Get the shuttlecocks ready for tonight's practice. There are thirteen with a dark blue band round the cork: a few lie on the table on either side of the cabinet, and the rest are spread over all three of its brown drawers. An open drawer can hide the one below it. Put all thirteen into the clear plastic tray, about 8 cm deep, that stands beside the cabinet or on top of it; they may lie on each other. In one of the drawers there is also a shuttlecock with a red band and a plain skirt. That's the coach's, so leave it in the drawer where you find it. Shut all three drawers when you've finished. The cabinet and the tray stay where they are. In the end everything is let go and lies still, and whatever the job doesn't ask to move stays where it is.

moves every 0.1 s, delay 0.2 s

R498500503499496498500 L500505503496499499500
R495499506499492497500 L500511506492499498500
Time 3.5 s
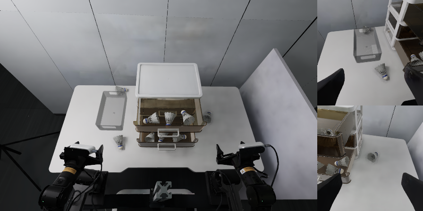C559 R579675308495551586599491511100 L430675305512549586599498488100

R491497510498486494500 L501520510486498497500
R488494513499482492500 L503527513481497496500
R485491516500480490500 L504531515479496496500
R482487517501479490500 L506532517478496496500
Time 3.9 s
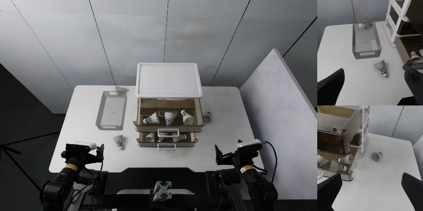C559 R576675309487553584597488523100 L430679307512557581599495489100

R479487517501479489500 L508533517478495496489
R477487516502478489500 L509533516478494496489
R474487515502478489486 L511534515479494497480
R472487514502479489486 L513535514479493497485
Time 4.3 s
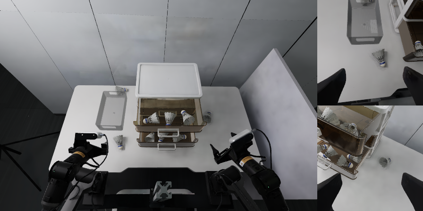C559 R570674313472557577585478547100 L432690311511576564599489496093

R469488512503481488479 L514535513479492498478
R467490511503481487485 L515536513479492499484
R463491508505481486478 L518536512480492500479
R459492506506480485484 L520534512481492500486
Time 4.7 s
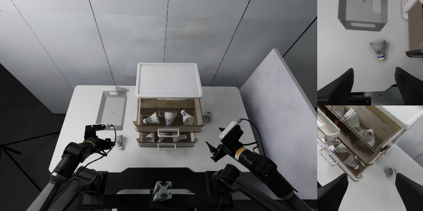C559 R560671316462562569568468566076 L436701315508590543599487507065

R457495504507483485477 L521532513482491500493
R459499503507486484484 L522531513483491501500
R471500502505491489492 L517521509489493500500
R471502500506492489490 L515519507491494500500
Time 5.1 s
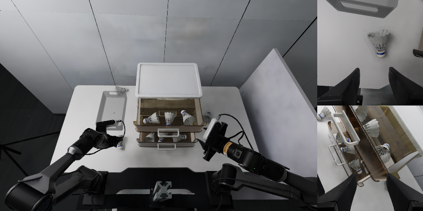C559 R546671317457566562543455578046 L441714318503598520598493518047

R466504499507491488490 L515518506491494500500
R469503499507492489495 L513515505492495500500
R468504499508492490500 L512513504494496500500
R468504498508492490500 L510510504495496500500
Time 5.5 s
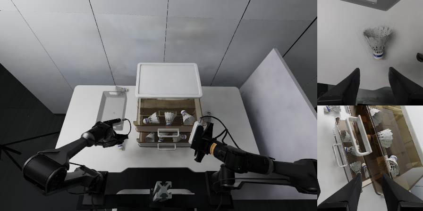C559 R536673316460568561527445579033 L445721319500600507597498525047

R469504497507493491500 L509509503496497500500
R472503497507494493500 L507505503498498499500
R476502498506495495500 L506503502
R480502499505496496500 L505501502
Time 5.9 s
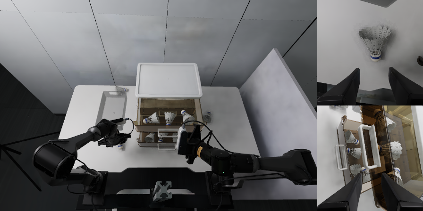C559 R527675315463569562512438577032 L447724320499600501596501528047

R482501499505496497500 L504501502
R485500500504497498500 L504501502
R487500500503497498500 L504500502
R487499500503498498500 L503500501
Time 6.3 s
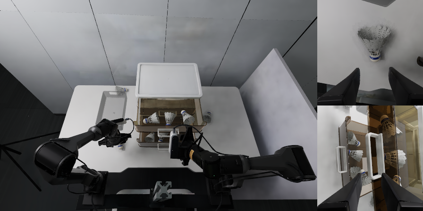C559 R522678314465569563504434575032 L448725320499600501596501528047

R487499499503498498500
R487499499504497498500
R490499500503498499500
R492498501
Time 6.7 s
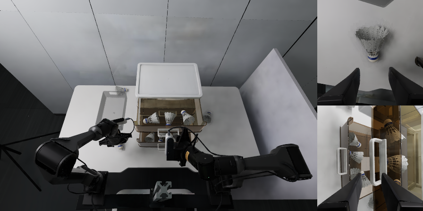C559 R519679313466569564500432573032 L448725320500600501596500528047

R494497501
R495497501
R495497501
R495497502
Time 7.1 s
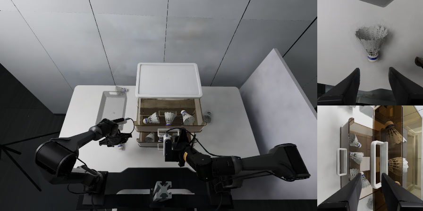C559 R518679313466569564498431573032 L448725320500600501596500528047

R496497501
R498498501
hold
hold
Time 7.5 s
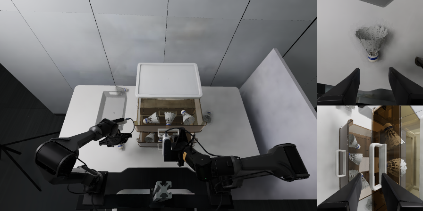C559 R517679313465568565498431572032 L448725320500600501596500528047

hold
R497505505 L501510500
R494509509 L501521500
R492514513 L501528499
R493517515 L499531496
R495517514 L498528496
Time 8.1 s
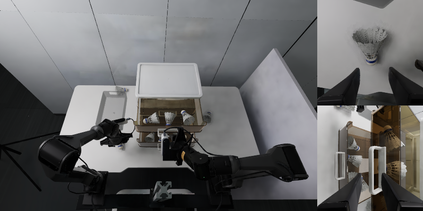C559 R514679315464567565499430572032 L449728321500600501596499528047

R497515512 L498526496
R499510508500500499477 L498521496
R502506504500500499477 L498517496
R503504502500501499489 L498510496
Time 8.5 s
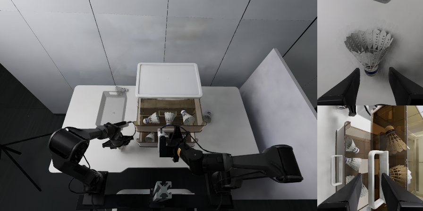C559 R512684319464567565499430572026 L449737321500600501596499528047

R504503502 L498506495
R504503502 L497503495
R504503501 L497502494
R504503501 L497502494
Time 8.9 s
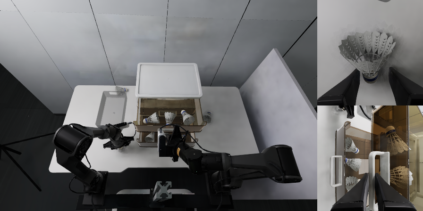C559 R512684319464567564499430572010 L450740322501600502596499528047

R503503501 L497502494498500501467
R503503501 L498502496498500501467
R503503501 L499501497499499501482
R503502501 L499501498499500501495
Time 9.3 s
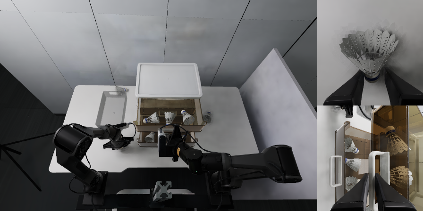C559 R512684319464567565499430572010 L449740321500600501596499528027

R502502500 L499500498499500500495
R502502500 L498500498499500500495
R502502492 L498500499499500500505
R502502484 L499500499
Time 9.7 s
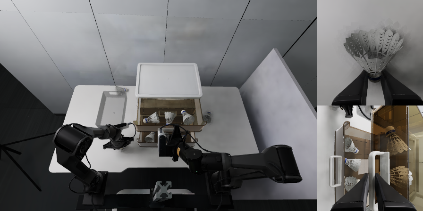C559 R512684319463567565499430571010 L449740321500600501596499529020

R503502477
R503502473
R503502476 L500491500
R503502481 L500483500
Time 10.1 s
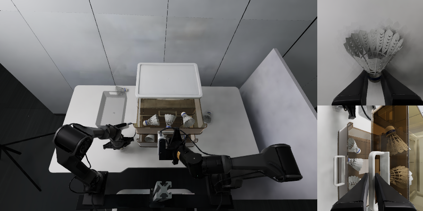C559 R512684315464567565499430571010 L449740321501600501596499529020

R503502488 L500471500
R502502493 L502463505
R502502496499501499522 L503461507
R502502497499501499522 L502464506
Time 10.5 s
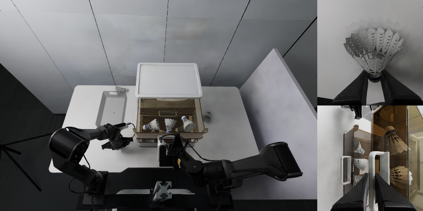C559 R512684310463566565499429571010 L449735319500600499596501529020

R501500497499500500512 L502475505
R498497497 L502485505
R498497497 L502492506
R500492493500498503500 L503494507503500499500
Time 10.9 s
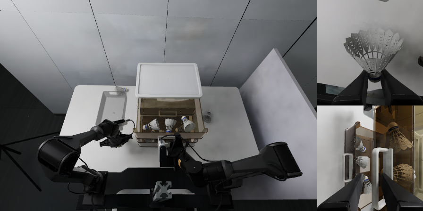C559 R513686310465567565498430571032 L449726319499600498596501529020

R503488490500497504500 L503494507503500499500
R504486490500497505500 L502495506
R505488492500497504500 L501497504
R505491494500497503500 L500499502
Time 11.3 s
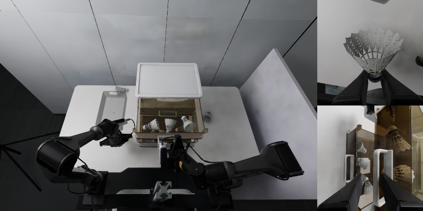C559 R513684307462567564498430571032 L449725320500600500596500529020

R505492494499498503500
R504493494500498503500
R504492494500497503500
R504492495500497503500
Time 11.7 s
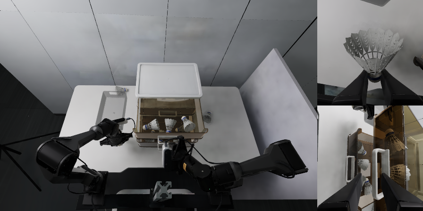C559 R514681305458566563499430572032 L449725320500600500596499529020

R503494497
R502497499
R501498500
R501498500
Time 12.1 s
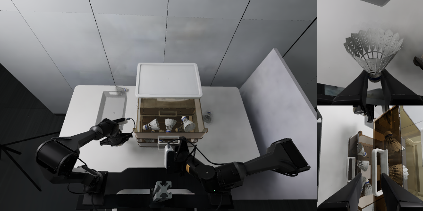C559 R515679303455565562499430572032 L449725320500600500596499529020

R501498500
R501498500
hold
hold
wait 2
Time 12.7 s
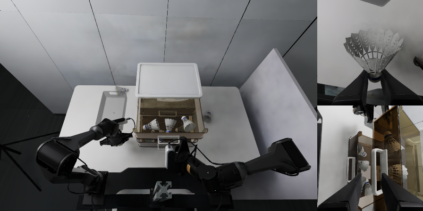C559 R515679303455564562499430572032 L449725321500600500596500529020

hold
R504508493499497501500 L498494504501504500500
R507515485498494503500 L496489508502508500500
R512526483497491505509 L493482514504514501500
R513532485496490507509 L491479518504518501500
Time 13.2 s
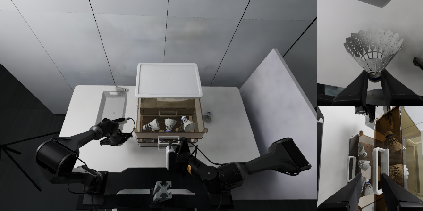C559 R517680302454565561497430572032 L449724321501600501596499528020

R509526489497491507500 L492483515503516501500
R508526493497491508506 L491485521504519501500
R509527497498490508506 L489486528504521502500
R508526499498491507500 L488488536504525502500
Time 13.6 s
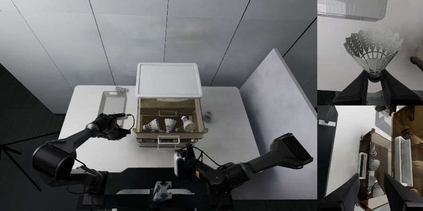C559 R522690298446564554493432573042 L447718327501600506599499511020

R507521499498492506500 L487493540504526502500
R502510498498495505500 L491498527502518502500
R499503498498498503500 L491501527501518502500
R497499498 L491502532502519502500
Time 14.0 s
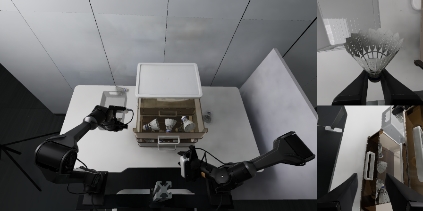C559 R526699298437562547490433573046 L443714339501599511599501486020

R497499499 L493502527502516501500
R497499499 L493502530502517501500
R497499499 L492502536503519500500
R498499499 L494502530503516500500
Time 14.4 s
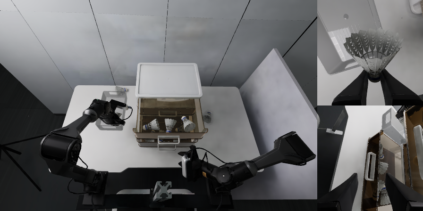C559 R526699298435561546490434574046 L439714347500599512595504468020

R498499499 L493503532503517500500
L493504536503518500500
L495504530503516499500
L494504532503517500500
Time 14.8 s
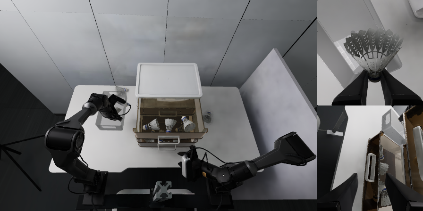C559 R526699298435561546491434575046 L436714358502599514587506451020

L492504535504519500500
L494504529503515500500
L494505530503517500500
L493506534503518499500
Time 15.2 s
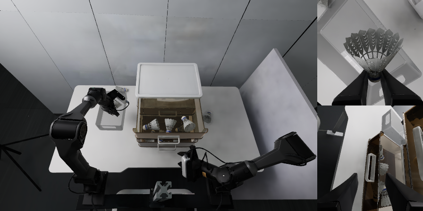C559 R526699297435560546491434575046 L433715369504598517575508434020

L495506527502515499500
L494507528502517499500
L494510532503519500500
L497508525502515500500
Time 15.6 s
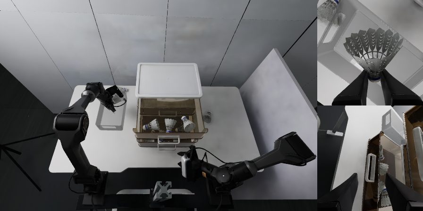C559 R525699297435561546491434575046 L430716379507598520562512422020

L497513525502516500500
L498516528503517499500
L501524528503517499500
L503527521502514499500
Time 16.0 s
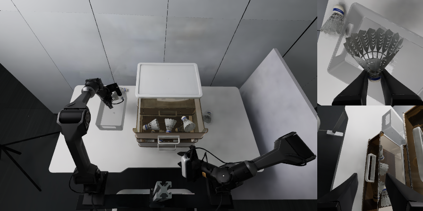C559 R525699297435561546491434575046 L428719389509597522546515413020

L504524515501509499500
L504521511502505499500
L504517507
L503515505
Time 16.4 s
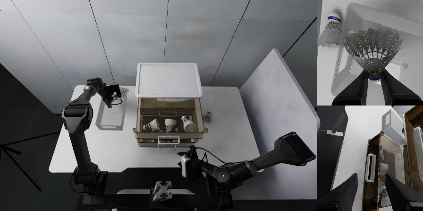C559 R525699297435561546491434575046 L428727394513597520532515407020

L503515503
L503513500
L503513499
L503513499
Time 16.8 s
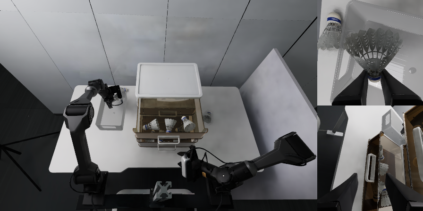C559 R525699297435561546491434575046 L428731396513597522531518407020

L503514499
L503515498
L503512498
L503509498
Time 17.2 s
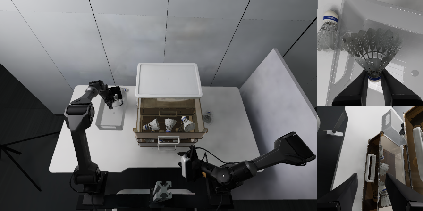C559 R525699297435561546491434575046 L428733397513597522531518407020

L503506498
L503505498499499499517
L503505498499500499517
L503505498499500499510
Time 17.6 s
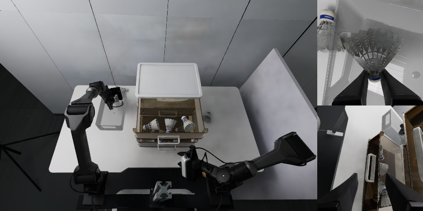C559 R525699297435561546491434575046 L428735396513597522531518407023

L503505499
L502504499
L502502499
hold
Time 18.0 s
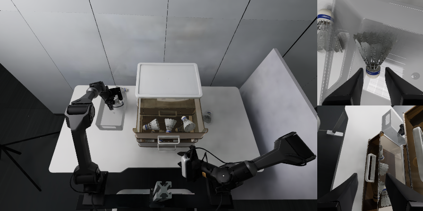C559 R525699297435561546491434575046 L428736396513597522532517407035

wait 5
L498488498
L496476495
L500460487501500499500
L504449481500501498500
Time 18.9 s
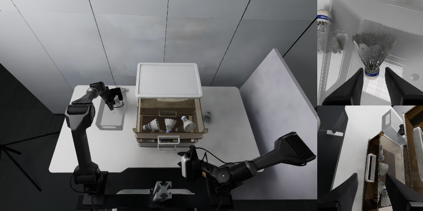C559 R525699297435561546491434575046 L428735396514597522531517407035

L512444473500502496500
L520443469501502494500
L528445465501503493500
L533446464501503492500
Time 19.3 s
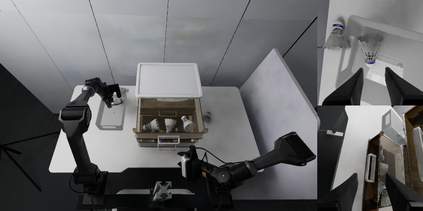C559 R525699297435561546491434575046 L430719391516596524531518407035

L535448463502504492506
L535448462502504492506
L535449461502503491510
L536450461502503491508
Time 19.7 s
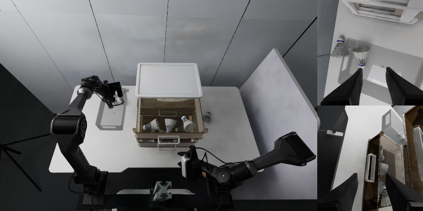C559 R525699297435561546491434575046 L439703382524594526529519406038

L537451460502503490512
L538452459502504490508
L539454458502504490512
L540456458502504489509
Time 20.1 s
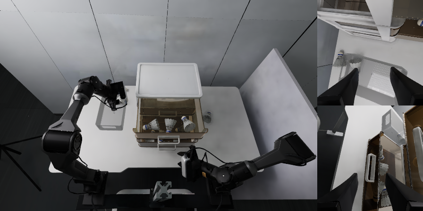C559 R525699297435561546491434575046 L451686370533590529526521406052

L537464462500504490513
L534471466499505491509
L531477469498505492505
L521484479498503495500
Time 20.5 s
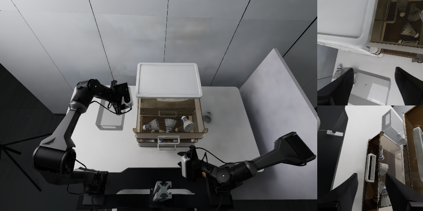C559 R525699297435561546491434575046 L466671357546583530523522405070

L524491480497504495500
L530495479495506495500
L537496475494508495500
L526497481496505496500
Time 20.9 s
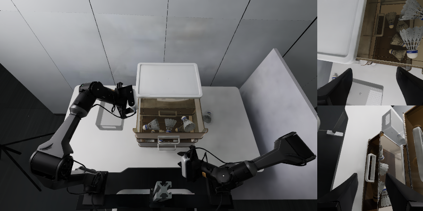C559 R525699297435561546491434575046 L474666350552581526518520404073

L525502483494506497500
L528508483492508497500
L532511481491509497500
L523508486493506498500
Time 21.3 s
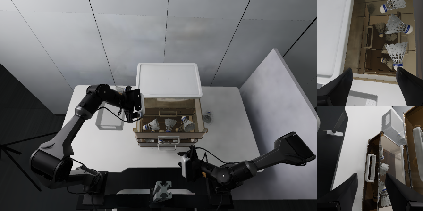C559 R525699297435561546491434575046 L484666344557580518511515402073

L519507488494506499500
L517507490495505499500
L518508490494505499500
L516506491495505499500
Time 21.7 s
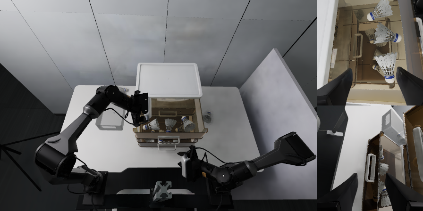C559 R525699297435561546491434575046 L492670339560579508503508400073

L512504493496504499500
L510502495497503499500
L509501496498503499500
L509501496498503499500
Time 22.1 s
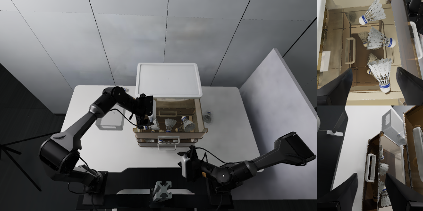C559 R525699297435561546491434575046 L497672336561579501499503400073

L508501496498503499500
L508501496498503499500
L507500497
L505498498
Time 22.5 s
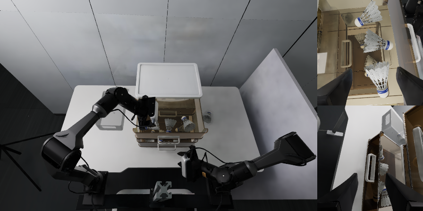C559 R525699297435561546491434575046 L499674335561579498496500400073

L503497500
L502497501
L502497501
L502497500
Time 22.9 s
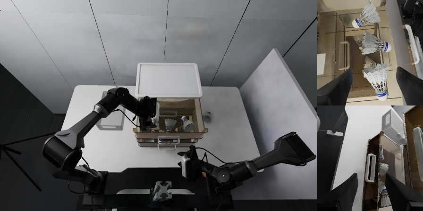C559 R525699297435561546491434575046 L500674334561579497495499400073

L501498500
hold
hold
hold
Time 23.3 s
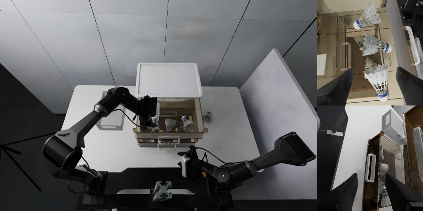C559 R525699297435561546491434575046 L501674335562579497495500400073

hold
L500509498498502503500
L500517495496503506500
L499524495495504507500
L498526497495505508500
L497525499495504508500
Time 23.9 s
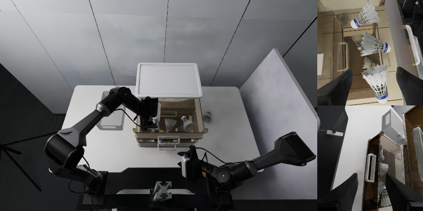C559 R525699297435561546491434575046 L501676334560580493493497400073

L497524499496503508500
L497519499497501507500
L497516500498501506500
L497510500499500504500
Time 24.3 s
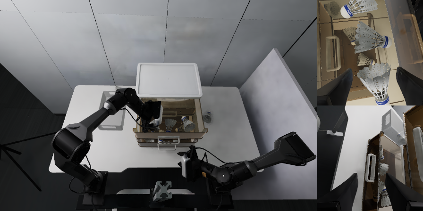C559 R525699297435561546491434575046 L501684333553583486490490401073

L497506500
L498503500
L498502500
L498502500
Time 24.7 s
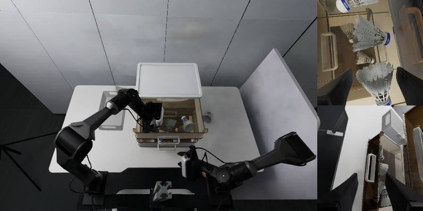C559 R525699297435561546491434575046 L501687333551585485489488401073

L497502500500499502478
L498502500500500501478
L498501500500500501488
L499501500500500501492
L499501500500500500492
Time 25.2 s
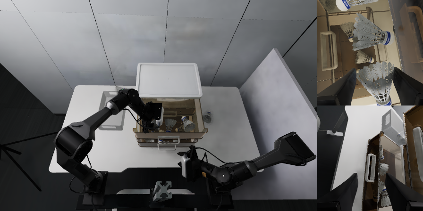C559 R525699297435561546491434575046 L501687333550585485490488401059

L499501500500500500492
L499493500501500498490
L500485500503500496490
L500475500505500493490
L500466500507500490490
L501464500507500489490
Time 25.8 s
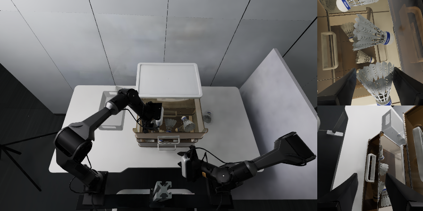C559 R525699297435561546491434575046 L501686333551585486490490401059

L502466500507500489490
L502476500504500492490
L502485501503500495490
L502490501501500496490
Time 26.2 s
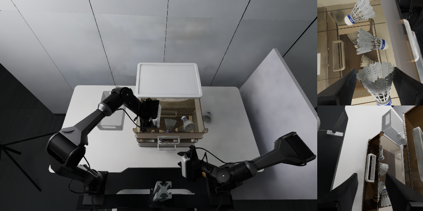C559 R525699297435561546491434575046 L501677333558581491489497401059

L501492501501500497490
L501492501501500497490
L501492501
L501493500
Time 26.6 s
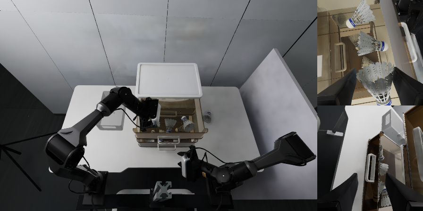C559 R525699297435561546491434575046 L501676333559580492489498401059

L501496500
hold
hold
hold
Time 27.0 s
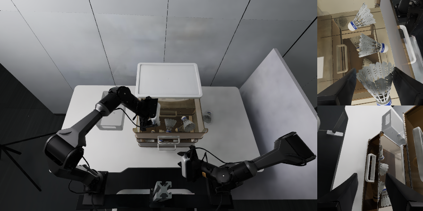C559 R525699297435561546491434575046 L501674333561579492489499401059

L497489505504497500490
L495479510507494500490
L485469517512491501490
L476466522514488503490
L466476523513488505490
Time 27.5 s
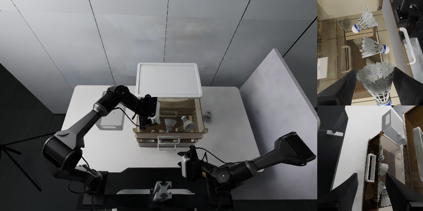C559 R525699297435561546491434575046 L500669334562578498491504400059

L460487523511489506490
L457495522509490506490
L470500515506494505490
L471508513504496506490
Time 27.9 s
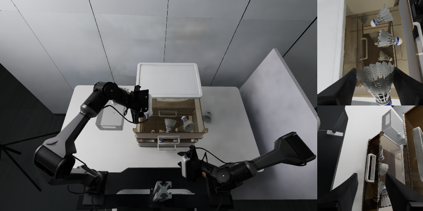C559 R525699297435561546491434575046 L490660341559579516503518402059

L468514514502496507490
L461518516502495508490
L469515512502496507490
L470519512501497507490
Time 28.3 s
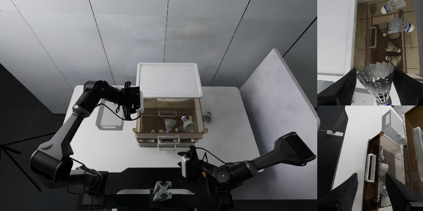C559 R525699297435561546491434575046 L480661347554581524507524403059

L469524514500498508490
L466528516499498508490
L467534518498498509490
L470539520497498509490
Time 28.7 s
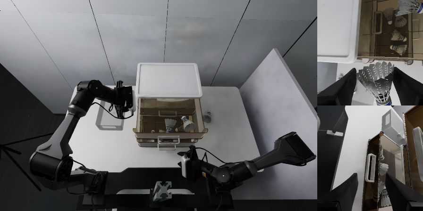C559 R525699297435561546491434575046 L470665351548583527509526404059

L471541521497498509490
L478532517498498507490
L479533516499498507490
L479536517498499507490
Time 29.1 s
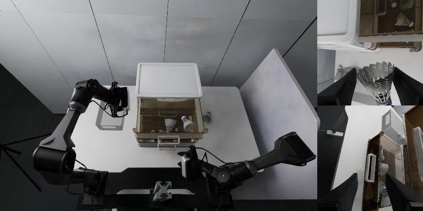C559 R525699297435561546491434575046 L461674356541587526509525403059

L476541519497499508490
L481534516498499507490
L481535515498499507490
L481538515497499506490
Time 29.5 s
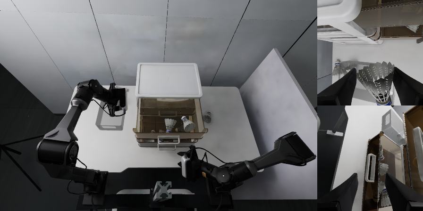C559 R525699297435561546491434575046 L455684361535590524508523403059

L479543517497499507490
L482536513497500506490
L483537513498500506490
L482539513498500506490
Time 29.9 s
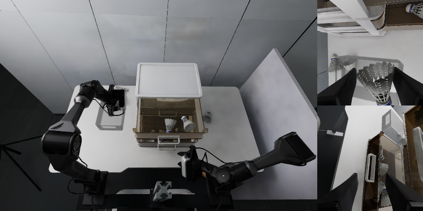C559 R525699297435561546491434575046 L450694365531593522508521403059

L481545515497500507490
L484537511497500506490
L486538510498500506490
L487540511498500505490
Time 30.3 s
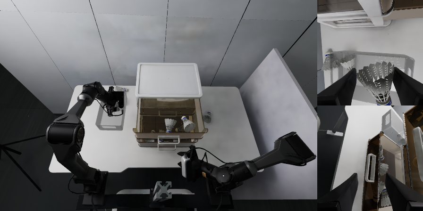C559 R525699297435561546491434575046 L445704370526594520507519402059

L486544511498500505490
L489545509498500505490
L493541507498500504490
L496536504499501504490
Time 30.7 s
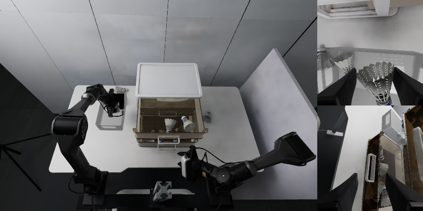C559 R525699297435561546491434575046 L442715374523596518507517402059

L497530502
L497526500
L499523498
L500521497
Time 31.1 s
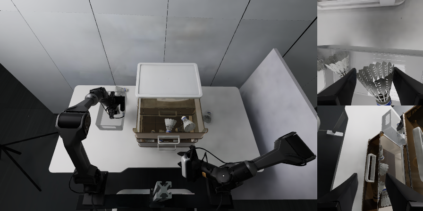C559 R525699297435561546491434575046 L440725376520596518507517402059

L500517497
L501515497
L501515497
L501516497
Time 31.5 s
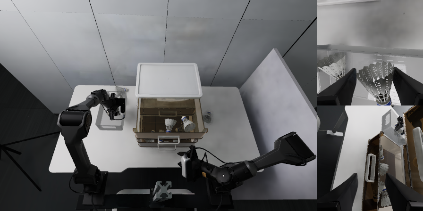C559 R525699297435561546491434575046 L440729376519596518506517402059

L501517497
L501514496
L501511496
L501509496
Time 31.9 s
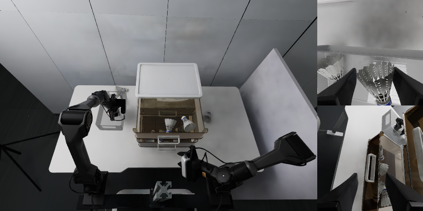C559 R525699297435560546491434575046 L440731376519596518506517402059

L501508496499500500515
L501508496499500500515
L501507497499500500511
L501504498
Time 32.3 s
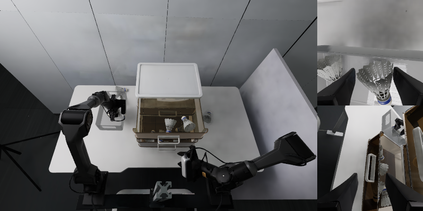C559 R525699297435560546491434575046 L440732376519596518506517402067

L501502499
hold
hold
hold
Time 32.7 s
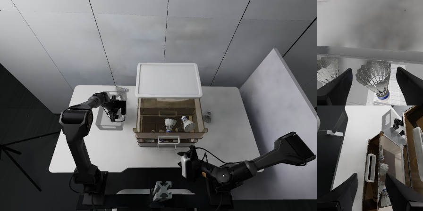C559 R525699297435560546491434575046 L440734375519597517506516402073

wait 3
L500488498
L500476496
L500458492500497499500
L500446488499495498500
L506438484498489495500
L512433482498485493500
L518433482498481491500
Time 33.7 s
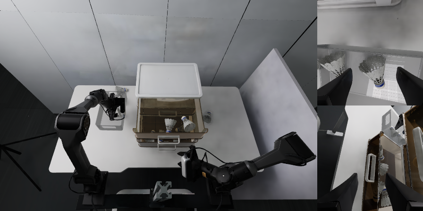C559 R525699297435560546491434575046 L441722373521596518510516402073

L522434481499479489500
L524437481499478488500
L526438481498477487500
L527440481498477487500
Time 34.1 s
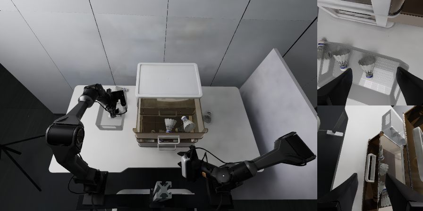C559 R525699297435560546491434575046 L446702367526594521531513406073

L528441480498478487500
L529445480498478487500
L530447480498478486500
L534453480497478486500
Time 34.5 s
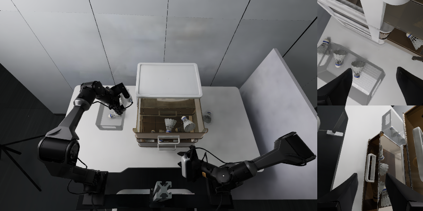C559 R525699297435560546491434575046 L455684360532591526554505416073

L537457480496478486500
L539466481494479488500
L537473483493480490500
L528480488495485493500
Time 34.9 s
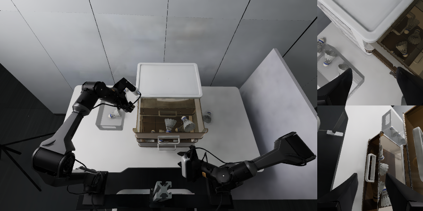C559 R525699297435560546491434575046 L468671354539587531572492431073

L528485489494485493500
L531487489494485493505
L529490491494486494505
L531494492493485494500
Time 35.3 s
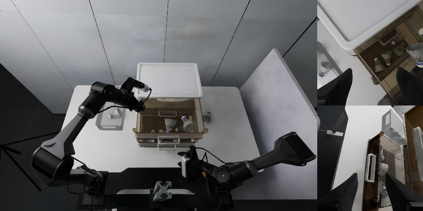C559 R525699297435560546491434575046 L480666349541586530581480445074

L534498493492485494500
L531498495493486494500
L532500495493485493500
L535502495493484493500
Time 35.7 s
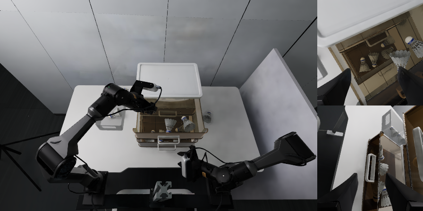C559 R525699297435560546491434575046 L491666344542587527587471460077

L531501497495486493500
L531502497494486493500
L530502497495487494500
L529502497495488494500
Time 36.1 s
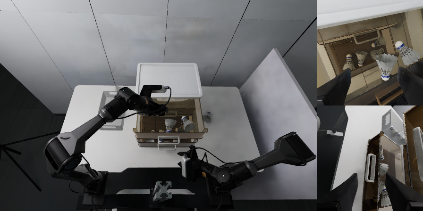C559 R525699297435560546491434575046 L502669340543587525590462477077

L525502498496489495500
L520500500498490495500
L517498501499492496500
L514496502499493496500
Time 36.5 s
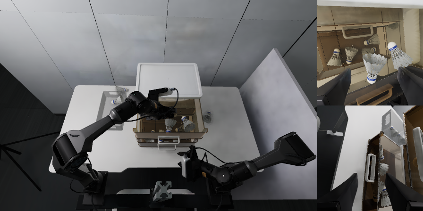C559 R525699297435560546491434575046 L510672337544587523590457490077

L511496503500495497500
L509495504501496497500
L509495504501496497500
L509495504501496497500
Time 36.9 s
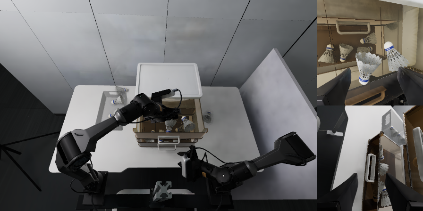C559 R525699297435560546491434575046 L515674336544587522589455499077

L510495503501496497500
L508495504501497498500
L505494505502498498500
L502493506502498498500
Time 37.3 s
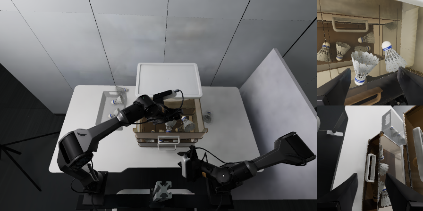C559 R525699297435560546491434575046 L518675335545587522589454503077

L501493505503499498500
L501493505503499499500
L501493505503499499500
L501494504
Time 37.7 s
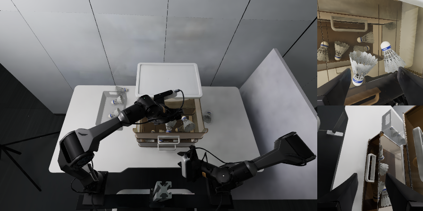C559 R525699297435560546491434575046 L518675335545586522588453504077

L501495503
L501497501
L500498501
hold
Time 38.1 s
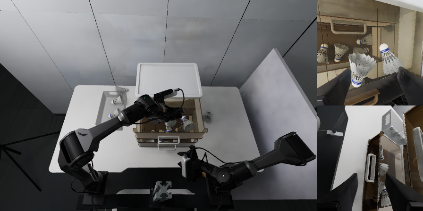C559 R525699297435560546491434575046 L518674336545586524588453503077

hold
L500508500498500502500
L500517500496500505500
L499525500495500507500
L498530499494500509500
L497529499493500509500
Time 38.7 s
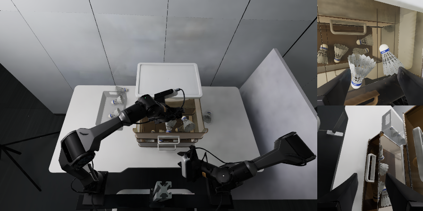C559 R525699297435560546491434575046 L519675337544586524589454504077

L496527498494500509500
L496522498495500508500
L496517498496500507500
L497511498497500505500
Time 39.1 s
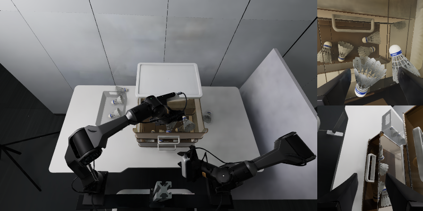C559 R525699297435560546491434575046 L519683337537591519592461506077

L497507498497500503500
L497505497498500502500
L497505497
L497505498
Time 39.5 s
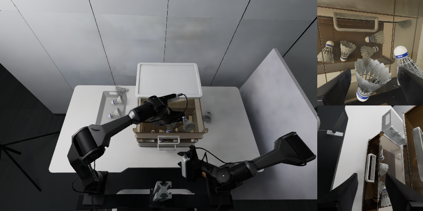C559 R525699297435560546491434575046 L519686337535592518593464506077

L497505497498500502473
L497505497498500502473
L497504498498500502485
L498503498499500501493
L498503499499500501494
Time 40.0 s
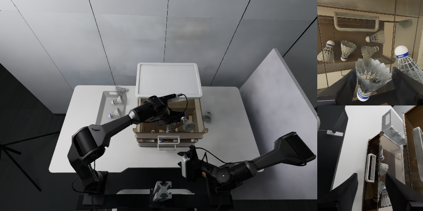C559 R525699297435560546491434575046 L519686337534592517593464507057

L498503499499500501494
L498495499500500499504
L499487499502500496500
L499477499504500493500
L500467500506500490500
L502462502508500488500
L504462504509500487500
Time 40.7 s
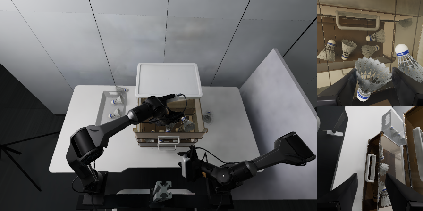C559 R525699297435560546491434575046 L518684336535592518593463506057

L504473504507500490500
L503482503504500493500
L503489503503500496500
L503491503503500496500
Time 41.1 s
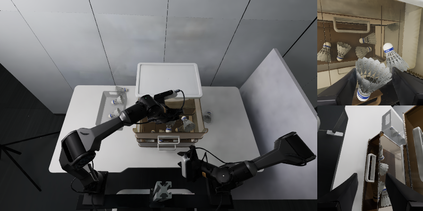C559 R525699297435560546491434575046 L518676336543588523589455504057

L503491503503500496500
L502491503503500496500
L502491503502500497500
L502494502
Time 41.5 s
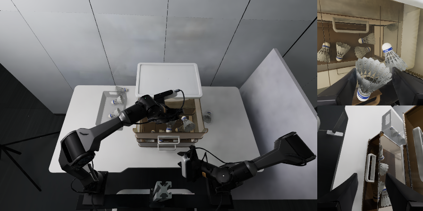C559 R525699297435560546491434575046 L518675336544587523589454504057

L502497501
L502497501
L501497501
L501497501
L501498501
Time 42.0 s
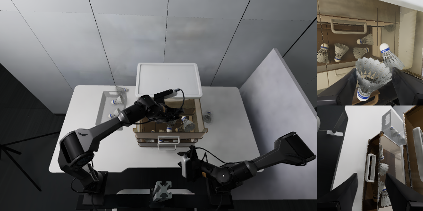C559 R525699297435560546491434575046 L518674336545586524588453503057

hold
hold
hold
hold
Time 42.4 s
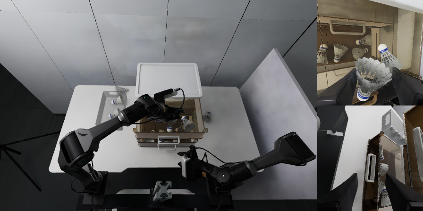C559 R525699297435560546491434575046 L519673336546585524588452503057

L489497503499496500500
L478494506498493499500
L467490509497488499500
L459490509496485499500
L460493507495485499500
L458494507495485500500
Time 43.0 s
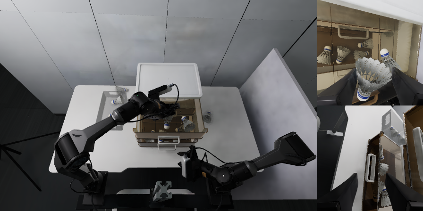C559 R525699297435560546491434575046 L513669339546584528586450510057

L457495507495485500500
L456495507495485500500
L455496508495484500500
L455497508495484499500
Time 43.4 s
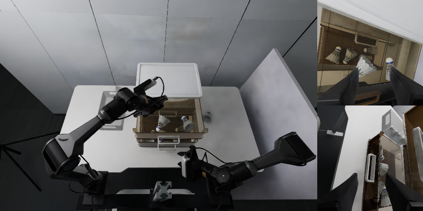C559 R525699297435560546491434575046 L500665344543584534581448525051

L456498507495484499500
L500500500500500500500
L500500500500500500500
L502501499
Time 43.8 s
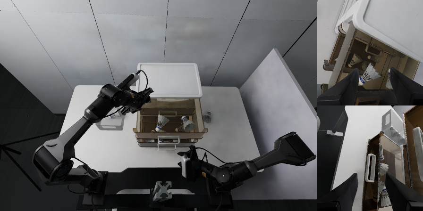C559 R525699297435560546491434575046 L487661348539583539575446540051

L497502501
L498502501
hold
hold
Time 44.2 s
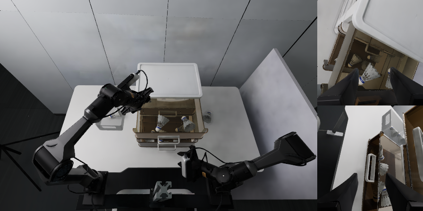C559 R525699297435560546491434575046 L487661348540583539575446539051

L502503498501503503500
L505504498503506505500
L509508498505511509500
L513510497507515512500
L516513498508517514514
L518513498509518515500
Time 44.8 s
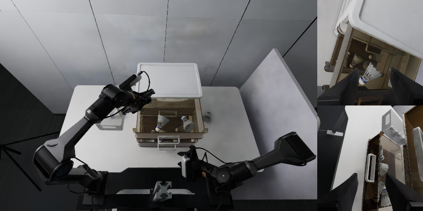C559 R525699297435560546491434575046 L488662347539584539578448534051

L518513499509519516500
L518512499510519516500
L518512498510519516505
L518512497510519516505
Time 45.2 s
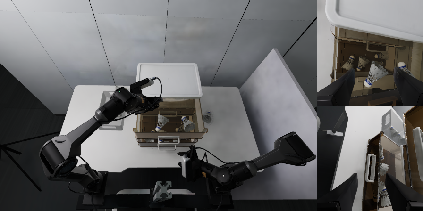C559 R525699297435560546491434575046 L494666346534586539591460510064

L518512498509519515511
L518513498509519515509
L512509499507513511500
L511508499506511510500
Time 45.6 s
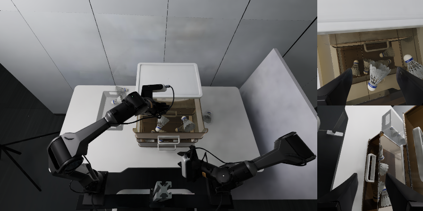C559 R525699297435560546491434575046 L500669344529587540596475487075

L510507499506510509500
L511507499506511510500
L509507499506510509500
L508506499505509508500
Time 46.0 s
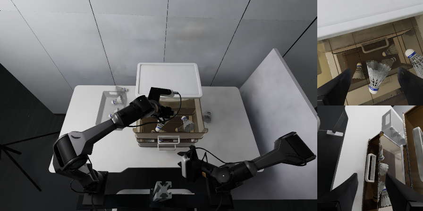C559 R525699297435560546491434575046 L504672344526587542595485473077

L508506499505508508500
L506505500503506506500
L505505500503505506500
L505505499503506506500
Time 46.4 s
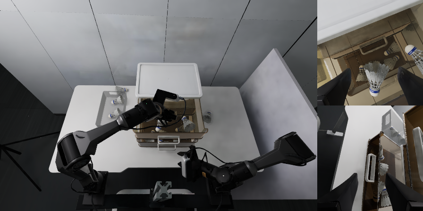C559 R525699297435560546491434575046 L507673343524587544593494463077

L504504499503504505500
L502503499502503503500
L501503500
L500502500
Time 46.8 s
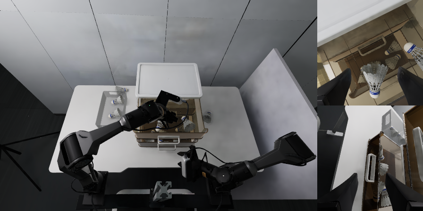C559 R525699297435560546491434575046 L508674343523586545591498458077

L500502500
L500502500
L500502500
L500503500
L500503500
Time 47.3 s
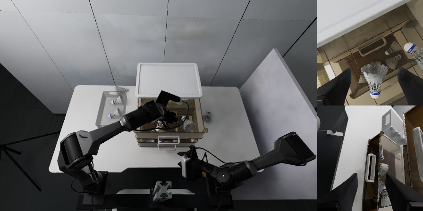C559 R525699297435560546491434575046 L508674343523586546590499457077

L500503500
hold
hold
hold
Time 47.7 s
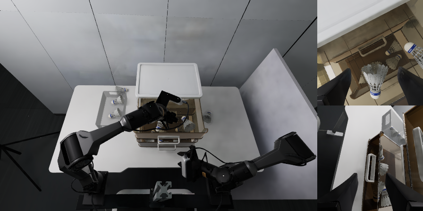C559 R525699297435560546491434575046 L508674343522586546590500457077

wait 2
L500509501
L499518501
L499524501
L499524502
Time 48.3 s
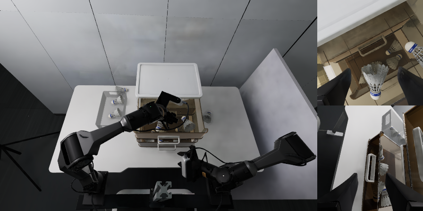C559 R525699297435560546491434575046 L508676343522586546590500456077

L500521502
L500519503
L500515503
L500512502
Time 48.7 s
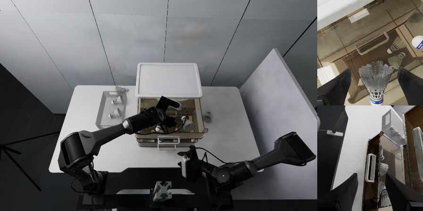C559 R525699297435560546491434575046 L508684343522586545589501455077

L499506502
L499502502
L499500502
L499500502
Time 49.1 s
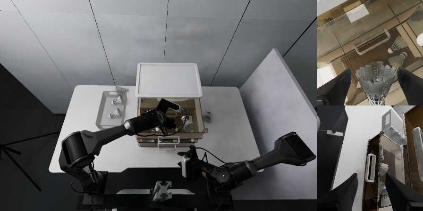C559 R525699297435560546491434575046 L508688343522586545589501455077

L499499502
L499500502500498500473
L499500501500499500473
L499500501500499500485
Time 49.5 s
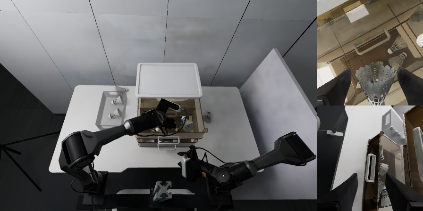C559 R525699297435560546491434575046 L508688343522586546590500456071

L499499500500500500490
L500499500500500500491
L500500500500500500491
L500492500
L499484500
L499474500
L499468499
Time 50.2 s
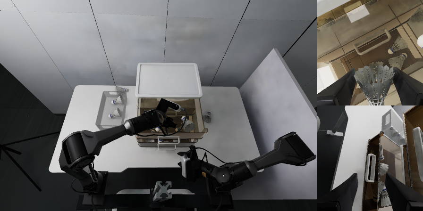C559 R525699297435560546491434575046 L508688343522586546590500457060

L499467497
L499468497
L499477497
L499486497
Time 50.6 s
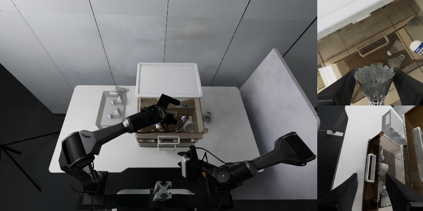C559 R525699297435560546491434575046 L508680344521586546590501457060

L499492497
L499494497
L500494497
L500494498
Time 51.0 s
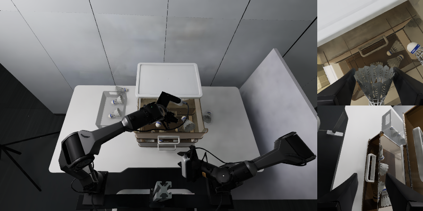C559 R525699297435560546491434575046 L508676344521586546590501457060

L500495498
L500496499
L500498499
hold
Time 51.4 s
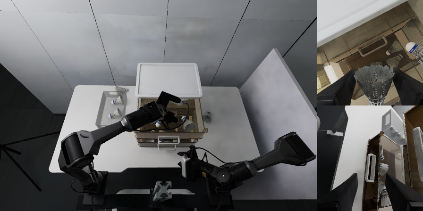C559 R525699297435560546491434575046 L508675343522586546590500457060

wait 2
L490496502499496499490
L479492505498493497490
L468487506497489494490
L461487507496486493490
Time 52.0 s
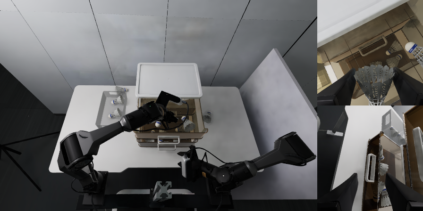C559 R525699297435560546491434575046 L507674343522586546591499458060

L464491506496486494490
L463493506496486494490
L461494506495485494490
L463495505495486495490
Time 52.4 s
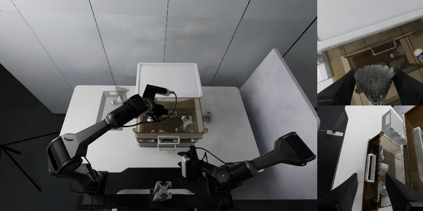C559 R525699297435560546491434575046 L497668346523585547595492469060

L462497506495484494490
L460499506495483494490
L467502505496485495490
L466506507496484495490
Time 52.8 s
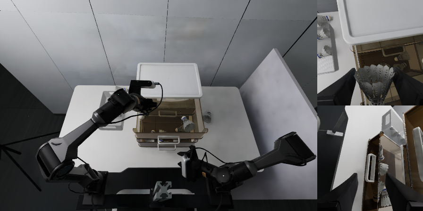C559 R525699297435560546491434575046 L483664349521585548598483487060

L463510509495481495490
L472510507496485496490
L472514510496484495490
L471518513495482495490
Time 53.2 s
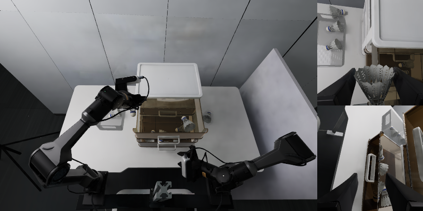C559 R525699297435560546491434575046 L471664352517586548597477507060

L479515511496486496490
L479518514496484496490
L478524518496482495490
L483522516496486496490
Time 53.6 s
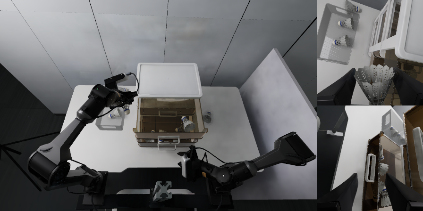C559 R525699297435560546491434575046 L462667355512587547593474525060

L482526518496484496490
L480529520495483496490
L485525517496485497490
L483528518495484496490
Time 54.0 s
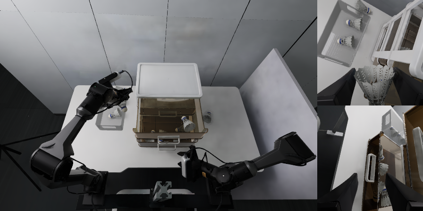C559 R525699297435560546491434575046 L455673360508589546587471541060

L480530520495482496490
L484526517496486496490
L483529517496484496490
L481531519496482496490
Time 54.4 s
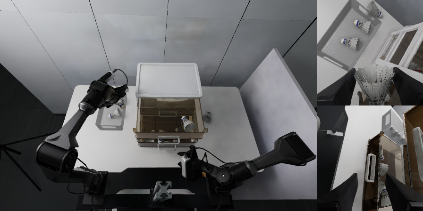C559 R525699297435560546491434575046 L449680365503590543576470557060

L485527516496485496490
L483529517496484496490
L481530519496482495490
L485525517497485496490
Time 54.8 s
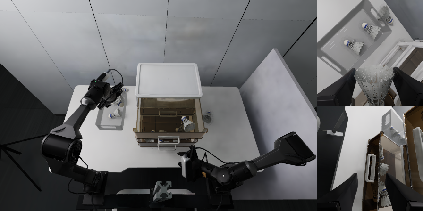C559 R525699297435560546491434575046 L443687370500592539564470571060

L484526518497484495490
L482527520498482495490
L486523517498485496490
L483526518498483496490
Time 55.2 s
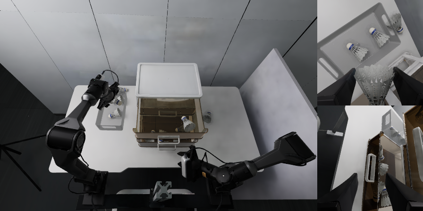C559 R525699297435560546491434575046 L438694374497594535552472581060

L481529520498482495490
L485525517499485496490
L483528517498484495490
L482530518498483495490
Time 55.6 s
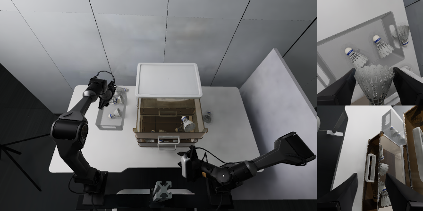C559 R525699297435560546491434575046 L431703380495595531532472591060

L485527517499485496490
L485532515499484496490
L485535516499484496490
L487532514499486496490
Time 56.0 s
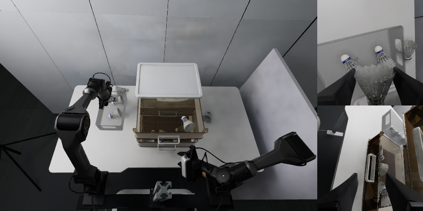C559 R525699297435560546491434575046 L426711385494596527515474595060

L489533511499489497490
L492530509500492498490
L495528508500494498490
L497525506500496499490
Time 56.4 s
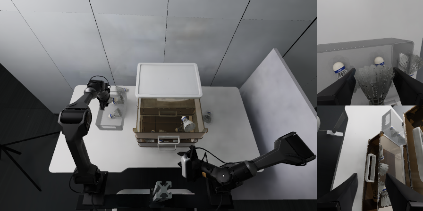C559 R525699297435560546491434575046 L422721389494597525501475597060

L498522503
L499519502
L499517501
L499515498
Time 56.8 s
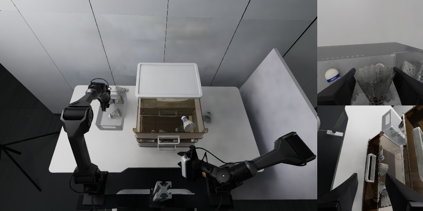C559 R525699297435560546491434575046 L421727390494597525497475597060

L499516497
L499517496
L499518496
L499518496
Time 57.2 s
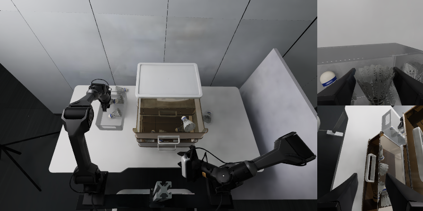C559 R525699297435560546491434575046 L421730391494596526497474596060

L499514496
L499511496
L499509496499500500514
L499509496499500500514
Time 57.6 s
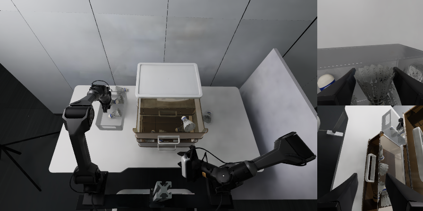C559 R525699297435560546491434575046 L421732391494596526497474596060

L498509496498500500509
L499507497
L499505498
L500502499
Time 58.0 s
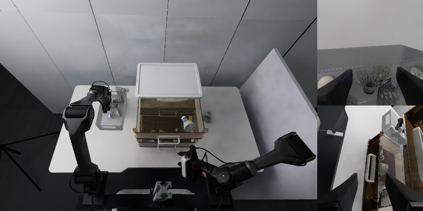C559 R525699297435560546491434575046 L421734391494597525496474597073

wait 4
L500489496
L500477493
L504463487501501500500
L508452484501503500500
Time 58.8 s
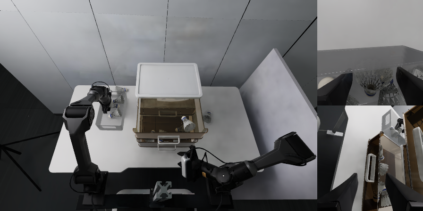C559 R525699297435560546491434575046 L421734390494597525496475597073

L517446479502507499500
L525443475502511499500
L534444472503515498500
L538445470504517498500
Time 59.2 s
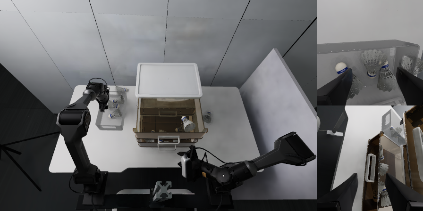C559 R525699297435560546491434575046 L422719385495596527499473596073

L540447469504518498500
L541448469505518498500
L542449468505518497500
L542450467505519497500
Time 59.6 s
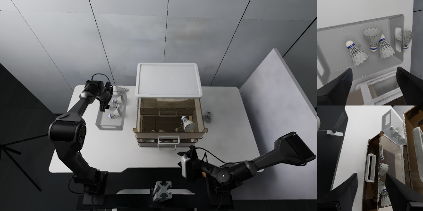C559 R525699297435560546491434575046 L434701377502595532515468594073

L543451467505519497500
L544453467506520496500
L547453468506520496500
L550452470507521496500
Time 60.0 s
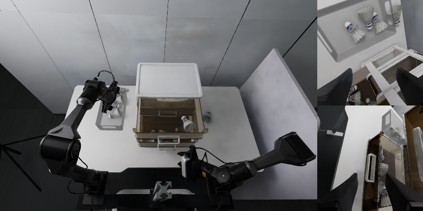C559 R525699297435560546491434575046 L447685367511593536532462587073

L547458474507519496500
L543466478506517496500
L539472481505515496500
L540476482504515497500
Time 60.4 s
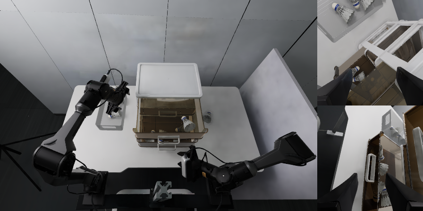C559 R525699297435560546491434575046 L460673359521590538546457577073

L542478483504515497500
L543479483504515497500
L531485488503511497500
L532492489502511498500
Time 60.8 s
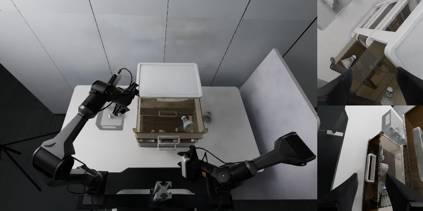C559 R525699297435560546491434575046 L474666352531587537557451566073

L537496489501512498500
L545496487502514498500
L534495491502511498500
L534498492502510498500
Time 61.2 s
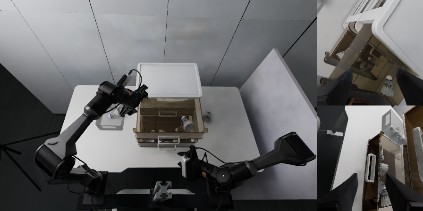C559 R525699297435560546491434575046 L485664348536587534564450558073

L538500493503511497500
L546502491503513497500
L535500494502510497500
L535500493502510497500
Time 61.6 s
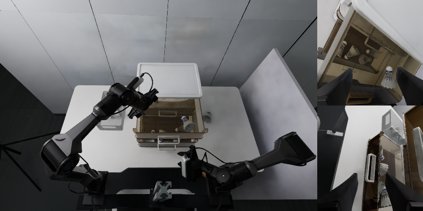C559 R525699297435560546491434575046 L495666345540586530570450550073

L538502492502511497500
L545504490503513497500
L534502492502510497500
L535502492502509497500
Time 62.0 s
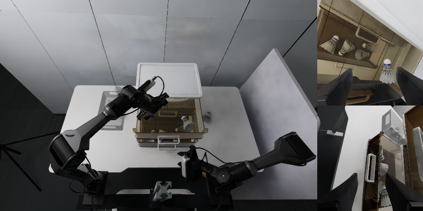C559 R525699297435560546491434575046 L504668343543586526574449543073

L537503492503510496500
L541504491503511496500
L530501493502508496500
L526499493502507497500
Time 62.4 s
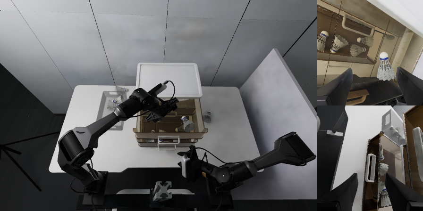C559 R525699297435560546491434575046 L516672340547586521579448534073

L524498494502506497500
L525498494503506497500
L522498495502506497500
L518497496502505497500
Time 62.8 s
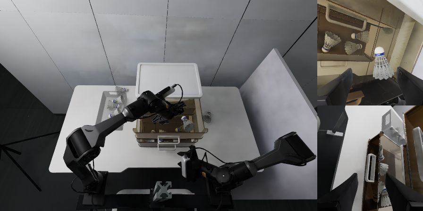C559 R525699297435560546491434575046 L523675338549585518580448528073

L516496496502504497500
L515496496502504497500
L515496496502504496500
L515496497502504496500
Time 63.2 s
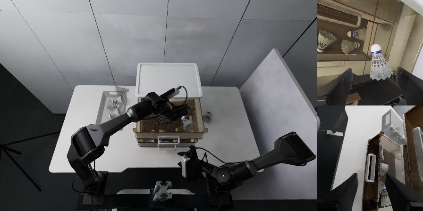C559 R525699297435560546491434575046 L528677337550585517581448525073

L515496496502504497500
L513495497502503497500
L510494497501502497500
L507493498501502497500
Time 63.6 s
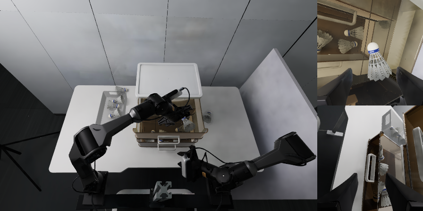C559 R525699297435560546491434575046 L530678336551585515582447522073

L507492499502502497500
L506492499502501497500
L506492499502501498500
L505494499
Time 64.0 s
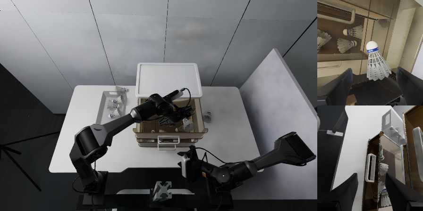C559 R525699297435560546491434575046 L531678336551584515582446522073

L503496500
hold
hold
hold
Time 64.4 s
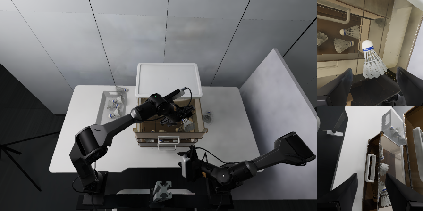C559 R525699297435560546491434575046 L532676335553583516581445520073

L505507497499500502500
L511514495498500504500
L513519493496500506500
L512521493496499508500
L509520493496499508500
L508519494496499508500
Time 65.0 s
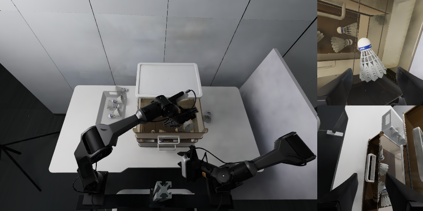C559 R525699297435560546491434575046 L537680334551585514582447521073

L505515495497499507500
L503512496497499506500
L499508498498499504500
L497504499499499503500
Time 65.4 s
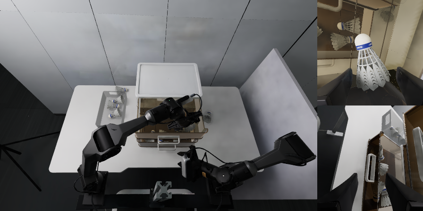C559 R525699297435560546491434575046 L541685332545588511586453523073

L496502499
L496502499
L496502499
L496502499499500502477
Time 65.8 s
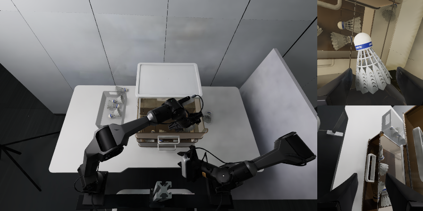C559 R525699297435560546491434575046 L541686332544589511586455523073

L496502499499500501477
L497501500499500501489
L498501500499500501494
L498500500500500500494
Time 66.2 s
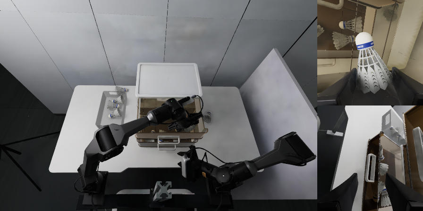C559 R525699297435560546491434575046 L541687332543590510587456523057

L499500501500500500494
L495495503501499498504
L491489504502500496500
L486481506503500493500
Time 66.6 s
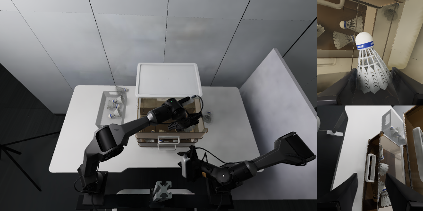C559 R525699297435560546491434575046 L541687331543590510587456523056

L484473509505500491500
L486471508505500490500
L488472507505501490500
L494481504504501492500
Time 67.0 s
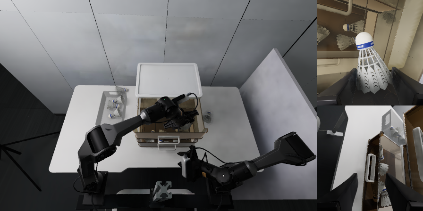C559 R525699297435560546491434575046 L535682333546588513585452522056

L498489502503501495500
L501495501502500497500
L502496501
L503496501
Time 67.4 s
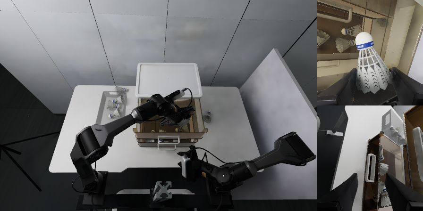C559 R525699297435560546491434575046 L532677335551584515582447521056

L503495501
L502496500
L501497500
hold
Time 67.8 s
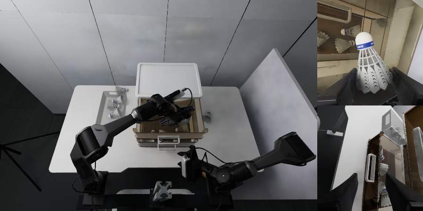C559 R525699297435560546491434575046 L532677335552584516581446521056

hold
hold
hold
L489496502501500501500
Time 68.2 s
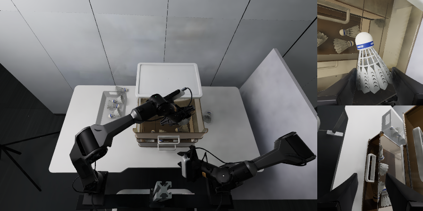C559 R525699297435560546491434575046 L533676335553583516581445520056

L477492504502499502500
L466487507504499503500
L459486509504498504500
L456487509505498505500
L455489509505498506500
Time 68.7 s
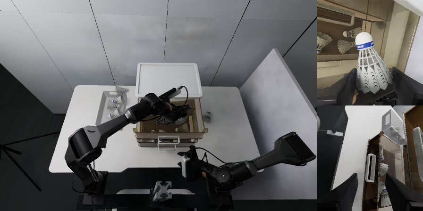C559 R525699297435560546491434575046 L528673335553583518580444520056

L454490509505498506500
L453490509505498506500
L465494507503499505500
R505496505501501500500 L465495507504498505500
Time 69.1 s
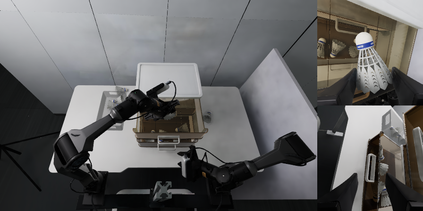C559 R525699297435560546491434575046 L513667339550583525582445518056

R510493509501503499500 L461495508504498506500
R514491512501505498500 L455494508504498507500
R512492511500505498500 L465495507503498506500
R514487514500507498471 L464497507503498506500
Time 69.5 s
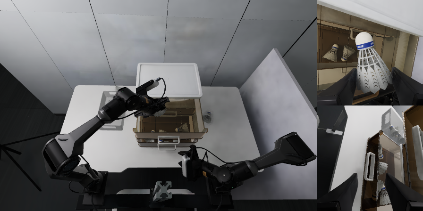C559 R527698299436561547491433574046 L502664341547583530583447517056

R516481517501508498471 L461499508504498506500
R518475520501510498484 L455498508504498507500
R515482515501507498500 L464499506503498506500
R512483514501506498483 L464503507502498507500
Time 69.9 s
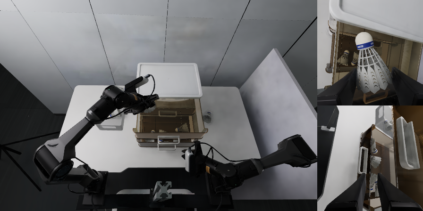C559 R531693303440561552496433574018 L490661344543583535585449517056

R509482514501506498483 L461508508501497508500
R508478516501507499500 L455511509501497509500
R506484511500505499500 L466509506500498507500
R504491509500504499500 L469515506499499508500
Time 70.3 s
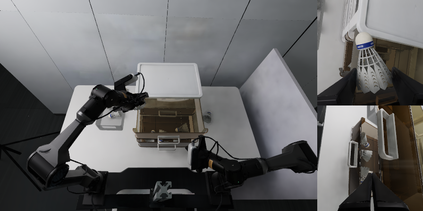C559 R534687308445561557500432573000 L479661347538584539587453517056

R503496507 L468522507497499509500
R502497508500503500500 L464528508495499511500
R499498504 L473521506496499508500
R497499503 L475524506495500509500
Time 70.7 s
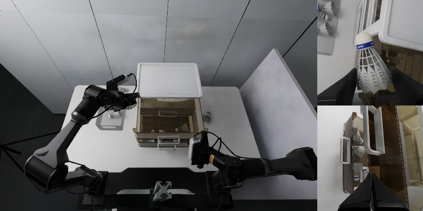C559 R536683312450561561503431572000 L468666349531587539589459519056

R497500504499500501500 L473531507492500510500
R497500506499501501500 L469538508490500512500
R497500504 L475531505492499510500
R497499503 L475532504491500510500
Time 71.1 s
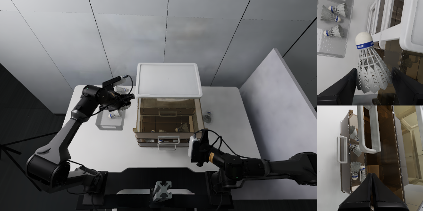C559 R537683314451561562505431572000 L460672352524590536592467521056

R497499504499500501500 L473534505490500510500
R496499506499501500500 L471539506488500511500
R496499504 L476532503490500509500
R496499505499501501500 L476532502490500509500
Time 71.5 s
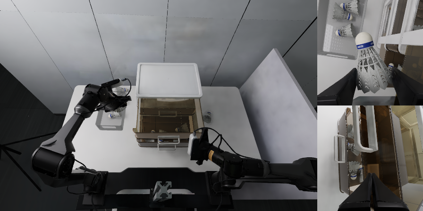C559 R537683316452561563506431572000 L453682354515595528595478523056

R497499506 L474534503489501510500
R497499508499502501500 L471539504487501511500
R497499506 L476531502490500509500
R497499508500502501500 L476531501489500509500
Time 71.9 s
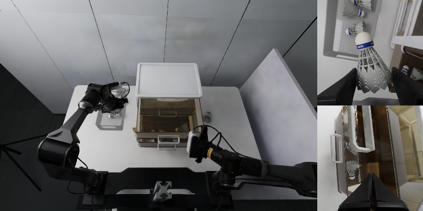C559 R537683318454562564508431572000 L446692356507598519596488524056

R497499511500503502500 L474533502488500509500
R497499514500503502500 L471539503487501510500
R497498512 L477530502490500508500
R497497517500503501500 L478528503490501508500
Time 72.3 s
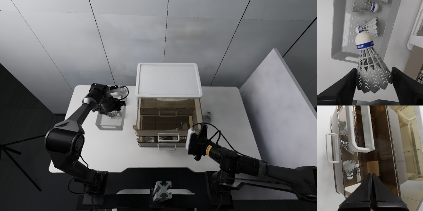C559 R536683321456562565511432572000 L439702356499600508597500524056

R497496523500506501500 L476531503489500508500
R497495527501507502500 L475534504488501509500
R497495534501509502500 L477535501488500509500
R497495540501510502500 L480535500489500508500
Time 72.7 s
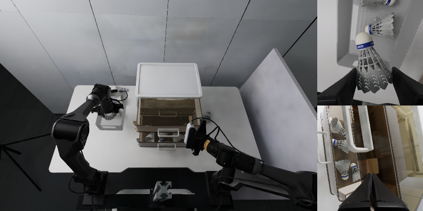C559 R537683327460562567514432572000 L432713357491600496597510523056

R498495534501509502500 L485526500493500506500
R498495535502509502500 L490523501496500504500
R498496539501510502500 L493523502498499502500
R498496533501509502500 L495520500
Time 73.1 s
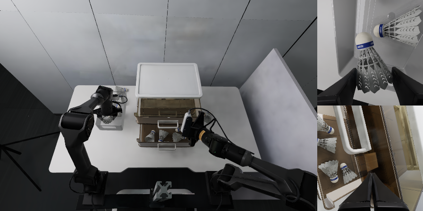C559 R536683339468563571522432570000 L428723357484598486596518520056

R498496534501509502500 L495520498498499502500
R499496538501510502500 L495519497498499502500
R499496538501511502500 L495515497498499502500
R499496534502510502500 L495510497498498502500
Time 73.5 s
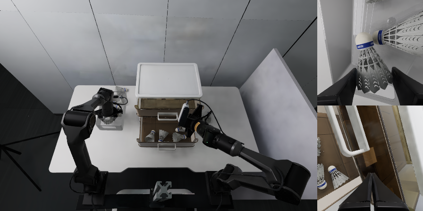C559 R536684350476563574529432567000 L427728358484598487596518519056

R499496527502508502500 L495505497498498502518
R501497522501506501500 L495504497498499502518
R502497514501504501500 L495504497498499502511
R502497507 L495504497
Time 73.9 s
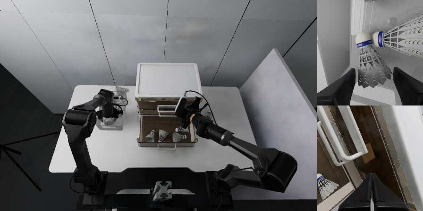C559 R535683360483562577536431563000 L427730358484598487596518519067

R502498504 L496503497
R502498503 L498502498
R502498492 L499501498
R502498481
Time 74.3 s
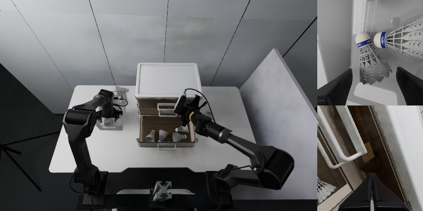C559 R535683362484562577538432562000 L426731358483598486596519520073

R500504469499500499500
R496511461499499497500
R496512466499498497500
R494515468499497496514
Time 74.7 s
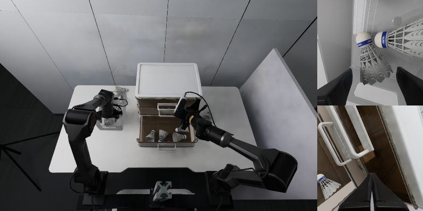C559 R535684356484562577537431563000 L426731357483597486596520520073

R491518468499496496507
R489522466498496495500
R493515476499497497500
R493518477499497496512
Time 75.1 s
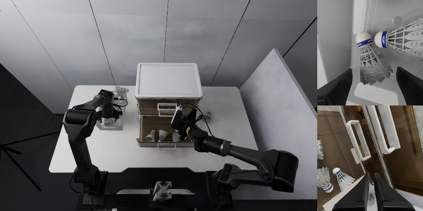C559 R531689345484564575531431565007 L426731357483597485596520520073

R491522474499496494512
R489527469498495493506
R494520478499497495500
R494520478499497495512
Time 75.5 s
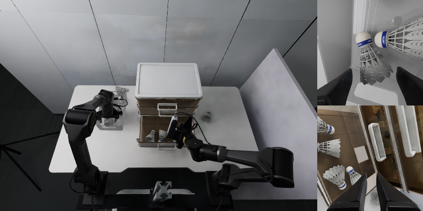C559 R527695336483566573525431568016 L426731357483597485596520520073

R492523475500496494512
R490527470499494493506
R494520479500496495500
R495520479500496495500
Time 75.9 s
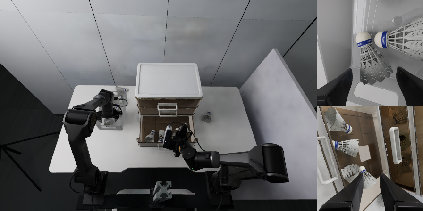C559 R523702328482568571517431570027 L426731357483597485596520520073

R494522477500496495500
R494524475500495494500
R497517483500497496500
R499514487501498496500
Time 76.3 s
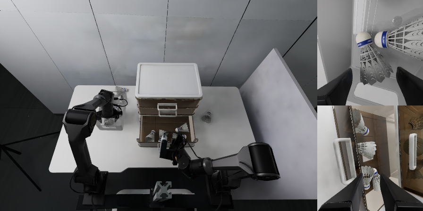C559 R519709320481570569510431572028 L426731357483597485596520520073

R499513488501498496500
R499513488501498496500
R499512489501498497500
R499508492501498498500
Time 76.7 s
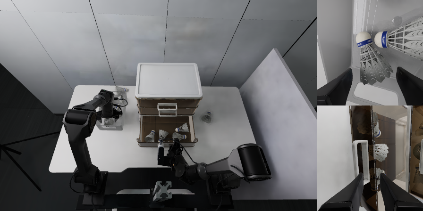C559 R517714315481571568504431572028 L426731357483597485596520520073

R499506494
R500506495501499498500
R500506495
R499506495501499498500
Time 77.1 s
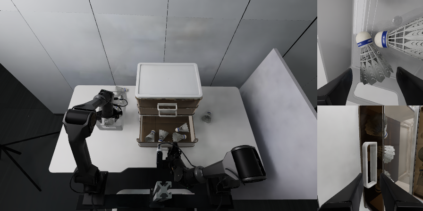C559 R516717312481571568502431572028 L426731357483597485596520520073

R498506494
R499504496
R500501498
hold
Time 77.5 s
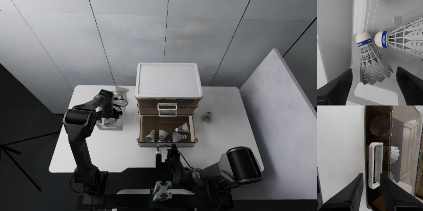C559 R516719310482571568499431572028 L426731357483597485596520520073

hold
hold
R499504506 L502488501
R498509511 L504477501
R497513514 L507468513504501499500
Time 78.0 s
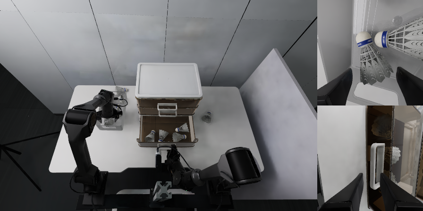C559 R516720309482571568499431572028 L426731357483597485596520520073

R496515514 L510464526508503497500
R498513510 L511470527509504497500
R499510508 L511477532510505496500
R500509507 L510483538511506496500
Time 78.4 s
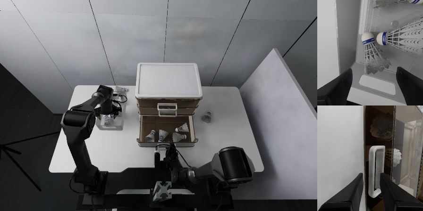C559 R514723314482570569499430571028 L426723360482598488596520521073

R500509507 L511484545512507496500
R501507504 L508490533509505497500
R502505502499499500481 L508493534509505497510
R502503500499499500481 L508493539510505496510
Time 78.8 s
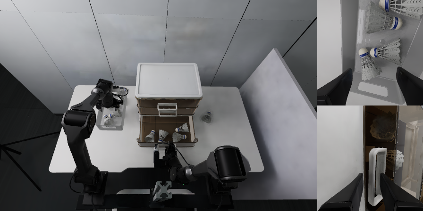C559 R513725316481570569499430571028 L428718371485599498597515517073

R503503500499500499492 L509492548512506495505
R504503500 L509492553514507495509
R504503500 L508492553514507496508
R504503500 L508493553514507496500
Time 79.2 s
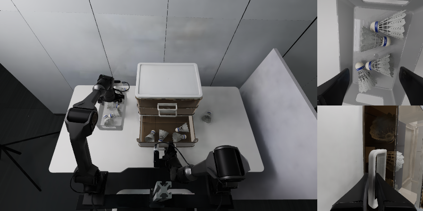C559 R513726316480570569500430571011 L430716382488599507599511513084

R504503500 L508494553514507496509
R503502500 L508496553514508496509
R503502499 L508497553515508496505
R503502493 L508500552515508496500
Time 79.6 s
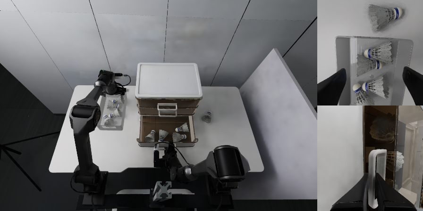C559 R513726316480570569500430571011 L432716395491598518599507508094

R503502487 L509503552515508496500
R503502485 L508504547514507497500
R504502484 L508508544513506497500
R503502484 L508510542513506498500
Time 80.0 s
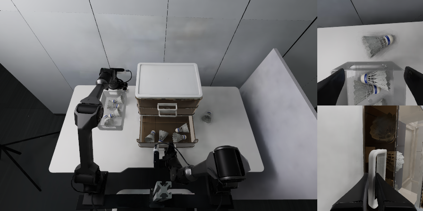C559 R513726315480570569499430571011 L434719411497595531600503500099

R503502488 L506506532510505498500
R503502492 L505504527509504498500
R503502496 L505502525509504498500
R503502497500501499522 L504498521508503498500
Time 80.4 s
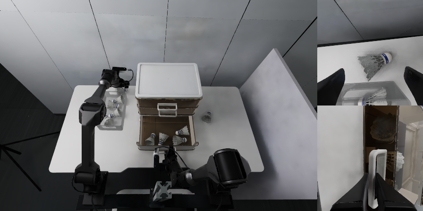C559 R513726311480570569499430571011 L436724421501592539600502494099

R503502498500501499522 L503495515507502499500
R501500498500501500511 L503492511505501499500
R497498499 L503491510505501499500
R497497499 L502491509505500499500
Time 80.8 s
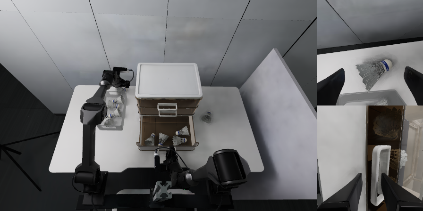C559 R515727310483571568497431572032 L436727424502591542600501492099

R497497500 L502492508504500499500
R499492496 L502493507504500499500
R500489493 L502494505
R501486491 L501497503
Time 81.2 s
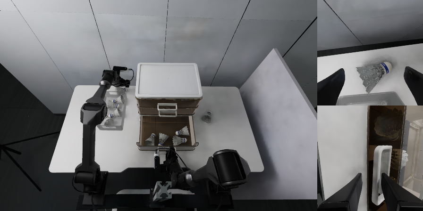C559 R515727310482571568497431572032 L437726425502590543600501492099

R500487493 L500498501
R500488494
R500489495
R500489495
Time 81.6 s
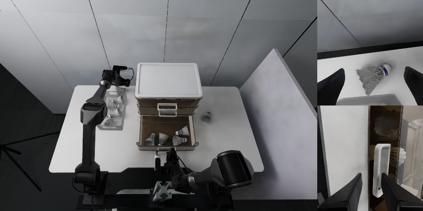C559 R515724307483571568498431572032 L437725427503589546600501492099

R499489495
R499489495
R499491497
R499493499
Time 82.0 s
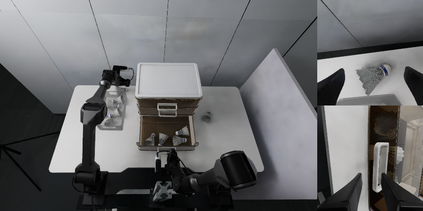C559 R516722305483571568498431572032 L437725427503589546600501492099

R498495500
R498495501
R498495501
R498496501
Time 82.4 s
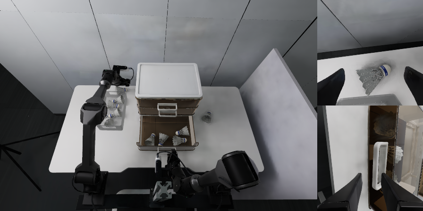C559 R516721304483571568498431572032 L437725427503589546600501492099

R499498500
hold
hold
hold
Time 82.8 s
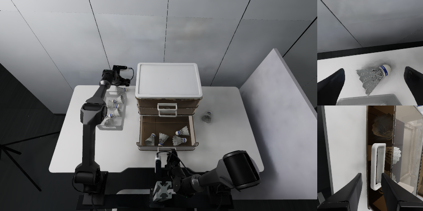C559 R516720304482571569498430572032 L437725427503589546600501492099

R505496503498504502500 L500510499497500500500
R511492506497507503500 L499520498494499500500
R519487512496513505500 L498527498492498500500
R527485517495518506500 L498532495490498501500
R534486522495521506500 L498530495490498501500
R537488525494522506500 L498526495492498501500
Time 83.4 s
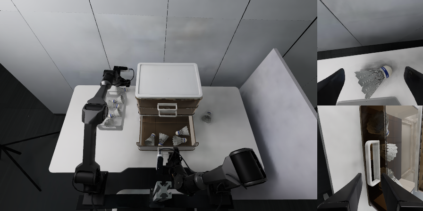C559 R518717306483572567509433574032 L437729427503590543600500492099

R538490526494523506500 L498521495493498501500
R537491526494523506500 L498518496494498501500
R537493526494523506500 L498515496495498501500
R537495526494522507500 L498513496495498501500
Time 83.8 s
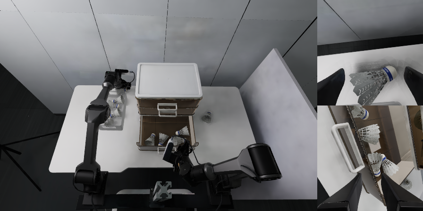C559 R529711314494575565534440573032 L437736427502593536600500493099

R537498526495522507500 L498510497496499501500
R536500526495522507500 L497507497497499501500
R534503525494521508500 L497505496498499501478
R533504525494521508500 L498505497498499501478
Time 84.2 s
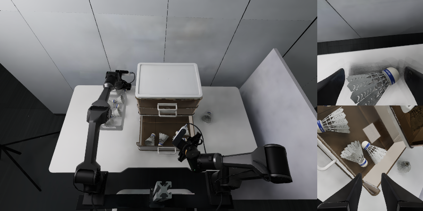C559 R541708323505579561558448563032 L437739426502594534600500494099

R532505525495520509506 L498505497498499501489
R532504525495520509506 L498503498
R531504525496520510505 L498503498
R530505526497521511500 L499503498
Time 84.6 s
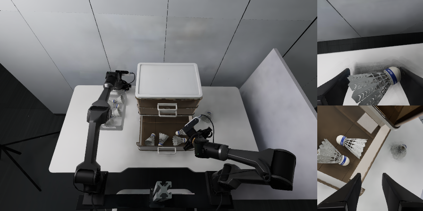C559 R553709332514583554577456547036 L437739426502594533600500495080

R530506527498521511500 L499495499501500500500
R529507528498520511500 L499487500504501500500
R518506520498513508500 L500487500504501500500
R518507521498512508500 L501477504507502500500
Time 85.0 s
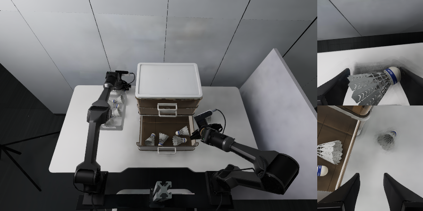C559 R566710339519586547590466526039 L436739425501595532600500495080

R522509524498515508500 L501469506510503500500
R518508520499512507500 L501473505509503500500
R519509522499513507506 L501471506509503499500
R522509526499515508506 L501469505510503499500
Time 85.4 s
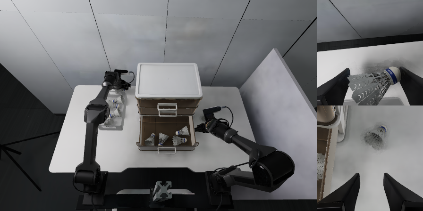C559 R574712346520589541596474510039 L436734425502593537600500494080

R517508523500512507500 L501476504508502499500
R517509526500513508500 L502483504506501499500
R519511530500516509500 L502491504503501499500
R515509526500513507500 L502495502
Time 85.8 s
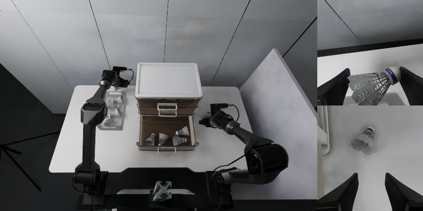C559 R581714352521591536598480494045 L436726426502590544600501492080

R512509529500514507500 L502496502
R511511534500516508500 L502496502
R509509528500513507500 L502496502
R506511527499514507500 L501496502
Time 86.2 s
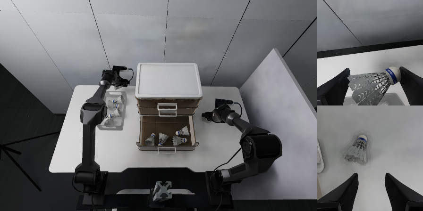C559 R586717361519593531597488478045 L436726426503590544600501492080

R503512526498514506500 L500496502
R502512527498514506500 L500497501
R502511523498513506500 L500498501
R502510519499511505500 L500498501
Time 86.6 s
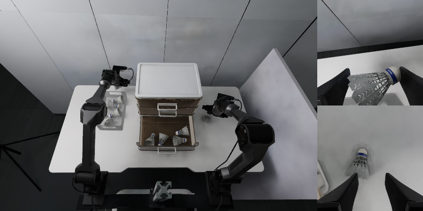C559 R587719370517595528593494464045 L437725426503589545600500491080

R501509515499509504500
R501508513499507503500
R501507510499506503500
R502506509499506502500
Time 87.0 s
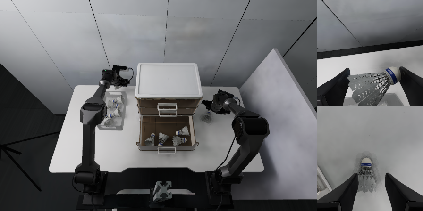C559 R587721376516596524589497454045 L437725427504589545600500491080

R502506509500506502500
R502507509500506502500
R502507509500505502500
R502506506500504502500
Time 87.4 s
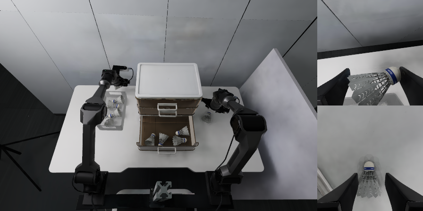C559 R587722379515596523587498450045 L437725427504589545600500491080

R502505504500503501500
R502504502
R502504502
R502504502
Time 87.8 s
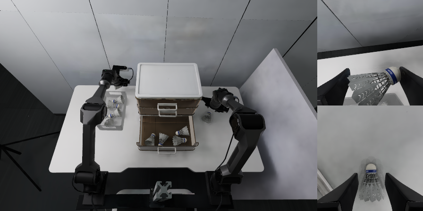C559 R587723380514596522585499448045 L437725427504589545600500491080

R502504502
R502503501
R502501501
R501500502
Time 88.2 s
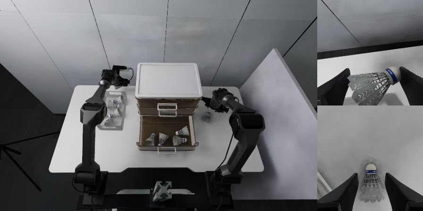C559 R587724380514597522585499447045 L437725427504589545600500491080

hold
hold
hold
hold
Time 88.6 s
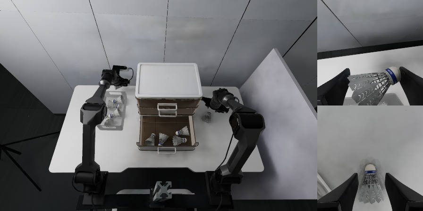C559 R587724380515597522584499446045 L437725427504589545600500491080

hold
hold
R500510500 L498490496500497501500
R499520500 L495480491499495501500
R499526500 L492476479496491502500
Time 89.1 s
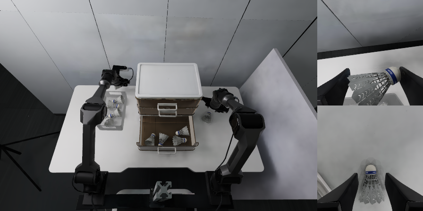C559 R587724381514596522584500446045 L437724427504589545600500492080

R500527498 L488479466492488503500
R501521497 L489489465490488502500
R501518497 L492500460489488502500
R501517497 L493507455488488502500
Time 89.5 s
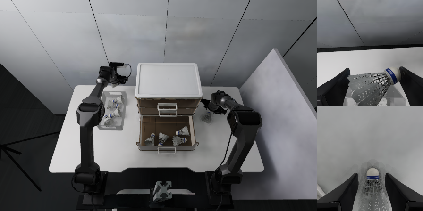C559 R587731382514596523584501446045 L433714422498589545600501501080

R501516497 L494511453487488502500
R501514496 L493514452488488502500
R501512496 L493516451488487502500
R501511496 L493517451489487502500
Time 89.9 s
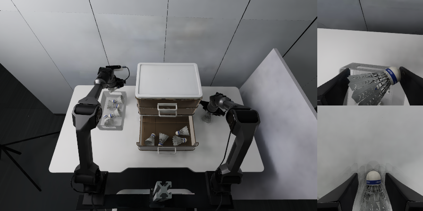C559 R587736382514596523584501446045 L431714410492593535599503515080

R501508496 L493519452489488502500
R501505496 L493521453490489503500
R501503496 L494519462492491503500
R501502496499499500469 L495523469493492502500
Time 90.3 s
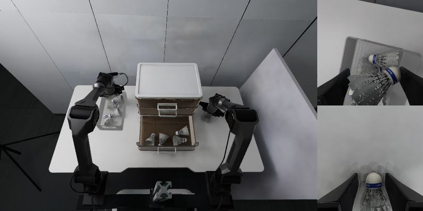C559 R587738382514596523584501446045 L428717395487596524596506528080

R501503496498499500469 L495526473494494502500
R501503496498499500483 L497529481496496502500
R500502496 L498531488497498502500
R500502496 L499527494
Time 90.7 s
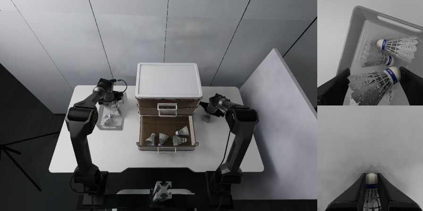C559 R587739382514596523584501446018 L427723386484597517593509536080

R500502496 L500527494
R500493497499500500507 L500521493497501501500
R500484497 L500515493497501501500
R500475497 L499511493496501502510
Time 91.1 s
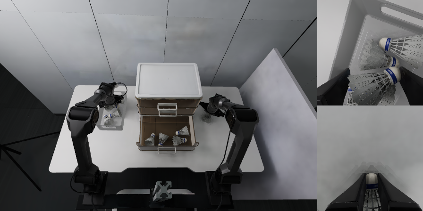C559 R587739382514596523584501446018 L426729385484597517592509538080

R500471500 L499510493496500502509
R499471502 L499510492496500502505
R499475505 L500507493497500501500
R499477505 L500505494
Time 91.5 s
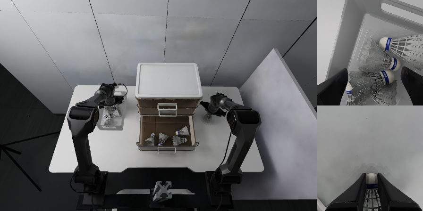C559 R587734380514597521584499446018 L426731385484597517592509537088

R499480505 L500503496
R499481505 L500502497
R499481505 L500501498
R499481505
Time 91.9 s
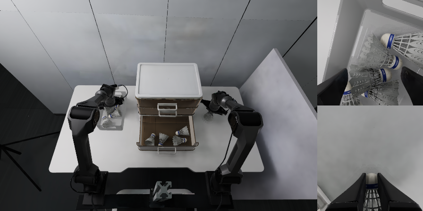C559 R588730380514597520584499446018 L426732384483597516592510537088

R499481505
R499484505
R499487505
R499490505
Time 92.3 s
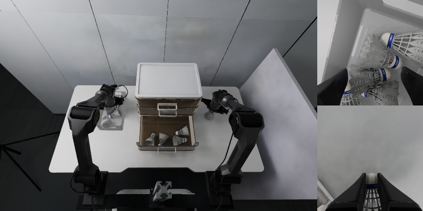C559 R588727380514597520584499446018 L426732384483597515592510537088

R498490506
R499492505
R499495503
R499498501
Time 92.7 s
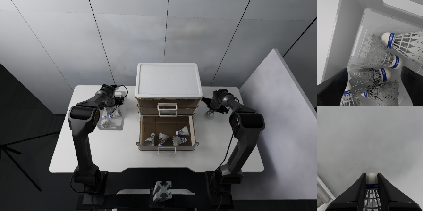C559 R588725380514597521584500446018 L426732384483597515592510537088

hold
hold
R499497488502497500500 L501488500
R498493476503493500500 L502476501
R496491465504489500500 L499469502502500499500
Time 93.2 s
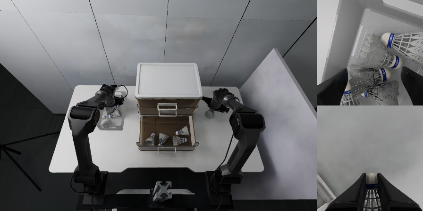C559 R588724380514597522584500446018 L426732384483597515592510537088

R495491462505487500500 L496464505505501498500
R494491461506487500500 L494465506506501497500
R487491464506487500500 L486471506509500495500
R481490466506487500500 L477476505511499493500
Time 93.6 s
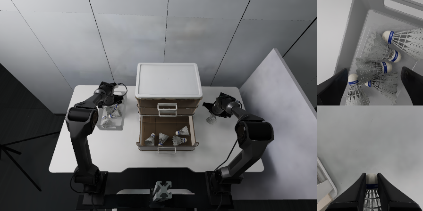C559 R586720369511596527590502456018 L426725383483597515592511536088

R477489467506486500500 L471480504513499492500
R483493478505490500500 L480486505510500494500
R478493482504490500500 L483488506510500495500
R471492484504489501500 L483490506510500496500
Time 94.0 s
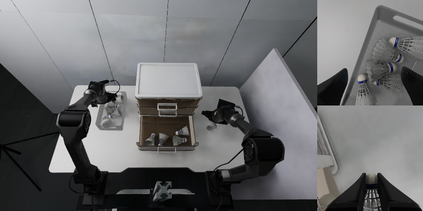C559 R581715357507594534595504469018 L419719383489597523592502538088

R464490481505488501500 L480490506512500495500
R473493485504491501500 L482490506510499496500
R472494487503492501500 L485490506510499497500
R468493488503490501500 L487491506509499498500
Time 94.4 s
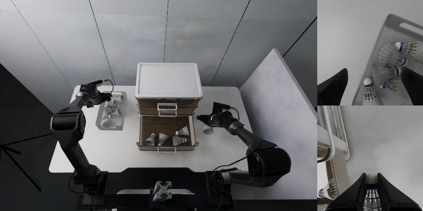C559 R572712352502592539598506482018 L413718382493595530592494538088

R462491487503489501500 L488491506509500498500
R473495489501492500500 L490492506507500499500
R473496490501492500500 L493492506506499499500
R469495492501491500500 L496492506505499500500
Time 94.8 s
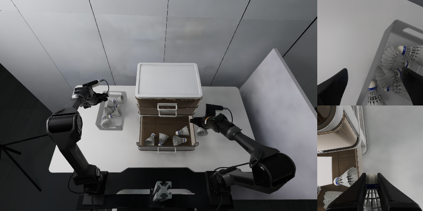C559 R560708348495590543599509493018 L410717383496593535592490539088

R461492493502489500500 L497492506504500500500
R470492497502492500500 L497492506504500500500
R469493498502492500500 L497492506504500500500
R466495498502492499500 L498493506504499500500
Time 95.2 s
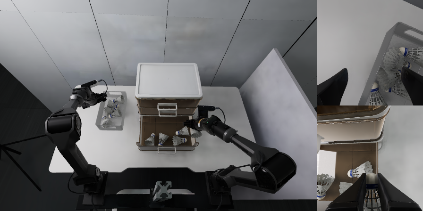C559 R549706345489590543599510504018 L408717383496593537592489539088

R460495497502490499500 L499496504
R470497498501493499500 L499498502
R469498499501493499500
R466498498501492499500
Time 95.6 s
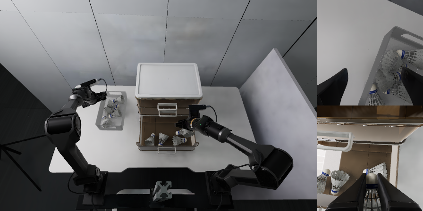C559 R537702344484588544598511514018 L408715384496592540592488538088

R459496498502491499500
R469497499502493499500
R469498500502493499500
R466498499502492499500
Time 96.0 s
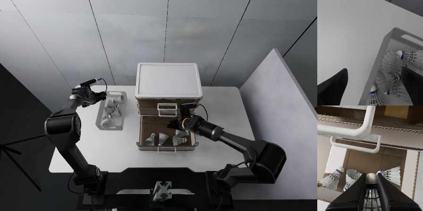C559 R525700344479587544597511524018 L408715384496592540592488538088

R460497499503491499500
R469499500503493499500
R468499500503493498500
R465499500503493498500
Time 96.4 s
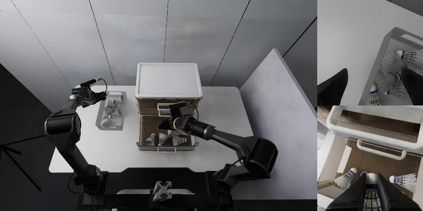C559 R514698343475586545594511532018 L408715384496592540592488538088

R458497500503491499500
R468499500503493499500
R468500501503493499500
R465500501504492498500
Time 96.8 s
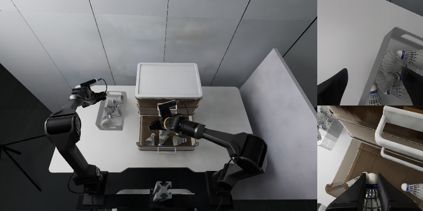C559 R502696343471584545591510540018 L408715384496592540591488538088

R459499501505491498500
R468500500504492498500
R468501501504492499500
R465501502505491499500
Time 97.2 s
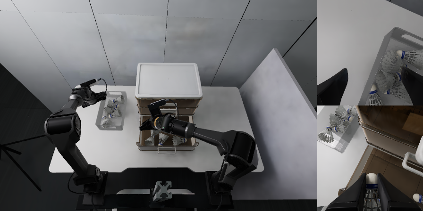C559 R490694343467583545588509547018 L408715384496592540591488539088

R458500502505490499500
R467501502504492499500
R467502503505492499500
R464503503505492499500
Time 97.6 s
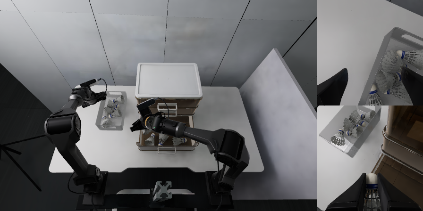C559 R478693343462581546583508555018 L408715384496592540591488539088

R457503503506490499500
R467503503505492499500
R468504505505492499500
R465505507505491500500
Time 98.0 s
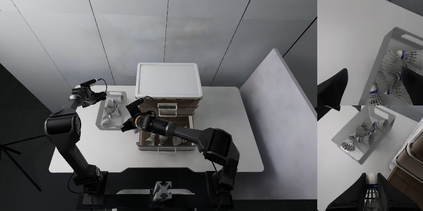C559 R466692344458578546578505562018 L408715384496592540591488539088

R458506509505490501500
R467506505504492501500
R467509509504491501500
R465510514505490502500
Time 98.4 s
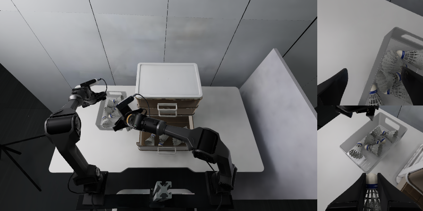C559 R455692346453575546572502569018 L408715384496592540591488539088

R460511519506489504500
R471509515504492503500
R475512521504492504500
R475514526505492505500
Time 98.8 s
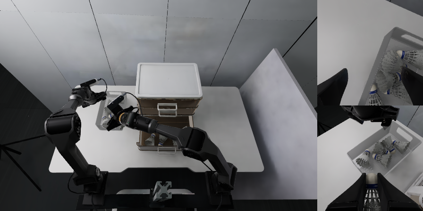C559 R443695349447573544564500577018 L408715384496592540591488539088

R470516532507490506500
R478514525505493504500
R481519524505493504500
R481523524505493505500
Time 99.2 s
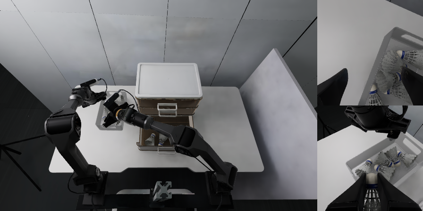C559 R435699356440568542557499582018 L408715384496592540591488539088

R481525525506492506500
R486531521505494504500
R491530516504496503500
R493525511503498503500
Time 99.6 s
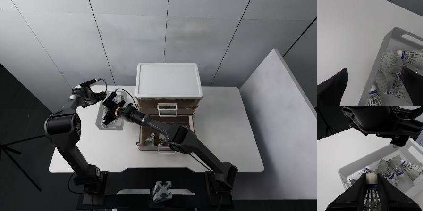C559 R429707363434564539550498587018 L408715384496592540591488539088

R495520508502499503500
R496516506
R498514506
R499513506
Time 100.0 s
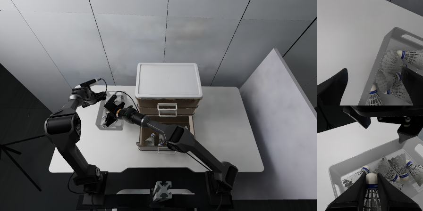C559 R427715365432563538547497588018 L408715384496592540591488539088

R500512505
R501513505
R501513505
R501514505
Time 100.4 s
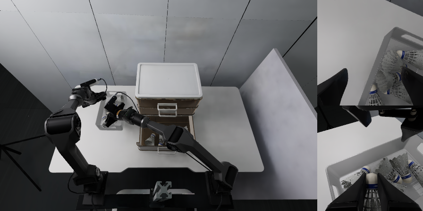C559 R427718365431562538546497589018 L408715384496592540591488539088

R501515505
R501512504
R502509504
R502506504501500500519
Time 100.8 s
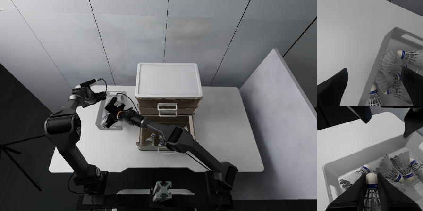C559 R426720365431562538546497589018 L408715384496592540591488539088

R501505504501500500519
R501504505501500501510
R501504505
R501503504
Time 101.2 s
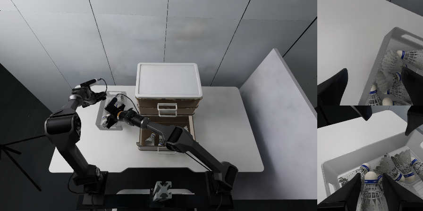C559 R427721365431562538546496589035 L408715384496592540591488539088

R501504502
R501504500
R500502500
hold
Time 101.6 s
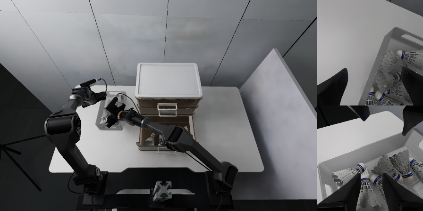C559 R427722366431561539546496589036 L408715384496592540591488539088

hold
hold
hold
hold
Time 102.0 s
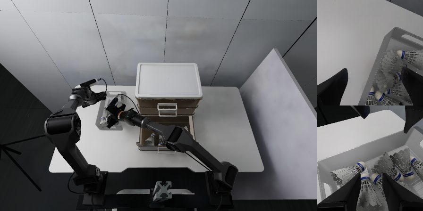C559 R427723366431561539546496589036 L408715384496592540591488539088

hold
hold
hold
hold
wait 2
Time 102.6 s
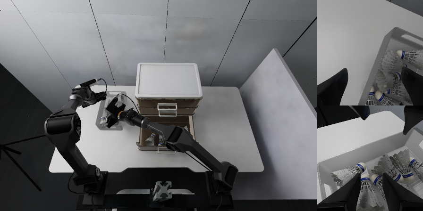C559 R427722366431561539546496589036 L408715384496592540591488539088

R501489499
R501478498
R503464496499500499500
R504452494500501499500
R504453493
R507455490501501498500
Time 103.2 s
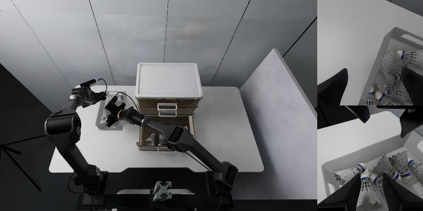C559 R428717366432563538546496589036 L408715384496592540591488539088

R510458487501500497500
R512458483501500496500
R514460480501500495500
R517462480500500495500
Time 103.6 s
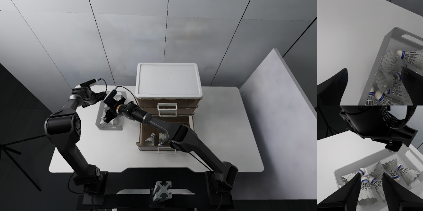C559 R430702365433563539547495588036 L408715384496592540591488539088

R519463479500500495500
R522465480500501495500 L507498495500501500500
R524466481501501495500 L513497491500502500500
R526467481501502495500 L516496487501503500500
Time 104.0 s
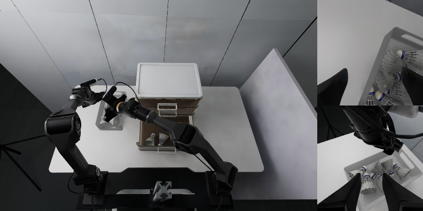C559 R435689359436566540547493588036 L408715384496592540591488539088

R530471483500502496500 L525495483501505501500
R535474485499503496500 L532494479502506501500
R536478487498503496500 L534494477502506501500
R538484489498504497500 L534494476503506501500
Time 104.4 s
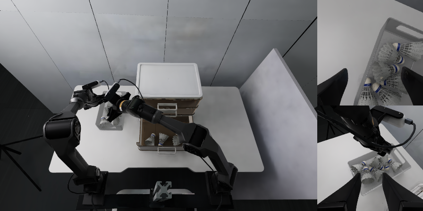C559 R444678354439568541548491587036 L414714379497591541592487536088

R541489492498504498500 L533494476503506501500
R543492493497505498500 L534494475503507501500
R531494498499504499500 L524495483502505501500
R531494499499504501500 L525496482502505501500
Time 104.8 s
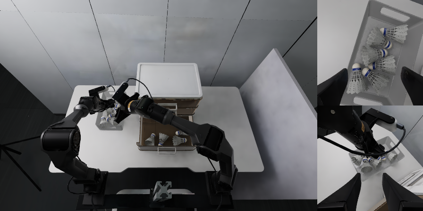C559 R456672350443571540550491586036 L425711370500590543594486530088

R535496499498504501500 L528495480502506500500
R542497499498505501500 L533495475503508500500
R530497500498504501500 L524496482502506500500
R530498499498504502505 L525497483502506500500
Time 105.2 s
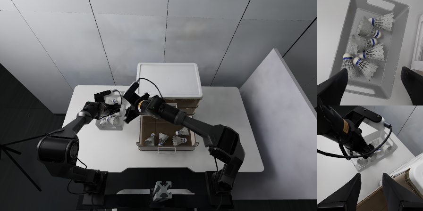C559 R468671349445573541554493584036 L434709363502589545596485525088

R533499498498504502505 L529496481502507500500
R540501498498505501500 L534496476503508500500
R530500499499504501500 L525497482502506500500
R530500499499504501500 L526498484501506500495
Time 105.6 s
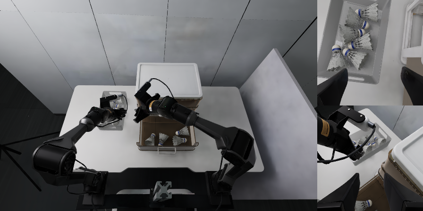C559 R477671349447573542557495582040 L442708357506588547597484519088

R534501499499504502500 L531499484501507499495
R540503499499505502500 L537499480501508499500
R530502499499504501500 L526500485500506500500
R530502499499504501500 L528501487500506501500
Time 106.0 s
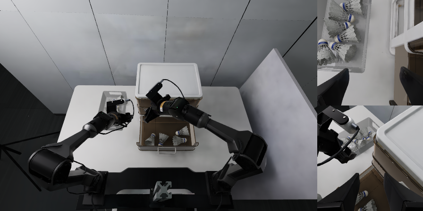C559 R489671349449574543562497579040 L452707351510587548598482511084

R533503499500504501500 L532503488499507501500
R540505499500505502500 L539504486499508501500
R529504499500504501500 L528504491499506502500
R530504499500505501500 L529505493499505502495
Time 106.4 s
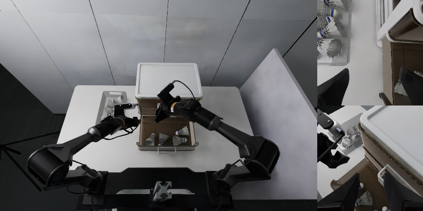C559 R502672349450574545566499575040 L464707345516586548598480503084

R534505500500505501500 L533506493499506503495
R541506500500506501500 L540507491499507503500
R529505500500505501500 L529506494499505503500
R529505500501505501506 L529507495499505503500
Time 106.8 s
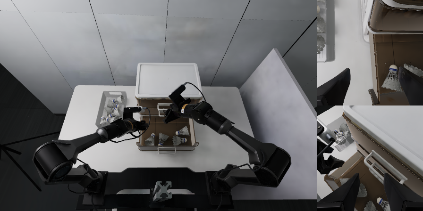C559 R513673349453574548571500571040 L475708342519587546598481496080

R533506500501506501506 L533509494499505503500
R541508500501507501500 L540511493500506503500
R529506500500505501500 L529508495500504503500
R529507500501506501500 L527509496500504503500
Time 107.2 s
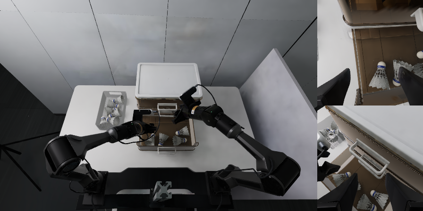C559 R525675349456574551576500566046 L486711340521588543598481491080

R533508500501507501500 L529512496500505503500
R541510499501509500500 L536515495500506503500
R529507499501506500500 L526511497501504503500
R529507499501506500500 L523509499501503502500
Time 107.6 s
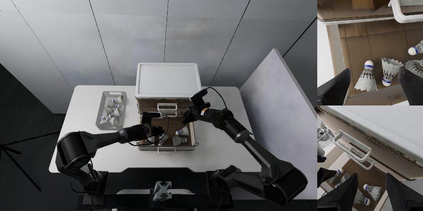C559 R536677350459573554581501559046 L496714338522588542597482486080

R534508499502508500500 L522510500501503502500
R541510499502509500500 L526512499501504502500
R529508499502507500500 L519509499501504502500
R528508498502507499500 L517507500501503502500
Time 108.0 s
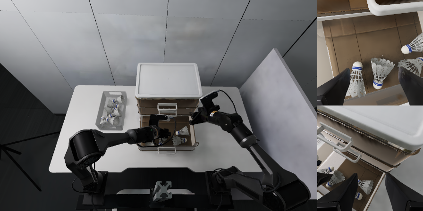C559 R547679350464573558585500552046 L504717337522588541597483483080

R532509498502508499500 L516506501501503502500
R537510498502509499500 L516507501501503502500
R525508499501506499500 L511506501501502502500
R520506499501506499500 L506504501
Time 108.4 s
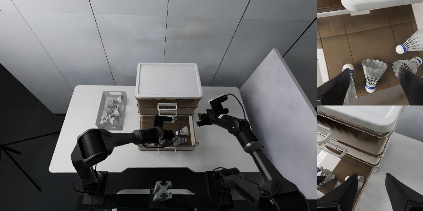C559 R558682349470572563590499544046 L509720336523588541597484481080

R519506498501506500500 L503502501
R520506498501506500500 L502501501
R517506498501505500500 L502501501
R512505498501503499500
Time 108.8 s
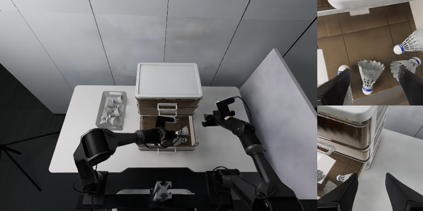C559 R566683349475572565593498537046 L511721336523588541597484480080

R510504498501503499500
R509504498
R509504498501503500500
R509505498501503500500
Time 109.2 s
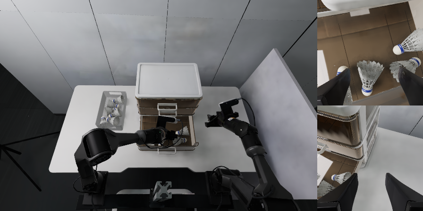C559 R570684349478571567594497534046 L512721337522588541597485479080

R509505498500503500500
R507504499
R504503499
R501503498
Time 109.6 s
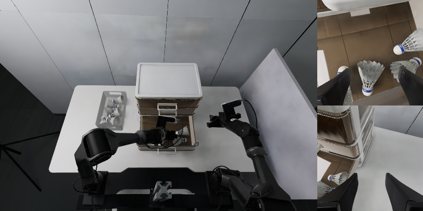C559 R573685349480571568595496531046 L511721337522588541597486479080

R500503498
R499503498
R499503498
R499503498
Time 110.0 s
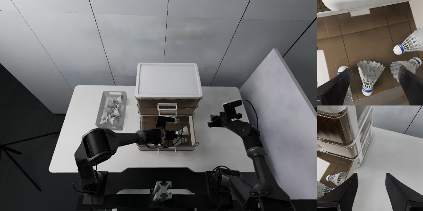C559 R574685349481571568595496531046 L511721337522588541597486479080

R499502498
hold
hold
hold
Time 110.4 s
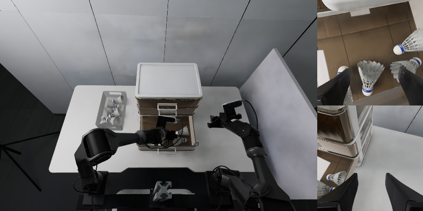C559 R574685348481571568595496531046 L511721337522588541597486479080

hold
L500509500498500503500
L500518501496500505500
L499524500495500507500
L498526499494500508500
L497524500494499507500
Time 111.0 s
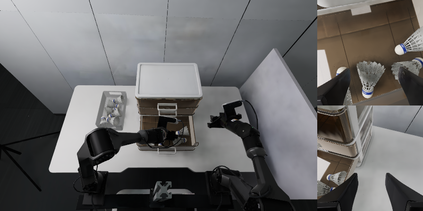C559 R574685348481571568595497530046 L512724337519590540597489478080

L497522501495499506500
L497517500496499505500
L498514501496499504500
L498508501497499502495
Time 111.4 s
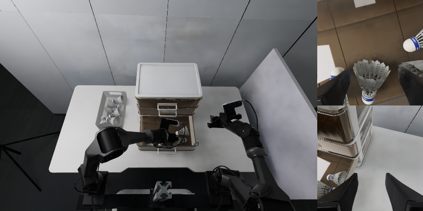C559 R574685348481571568595497530046 L512732336512593534597495478080

L497503501498498501495
L497501501
L498500501
L498500501
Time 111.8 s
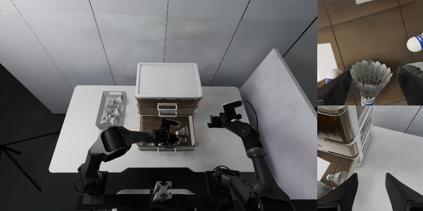C559 R574685348481571568595497530046 L512735336510594532597497478075

L498501501
L498501501500499500475
L498501500500499500475
L499500500500500500488
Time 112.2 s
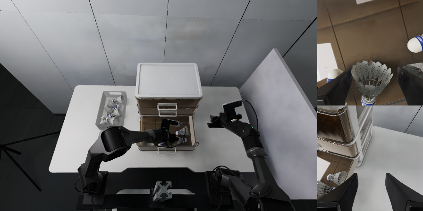C559 R574685348481571568595497530046 L512735336510594532598497478075

L499501500500500500493
L499501500500500500493
L499501499500500500493
L499493499501500498490
L499485500503500496490
L500475500505500493490
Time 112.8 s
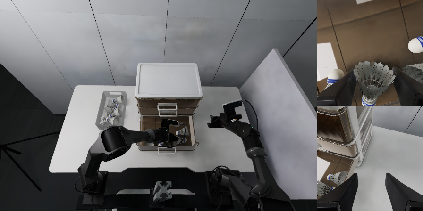C559 R574685348481571568595497530046 L512735336510594532598497479058

L503467501507500490504
L505466502508501489500
L505468502508501489490
L505478500505502492490
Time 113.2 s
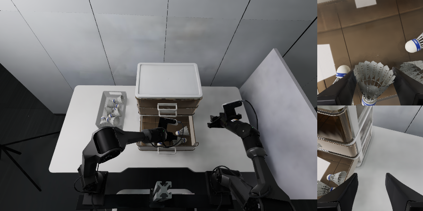C559 R574685348481571568595497530046 L510728337514592536598493481058

L506487499503502495504
L506493498502503497500
L505496498501503498490
L505496498501503498490
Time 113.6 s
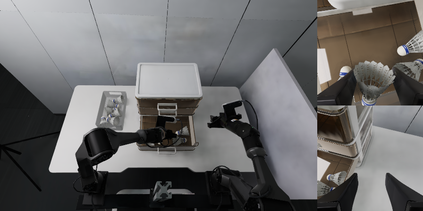C559 R574685348481571568595497530046 L510722337520589541597487481058

L506495498501502498504
L505496498
L503498499501502499490
L502498500
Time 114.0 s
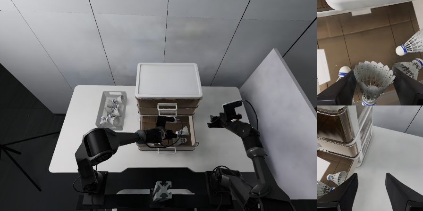C559 R574685348481571568595497530046 L511722337521589541597486480058

L501499500500501500504
hold
L499500500500500500490
hold
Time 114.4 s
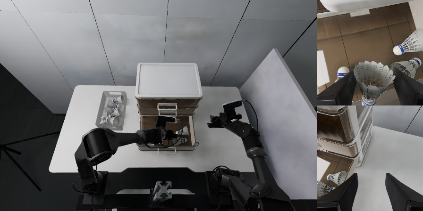C559 R574685348481571568595497530046 L512721337522588541597485478058

L490495501501499501504
L481490502501499502500
L470485504503499504490
L462482506503499505490
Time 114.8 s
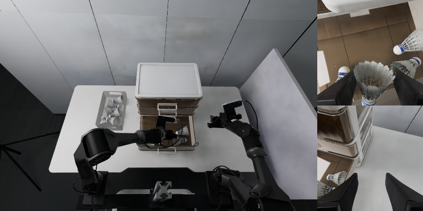C559 R574685348481571568595497530046 L511720337523588541596485478058

L456482509504498506504
L455483511504498506500
L461486509503499506490
L460487510503499506490
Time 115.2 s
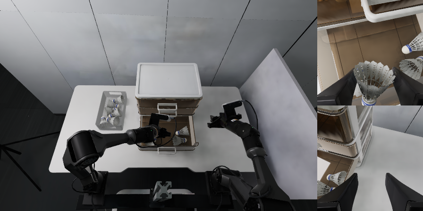C559 R574685348481571568595497530046 L501713338520587545597489478058

L458488511503499507504
L454489511503498507500
L466493508502498505490
L466496508502499505490
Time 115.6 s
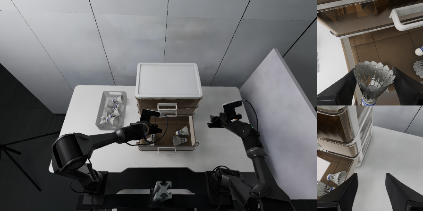C559 R574685348481571568595497530046 L489708341516586549597494478058

L462496510503499505504
L457496511503499506500
L468496509503499505490
L469497510503500505490
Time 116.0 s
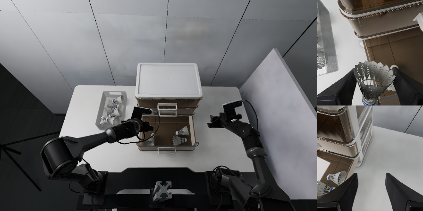C559 R574685348481571568595497530046 L477706344511585551598499480058

L465498512503500505504
L458499514504499506500
L469499511503500505490
L470500512503500505490
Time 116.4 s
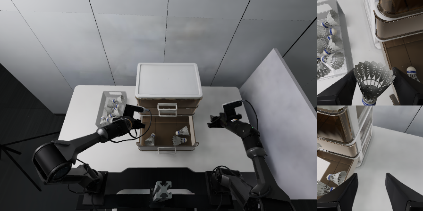C559 R574685348481571568595497530046 L465705347506584554598505481058

L466500515503499505504
L460500518504499506500
L470500513503499505490
L472500516502499506490
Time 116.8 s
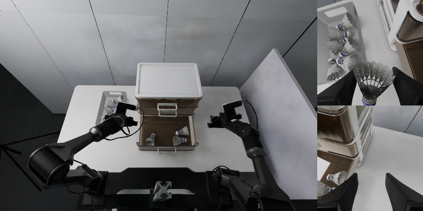C559 R574685348481571568595497530046 L454705352501583556598511483058

L470500520502499506504
L466501525502498507500
L468501532501498508490
L472501537500497508490
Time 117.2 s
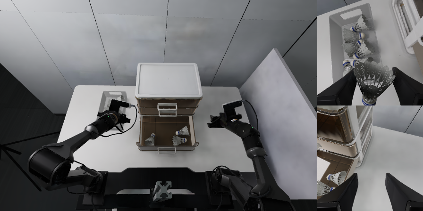C559 R574685348481571568595497530046 L444705356495581558597517485058

L474501540500497508504
L476502541499496508500
L477503542499496509490
L477504542498495510490
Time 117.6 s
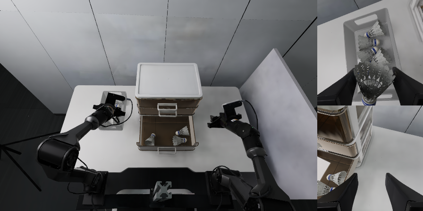C559 R574685348481571568595497530046 L435705368486580558596525488058

L482503529498496508504
L483504529498496508500
L482506533498495508490
L479507540498495509490
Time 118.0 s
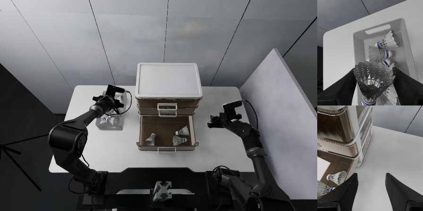C559 R574685348481571568595497530046 L430706380478579557594533491057

L483506528498496507504
L483508528498496508500
L483511531498495509490
L483511533498495509490
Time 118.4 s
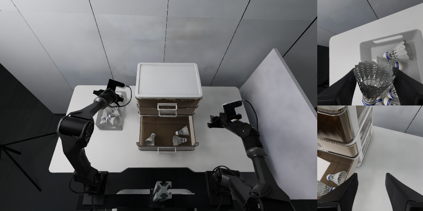C559 R574685348481571568595497530046 L426708391470578554592540494057

L483516529499495508504
L485518523499495506500
L487518517500495505490
L490518510500496503490
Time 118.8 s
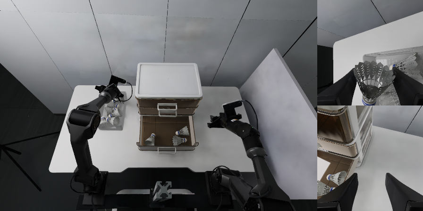C559 R574685348481571568595497530046 L423713401463576553588547495057

L491516505500497502504
L493514503500497502500
L494512502501498501490
L494509502
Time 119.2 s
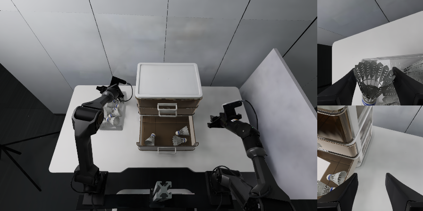C559 R574685348481571568595497530046 L421719404459575551587550497057

L495509501500498500504
L496511500
L496513500499499500490
L496512500
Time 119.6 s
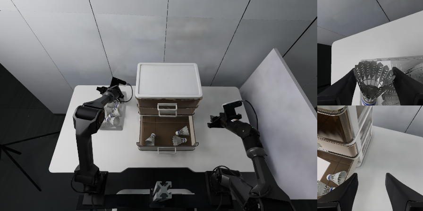C559 R574685348481571568595497530046 L421721404458575551586550498057

L496509500500499500504
L496507500
L496506500500498500516
L496505499500499500516
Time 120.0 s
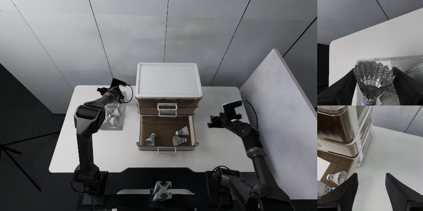C559 R574685348481571568595497530046 L421723404458575551587550498057

L496504499500499500510
L496504500
L497503500
L497503499
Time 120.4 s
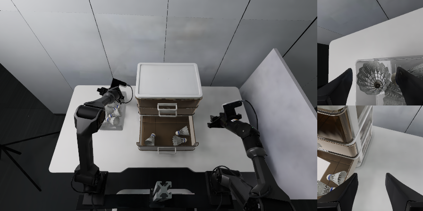C559 R574685348481571568595497530046 L421723404458575551587550498072

hold
hold
hold
hold
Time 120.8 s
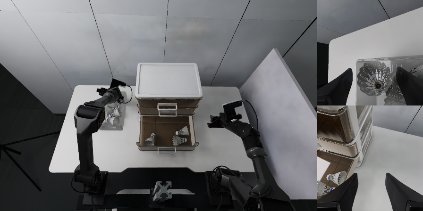C559 R574685348481571568595497530046 L420724404457575551587550499072

L507490500
L512479500
L517469489500501498500
L523461479501503496500
L521468468501505494500
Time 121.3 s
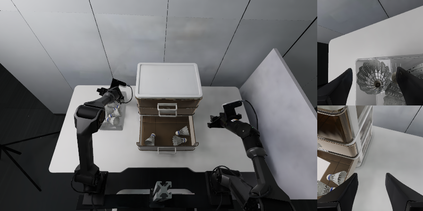C559 R574685348481571568595497530046 L421722403458575550587550498072

L517480459500506493500
L514488456499507492500
L512492471500505493500
L513492472501506493500
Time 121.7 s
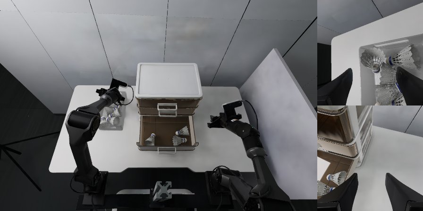C559 R574685348481571568595497530046 L425713395463577552589546496072

L514493468502506492500
L516494460502508491500
L513495471502506493500
L516495472502505493493
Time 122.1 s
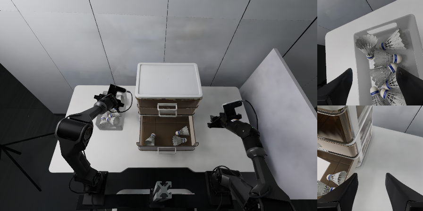C559 R574685348481571568595497530046 L428711382473580554592538489072

L519495469502506493493
L521496462502506492500
L517497472502505493500
L521497475501504493494
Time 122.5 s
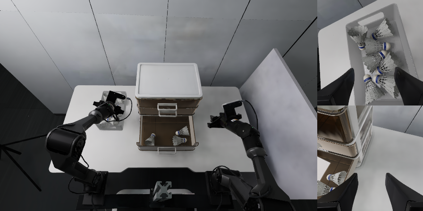C559 R574685348481571568595497530046 L432710371482581556593532484066

L528497475501504493494
L531497474501505493500
L535498476500504493494
L538499478499504494494
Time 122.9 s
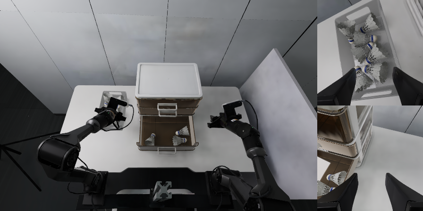C559 R574685348481571568595497530046 L438710361490581558594527479061

L542499479498503494500
L529499484498501496500
L529500485497500497494
L533500486497500497494
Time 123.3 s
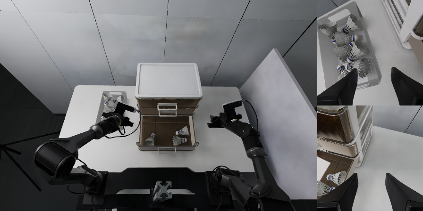C559 R574685348481571568595497530046 L451710355498582557594521473055

L540499486497501496500
L531499491498500497500
L531501491497500497500
L535503490497499497500
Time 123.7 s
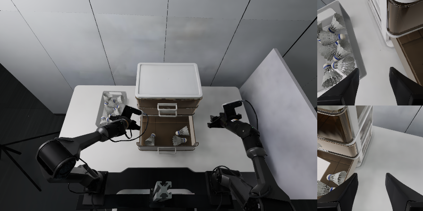C559 R574685348481571568595497530046 L460711350502583555594518471050

L542504488496500497500
L531503491497499498500
L531504491497500498500
L534506490497500498500
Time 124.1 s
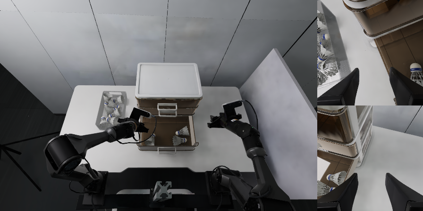C559 R574685348481571568595497530046 L473712347505585552594513469050

L538508488497500498500
L527505491498499498500
L522505492498499499500
L519506493498499499500
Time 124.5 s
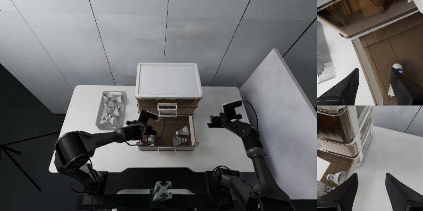C559 R574685348481571568595497530046 L484715343508586550594510467050

L520507493
L518506494498499499500
L515504495
L512502496
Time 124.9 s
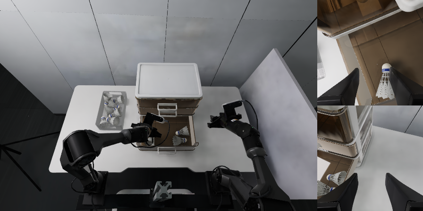C559 R574685348481571568595497530046 L489717341509587548594508467050

L510502496499499499500
L509503497
L510503497498499500500
L511503496
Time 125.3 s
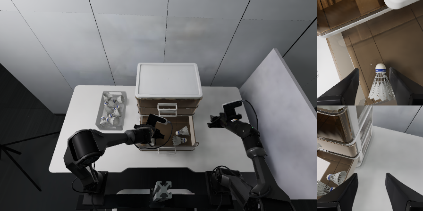C559 R574685348481571568595497530046 L493719340509588547594507467050

L510501496
L506500497
L503499499
L502499499
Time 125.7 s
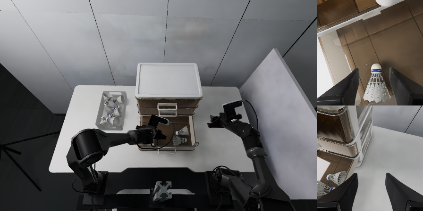C559 R574685348481571568595497530046 L495720339510588546594507467050

L502499499
L502499499
hold
hold
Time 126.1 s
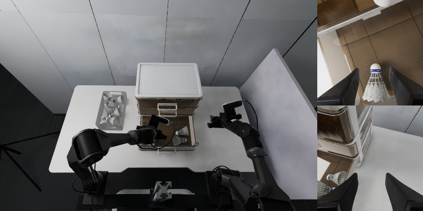C559 R574685348481571568595497530046 L496720339509588546594507468050

hold
hold
L499510500498501502500
L498520500496501504500
L498527500494501506500
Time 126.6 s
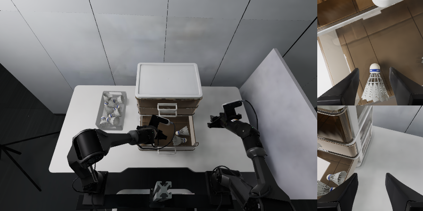C559 R574685348481571568595497530046 L496720339509588546595507468050

L498529501494500507500
L499526502494500506500
L499523502495500505500
L498518502496500504500
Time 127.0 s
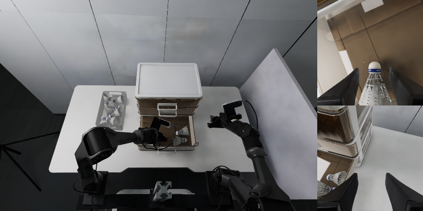C559 R574685348481571568595497530046 L496729338503592540594512467050

L498515501497500504500
L498508502498500502495
L498504502499500501495
L498501502
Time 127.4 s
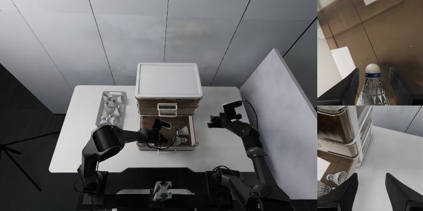C559 R574685348481571568595497530046 L496735338499593536593515466048

L498500502
L498500502
L498500502
L499500502500500500469
L499500501500500500469
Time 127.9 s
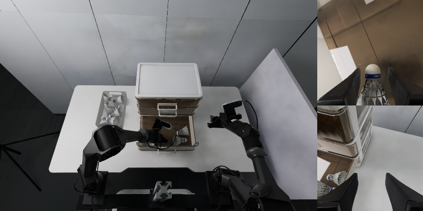C559 R574685348481571568595497530046 L496736338498594535593515466045

L500500501500500500483
L500500500500500500493
L500500500500500500494
L500500500500500500494
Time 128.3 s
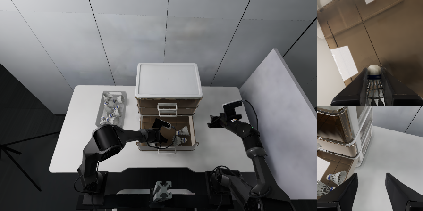C559 R574685348481571568595497530046 L495736338498593535593515466021

L500491500502500498504
L501482500504500496500
L500471500506500493500
L499464501508500491500
L499465500508500492500
L501467499508501492500
L502479498505501495500
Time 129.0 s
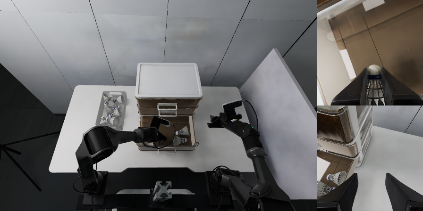C559 R574685348481571568595497530046 L495727339503591541594511468021

L501489498503501497500
L501496497
L500498497
L501499497
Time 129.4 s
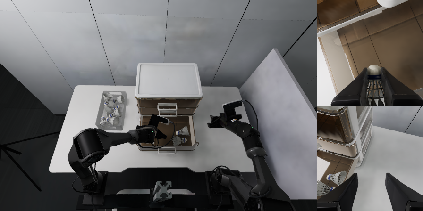C559 R574685348481571568595497530046 L495721340508589546595508469021

L501498498
L501499498
hold
hold
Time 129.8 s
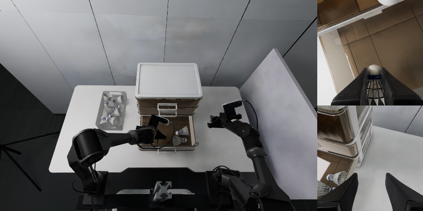C559 R574685348481571568595497530046 L495721339508588546595508469021

hold
hold
hold
L496493502500496499500
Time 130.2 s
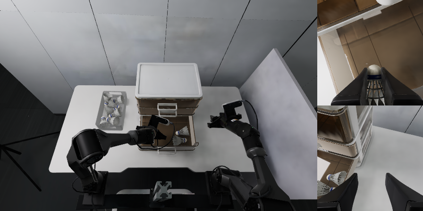C559 R574685348481571568595497530046 L495720339509588546595507468021

L493487504501492497500
L483478507502485495500
L475473509502480494500
L465474509501477494500
L458477508501476494500
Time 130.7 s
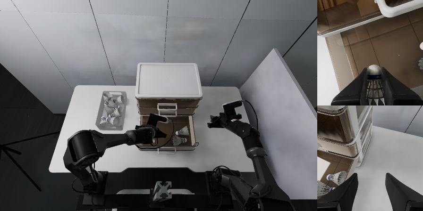C559 R574685348481571568595497530046 L494715340511587549597502475021

L465486505500481496500
L464489504500481497500
L461490505500481497500
L464491504500483497500
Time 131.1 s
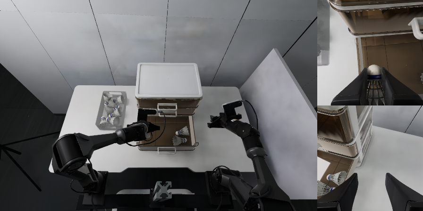C559 R574685348481571568595497530046 L484707343506585553600495496021

L460492505500482497500
L457492505500480497500
L462494504500482497500
L460495506500481498500
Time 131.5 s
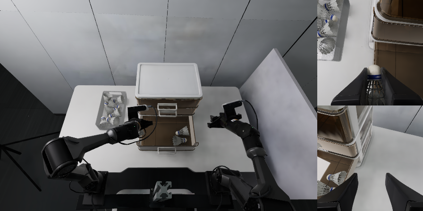C559 R574685348481571568595497530046 L473703345501584555599490514021

L458496508500480498500
L464497507500483498500
L463500510499481499500
L461502515498479499500
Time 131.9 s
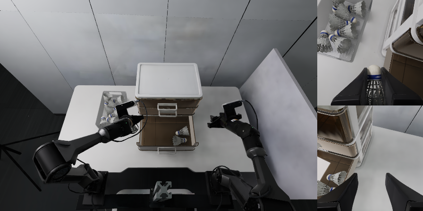C559 R574685348481571568595497530046 L462701347493583556594486532021

L469503512498483500500
L469505517497481500500
L469507522497479500500
L475506519497483500500
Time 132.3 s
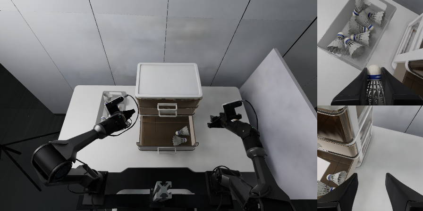C559 R574685348481571568595497530046 L451701352484583553585485550021

L475507521497482500500
L473509525496480500500
L478508521496483500500
L476510522496481501500
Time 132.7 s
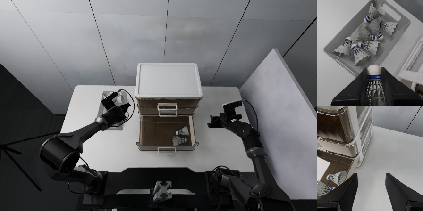C559 R574685348481571568595497530046 L443703359475584548575485565021

L475512525496479501500
L479510521496482500500
L478513522496481500500
L478516525496479500500
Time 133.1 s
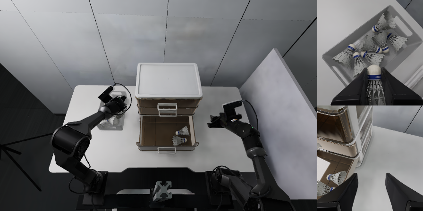C559 R574685348481571568595497530046 L436706367466585540561487578021

L482514520496483500500
L483518521496481500500
L485522523496479500500
L489518517497484500500
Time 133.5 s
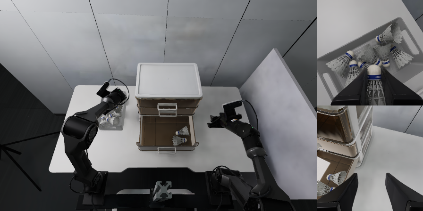C559 R574685348481571568595497530046 L431710376460586531545489589021

L492520513497485500500
L495520511497486501500
L496519510497487500500
L497518508497489500500
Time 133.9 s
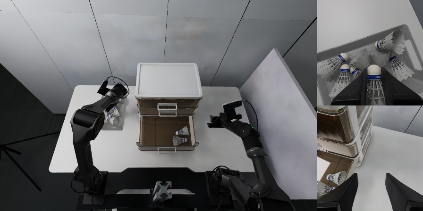C559 R574685348481571568595497530046 L429716382455587523530491595021

L498516506498490500500
L498515504498491500500
L498513503498492501500
L498510501497494501500
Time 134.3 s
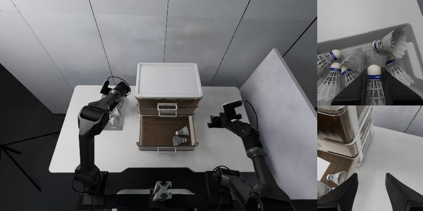C559 R574685348481571568595497530046 L429721386453587518522492597021

L498509501498494500500
L498509500498494500500
L498510501498494500500
L498510500498494500500
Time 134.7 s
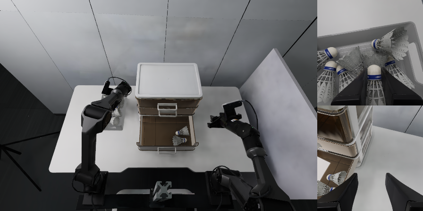C559 R574685348481571568595497530046 L429725388452587515516492598021

L497507499498496500500
L497504498498497500500
L497502497498497500516
L497502497498497500516
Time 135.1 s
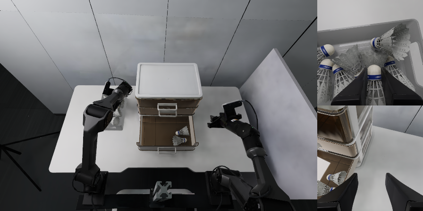C559 R574685348481571568595496530046 L430727388452587514514492599021

L496503497498497501510
L496503497498497501500
L497502497
L498501498
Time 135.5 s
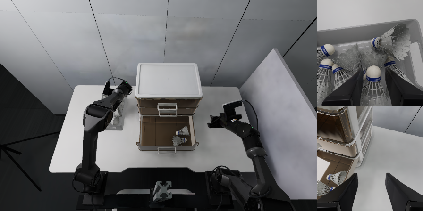C559 R574685348481571568595496530046 L430727388452587513513492599036

hold
hold
hold
hold
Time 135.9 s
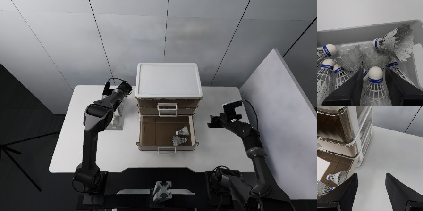C559 R574685348481571568595496530046 L429728388451586511511494599036

hold
L502496497500504498500
L504491494501507497500
L506488491501510496500
L507487490502512496500
L510486487503515495500
L512486483504518494500
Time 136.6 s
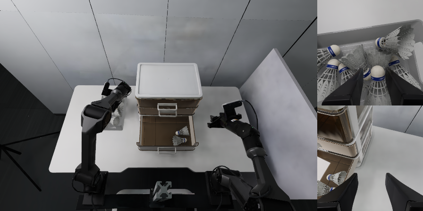C559 R574685348481571568595496530046 L429725385454588513516493599036

L517485478505522493500
L522485475505525492500
L526486473506526492500
L527487472506527493500
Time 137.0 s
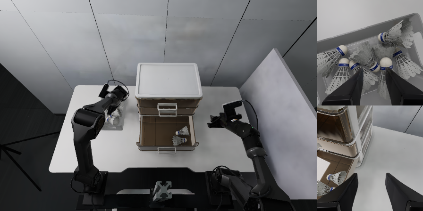C559 R574685348481571568595496530046 L431721378462590523532489594036

L528489471506527494500
L529490471507527494500
L530491470507527494500
L531491470507527494500
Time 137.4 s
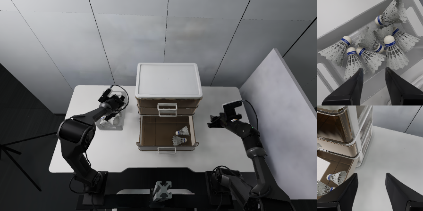C559 R574685348481571568595496530046 L438716368476590536554482582036

L533491471507527494500
L534491471507527495500
L535492472507527495500
L537492473507527496500
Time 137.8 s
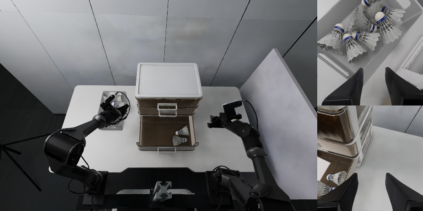C559 R574685348481571568595496530046 L446713358493589545573474563036

L539493475507527496500
L540493477506527497500
L542495479506527498500
L544496481505527498500
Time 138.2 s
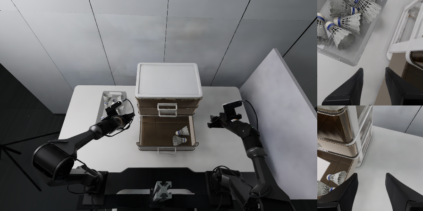C559 R574685348481571568595496530046 L457711349509586550586468539036

L546498483505527499500
L548498485505527500500
L548500486504527501500
L549501487504527501500
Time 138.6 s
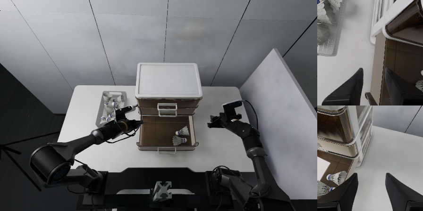C559 R574685348481571568595496530046 L470711343523584548593467513036

L536499493504519500500
L537498494504519500500
L540499493504520501500
L533498494504517500500
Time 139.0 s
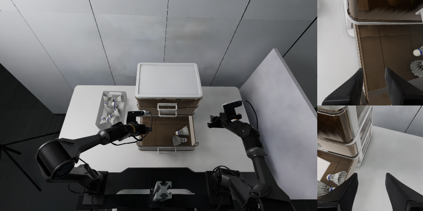C559 R574685348481571568595496530046 L482712339532585542595470489036

L536498493504518501500
L540499493504520502500
L533499495504516502500
L534500493503518503500
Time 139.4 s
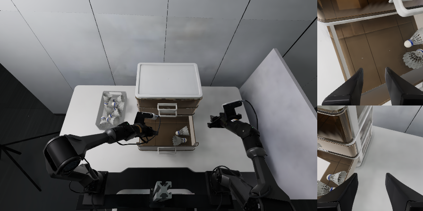C559 R574685348481571568595496530046 L492713337538585537592472471036

L537501491502519504500
L530500493503516503500
L533499492503517504500
L537500492502519505500
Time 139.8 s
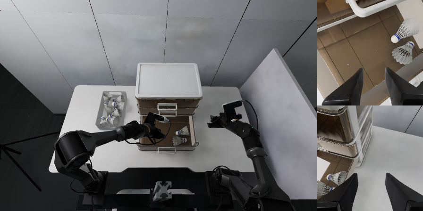C559 R574685348481571568595496530046 L503713335541586532585477453036

L544500491502524506500
L545500490502525506500
L544500491502525507500
L543501491501525507500
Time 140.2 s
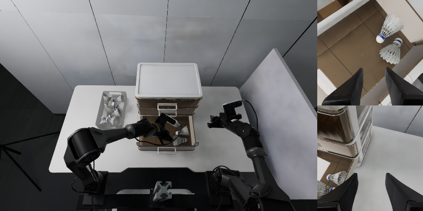C559 R574685348481571568595496530046 L514714333541588524575483436036

L541502492501526507500
L539503492500525507500
L527502493500518504500
L524503494500516504500
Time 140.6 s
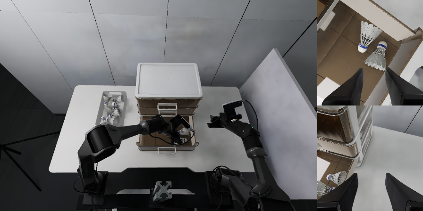C559 R574685348481571568595496530046 L528715331538591514557489418036

L522504496500516503500
L522504497500515503500
L519504497500514502500
L516505497499512501500
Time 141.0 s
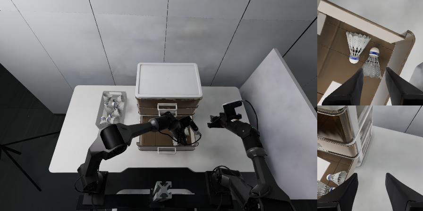C559 R574685348481571568595496530046 L535717331535594506542490410036

L513505498499510501500
L511504498499509500500
L508502499500506500500
L508501500500505499500
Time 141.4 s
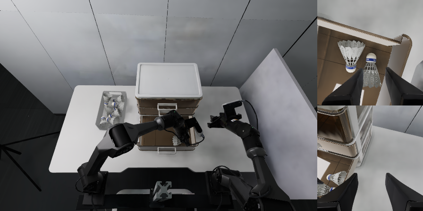C559 R574685348481571568595496530046 L539719331532595501531490406036

L508502502500505499500
L508503502500506500500
L506503501500505500500
L504501500500503499500
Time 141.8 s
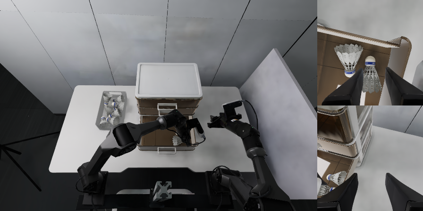C559 R574685348481571568595496530046 L541720331531595499527490404036

L504499500
L504498500
L503498501
L503498501
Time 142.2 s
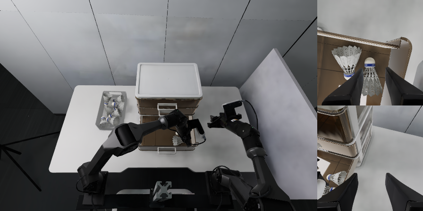C559 R574685348481571568595496530046 L542721331530595497524489403036

L503498501
L503498501
L502498501
hold
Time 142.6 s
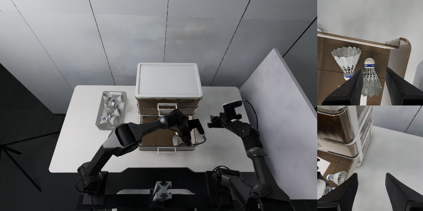C559 R574685348481571568595496530046 L542721331531595496523489403036

hold
L501509502
L500519502501499500500
L499528502
L497534500501498502500
L496532499
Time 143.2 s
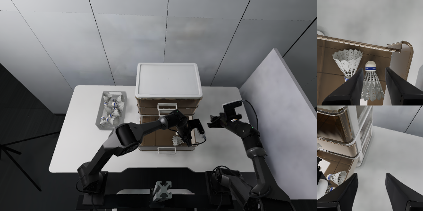C559 R574685348481571568595496530046 L543723332533594498523490403036

L497529499
L497523499
L497519499
L497513498
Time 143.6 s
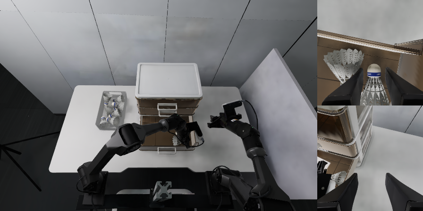C559 R574685348481571568595496530046 L543732332532595499525491404036

L497508498
L497505497
L497505497
L496505497
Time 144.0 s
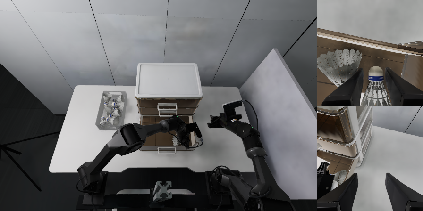C559 R574685348481571568595496530046 L543735333532595500525491404036

L496505497499500501478
L497504497499500501478
L499502499500500501489
L499501499
hold
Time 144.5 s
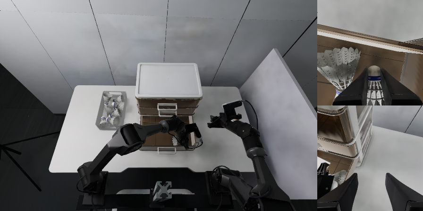C559 R574685348481571568595496530046 L542736332532595499525491404018

hold
L499492499500500500506
L499483499
L499471499
L499461499
L501457501
L502458501
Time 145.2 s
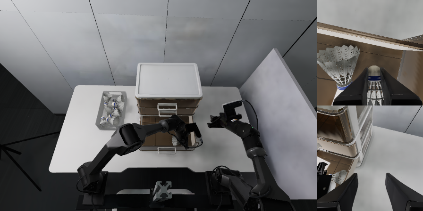C559 R574685348481571568595496530046 L542733331530595498525490404018

L501470501
L501482501
L501489501
L501491501
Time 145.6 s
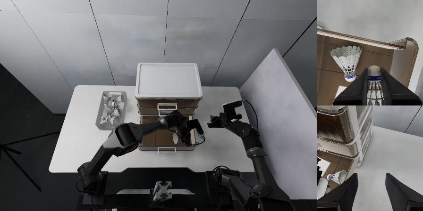C559 R574685348481571568595496530046 L542723332531595499525490404018

L501492501
L502492501
L502492501
L501494501
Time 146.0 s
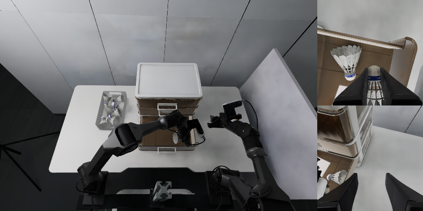C559 R574685348481571568595496530046 L542723332531595499525490404018

L501497500
hold
hold
hold
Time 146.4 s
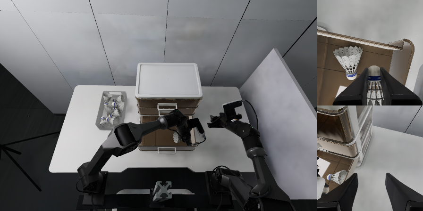C559 R574685348481571568595496530046 L542721332531595499525491404018

L490495498
L480490497501501501500
L468488496
L461488498
L463491500
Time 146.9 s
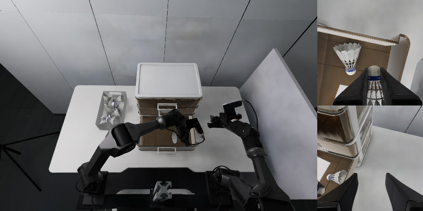C559 R574685348481571568595496530046 L539718330531595499525491404018

L462494502
L460497501
L457498500
L470499501
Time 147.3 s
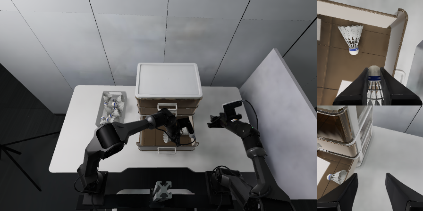C559 R574685348481571568595496530046 L526714329530595500524492403018

L470499502
L466499503500498498500
L459499502
L469500503
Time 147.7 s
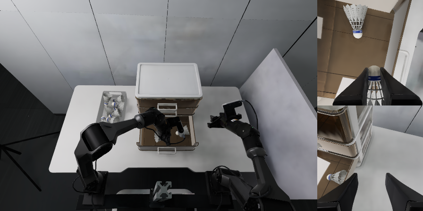C559 R574685348481571568595496530046 L514712329530595500524492403018

L469500505
L466499506501499498500
L459498505
L469500505
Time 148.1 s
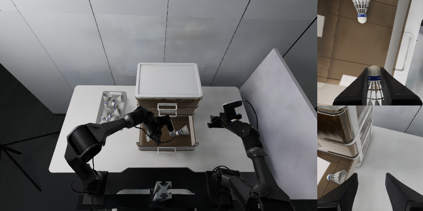C559 R574685348481571568595496530046 L503711330531595500525492403018

L469501506
L465502507500499498500
L459501507
L468502504
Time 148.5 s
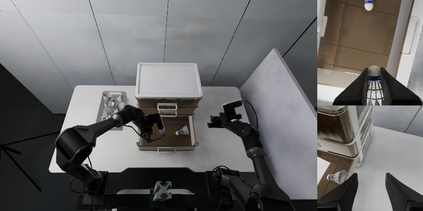C559 R574685348481571568595496530046 L492709333532595502525493403018

L469502506499500499500
L466503508499500499500
L460504511499500498500
L470504507
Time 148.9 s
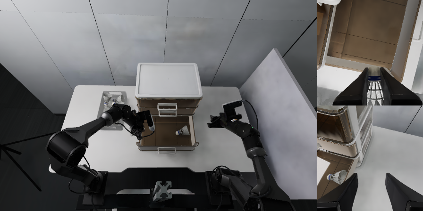C559 R574685348481571568595496530046 L481708337534594504526495404018

L472504509
L470504512499500498500
L464504516
L473504512
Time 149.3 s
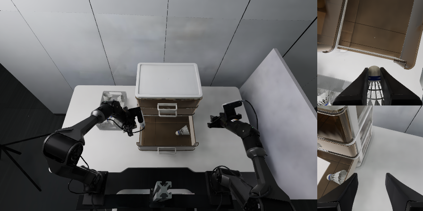C559 R574685348481571568595496530046 L470708341535594505526495404018

L475505514499501498500
L473505518499501497500
L467506523499501496500
L476505517499501497500
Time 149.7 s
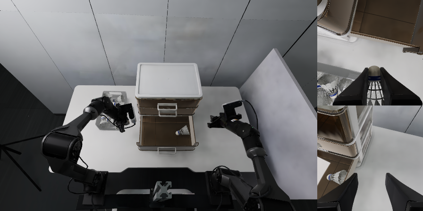C559 R574685348481571568595496530046 L460708347536593506526496404018

L476506516498501497500
L474507518498501497500
L469508523499500496500
L477507517499500496500
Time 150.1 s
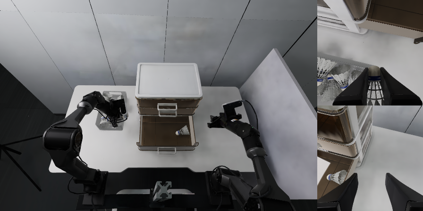C559 R574685348481571568595496530046 L450709354538592506526496403018

L478509517499500496500
L476511518499501496500
L474513520499501495500
L476518518499501496500
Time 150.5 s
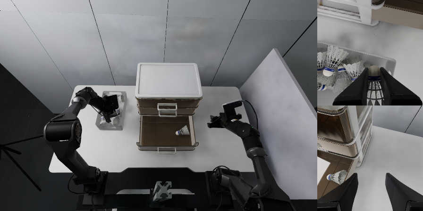C559 R574685348481571568595496530046 L441711361540591507526496403018

L481520514499500496500
L487520510499500496500
L493520505499500497500
L497519503
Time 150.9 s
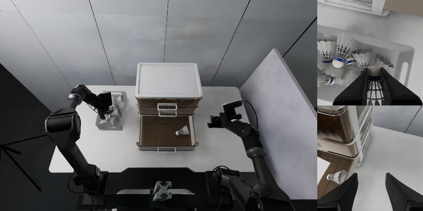C559 R574685348481571568595496530046 L433716367542590507525495403018

L499518502
L500517501
L500514499
L500514497
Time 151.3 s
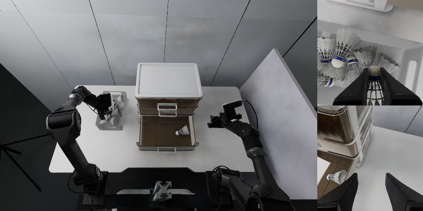C559 R574685348481571568595496530046 L432720368543590506524495403018

L500515497
L501516497
L501516497
L500513497
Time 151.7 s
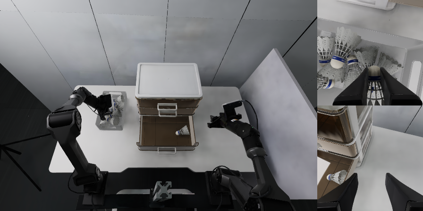C559 R574685348481571568595496530046 L432722369543590507524496403018

L500510497
L500508496499499498518
L501507496499499498518
L501507496498499498511
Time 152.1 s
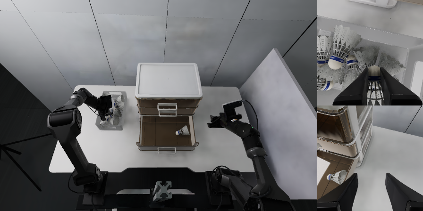C559 R574685348481571568595496530046 L432724369543590507524496403022

L500507497
L500506497
L500504497
L500502499
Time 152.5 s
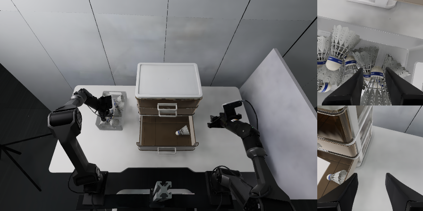C559 R574685348481571568595496530046 L432725368544589506524495403036

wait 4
L500488501
L500477501
L509465495501499501500
L517457488
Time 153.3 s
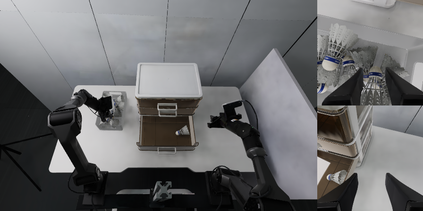C559 R574685348481571568595496530046 L432726368545589506525494403036

L526466480500498502500
L534479473499498502500
L536488470498497502500
L536493472500496503500
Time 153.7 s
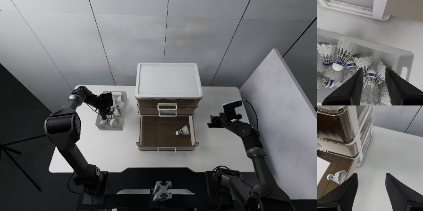C559 R574685348481571568595496530046 L437714365544589509527496404036

L535494475501496503500
L535495476502496503500
L535496477502496502505
L536498477502496502505
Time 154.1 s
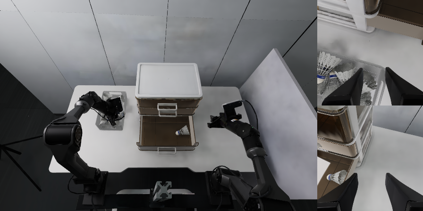C559 R574685348481571568595496530046 L450712356542590509531495405036

L536498478502496501500
L537499480502495501500
L538500482502495501500
L538500484502495500500
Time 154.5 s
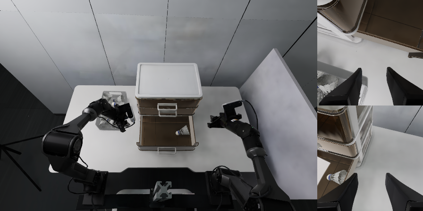C559 R574685348481571568595496530046 L462712347540591511534496406040

L539501485502495500507
L540502487502495500507
L540502488502495499500
L541504490501495499500
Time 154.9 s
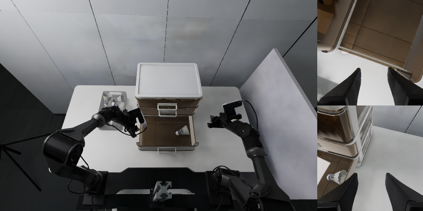C559 R574685348481571568595496530046 L475713341540591513539497408045

L541508491500495499500
L542509492500495499500
L544507497501495498505
L545506500502495497505
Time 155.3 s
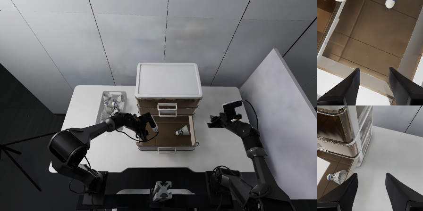C559 R574685348481571568595496530046 L488715336539591514543496410047

L546505501502495497500
L546506502501495497500
L545506503501495496500
L541505504501496496500
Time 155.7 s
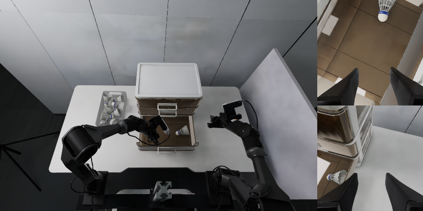C559 R574685348481571568595496530046 L502719334539591516548494412051

L529501504502497497500
L525500504502498498500
L523499505502498498500
L523499505502499497500
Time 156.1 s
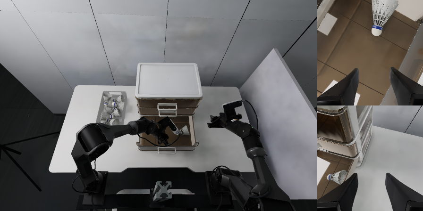C559 R574685348481571568595496530046 L512723334540590516552492415051

L521499504502499497500
L518498504502499497500
L516497504502499498500
L515496504502500498500
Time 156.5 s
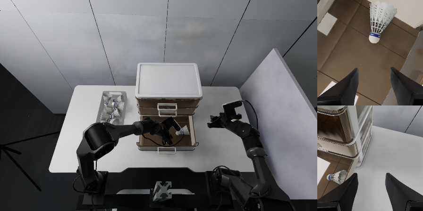C559 R574685348481571568595496530046 L518725335541590517554491416051

L515496504502500498500
L515497503
L514497503
L511497502
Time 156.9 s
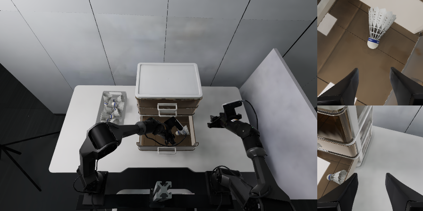C559 R574685348481571568595496530046 L521725336541589518555491417051

L508496502
L506495501
L506495501
L505495501
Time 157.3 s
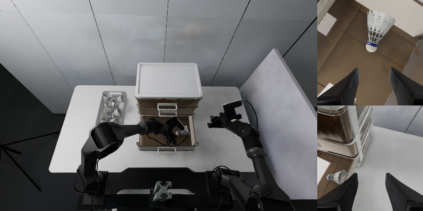C559 R574685348481571568595496530046 L523726336541589518555491417051

L505495501
L504496501
L503496501
L502498501
L501498501
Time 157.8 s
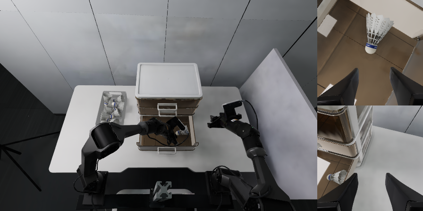C559 R574685348481571568595496530046 L524725336542589518555491417051

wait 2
L506506505
L512514509
L515520512
L515522512
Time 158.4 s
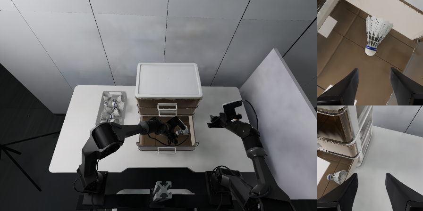C559 R574685348481571568595496530046 L525725337542589519555491417051

L514520512
L513518511
L511514509
L508512508
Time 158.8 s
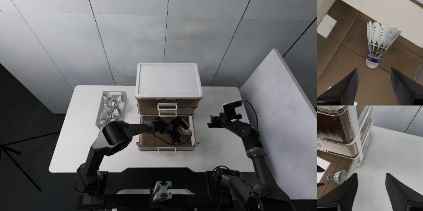C559 R574685348481571568595496530046 L530732341542589519554492416051

L505507506
L502504504
L500502503
L499501502
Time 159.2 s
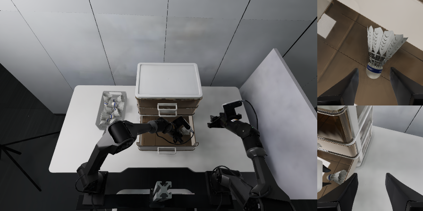C559 R574685348481571568595496530046 L533736342542589519554492416051

L499501502
L499502502500499499463
L499501502500499499463
L499502501500499500477
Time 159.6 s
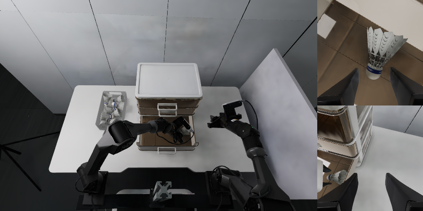C559 R574685348481571568595496530046 L533736342542589519554492416045

L498502499500499501495
L498502499
L498502500
L498501500
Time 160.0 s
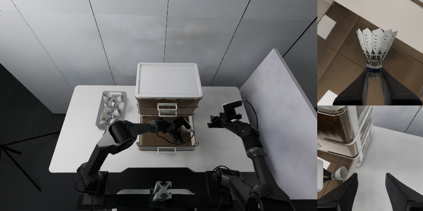C559 R574685348481571568595496530046 L533736343543588519555491417018

L494495496500500500507
L489489491
L483480487
L482473485
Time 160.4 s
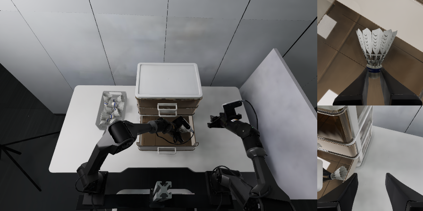C559 R574685348481571568595496530046 L532735342542589519555492417018

L483470486
L484473486
L489483490
L494491493
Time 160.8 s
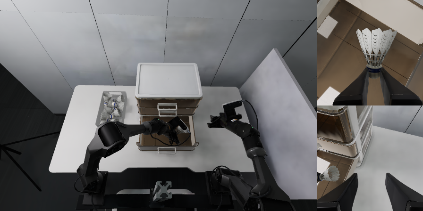C559 R574685348481571568595496530046 L526728338543588520556492417018

L498496495
L499497496
L499497496
L500497496
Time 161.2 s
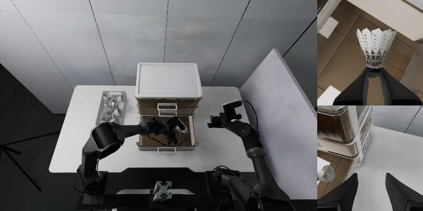C559 R574685348481571568595496530046 L524726337543588520556492417018

L500497497
L500498498
hold
hold
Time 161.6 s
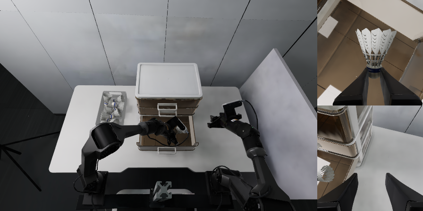C559 R574685348481571568595496530046 L524725337543588520555492417018

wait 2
R491508497501500503500 L489497497499498500500
R481516494502501507500 L477493495499496500500
R472522490502501510500 L465491494498494501500
R468523489502502512500 L460489496498492500500
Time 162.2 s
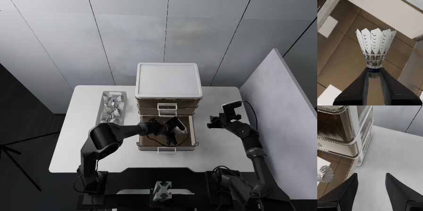C559 R573687348480571568595498530046 L522724335542588519555492417018

R468522489503503513500 L458489498498490500500
R469520487503503512500 L457489499497490500500
R471518486502503512500 L457489501497489500500
R472517485501503511500 L455490502497490501500
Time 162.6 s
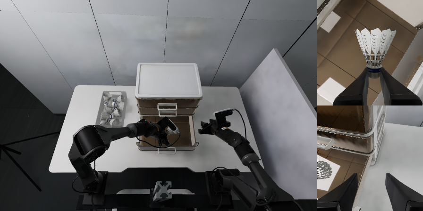C559 R562695343472567569595509530046 L510720333540589521561490422018

R480512490501504509500 L467493501497492501500
R484510490500504507493 L467493502497491501500
R484510489499503507493 L464492504497490501500
R482513486498503507500 L458491504497489501500
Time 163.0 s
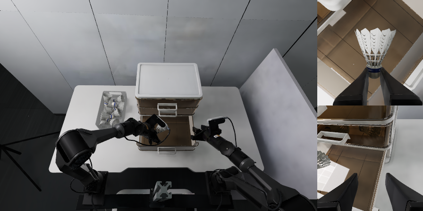C559 R552700338465562570594519529044 L497716333538590522569489428018

R487510489498503505500 L467494504497492501500
R488510488497504505489 L467495505497492501500
R487511485497503505489 L464494506497491501500
R485513482496502505495 L458492507497489501500
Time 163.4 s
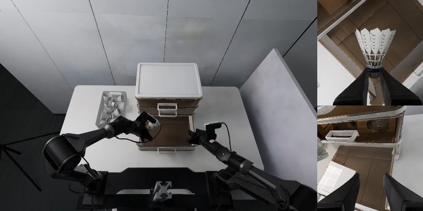C559 R546702334461559571592527528037 L486713334534591524576488436018

R490510487497503503500 L468494505497491501500
R491510486496504503490 L468495507497491501500
R490510483496504503490 L465495510497491502500
R489512480495504503495 L459494512497489502500
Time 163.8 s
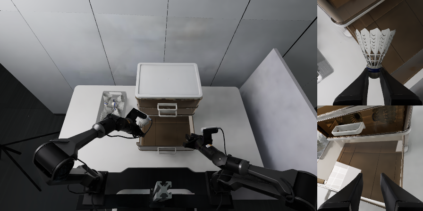C559 R541705329459559569591534525027 L474710337531592525582488445018

R494510486497504502500 L469495509497491501500
R496512485496504501490 L471494514498491501500
R495514481496504501490 L470493520498490502500
R493516477495505501495 L466492526499489502500
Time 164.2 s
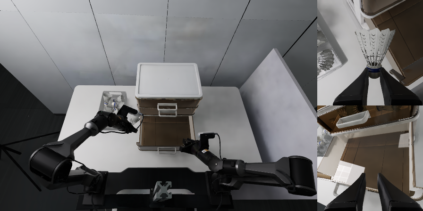C559 R537707323458560568590539522017 L463708340526593525588488455018

R497513484496505501500 L473495521499492502500
R500517484497507500500 L475498524498492502500
R500523482497509499500 L475498529497490502500
R500525480496510499500 L475498532497490502500
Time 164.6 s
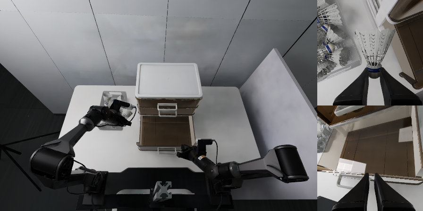C559 R534712316459563565590541517009 L453706346521594527593489465018

R504525486497511499492 L475499536497489503500
R506526491498512498492 L477501538497488503500
R507527494499512498500 L477502540496487503500
R505519497500509499500 L483503529497491502500
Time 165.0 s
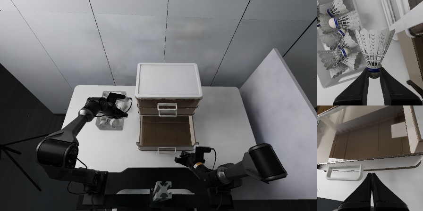C559 R535721310467567566592539506000 L446705356516595527596491475018

R504512503501507500500 L484504530497491502500
R502509509502506499500 L484506534497490502500
R502509512503506499500 L482506541496488502500
R501506511503504499500 L485505531497490502500
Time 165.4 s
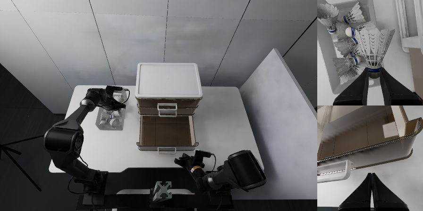C559 R537727310476569569593538495000 L441705367511596525599493486018

R500503512503503500500 L485508531497490502500
R499501514503502500500 L485511534497490503500
R499500515503502500500 L485512537497489503500
R499499518503502500500 L485518535498490503500
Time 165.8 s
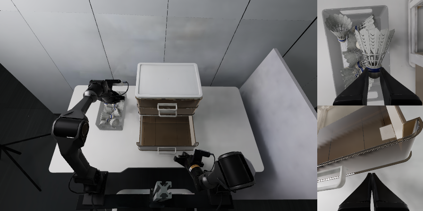C559 R538729313480567571592537491000 L437707378506597524600495497018

R499499521504502500500 L486524531498490502500
R499499527504502500500 L489529521498493501500
R498499531505503500500 L492531512499496501500
R498499538506504500500 L495526507
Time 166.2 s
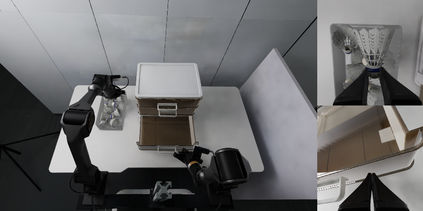C559 R538729318482566573592538488000 L434713389501598521600498506018

R498498542506505500500 L496522506
R499498532505503500500 L496516504
R499498533505503500500 L496511503
R499498538506504499500 L497507502
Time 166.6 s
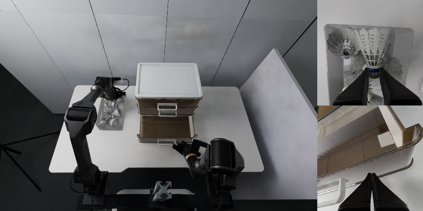C559 R537729329486563577590540484000 L433720390500598521600499508018

R499498533505503499500 L497506502
R499498535506503499500 L496506502500499500519
R499498539506504499500 L497504502500499500519
R499498534506503499500 L498503501500499500510
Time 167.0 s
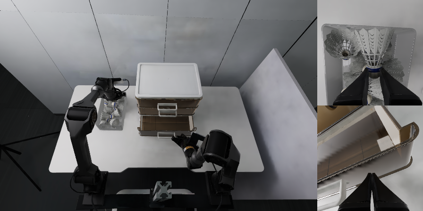C559 R537729340489559580589542481000 L433722391500598521600499508022

R499498534506503498500
R499498537506503498500
R499498538506504498500
R499497534505503498500
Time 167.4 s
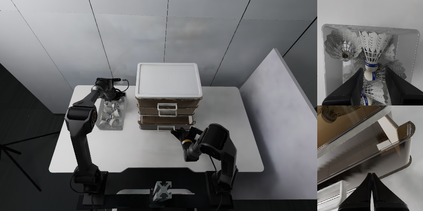C559 R537729351493555583588543478000 L433722391499598521600499509036

R499497527504502498500
R500498522504501498500
R500499513503500498500
R500500507
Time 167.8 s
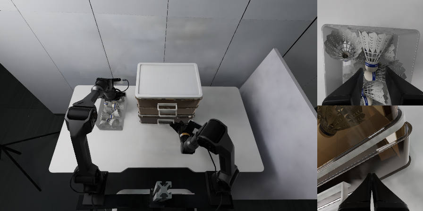C559 R537728361497552586586544476000 L433722391499598521600499509036

R500499505
R500499505
R500499493
R501499482
R499494471501502505500
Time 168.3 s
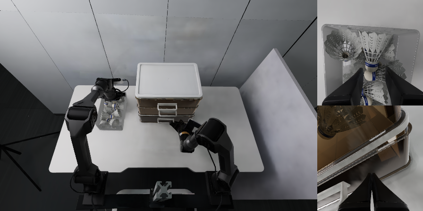C559 R537729362498551586587544476000 L433722391499598521600499509036

R497490464499505510500
R494484470499508517514
R491480477499509521505
R490480483498509523505
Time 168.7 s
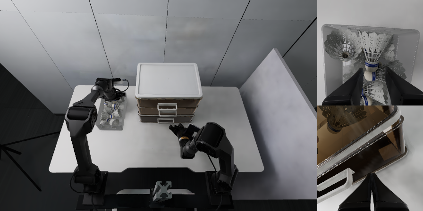C559 R535726354496550587584549476002 L433722391499598521600499509036

R489480485497508523500
R488481487497508523513
R487481488497508523510
R486480490497508523513
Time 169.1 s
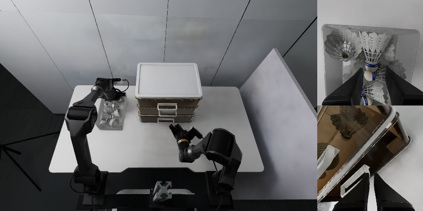C559 R530718349491547588566569469010 L433722391499598521600499509036

R485479491497507524509
R484479493497507524510
R484479495496507524507
R488486496497505516500
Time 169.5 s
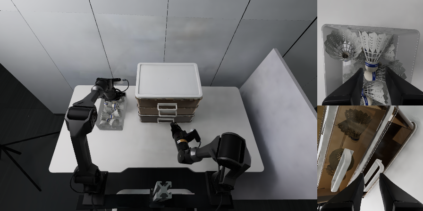C559 R526711347487546588544582464027 L433722391499598521600499509036

R490488498497505515500
R490489499497504514500
R490488500497504514500
R492492499497503510500
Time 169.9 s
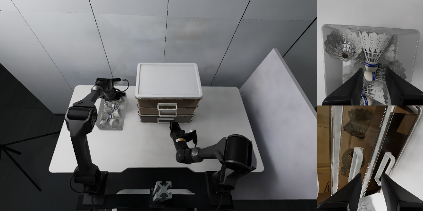C559 R522706347484544588525588460032 L433722391499598521600499509036

R493494500497502509500
R494495500497502508500
R493494501498502509500
R493494501498502508500
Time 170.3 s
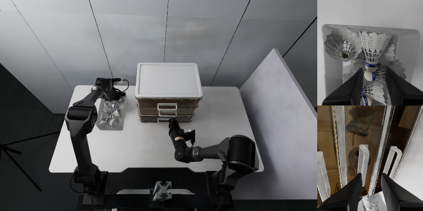C559 R519702347483543588513590459032 L433722391499598521600499509036

R494494501498502508500
R495494502498502508500
R497497501498502506500
R498499500498501504500
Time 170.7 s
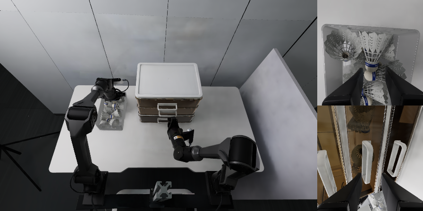C559 R517700348481542589505591458032 L433722391499598521600499509036

hold
hold
hold
R498503506 L499488499
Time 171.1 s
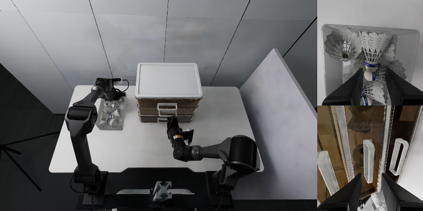C559 R517700348481542589502591458032 L433722391499598521600499509036

R497506513 L499476499
R496508517 L503465493501503500500
R494510516 L508455489504506499500
R494509513 L509458488504507499500
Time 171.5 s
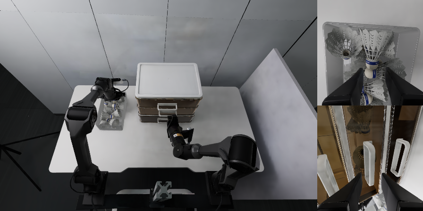C559 R517700351481543588499590456032 L432721390499598520600499509036

R495508510 L514466480505509499500
R495507509 L521473472505512498500
R495508508 L526474468506514498500
R496506505 L521480480506511498500
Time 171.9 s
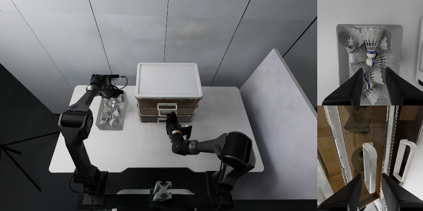C559 R516702355481543588499590456032 L434708385500597525600499503036

R497505502500499499477 L521480481507511498511
R498504501500499499477 L523480478508512497511
R498504500500499498489 L527478472509515497506
R498502501 L530477470509516497508
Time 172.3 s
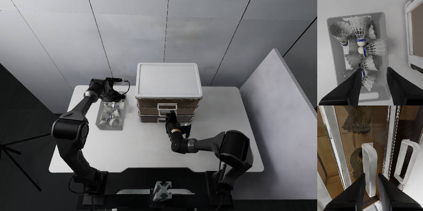C559 R515703357481543588499590456016 L439703377505596529600498491043

R498502501 L531477470510516498508
R498502500 L530478470510515498500
R498502501 L530479470510515497500
R498502501 L529480469510515497500
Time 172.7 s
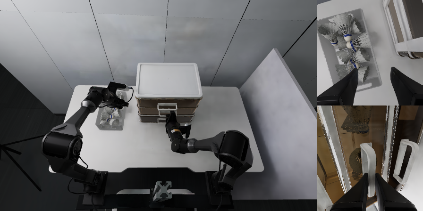C559 R515703357481543588499590456011 L447696366512593535597498475054

R498502501 L526482474509514497500
R498502495500498499500 L525483475508513497500
R498502490500496499500 L525483474508513497500
R499502482500495500500 L523485477508512497500
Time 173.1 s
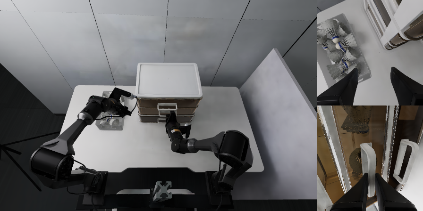C559 R515703357481543588499590456011 L455691356519589541592499460054

R500503475500494501500 L520487481507510498500
R500503467500493501500 L513491489505507498500
R500503462500492502500 L508493495503504498500
R500503457500491502500 L505495499502502499500
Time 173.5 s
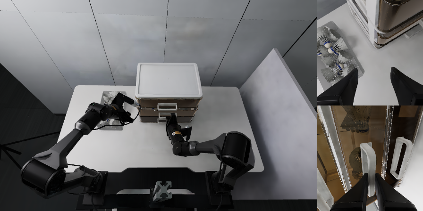C559 R515703352478543588499590456011 L461688349526586544586500449054

R500503454500490502500 L505495500
R500504453499490502500 L505495500
R500504453499490502500 L504495500
R500504453499490502500 L503495501
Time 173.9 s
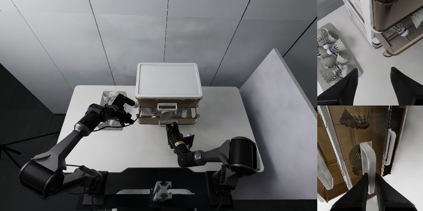C559 R515703340469541586499590456011 L461688348526586544585501447054

R500504453499489503500 L502496501
R501504455499490502500 L502497501
R501504458499490502500 L502497501
R501504464499492501500 L501498501
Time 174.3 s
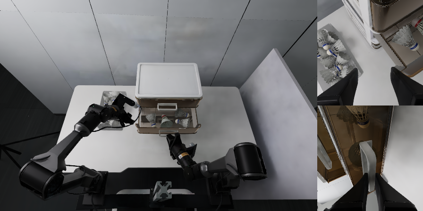C559 R515703325459539582499590456011 L462687348527585544585501447054

R501504469499493501500 L501498501
R501504476500494500500
R501504480500495500500
R500504487500496499500
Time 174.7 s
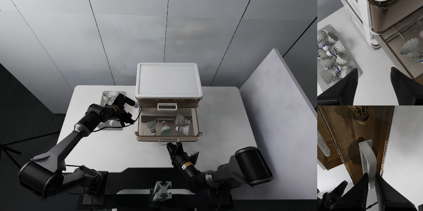C559 R515703315452538579499590456011 L462687348527585545585501447054

R500504492500497499500
R500504495500498498521
R500504496500498498521
R501504497500498498511
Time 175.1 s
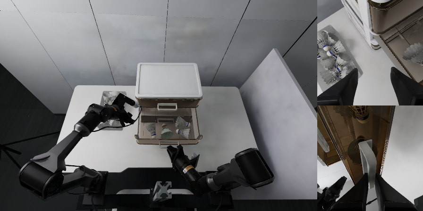C559 R515703312450537578499590456016 L462686348527585545585501447054

R501503498
R502503499
R502502500
R505499494500497500500
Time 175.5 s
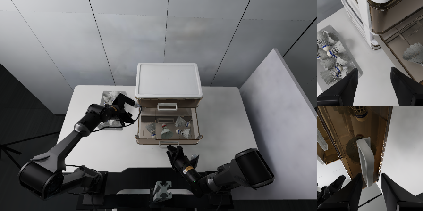C559 R515704311449538577500590456031 L462686348528585545585501447054

R508496489500496501500
R507494490500497502500
R508493493500498503500
R508492495500499503500
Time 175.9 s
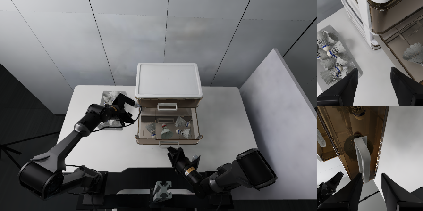C559 R516704308446538575503590456031 L462686348528585545585501447054

R508491495501499503500
R508491496501500503500
R506492498
R506493499501500502500
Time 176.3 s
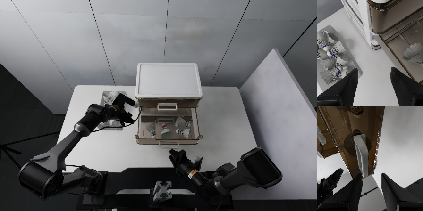C559 R517703305442538572503589455031 L462686348528585545585501447054

R506493498501499502500
R507493498
R506494500
R504494502
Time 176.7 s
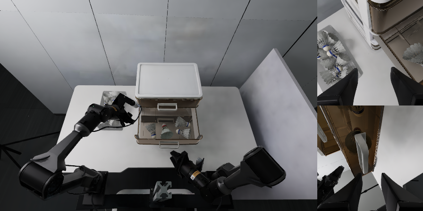C559 R518702303440537571503589455031 L462686348528585545585501447054

R503495503
R502495503
R502495503
R502495503
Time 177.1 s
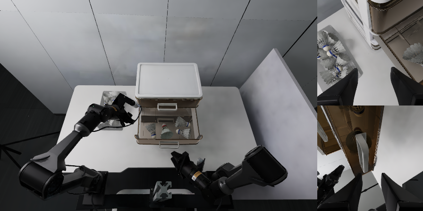C559 R519702302440537571503590456031 L462686348528585545585501447054

R502496503
R501498502
hold
hold
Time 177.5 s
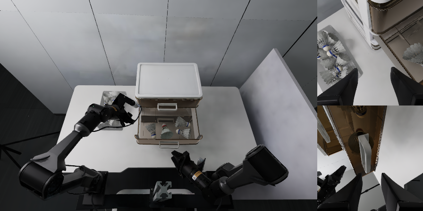C559 R520701303440536571502590456031 L462686348528585545585501447054

hold
L503500500500497499500
L507500499499495499500
L513500499498491498500
L516500499498487498500
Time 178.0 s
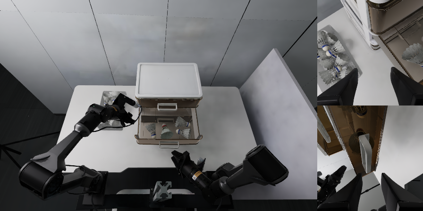C559 R520701303440536572502590456031 L463686348528585545585500448054

L518501499497484497500
L519502498496483498500
L520503497496482498500
L520504496496482498500
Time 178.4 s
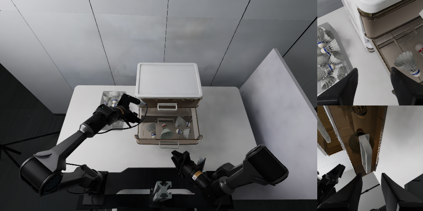C559 R520701303440536572502590456031 L470685347525585547591496459054

L520505495497480499510
L520506495497480499510
L521506494498478499511
L521506494499477499506
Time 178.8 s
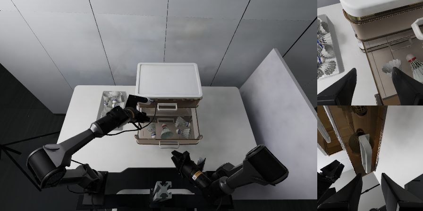C559 R520701303440536572502590456031 L478685345519585549597492477061

L521508494500476499509
L520509494501475500507
L516511495502475500507
L513513496503475500500
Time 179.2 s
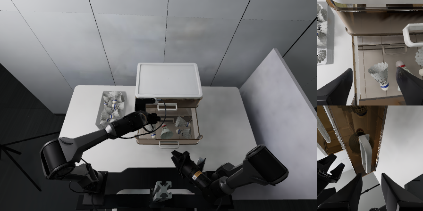C559 R520701303440536572502590456031 L488687343510585551599489500073

L505510499503482501500
L499512500503483501500
L496513501503484502500
L495512502502485502500
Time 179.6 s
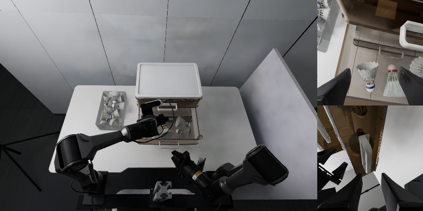C559 R520701303440536572502590456031 L494690341500584554596486522078

L493511502502488502500
L491509503502490503500
L490509502502490503500
L490509502502492503500
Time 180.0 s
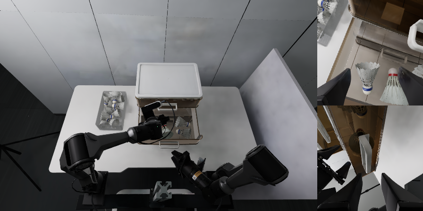C559 R520701303440536572502590456031 L494694341493583555592484535078

L490509502502492503500
L489510502502492504500
L489509501501493504500
L489507500501496505500
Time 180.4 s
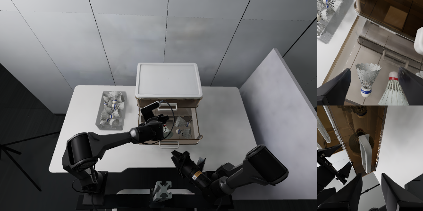C559 R520701303440536572502590456031 L493695341490582556589483542078

L490505500501498505500
L491505500501498505500
L491505500500498504500
L491505500500498504500
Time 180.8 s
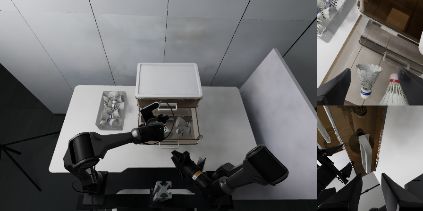C559 R520701303440536572502590456031 L493696342488582556588482545078

L492504500500499504500
L494502501
L497501501
hold
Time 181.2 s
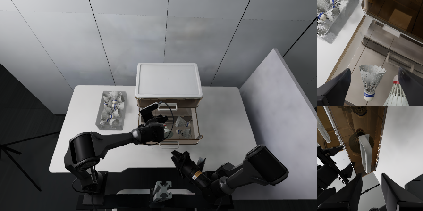C559 R520701303440536572502590456031 L491697341485581556588485546078

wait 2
L500508501498499502500
L501517501496499503500
L503523501495499504500
L506523500494499504500
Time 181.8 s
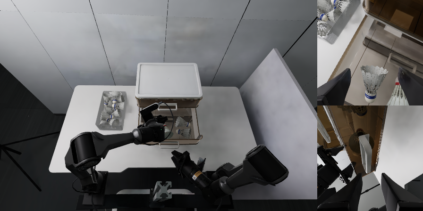C559 R520701303440536572502590456031 L490699342482581555588488546078

L508521500494499503500
L508518500495500502500
L507514500496500501500
L506510500497500500500
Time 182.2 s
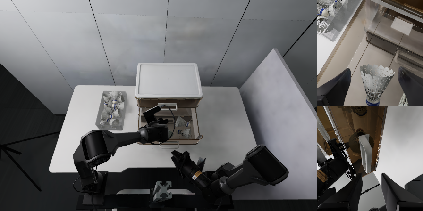C559 R520701303440536572502590456031 L491707341476583551588496547078

L506505500498500499493
L506501501498500498493
L506501500
L505500500
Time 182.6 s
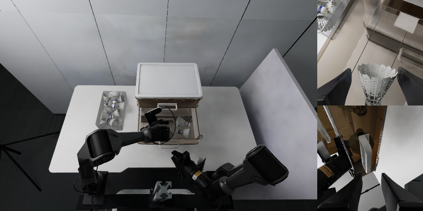C559 R520701303440536572502590456031 L491710341474583549588500547074

L505500500
L505500500
L504500501500500498478
L503499501500500498478
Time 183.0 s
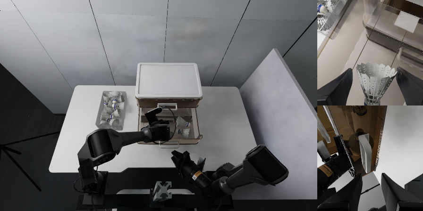C559 R520701303440536572502590456031 L491711341474584548588500548072

L502499501500500499489
L502499500500501499493
L501500500500501499493
L501500500500500500493
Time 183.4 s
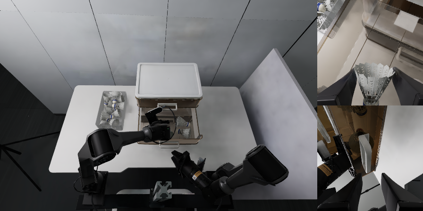C559 R520701303440536572502590456031 L492711342475584547588499548058

L498492500502500499490
L496485499503500497490
L494475500505500495490
L492469500507500494490
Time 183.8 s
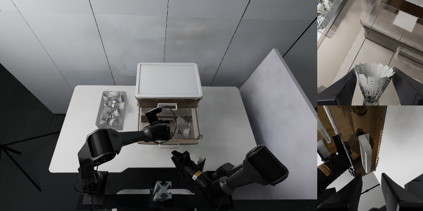C559 R520701303440536572502590456031 L493710342476585548588498548058

L492469501508500495490
L492471501508499495490
L494482500505500498504
L495490499
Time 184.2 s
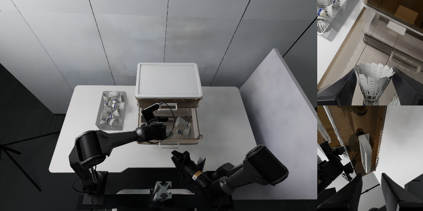C559 R520701303440536572502590456031 L491701342482583553587488547058

L496497498501500501490
L496498498
L495498498
L496498498
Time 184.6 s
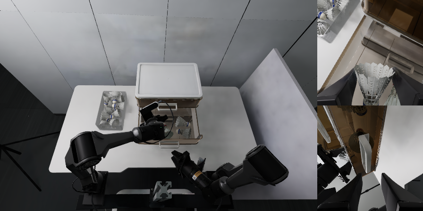C559 R520701303440536572502590456031 L491698342485582555587485547058

L496499499
L498499499501500501504
L499499500501500501490
L499499500501500500493
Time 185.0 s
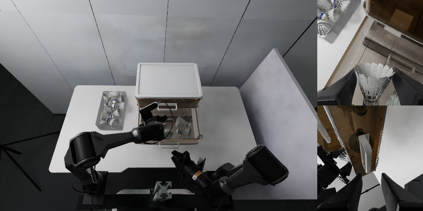C559 R520701303440536572502590456031 L490698342484582555587486547058

L500500500500499500494
L500500500500499500493
hold
hold
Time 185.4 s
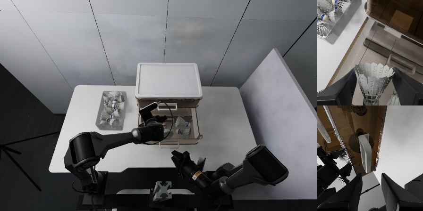C559 R520701303440536572502590456031 L490697342483581556587486547058

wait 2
L497490503500502499490
L492479506501504499490
L478469510502507500490
L465464514503509501504
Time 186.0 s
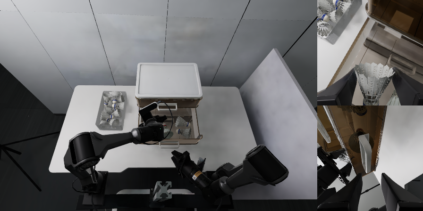C559 R520701303440536572502590456031 L490696342484581556587485546058

L456475514502509502500
L455488514502508504490
L459496513501508503490
L462505515502508503490
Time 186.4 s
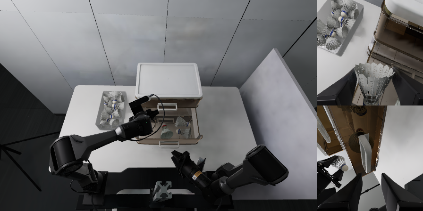C559 R520701303440536572502590456031 L478686346487580559590485540058

L463510516502508504504
L465515517502507504500
L467518518502506504490
L468520520502506504490
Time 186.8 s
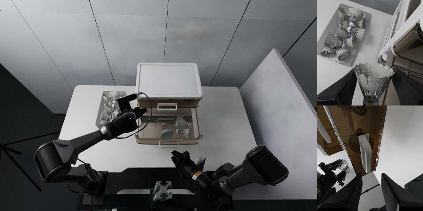C559 R520701303440536572502590456031 L464687350487579561593489534058

L469522520502506504490
L480515514502505502490
L483517515501506502504
L482522519500506503500
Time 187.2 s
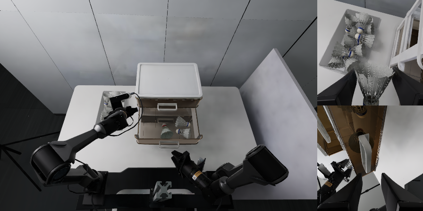C559 R520701303440536572502590456031 L453694356485577562595493531058

L479528522500506505490
L480534523499506506490
L485534523498506505490
L490529519498504504504
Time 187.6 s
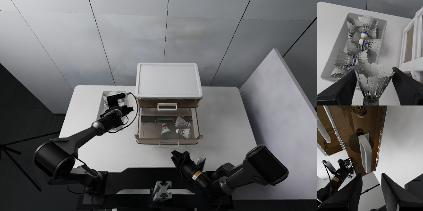C559 R520701303440536572502590456031 L446700362485576563596497526058

L494527515498503502500
L496524512499502502490
L498519509
L499517505
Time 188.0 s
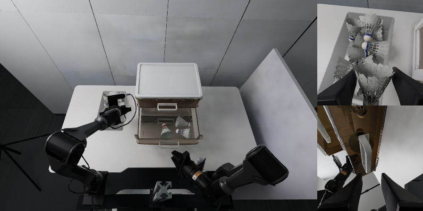C559 R520701303440536572502590456031 L442710368483577562597504523058

L500516502499501499504
L500514499
L500514498499501499490
L499513498
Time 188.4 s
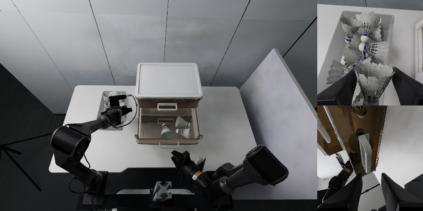C559 R520701303440536572502590456031 L442714370483576563598504521058

L499514498
L499512497499500499504
L500512497
L499513497498500499490
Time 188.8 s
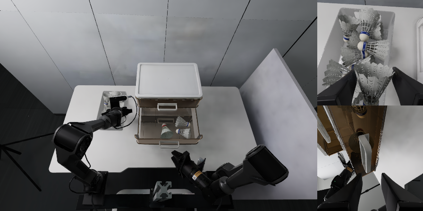C559 R520701303440536572502590456031 L442717370484576563598504520058

L499511497
L499508497498500499504
L499506497498500499517
L499506497498500499516
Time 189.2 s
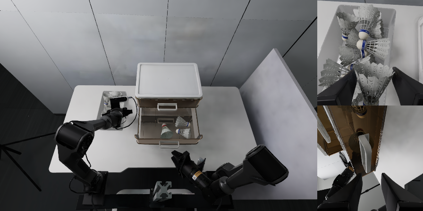C559 R520701303440536572502590456031 L442719370484576563598504521058

L499506497498500499510
L499506497
L499504497
L499503498
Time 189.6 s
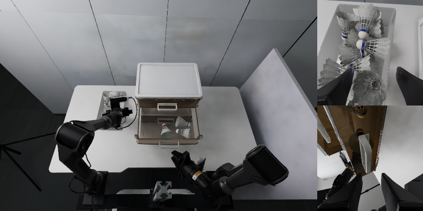C559 R520701303440536572502590456031 L442719370484576563598504521073

L500502499
hold
hold
hold
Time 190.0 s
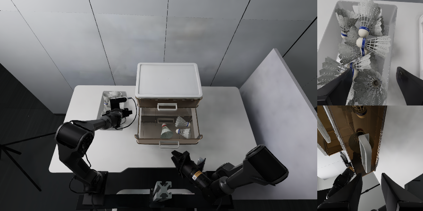C559 R520701303440536572502590456031 L442720370484577562598503520073

hold
L500493500
L500486500
L501476500
L502468502
L503460498503504498500
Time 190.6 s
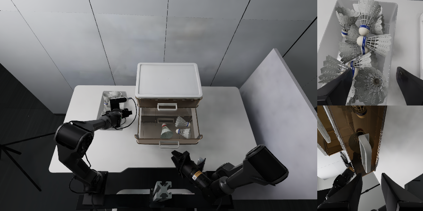C559 R520701303440536572502590456031 L442720369485578561598504520073

L503457493503507497500
L509456487504513497500
L514458483504516497500
L524464479503520498500
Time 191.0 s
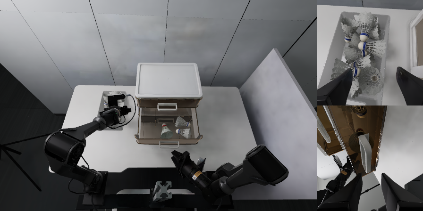C559 R520701303440536572502590456031 L443708367489577563599501516073

L532467477502523500500
L538473478502525501500
L541477478501525502500
L530483485501518502500
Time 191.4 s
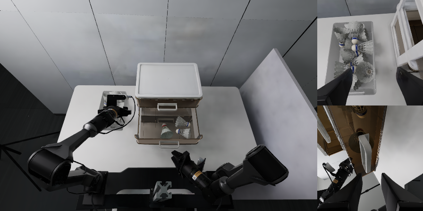C559 R520701303440536572502590456031 L449697361503576565600500495073

L530483486501518502500
L534481486501519501500
L529482489501516501500
L532482488501517501500
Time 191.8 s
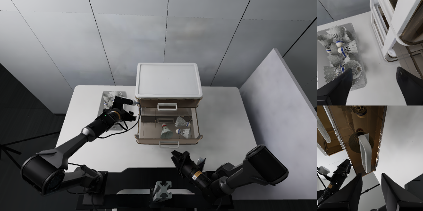C559 R520701303440536572502590456031 L459693355515577562596503473073

L535483486501520501500
L528485489501516500500
L531485487501518501500
L536485485501519501500
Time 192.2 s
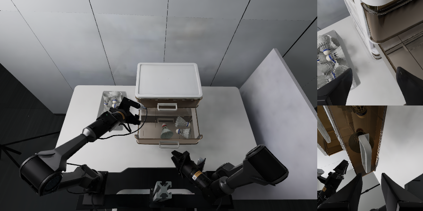C559 R520701303440536572502590456031 L469691351525578557589505454073

L529486489501515500500
L532488488501517500500
L536490486500520501500
L543490483500524502500
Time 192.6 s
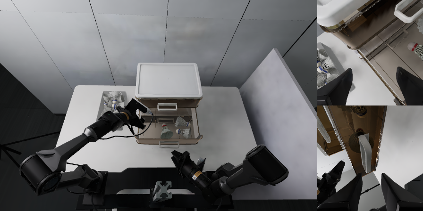C559 R520701303440536572502590456031 L478688347534578552579507439073

L545489481500526502500
L545489481500526502500
L545490482500526502500
L545491484500526501500
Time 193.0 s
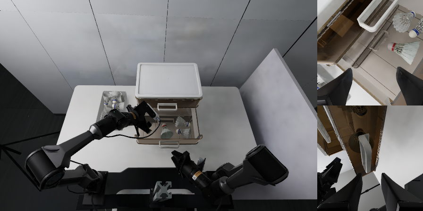C559 R520701303440536572502590456031 L490686341543580542561508421073

L546492485500526501500
L546492487500526501500
L546492488501527500500
L546494490501527500500
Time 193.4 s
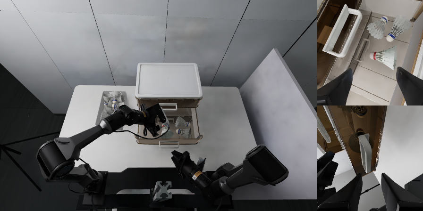C559 R520701303440536572502590456031 L503685337551582527536509407073

L545495490501527499500
L545496490501527499500
L544497490500527499500
L542499491500527498500
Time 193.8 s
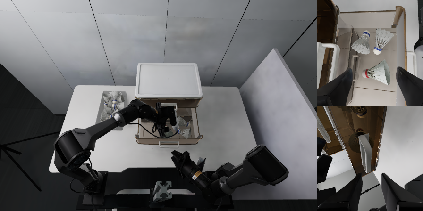C559 R520701303440536572502590456031 L517685335555583512508509401073

L541501491500527498500
L537506492499526497500
L532508492499524497500
L523506493498518497500
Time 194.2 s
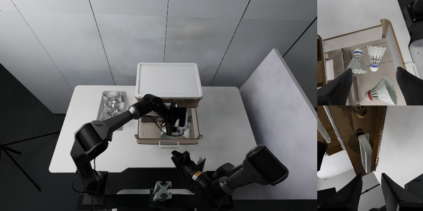C559 R520701303440536572502590456031 L530688334556583496480509402073

L516506495498514497500
L512505496498511497500
L511505498498510497500
L509504498498509497500
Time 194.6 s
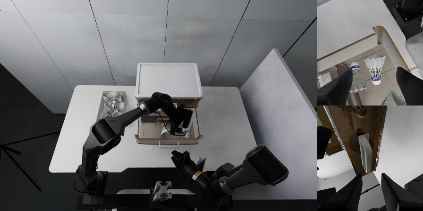C559 R520701303440536572502590456031 L537693333555582483462507408073

L507500498499506497500
L505499498499505498500
L505499499499504498500
L505500499499505497500
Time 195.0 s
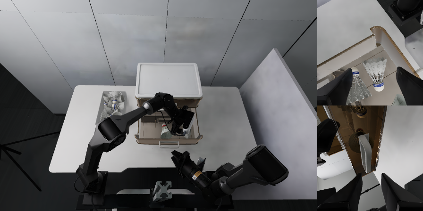C559 R520701303440536572502590456031 L539696333554581478455506411073

L505501499498505497500
L505499498499504497500
L504496498499503498500
L504494498
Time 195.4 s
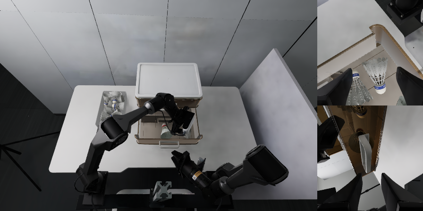C559 R520701303440536572502590456031 L540699333554580475451506413073

L503493498
L503493498
L503493498
L503493498
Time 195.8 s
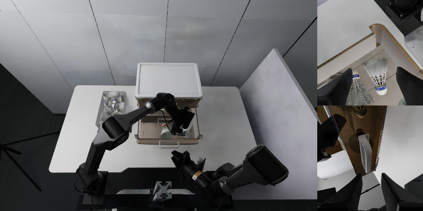C559 R520701303440536572502590456031 L540699333554580474450505413073

L502494498
L501496499
L501498499
hold
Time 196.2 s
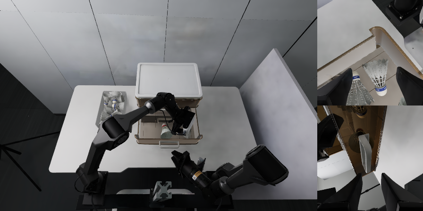C559 R520701303440536572502590456031 L541698333554580473450505414073

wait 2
L501508499499501501500
L503516497498502503500
L504523496498502505500
L504527496497502506500
L504526495498502506500
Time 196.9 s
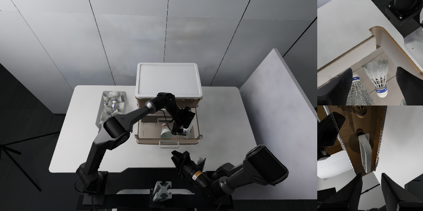C559 R520701303440536572502590456031 L542700333554580472449504414073

L504524495498501506500
L503519496499501505500
L502516497499500504500
L500510497500500503500
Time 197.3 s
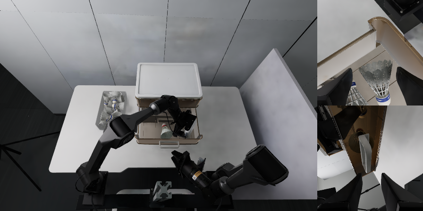C559 R520701303440536572502590456031 L543708332549581469448499415073

L500506498
L500504498
L500504498
L500504499
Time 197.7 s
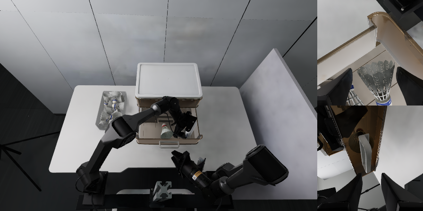C559 R520701303440536572502590456031 L543710332548582468447498415073

L500504499500500502477
L500503499500500501477
L500502499500500501489
L499501499500500501493
L499501499500500500493
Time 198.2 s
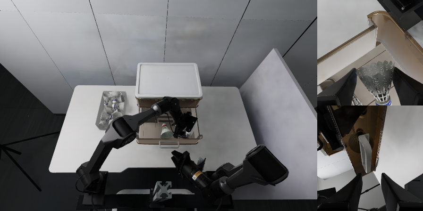C559 R520701303440536572502590456031 L543710331547582469448497415058

L499501500500500500493
L498494500501501499490
L497486501501501497490
L494476502502500495490
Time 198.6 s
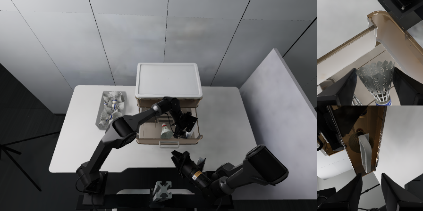C559 R520701303440536572502590456031 L543710331547583469448497415058

L492468503503500493504
L493465503503500492500
L494467505503500492490
L496477504501499495490
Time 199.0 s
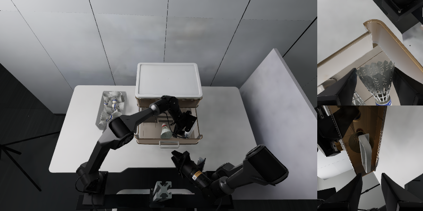C559 R520701303440536572502590456031 L542705331549582470447501415057

L498487502500499497504
L498493501
L498495501499499498490
L498495501
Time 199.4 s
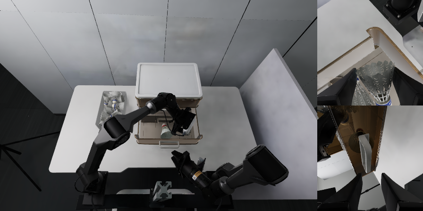C559 R520701303440536572502590456031 L541699332553580472447506416057

L499495501499500498504
L500495501
L500496501500500499490
L500497500
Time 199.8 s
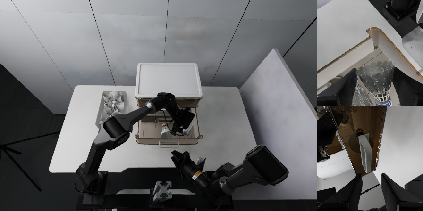C559 R520701303440536572502590456031 L541699332554579471447505415057

L500498500500500500504
hold
L500500500500500500490
hold
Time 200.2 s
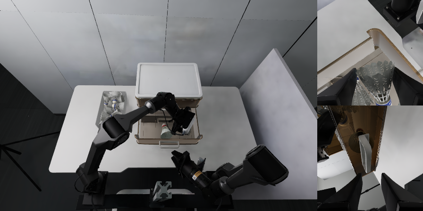C559 R520701303440536572502590456031 L541698332554579471447505415057

L500500501501500500504
L493490499501497500500
L486481497501494499490
L470474497501489499490
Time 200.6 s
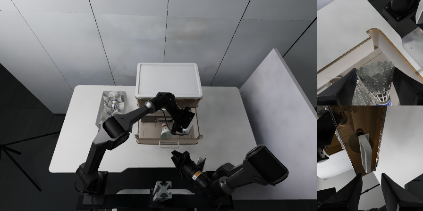C559 R520701303440536572502590456031 L541697332554579471447505415057

L458472498501484499504
L454478502500482499500
L456485504499483499490
L458491505499484499490
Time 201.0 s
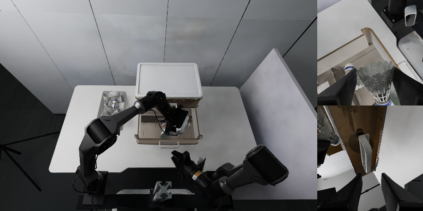C559 R520701303440536572502590456031 L530688330558579478456507410057

L472496504499489499504
L472498505499489499500
L467499506498487498490
L460500505498486498490
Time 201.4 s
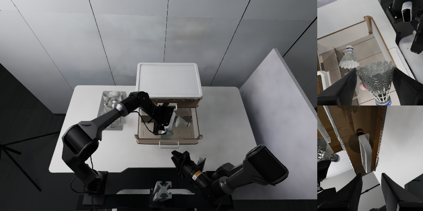C559 R520701303440536572502590456031 L517683331561578486470507405057

L471500506499489499504
L471501507499489499500
L467502508499488499490
L460503508499486498490
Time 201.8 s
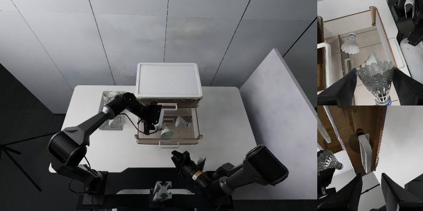C559 R520701303440536572502590456031 L506682332564577493483505402057

L470503507500490499504
L471505510499490498500
L468507513499488498490
L461508514498486498490
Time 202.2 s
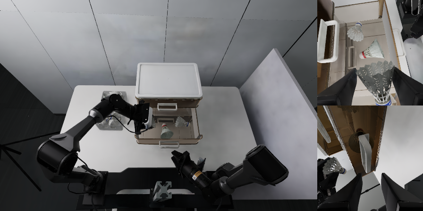C559 R520701303440536572502590456031 L494682334566575500496504400057

L471506510498490499504
L473508514498491499500
L472510518497491499500
L467513521496490498490
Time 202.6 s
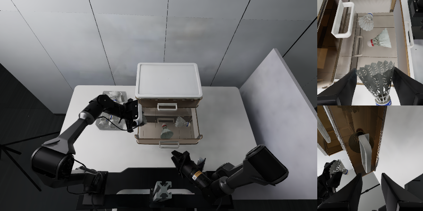C559 R520701303440536572502590456031 L483683339567574509509503400057

L476512515496493499490
L477516516495493499504
L476518519495492498500
L471519523494491498490
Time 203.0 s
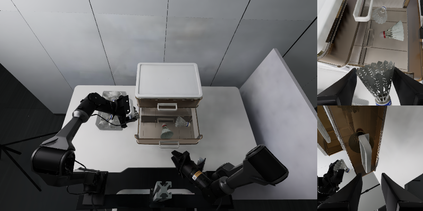C559 R520701303440536572502590456031 L474684346567573515520502402057

L470521526495490498490
L471520527495491498504
L471519529496491497500
L479513522497494498490
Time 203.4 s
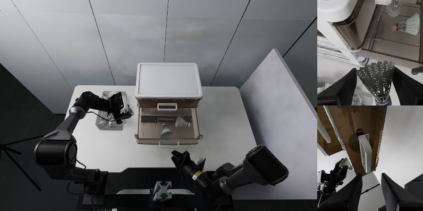C559 R520701303440536572502590456031 L464689353567572519530497405057

L480514521497494498490
L478516523497493498504
L474519527497492497500
L480516521497494498500
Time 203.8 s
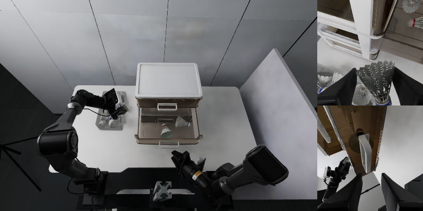C559 R520701303440536572502590456031 L456694361566571523539493408057

L480517522498493498490
L477519524498492497490
L473522529498491497504
L478518523498493498500
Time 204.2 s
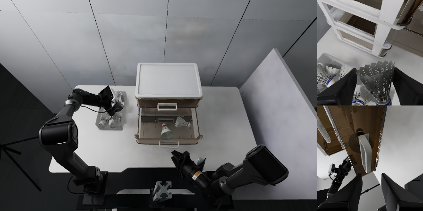C559 R520701303440536572502590456031 L449698368567570526546489412057

L479520522498493499490
L478523523498493498490
L478525524498493498504
L480528521499493498500
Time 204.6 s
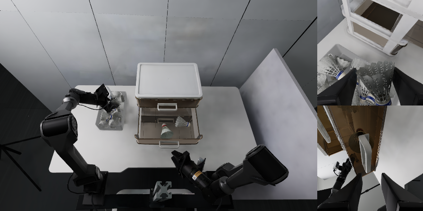C559 R520701303440536572502590456031 L442704376566569530552486416057

L484528517499494499490
L488526513499496499490
L492524509500498500504
L495521505
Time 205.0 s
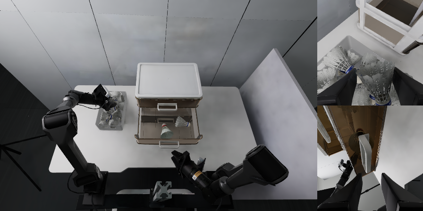C559 R520701303440536572502590456031 L436712382566567533558484420057

L498519503
L499517502499499500490
L499515500
L500515499498499500504
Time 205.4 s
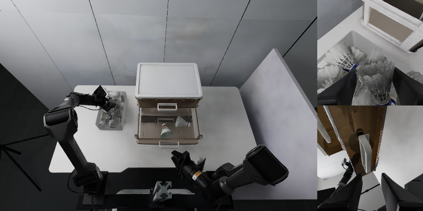C559 R520701303440536572502590456031 L435717384566567535558485420057

L500515498
L500516498
L500517497498500500490
L501514497
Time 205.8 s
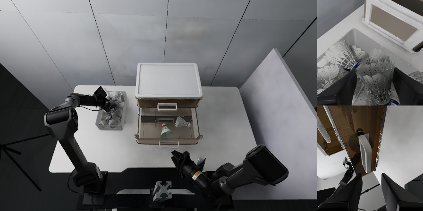C559 R520701303440536572502590456031 L435719384565567536559485421057

L501511496498500500504
L501509496498500500517
L501509496498499500516
L500509497498499500510
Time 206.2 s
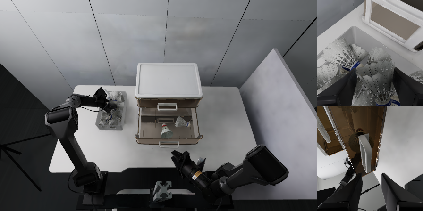C559 R520701303440536572502590456031 L435721384565567535559485420060

L500508497
L500506497
L501504498
L501503499
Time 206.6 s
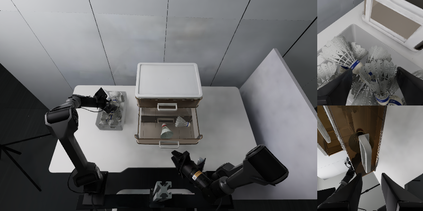C559 R520701303440536572502590456031 L435722384565567535559484421072

hold
hold
hold
hold
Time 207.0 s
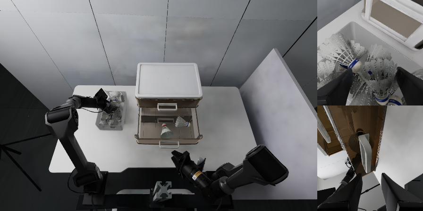C559 R520701303440536572502590456031 L435723383565567535559484421072

L499488501
L497477503
L500465500500502501500
L504456496500503502500
L516453481501507506500
L526454468501510510500
L533464462501512511500
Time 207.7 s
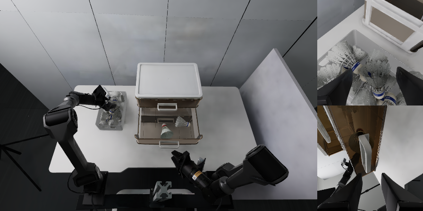C559 R520701303440536572502590456031 L434714383564569535560485421072

L533475461500511510500
L530481463500510509500
L520487474500507506500
L520488475501507507500
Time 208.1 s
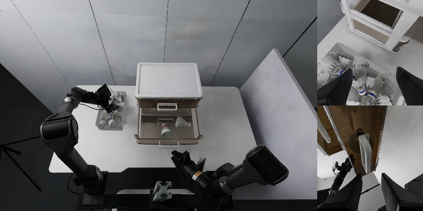C559 R520701303440536572502590456031 L444702373560575529551492414072

L522489473502507507500
L526487468502508509500
L519490476502506507500
L519490477503506507500
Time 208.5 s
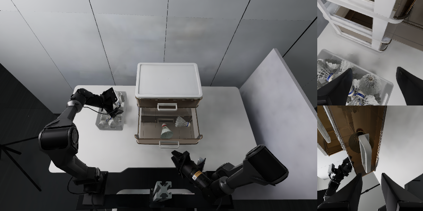C559 R520701303440536572502590456031 L451698364557578525544496410072

L522490475503507507500
L527489471504509508500
L520491478503506506500
L521492480504506506492
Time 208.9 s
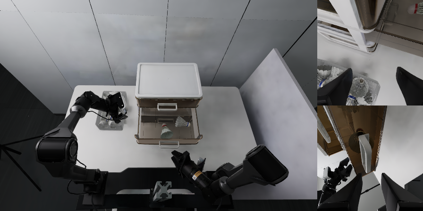C559 R520701303440536572502590456031 L459695355554582522536501407072

L525491479504507507492
L531490476505509508500
L523492482504507506500
L524493486505507506495
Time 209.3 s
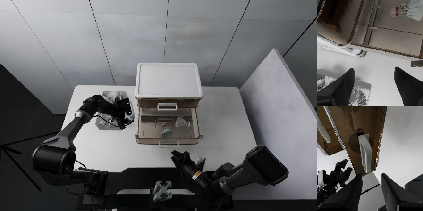C559 R520701303440536572502590456031 L468692346550584519526506404065

L529492487506509506495
L536490486507511507500
L526489493506507504500
L528491498506507504494
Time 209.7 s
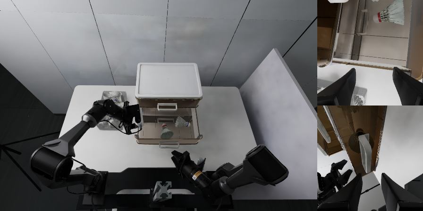C559 R520701303440536572502590456031 L477692339546588515514510401061

L534494500507508505494
L542494499507511506500
L532495501506508504500
L533495502506508504495
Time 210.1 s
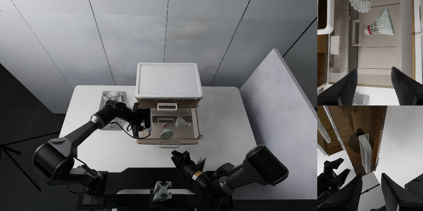C559 R520701303440536572502590456031 L488690336542589514502515401055

L536497502507509505495
L543497502508511506500
L533497502506508505500
L533498503506508505500
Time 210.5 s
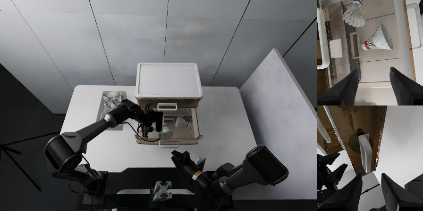C559 R520701303440536572502590456031 L499691335539591514490520403051

L536499503506509506500
L542500503508511506500
L531499502506508505500
L530501504506508505500
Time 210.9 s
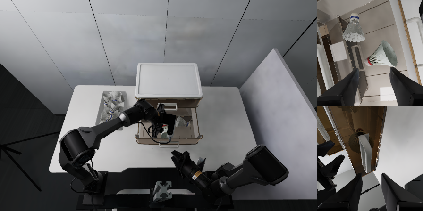C559 R520701303440536572502590456031 L511692336535592515478524406051

L533503507507508505500
L536504508508509505500
L532505509507509505500
L525504510506508504500
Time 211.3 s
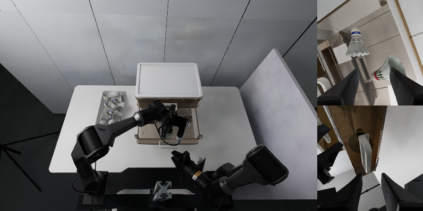C559 R520701303440536572502590456031 L522694337531593517467528410051

L520503510506506503500
L516501509505505502500
L513499507504504502500
L510498507504504501500
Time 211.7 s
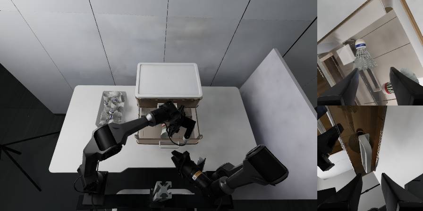C559 R520701303440536572502590456031 L531698339529594519458530414051

L508498506504503501500
L508499507504503501500
L508499507503503501500
L508499507503503501500
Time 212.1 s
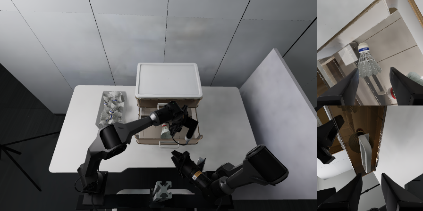C559 R520701303440536572502590456031 L533699341528594520455531416051

L506497506503502501500
L504496504503501500500
L502494503
L502494503
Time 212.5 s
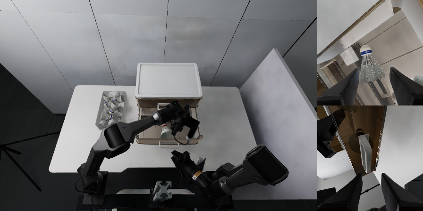C559 R520701303440536572502590456031 L535701342527594520453531417051

L502494502
L502494502
L502494502
L502495501
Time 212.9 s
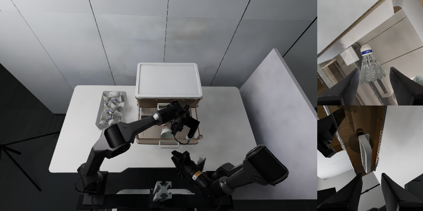C559 R520701303440536572502590456031 L535701343526594520452531418051

L502497500
L501498500
hold
hold
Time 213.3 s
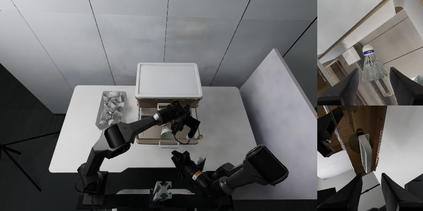C559 R520701303440536572502590456031 L536700343527594522452533419051

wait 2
L505507501
L510513503
L514519504
L515524504
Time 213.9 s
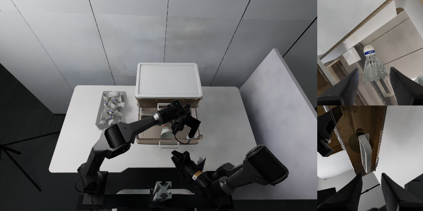C559 R520701303440536572502590456031 L537700343527594522452533418051

L515523505
L514520506
L513518506
L512516505
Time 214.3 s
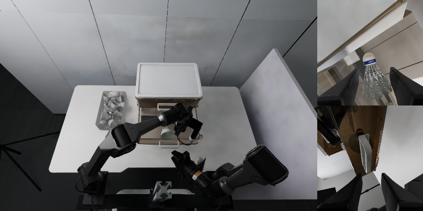C559 R520701303440536572502590456031 L540707344526594521452532418051

L510514504501500499490
L509512504501500499490
L506508503501501499486
L504504502500501499491
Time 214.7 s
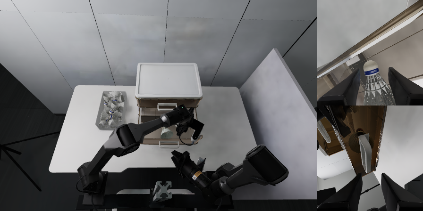C559 R520701303440536572502590456031 L543712345526594521452532418044

L503503502
L503503502
L502503501
L501503501
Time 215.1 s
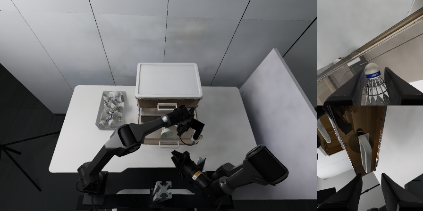C559 R520701303440536572502590456031 L544712346527594522452532418033

L501503501500500500482
L501502501500500499482
L501501501500500499490
L500501500500500500495
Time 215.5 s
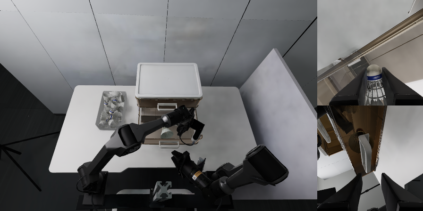C559 R520701303440536572502590456031 L544713346527594522452533419022

L499501500500500500495
L499501499500499500495
L494493497500499500505
L489485495
L484475493
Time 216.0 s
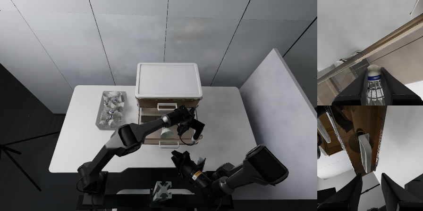C559 R520701303440536572502590456031 L545713346528594522452533419020

L481467493
L479466493
L478469493
L484481495
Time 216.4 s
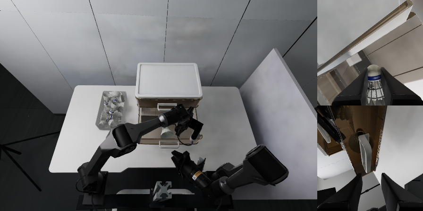C559 R520701303440536572502590456031 L541706344528593523452534419020

L489490497
L494497498
L495498498
L496498498
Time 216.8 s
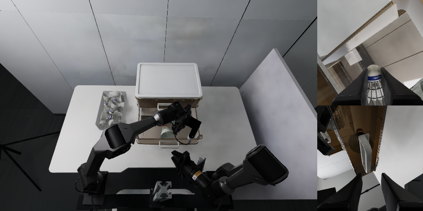C559 R520701303440536572502590456031 L537700343528593523453534419020

L496498498
L497498498
L498498499
hold
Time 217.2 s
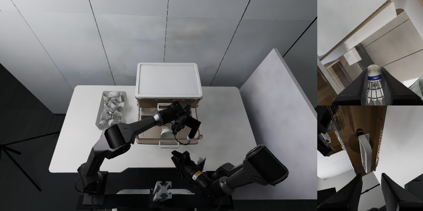C559 R520701303440536572502590456031 L536700343528593522452534419020

hold
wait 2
L491496496498497499500
L482492491497493499500
L472487490495487497500
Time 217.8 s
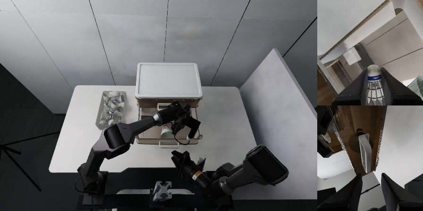C559 R520701303440536572502590456031 L536699342527594522452533419020

L466485491494483495500
L471487494495485494500
R498501503 L471487498496485493500
R496502507500502500500 L469486501496484493500
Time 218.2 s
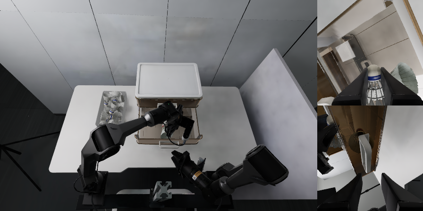C559 R520701303440536572502590456031 L525696339526594520463529412020

R495503508 L469487502496484493500
R494505509500502499500 L467487504496484493500
R492505509499502499500 L466487506497484492500
R492505508499502499500 L467488506497484493500
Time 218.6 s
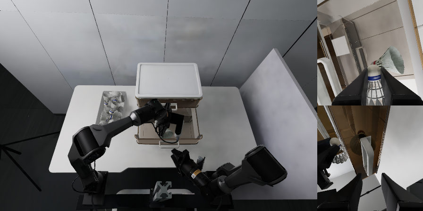C559 R519701305442535573501590457031 L514691338528594520480526405020

R491505508499502499500 L466488508497484493500
R490506509499503498500 L465489509497483492500
R490505509499503498500 L467490509497484493500
R491505508 L466492510497484492500
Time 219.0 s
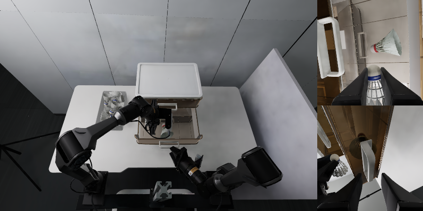C559 R518702309445536575501590457031 L501687340530593521498522403020

R492505508499502499500 L464494512496483492500
R493505507 L468496511497485493500
R494503504499501499478 L468500514497485493500
R495502501499500500478 L466503516496485493500
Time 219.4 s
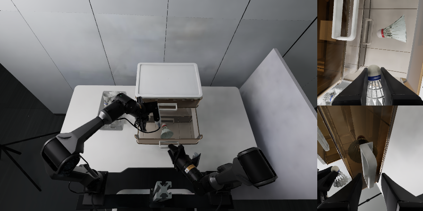C559 R516703312448537577501590457031 L488684343533592522519517403020

R496502499499500500489 L470505516496486493500
R497502499 L470507518496486493500
R497501499 L469510520496486493500
R497501499 L471510519497487493500
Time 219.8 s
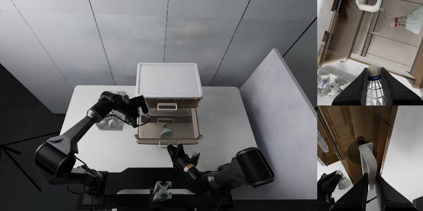C559 R516704313448537577500590456011 L476686347535591523536509407020

R497501499 L470512521497486493500
R497501499 L469515522496485493500
R497501498 L470516521496486493500
R498501502 L469519522495486493500
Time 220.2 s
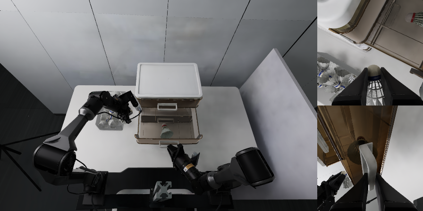C559 R516704313449537577500590456011 L467688351537590524549503413020

R498501506500500499500 L468520522495486493500
R498501508500501498500 L469520521495486493500
R498501510 L469521521496486492500
R498501513500501497500 L468523521496486492500
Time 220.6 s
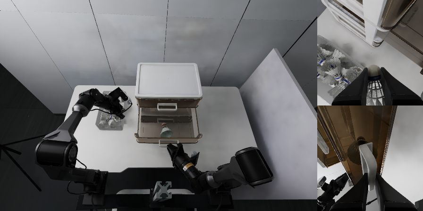C559 R515704315450537578499590456011 L454693358541588526564492424020

R498501514500501497500 L468523521496486492500
R498501517500502497500 L468525521496487492500
R498501520501502496500 L469527520496487492500
R498501520501502496500 L471526519497488493500
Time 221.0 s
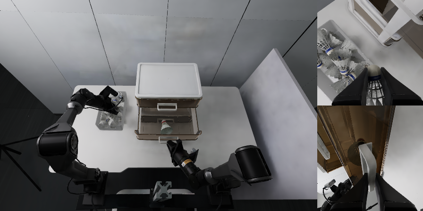C559 R515704319453538580499590456011 L444700364544585528575482436020

R498501526500503496500 L475529518498489494500
R498500532500504495500 L478533517498490495500
R498500537500505495500 L486534512499494497500
R498500538501506495500 L493535507499497498500
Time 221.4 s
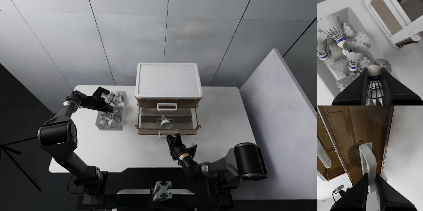C559 R515704328459540582498590456011 L435708369547583530581474447020

R498500538501506495500 L497530503
R498500538501506495500 L499526502
R498500536500505495500 L499517501
R498499533500504495500 L500511501
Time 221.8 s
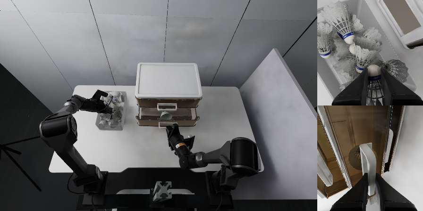C559 R515704341468541586498590456011 L432718371548582532582472451020

R498499528500503496500 L500507501500499500517
R498499525500503496500 L499506501499499500517
R499499521500503496500 L499506500499500500514
R499499518500502496500 L500506500499500500505
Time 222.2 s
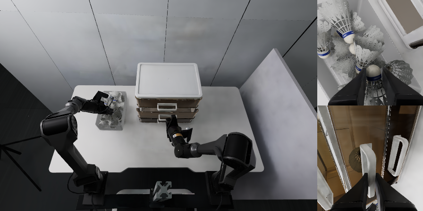C559 R515704352476542587498590456011 L432720371548582533582472450030

R499499514501502497500 L500504500
R499499512501501497500 L500502500
R499499508 L497491502
R500499505 L495480503
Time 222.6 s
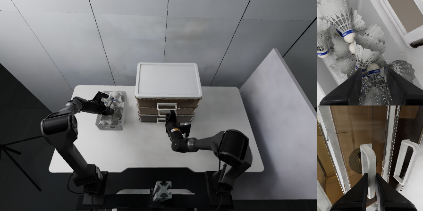C559 R515704358480543588499590456011 L432721371548582532582471451040

R502499504 L491468499499498502500
R502499503 L488458494498496505500
R502499503 L490465493498496505500
R502499503501500497521 L489469485496493507512
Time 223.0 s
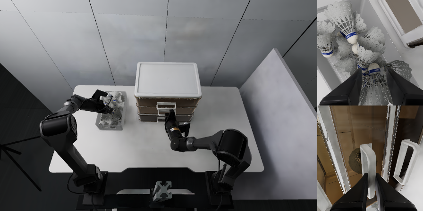C559 R514704359480543588498590456011 L430716372546583532583472452040

R502499503501500498521 L488470478495489509512
R503499502501500499511 L490476480495490508506
R503499501 L491479476495489509509
R503499500 L492480472494489510509
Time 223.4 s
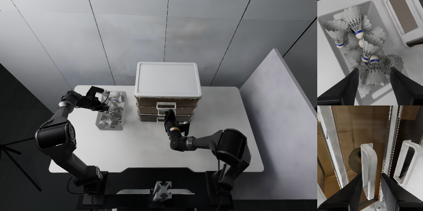C559 R514704359480543588501590456031 L425705368536587534590478461051

R504497490 L492480471494489510505
R505494480 L491482473495489509500
R507489472 L493486478496491507500
R508485469 L495489481496493506500
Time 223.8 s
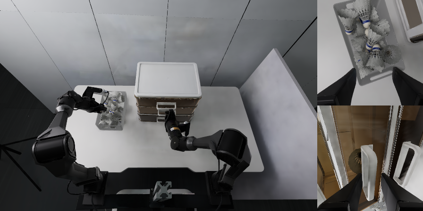C559 R514704358480543588502590456031 L422699361523592533595486473060

R512484468500502500518 L497493488497496504500
R514485469500502500518 L499496492498498503500
R512489477500502500509 L500498496
R513492480500502500511 L500498497
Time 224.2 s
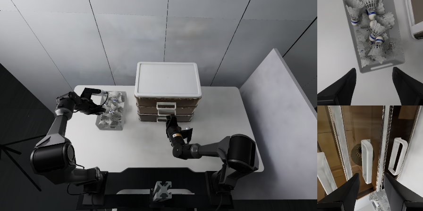C559 R516700348479543588501590456044 L421696356515594531598490481060

R513493482500501500511 L500498497
R513494483500501500506 L500498497
R512495486 L501498497
R509496490 L501499498
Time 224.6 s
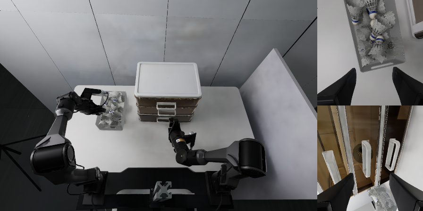C559 R519698342480544588501590456059 L421696355514594531598491482060

R509496492
R508497492
R509497492
R509497491
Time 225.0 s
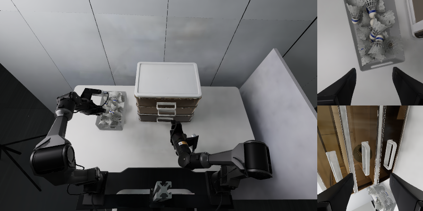C559 R521696339480544588501590456060 L421695355514594531598492481060

R509497492
R507498495
R506498497
R505499498
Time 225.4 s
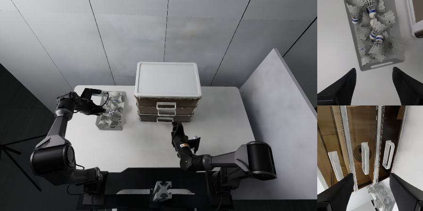C559 R522696336480544588501590456060 L421695355514594531598492481060

R505499499
R504499499
R504499499
R503499499
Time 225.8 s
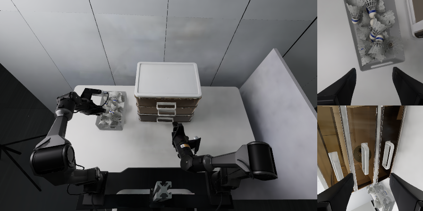C559 R523696336480544588501590456060 L421695355514594531598492481060

R502499500
hold
hold
hold
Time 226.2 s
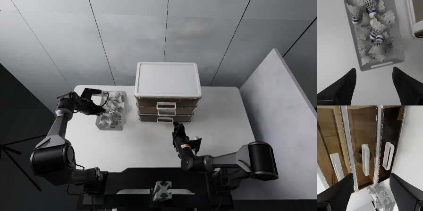C559 R523696336480543588501590456060 L421695355514594531598492481060

hold
hold
hold
hold
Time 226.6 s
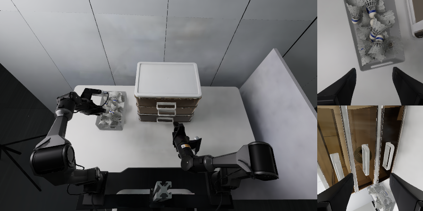C559 R523696336480543588501590456060 L421695355514594531598492481060

hold
hold
hold
hold
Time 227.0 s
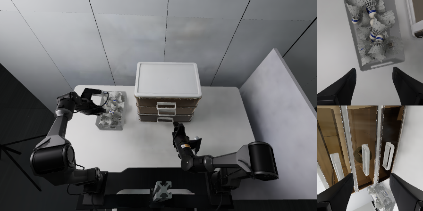C559 R523696336480543588501590456060 L421695355514594531598492481060

hold
hold
hold
hold
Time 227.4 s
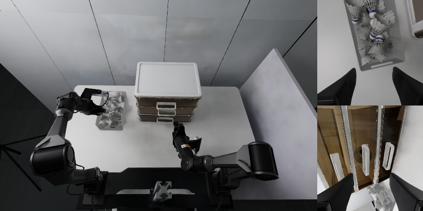C559 R523696336480543588501590456060 L421695355514594531598492481060

done
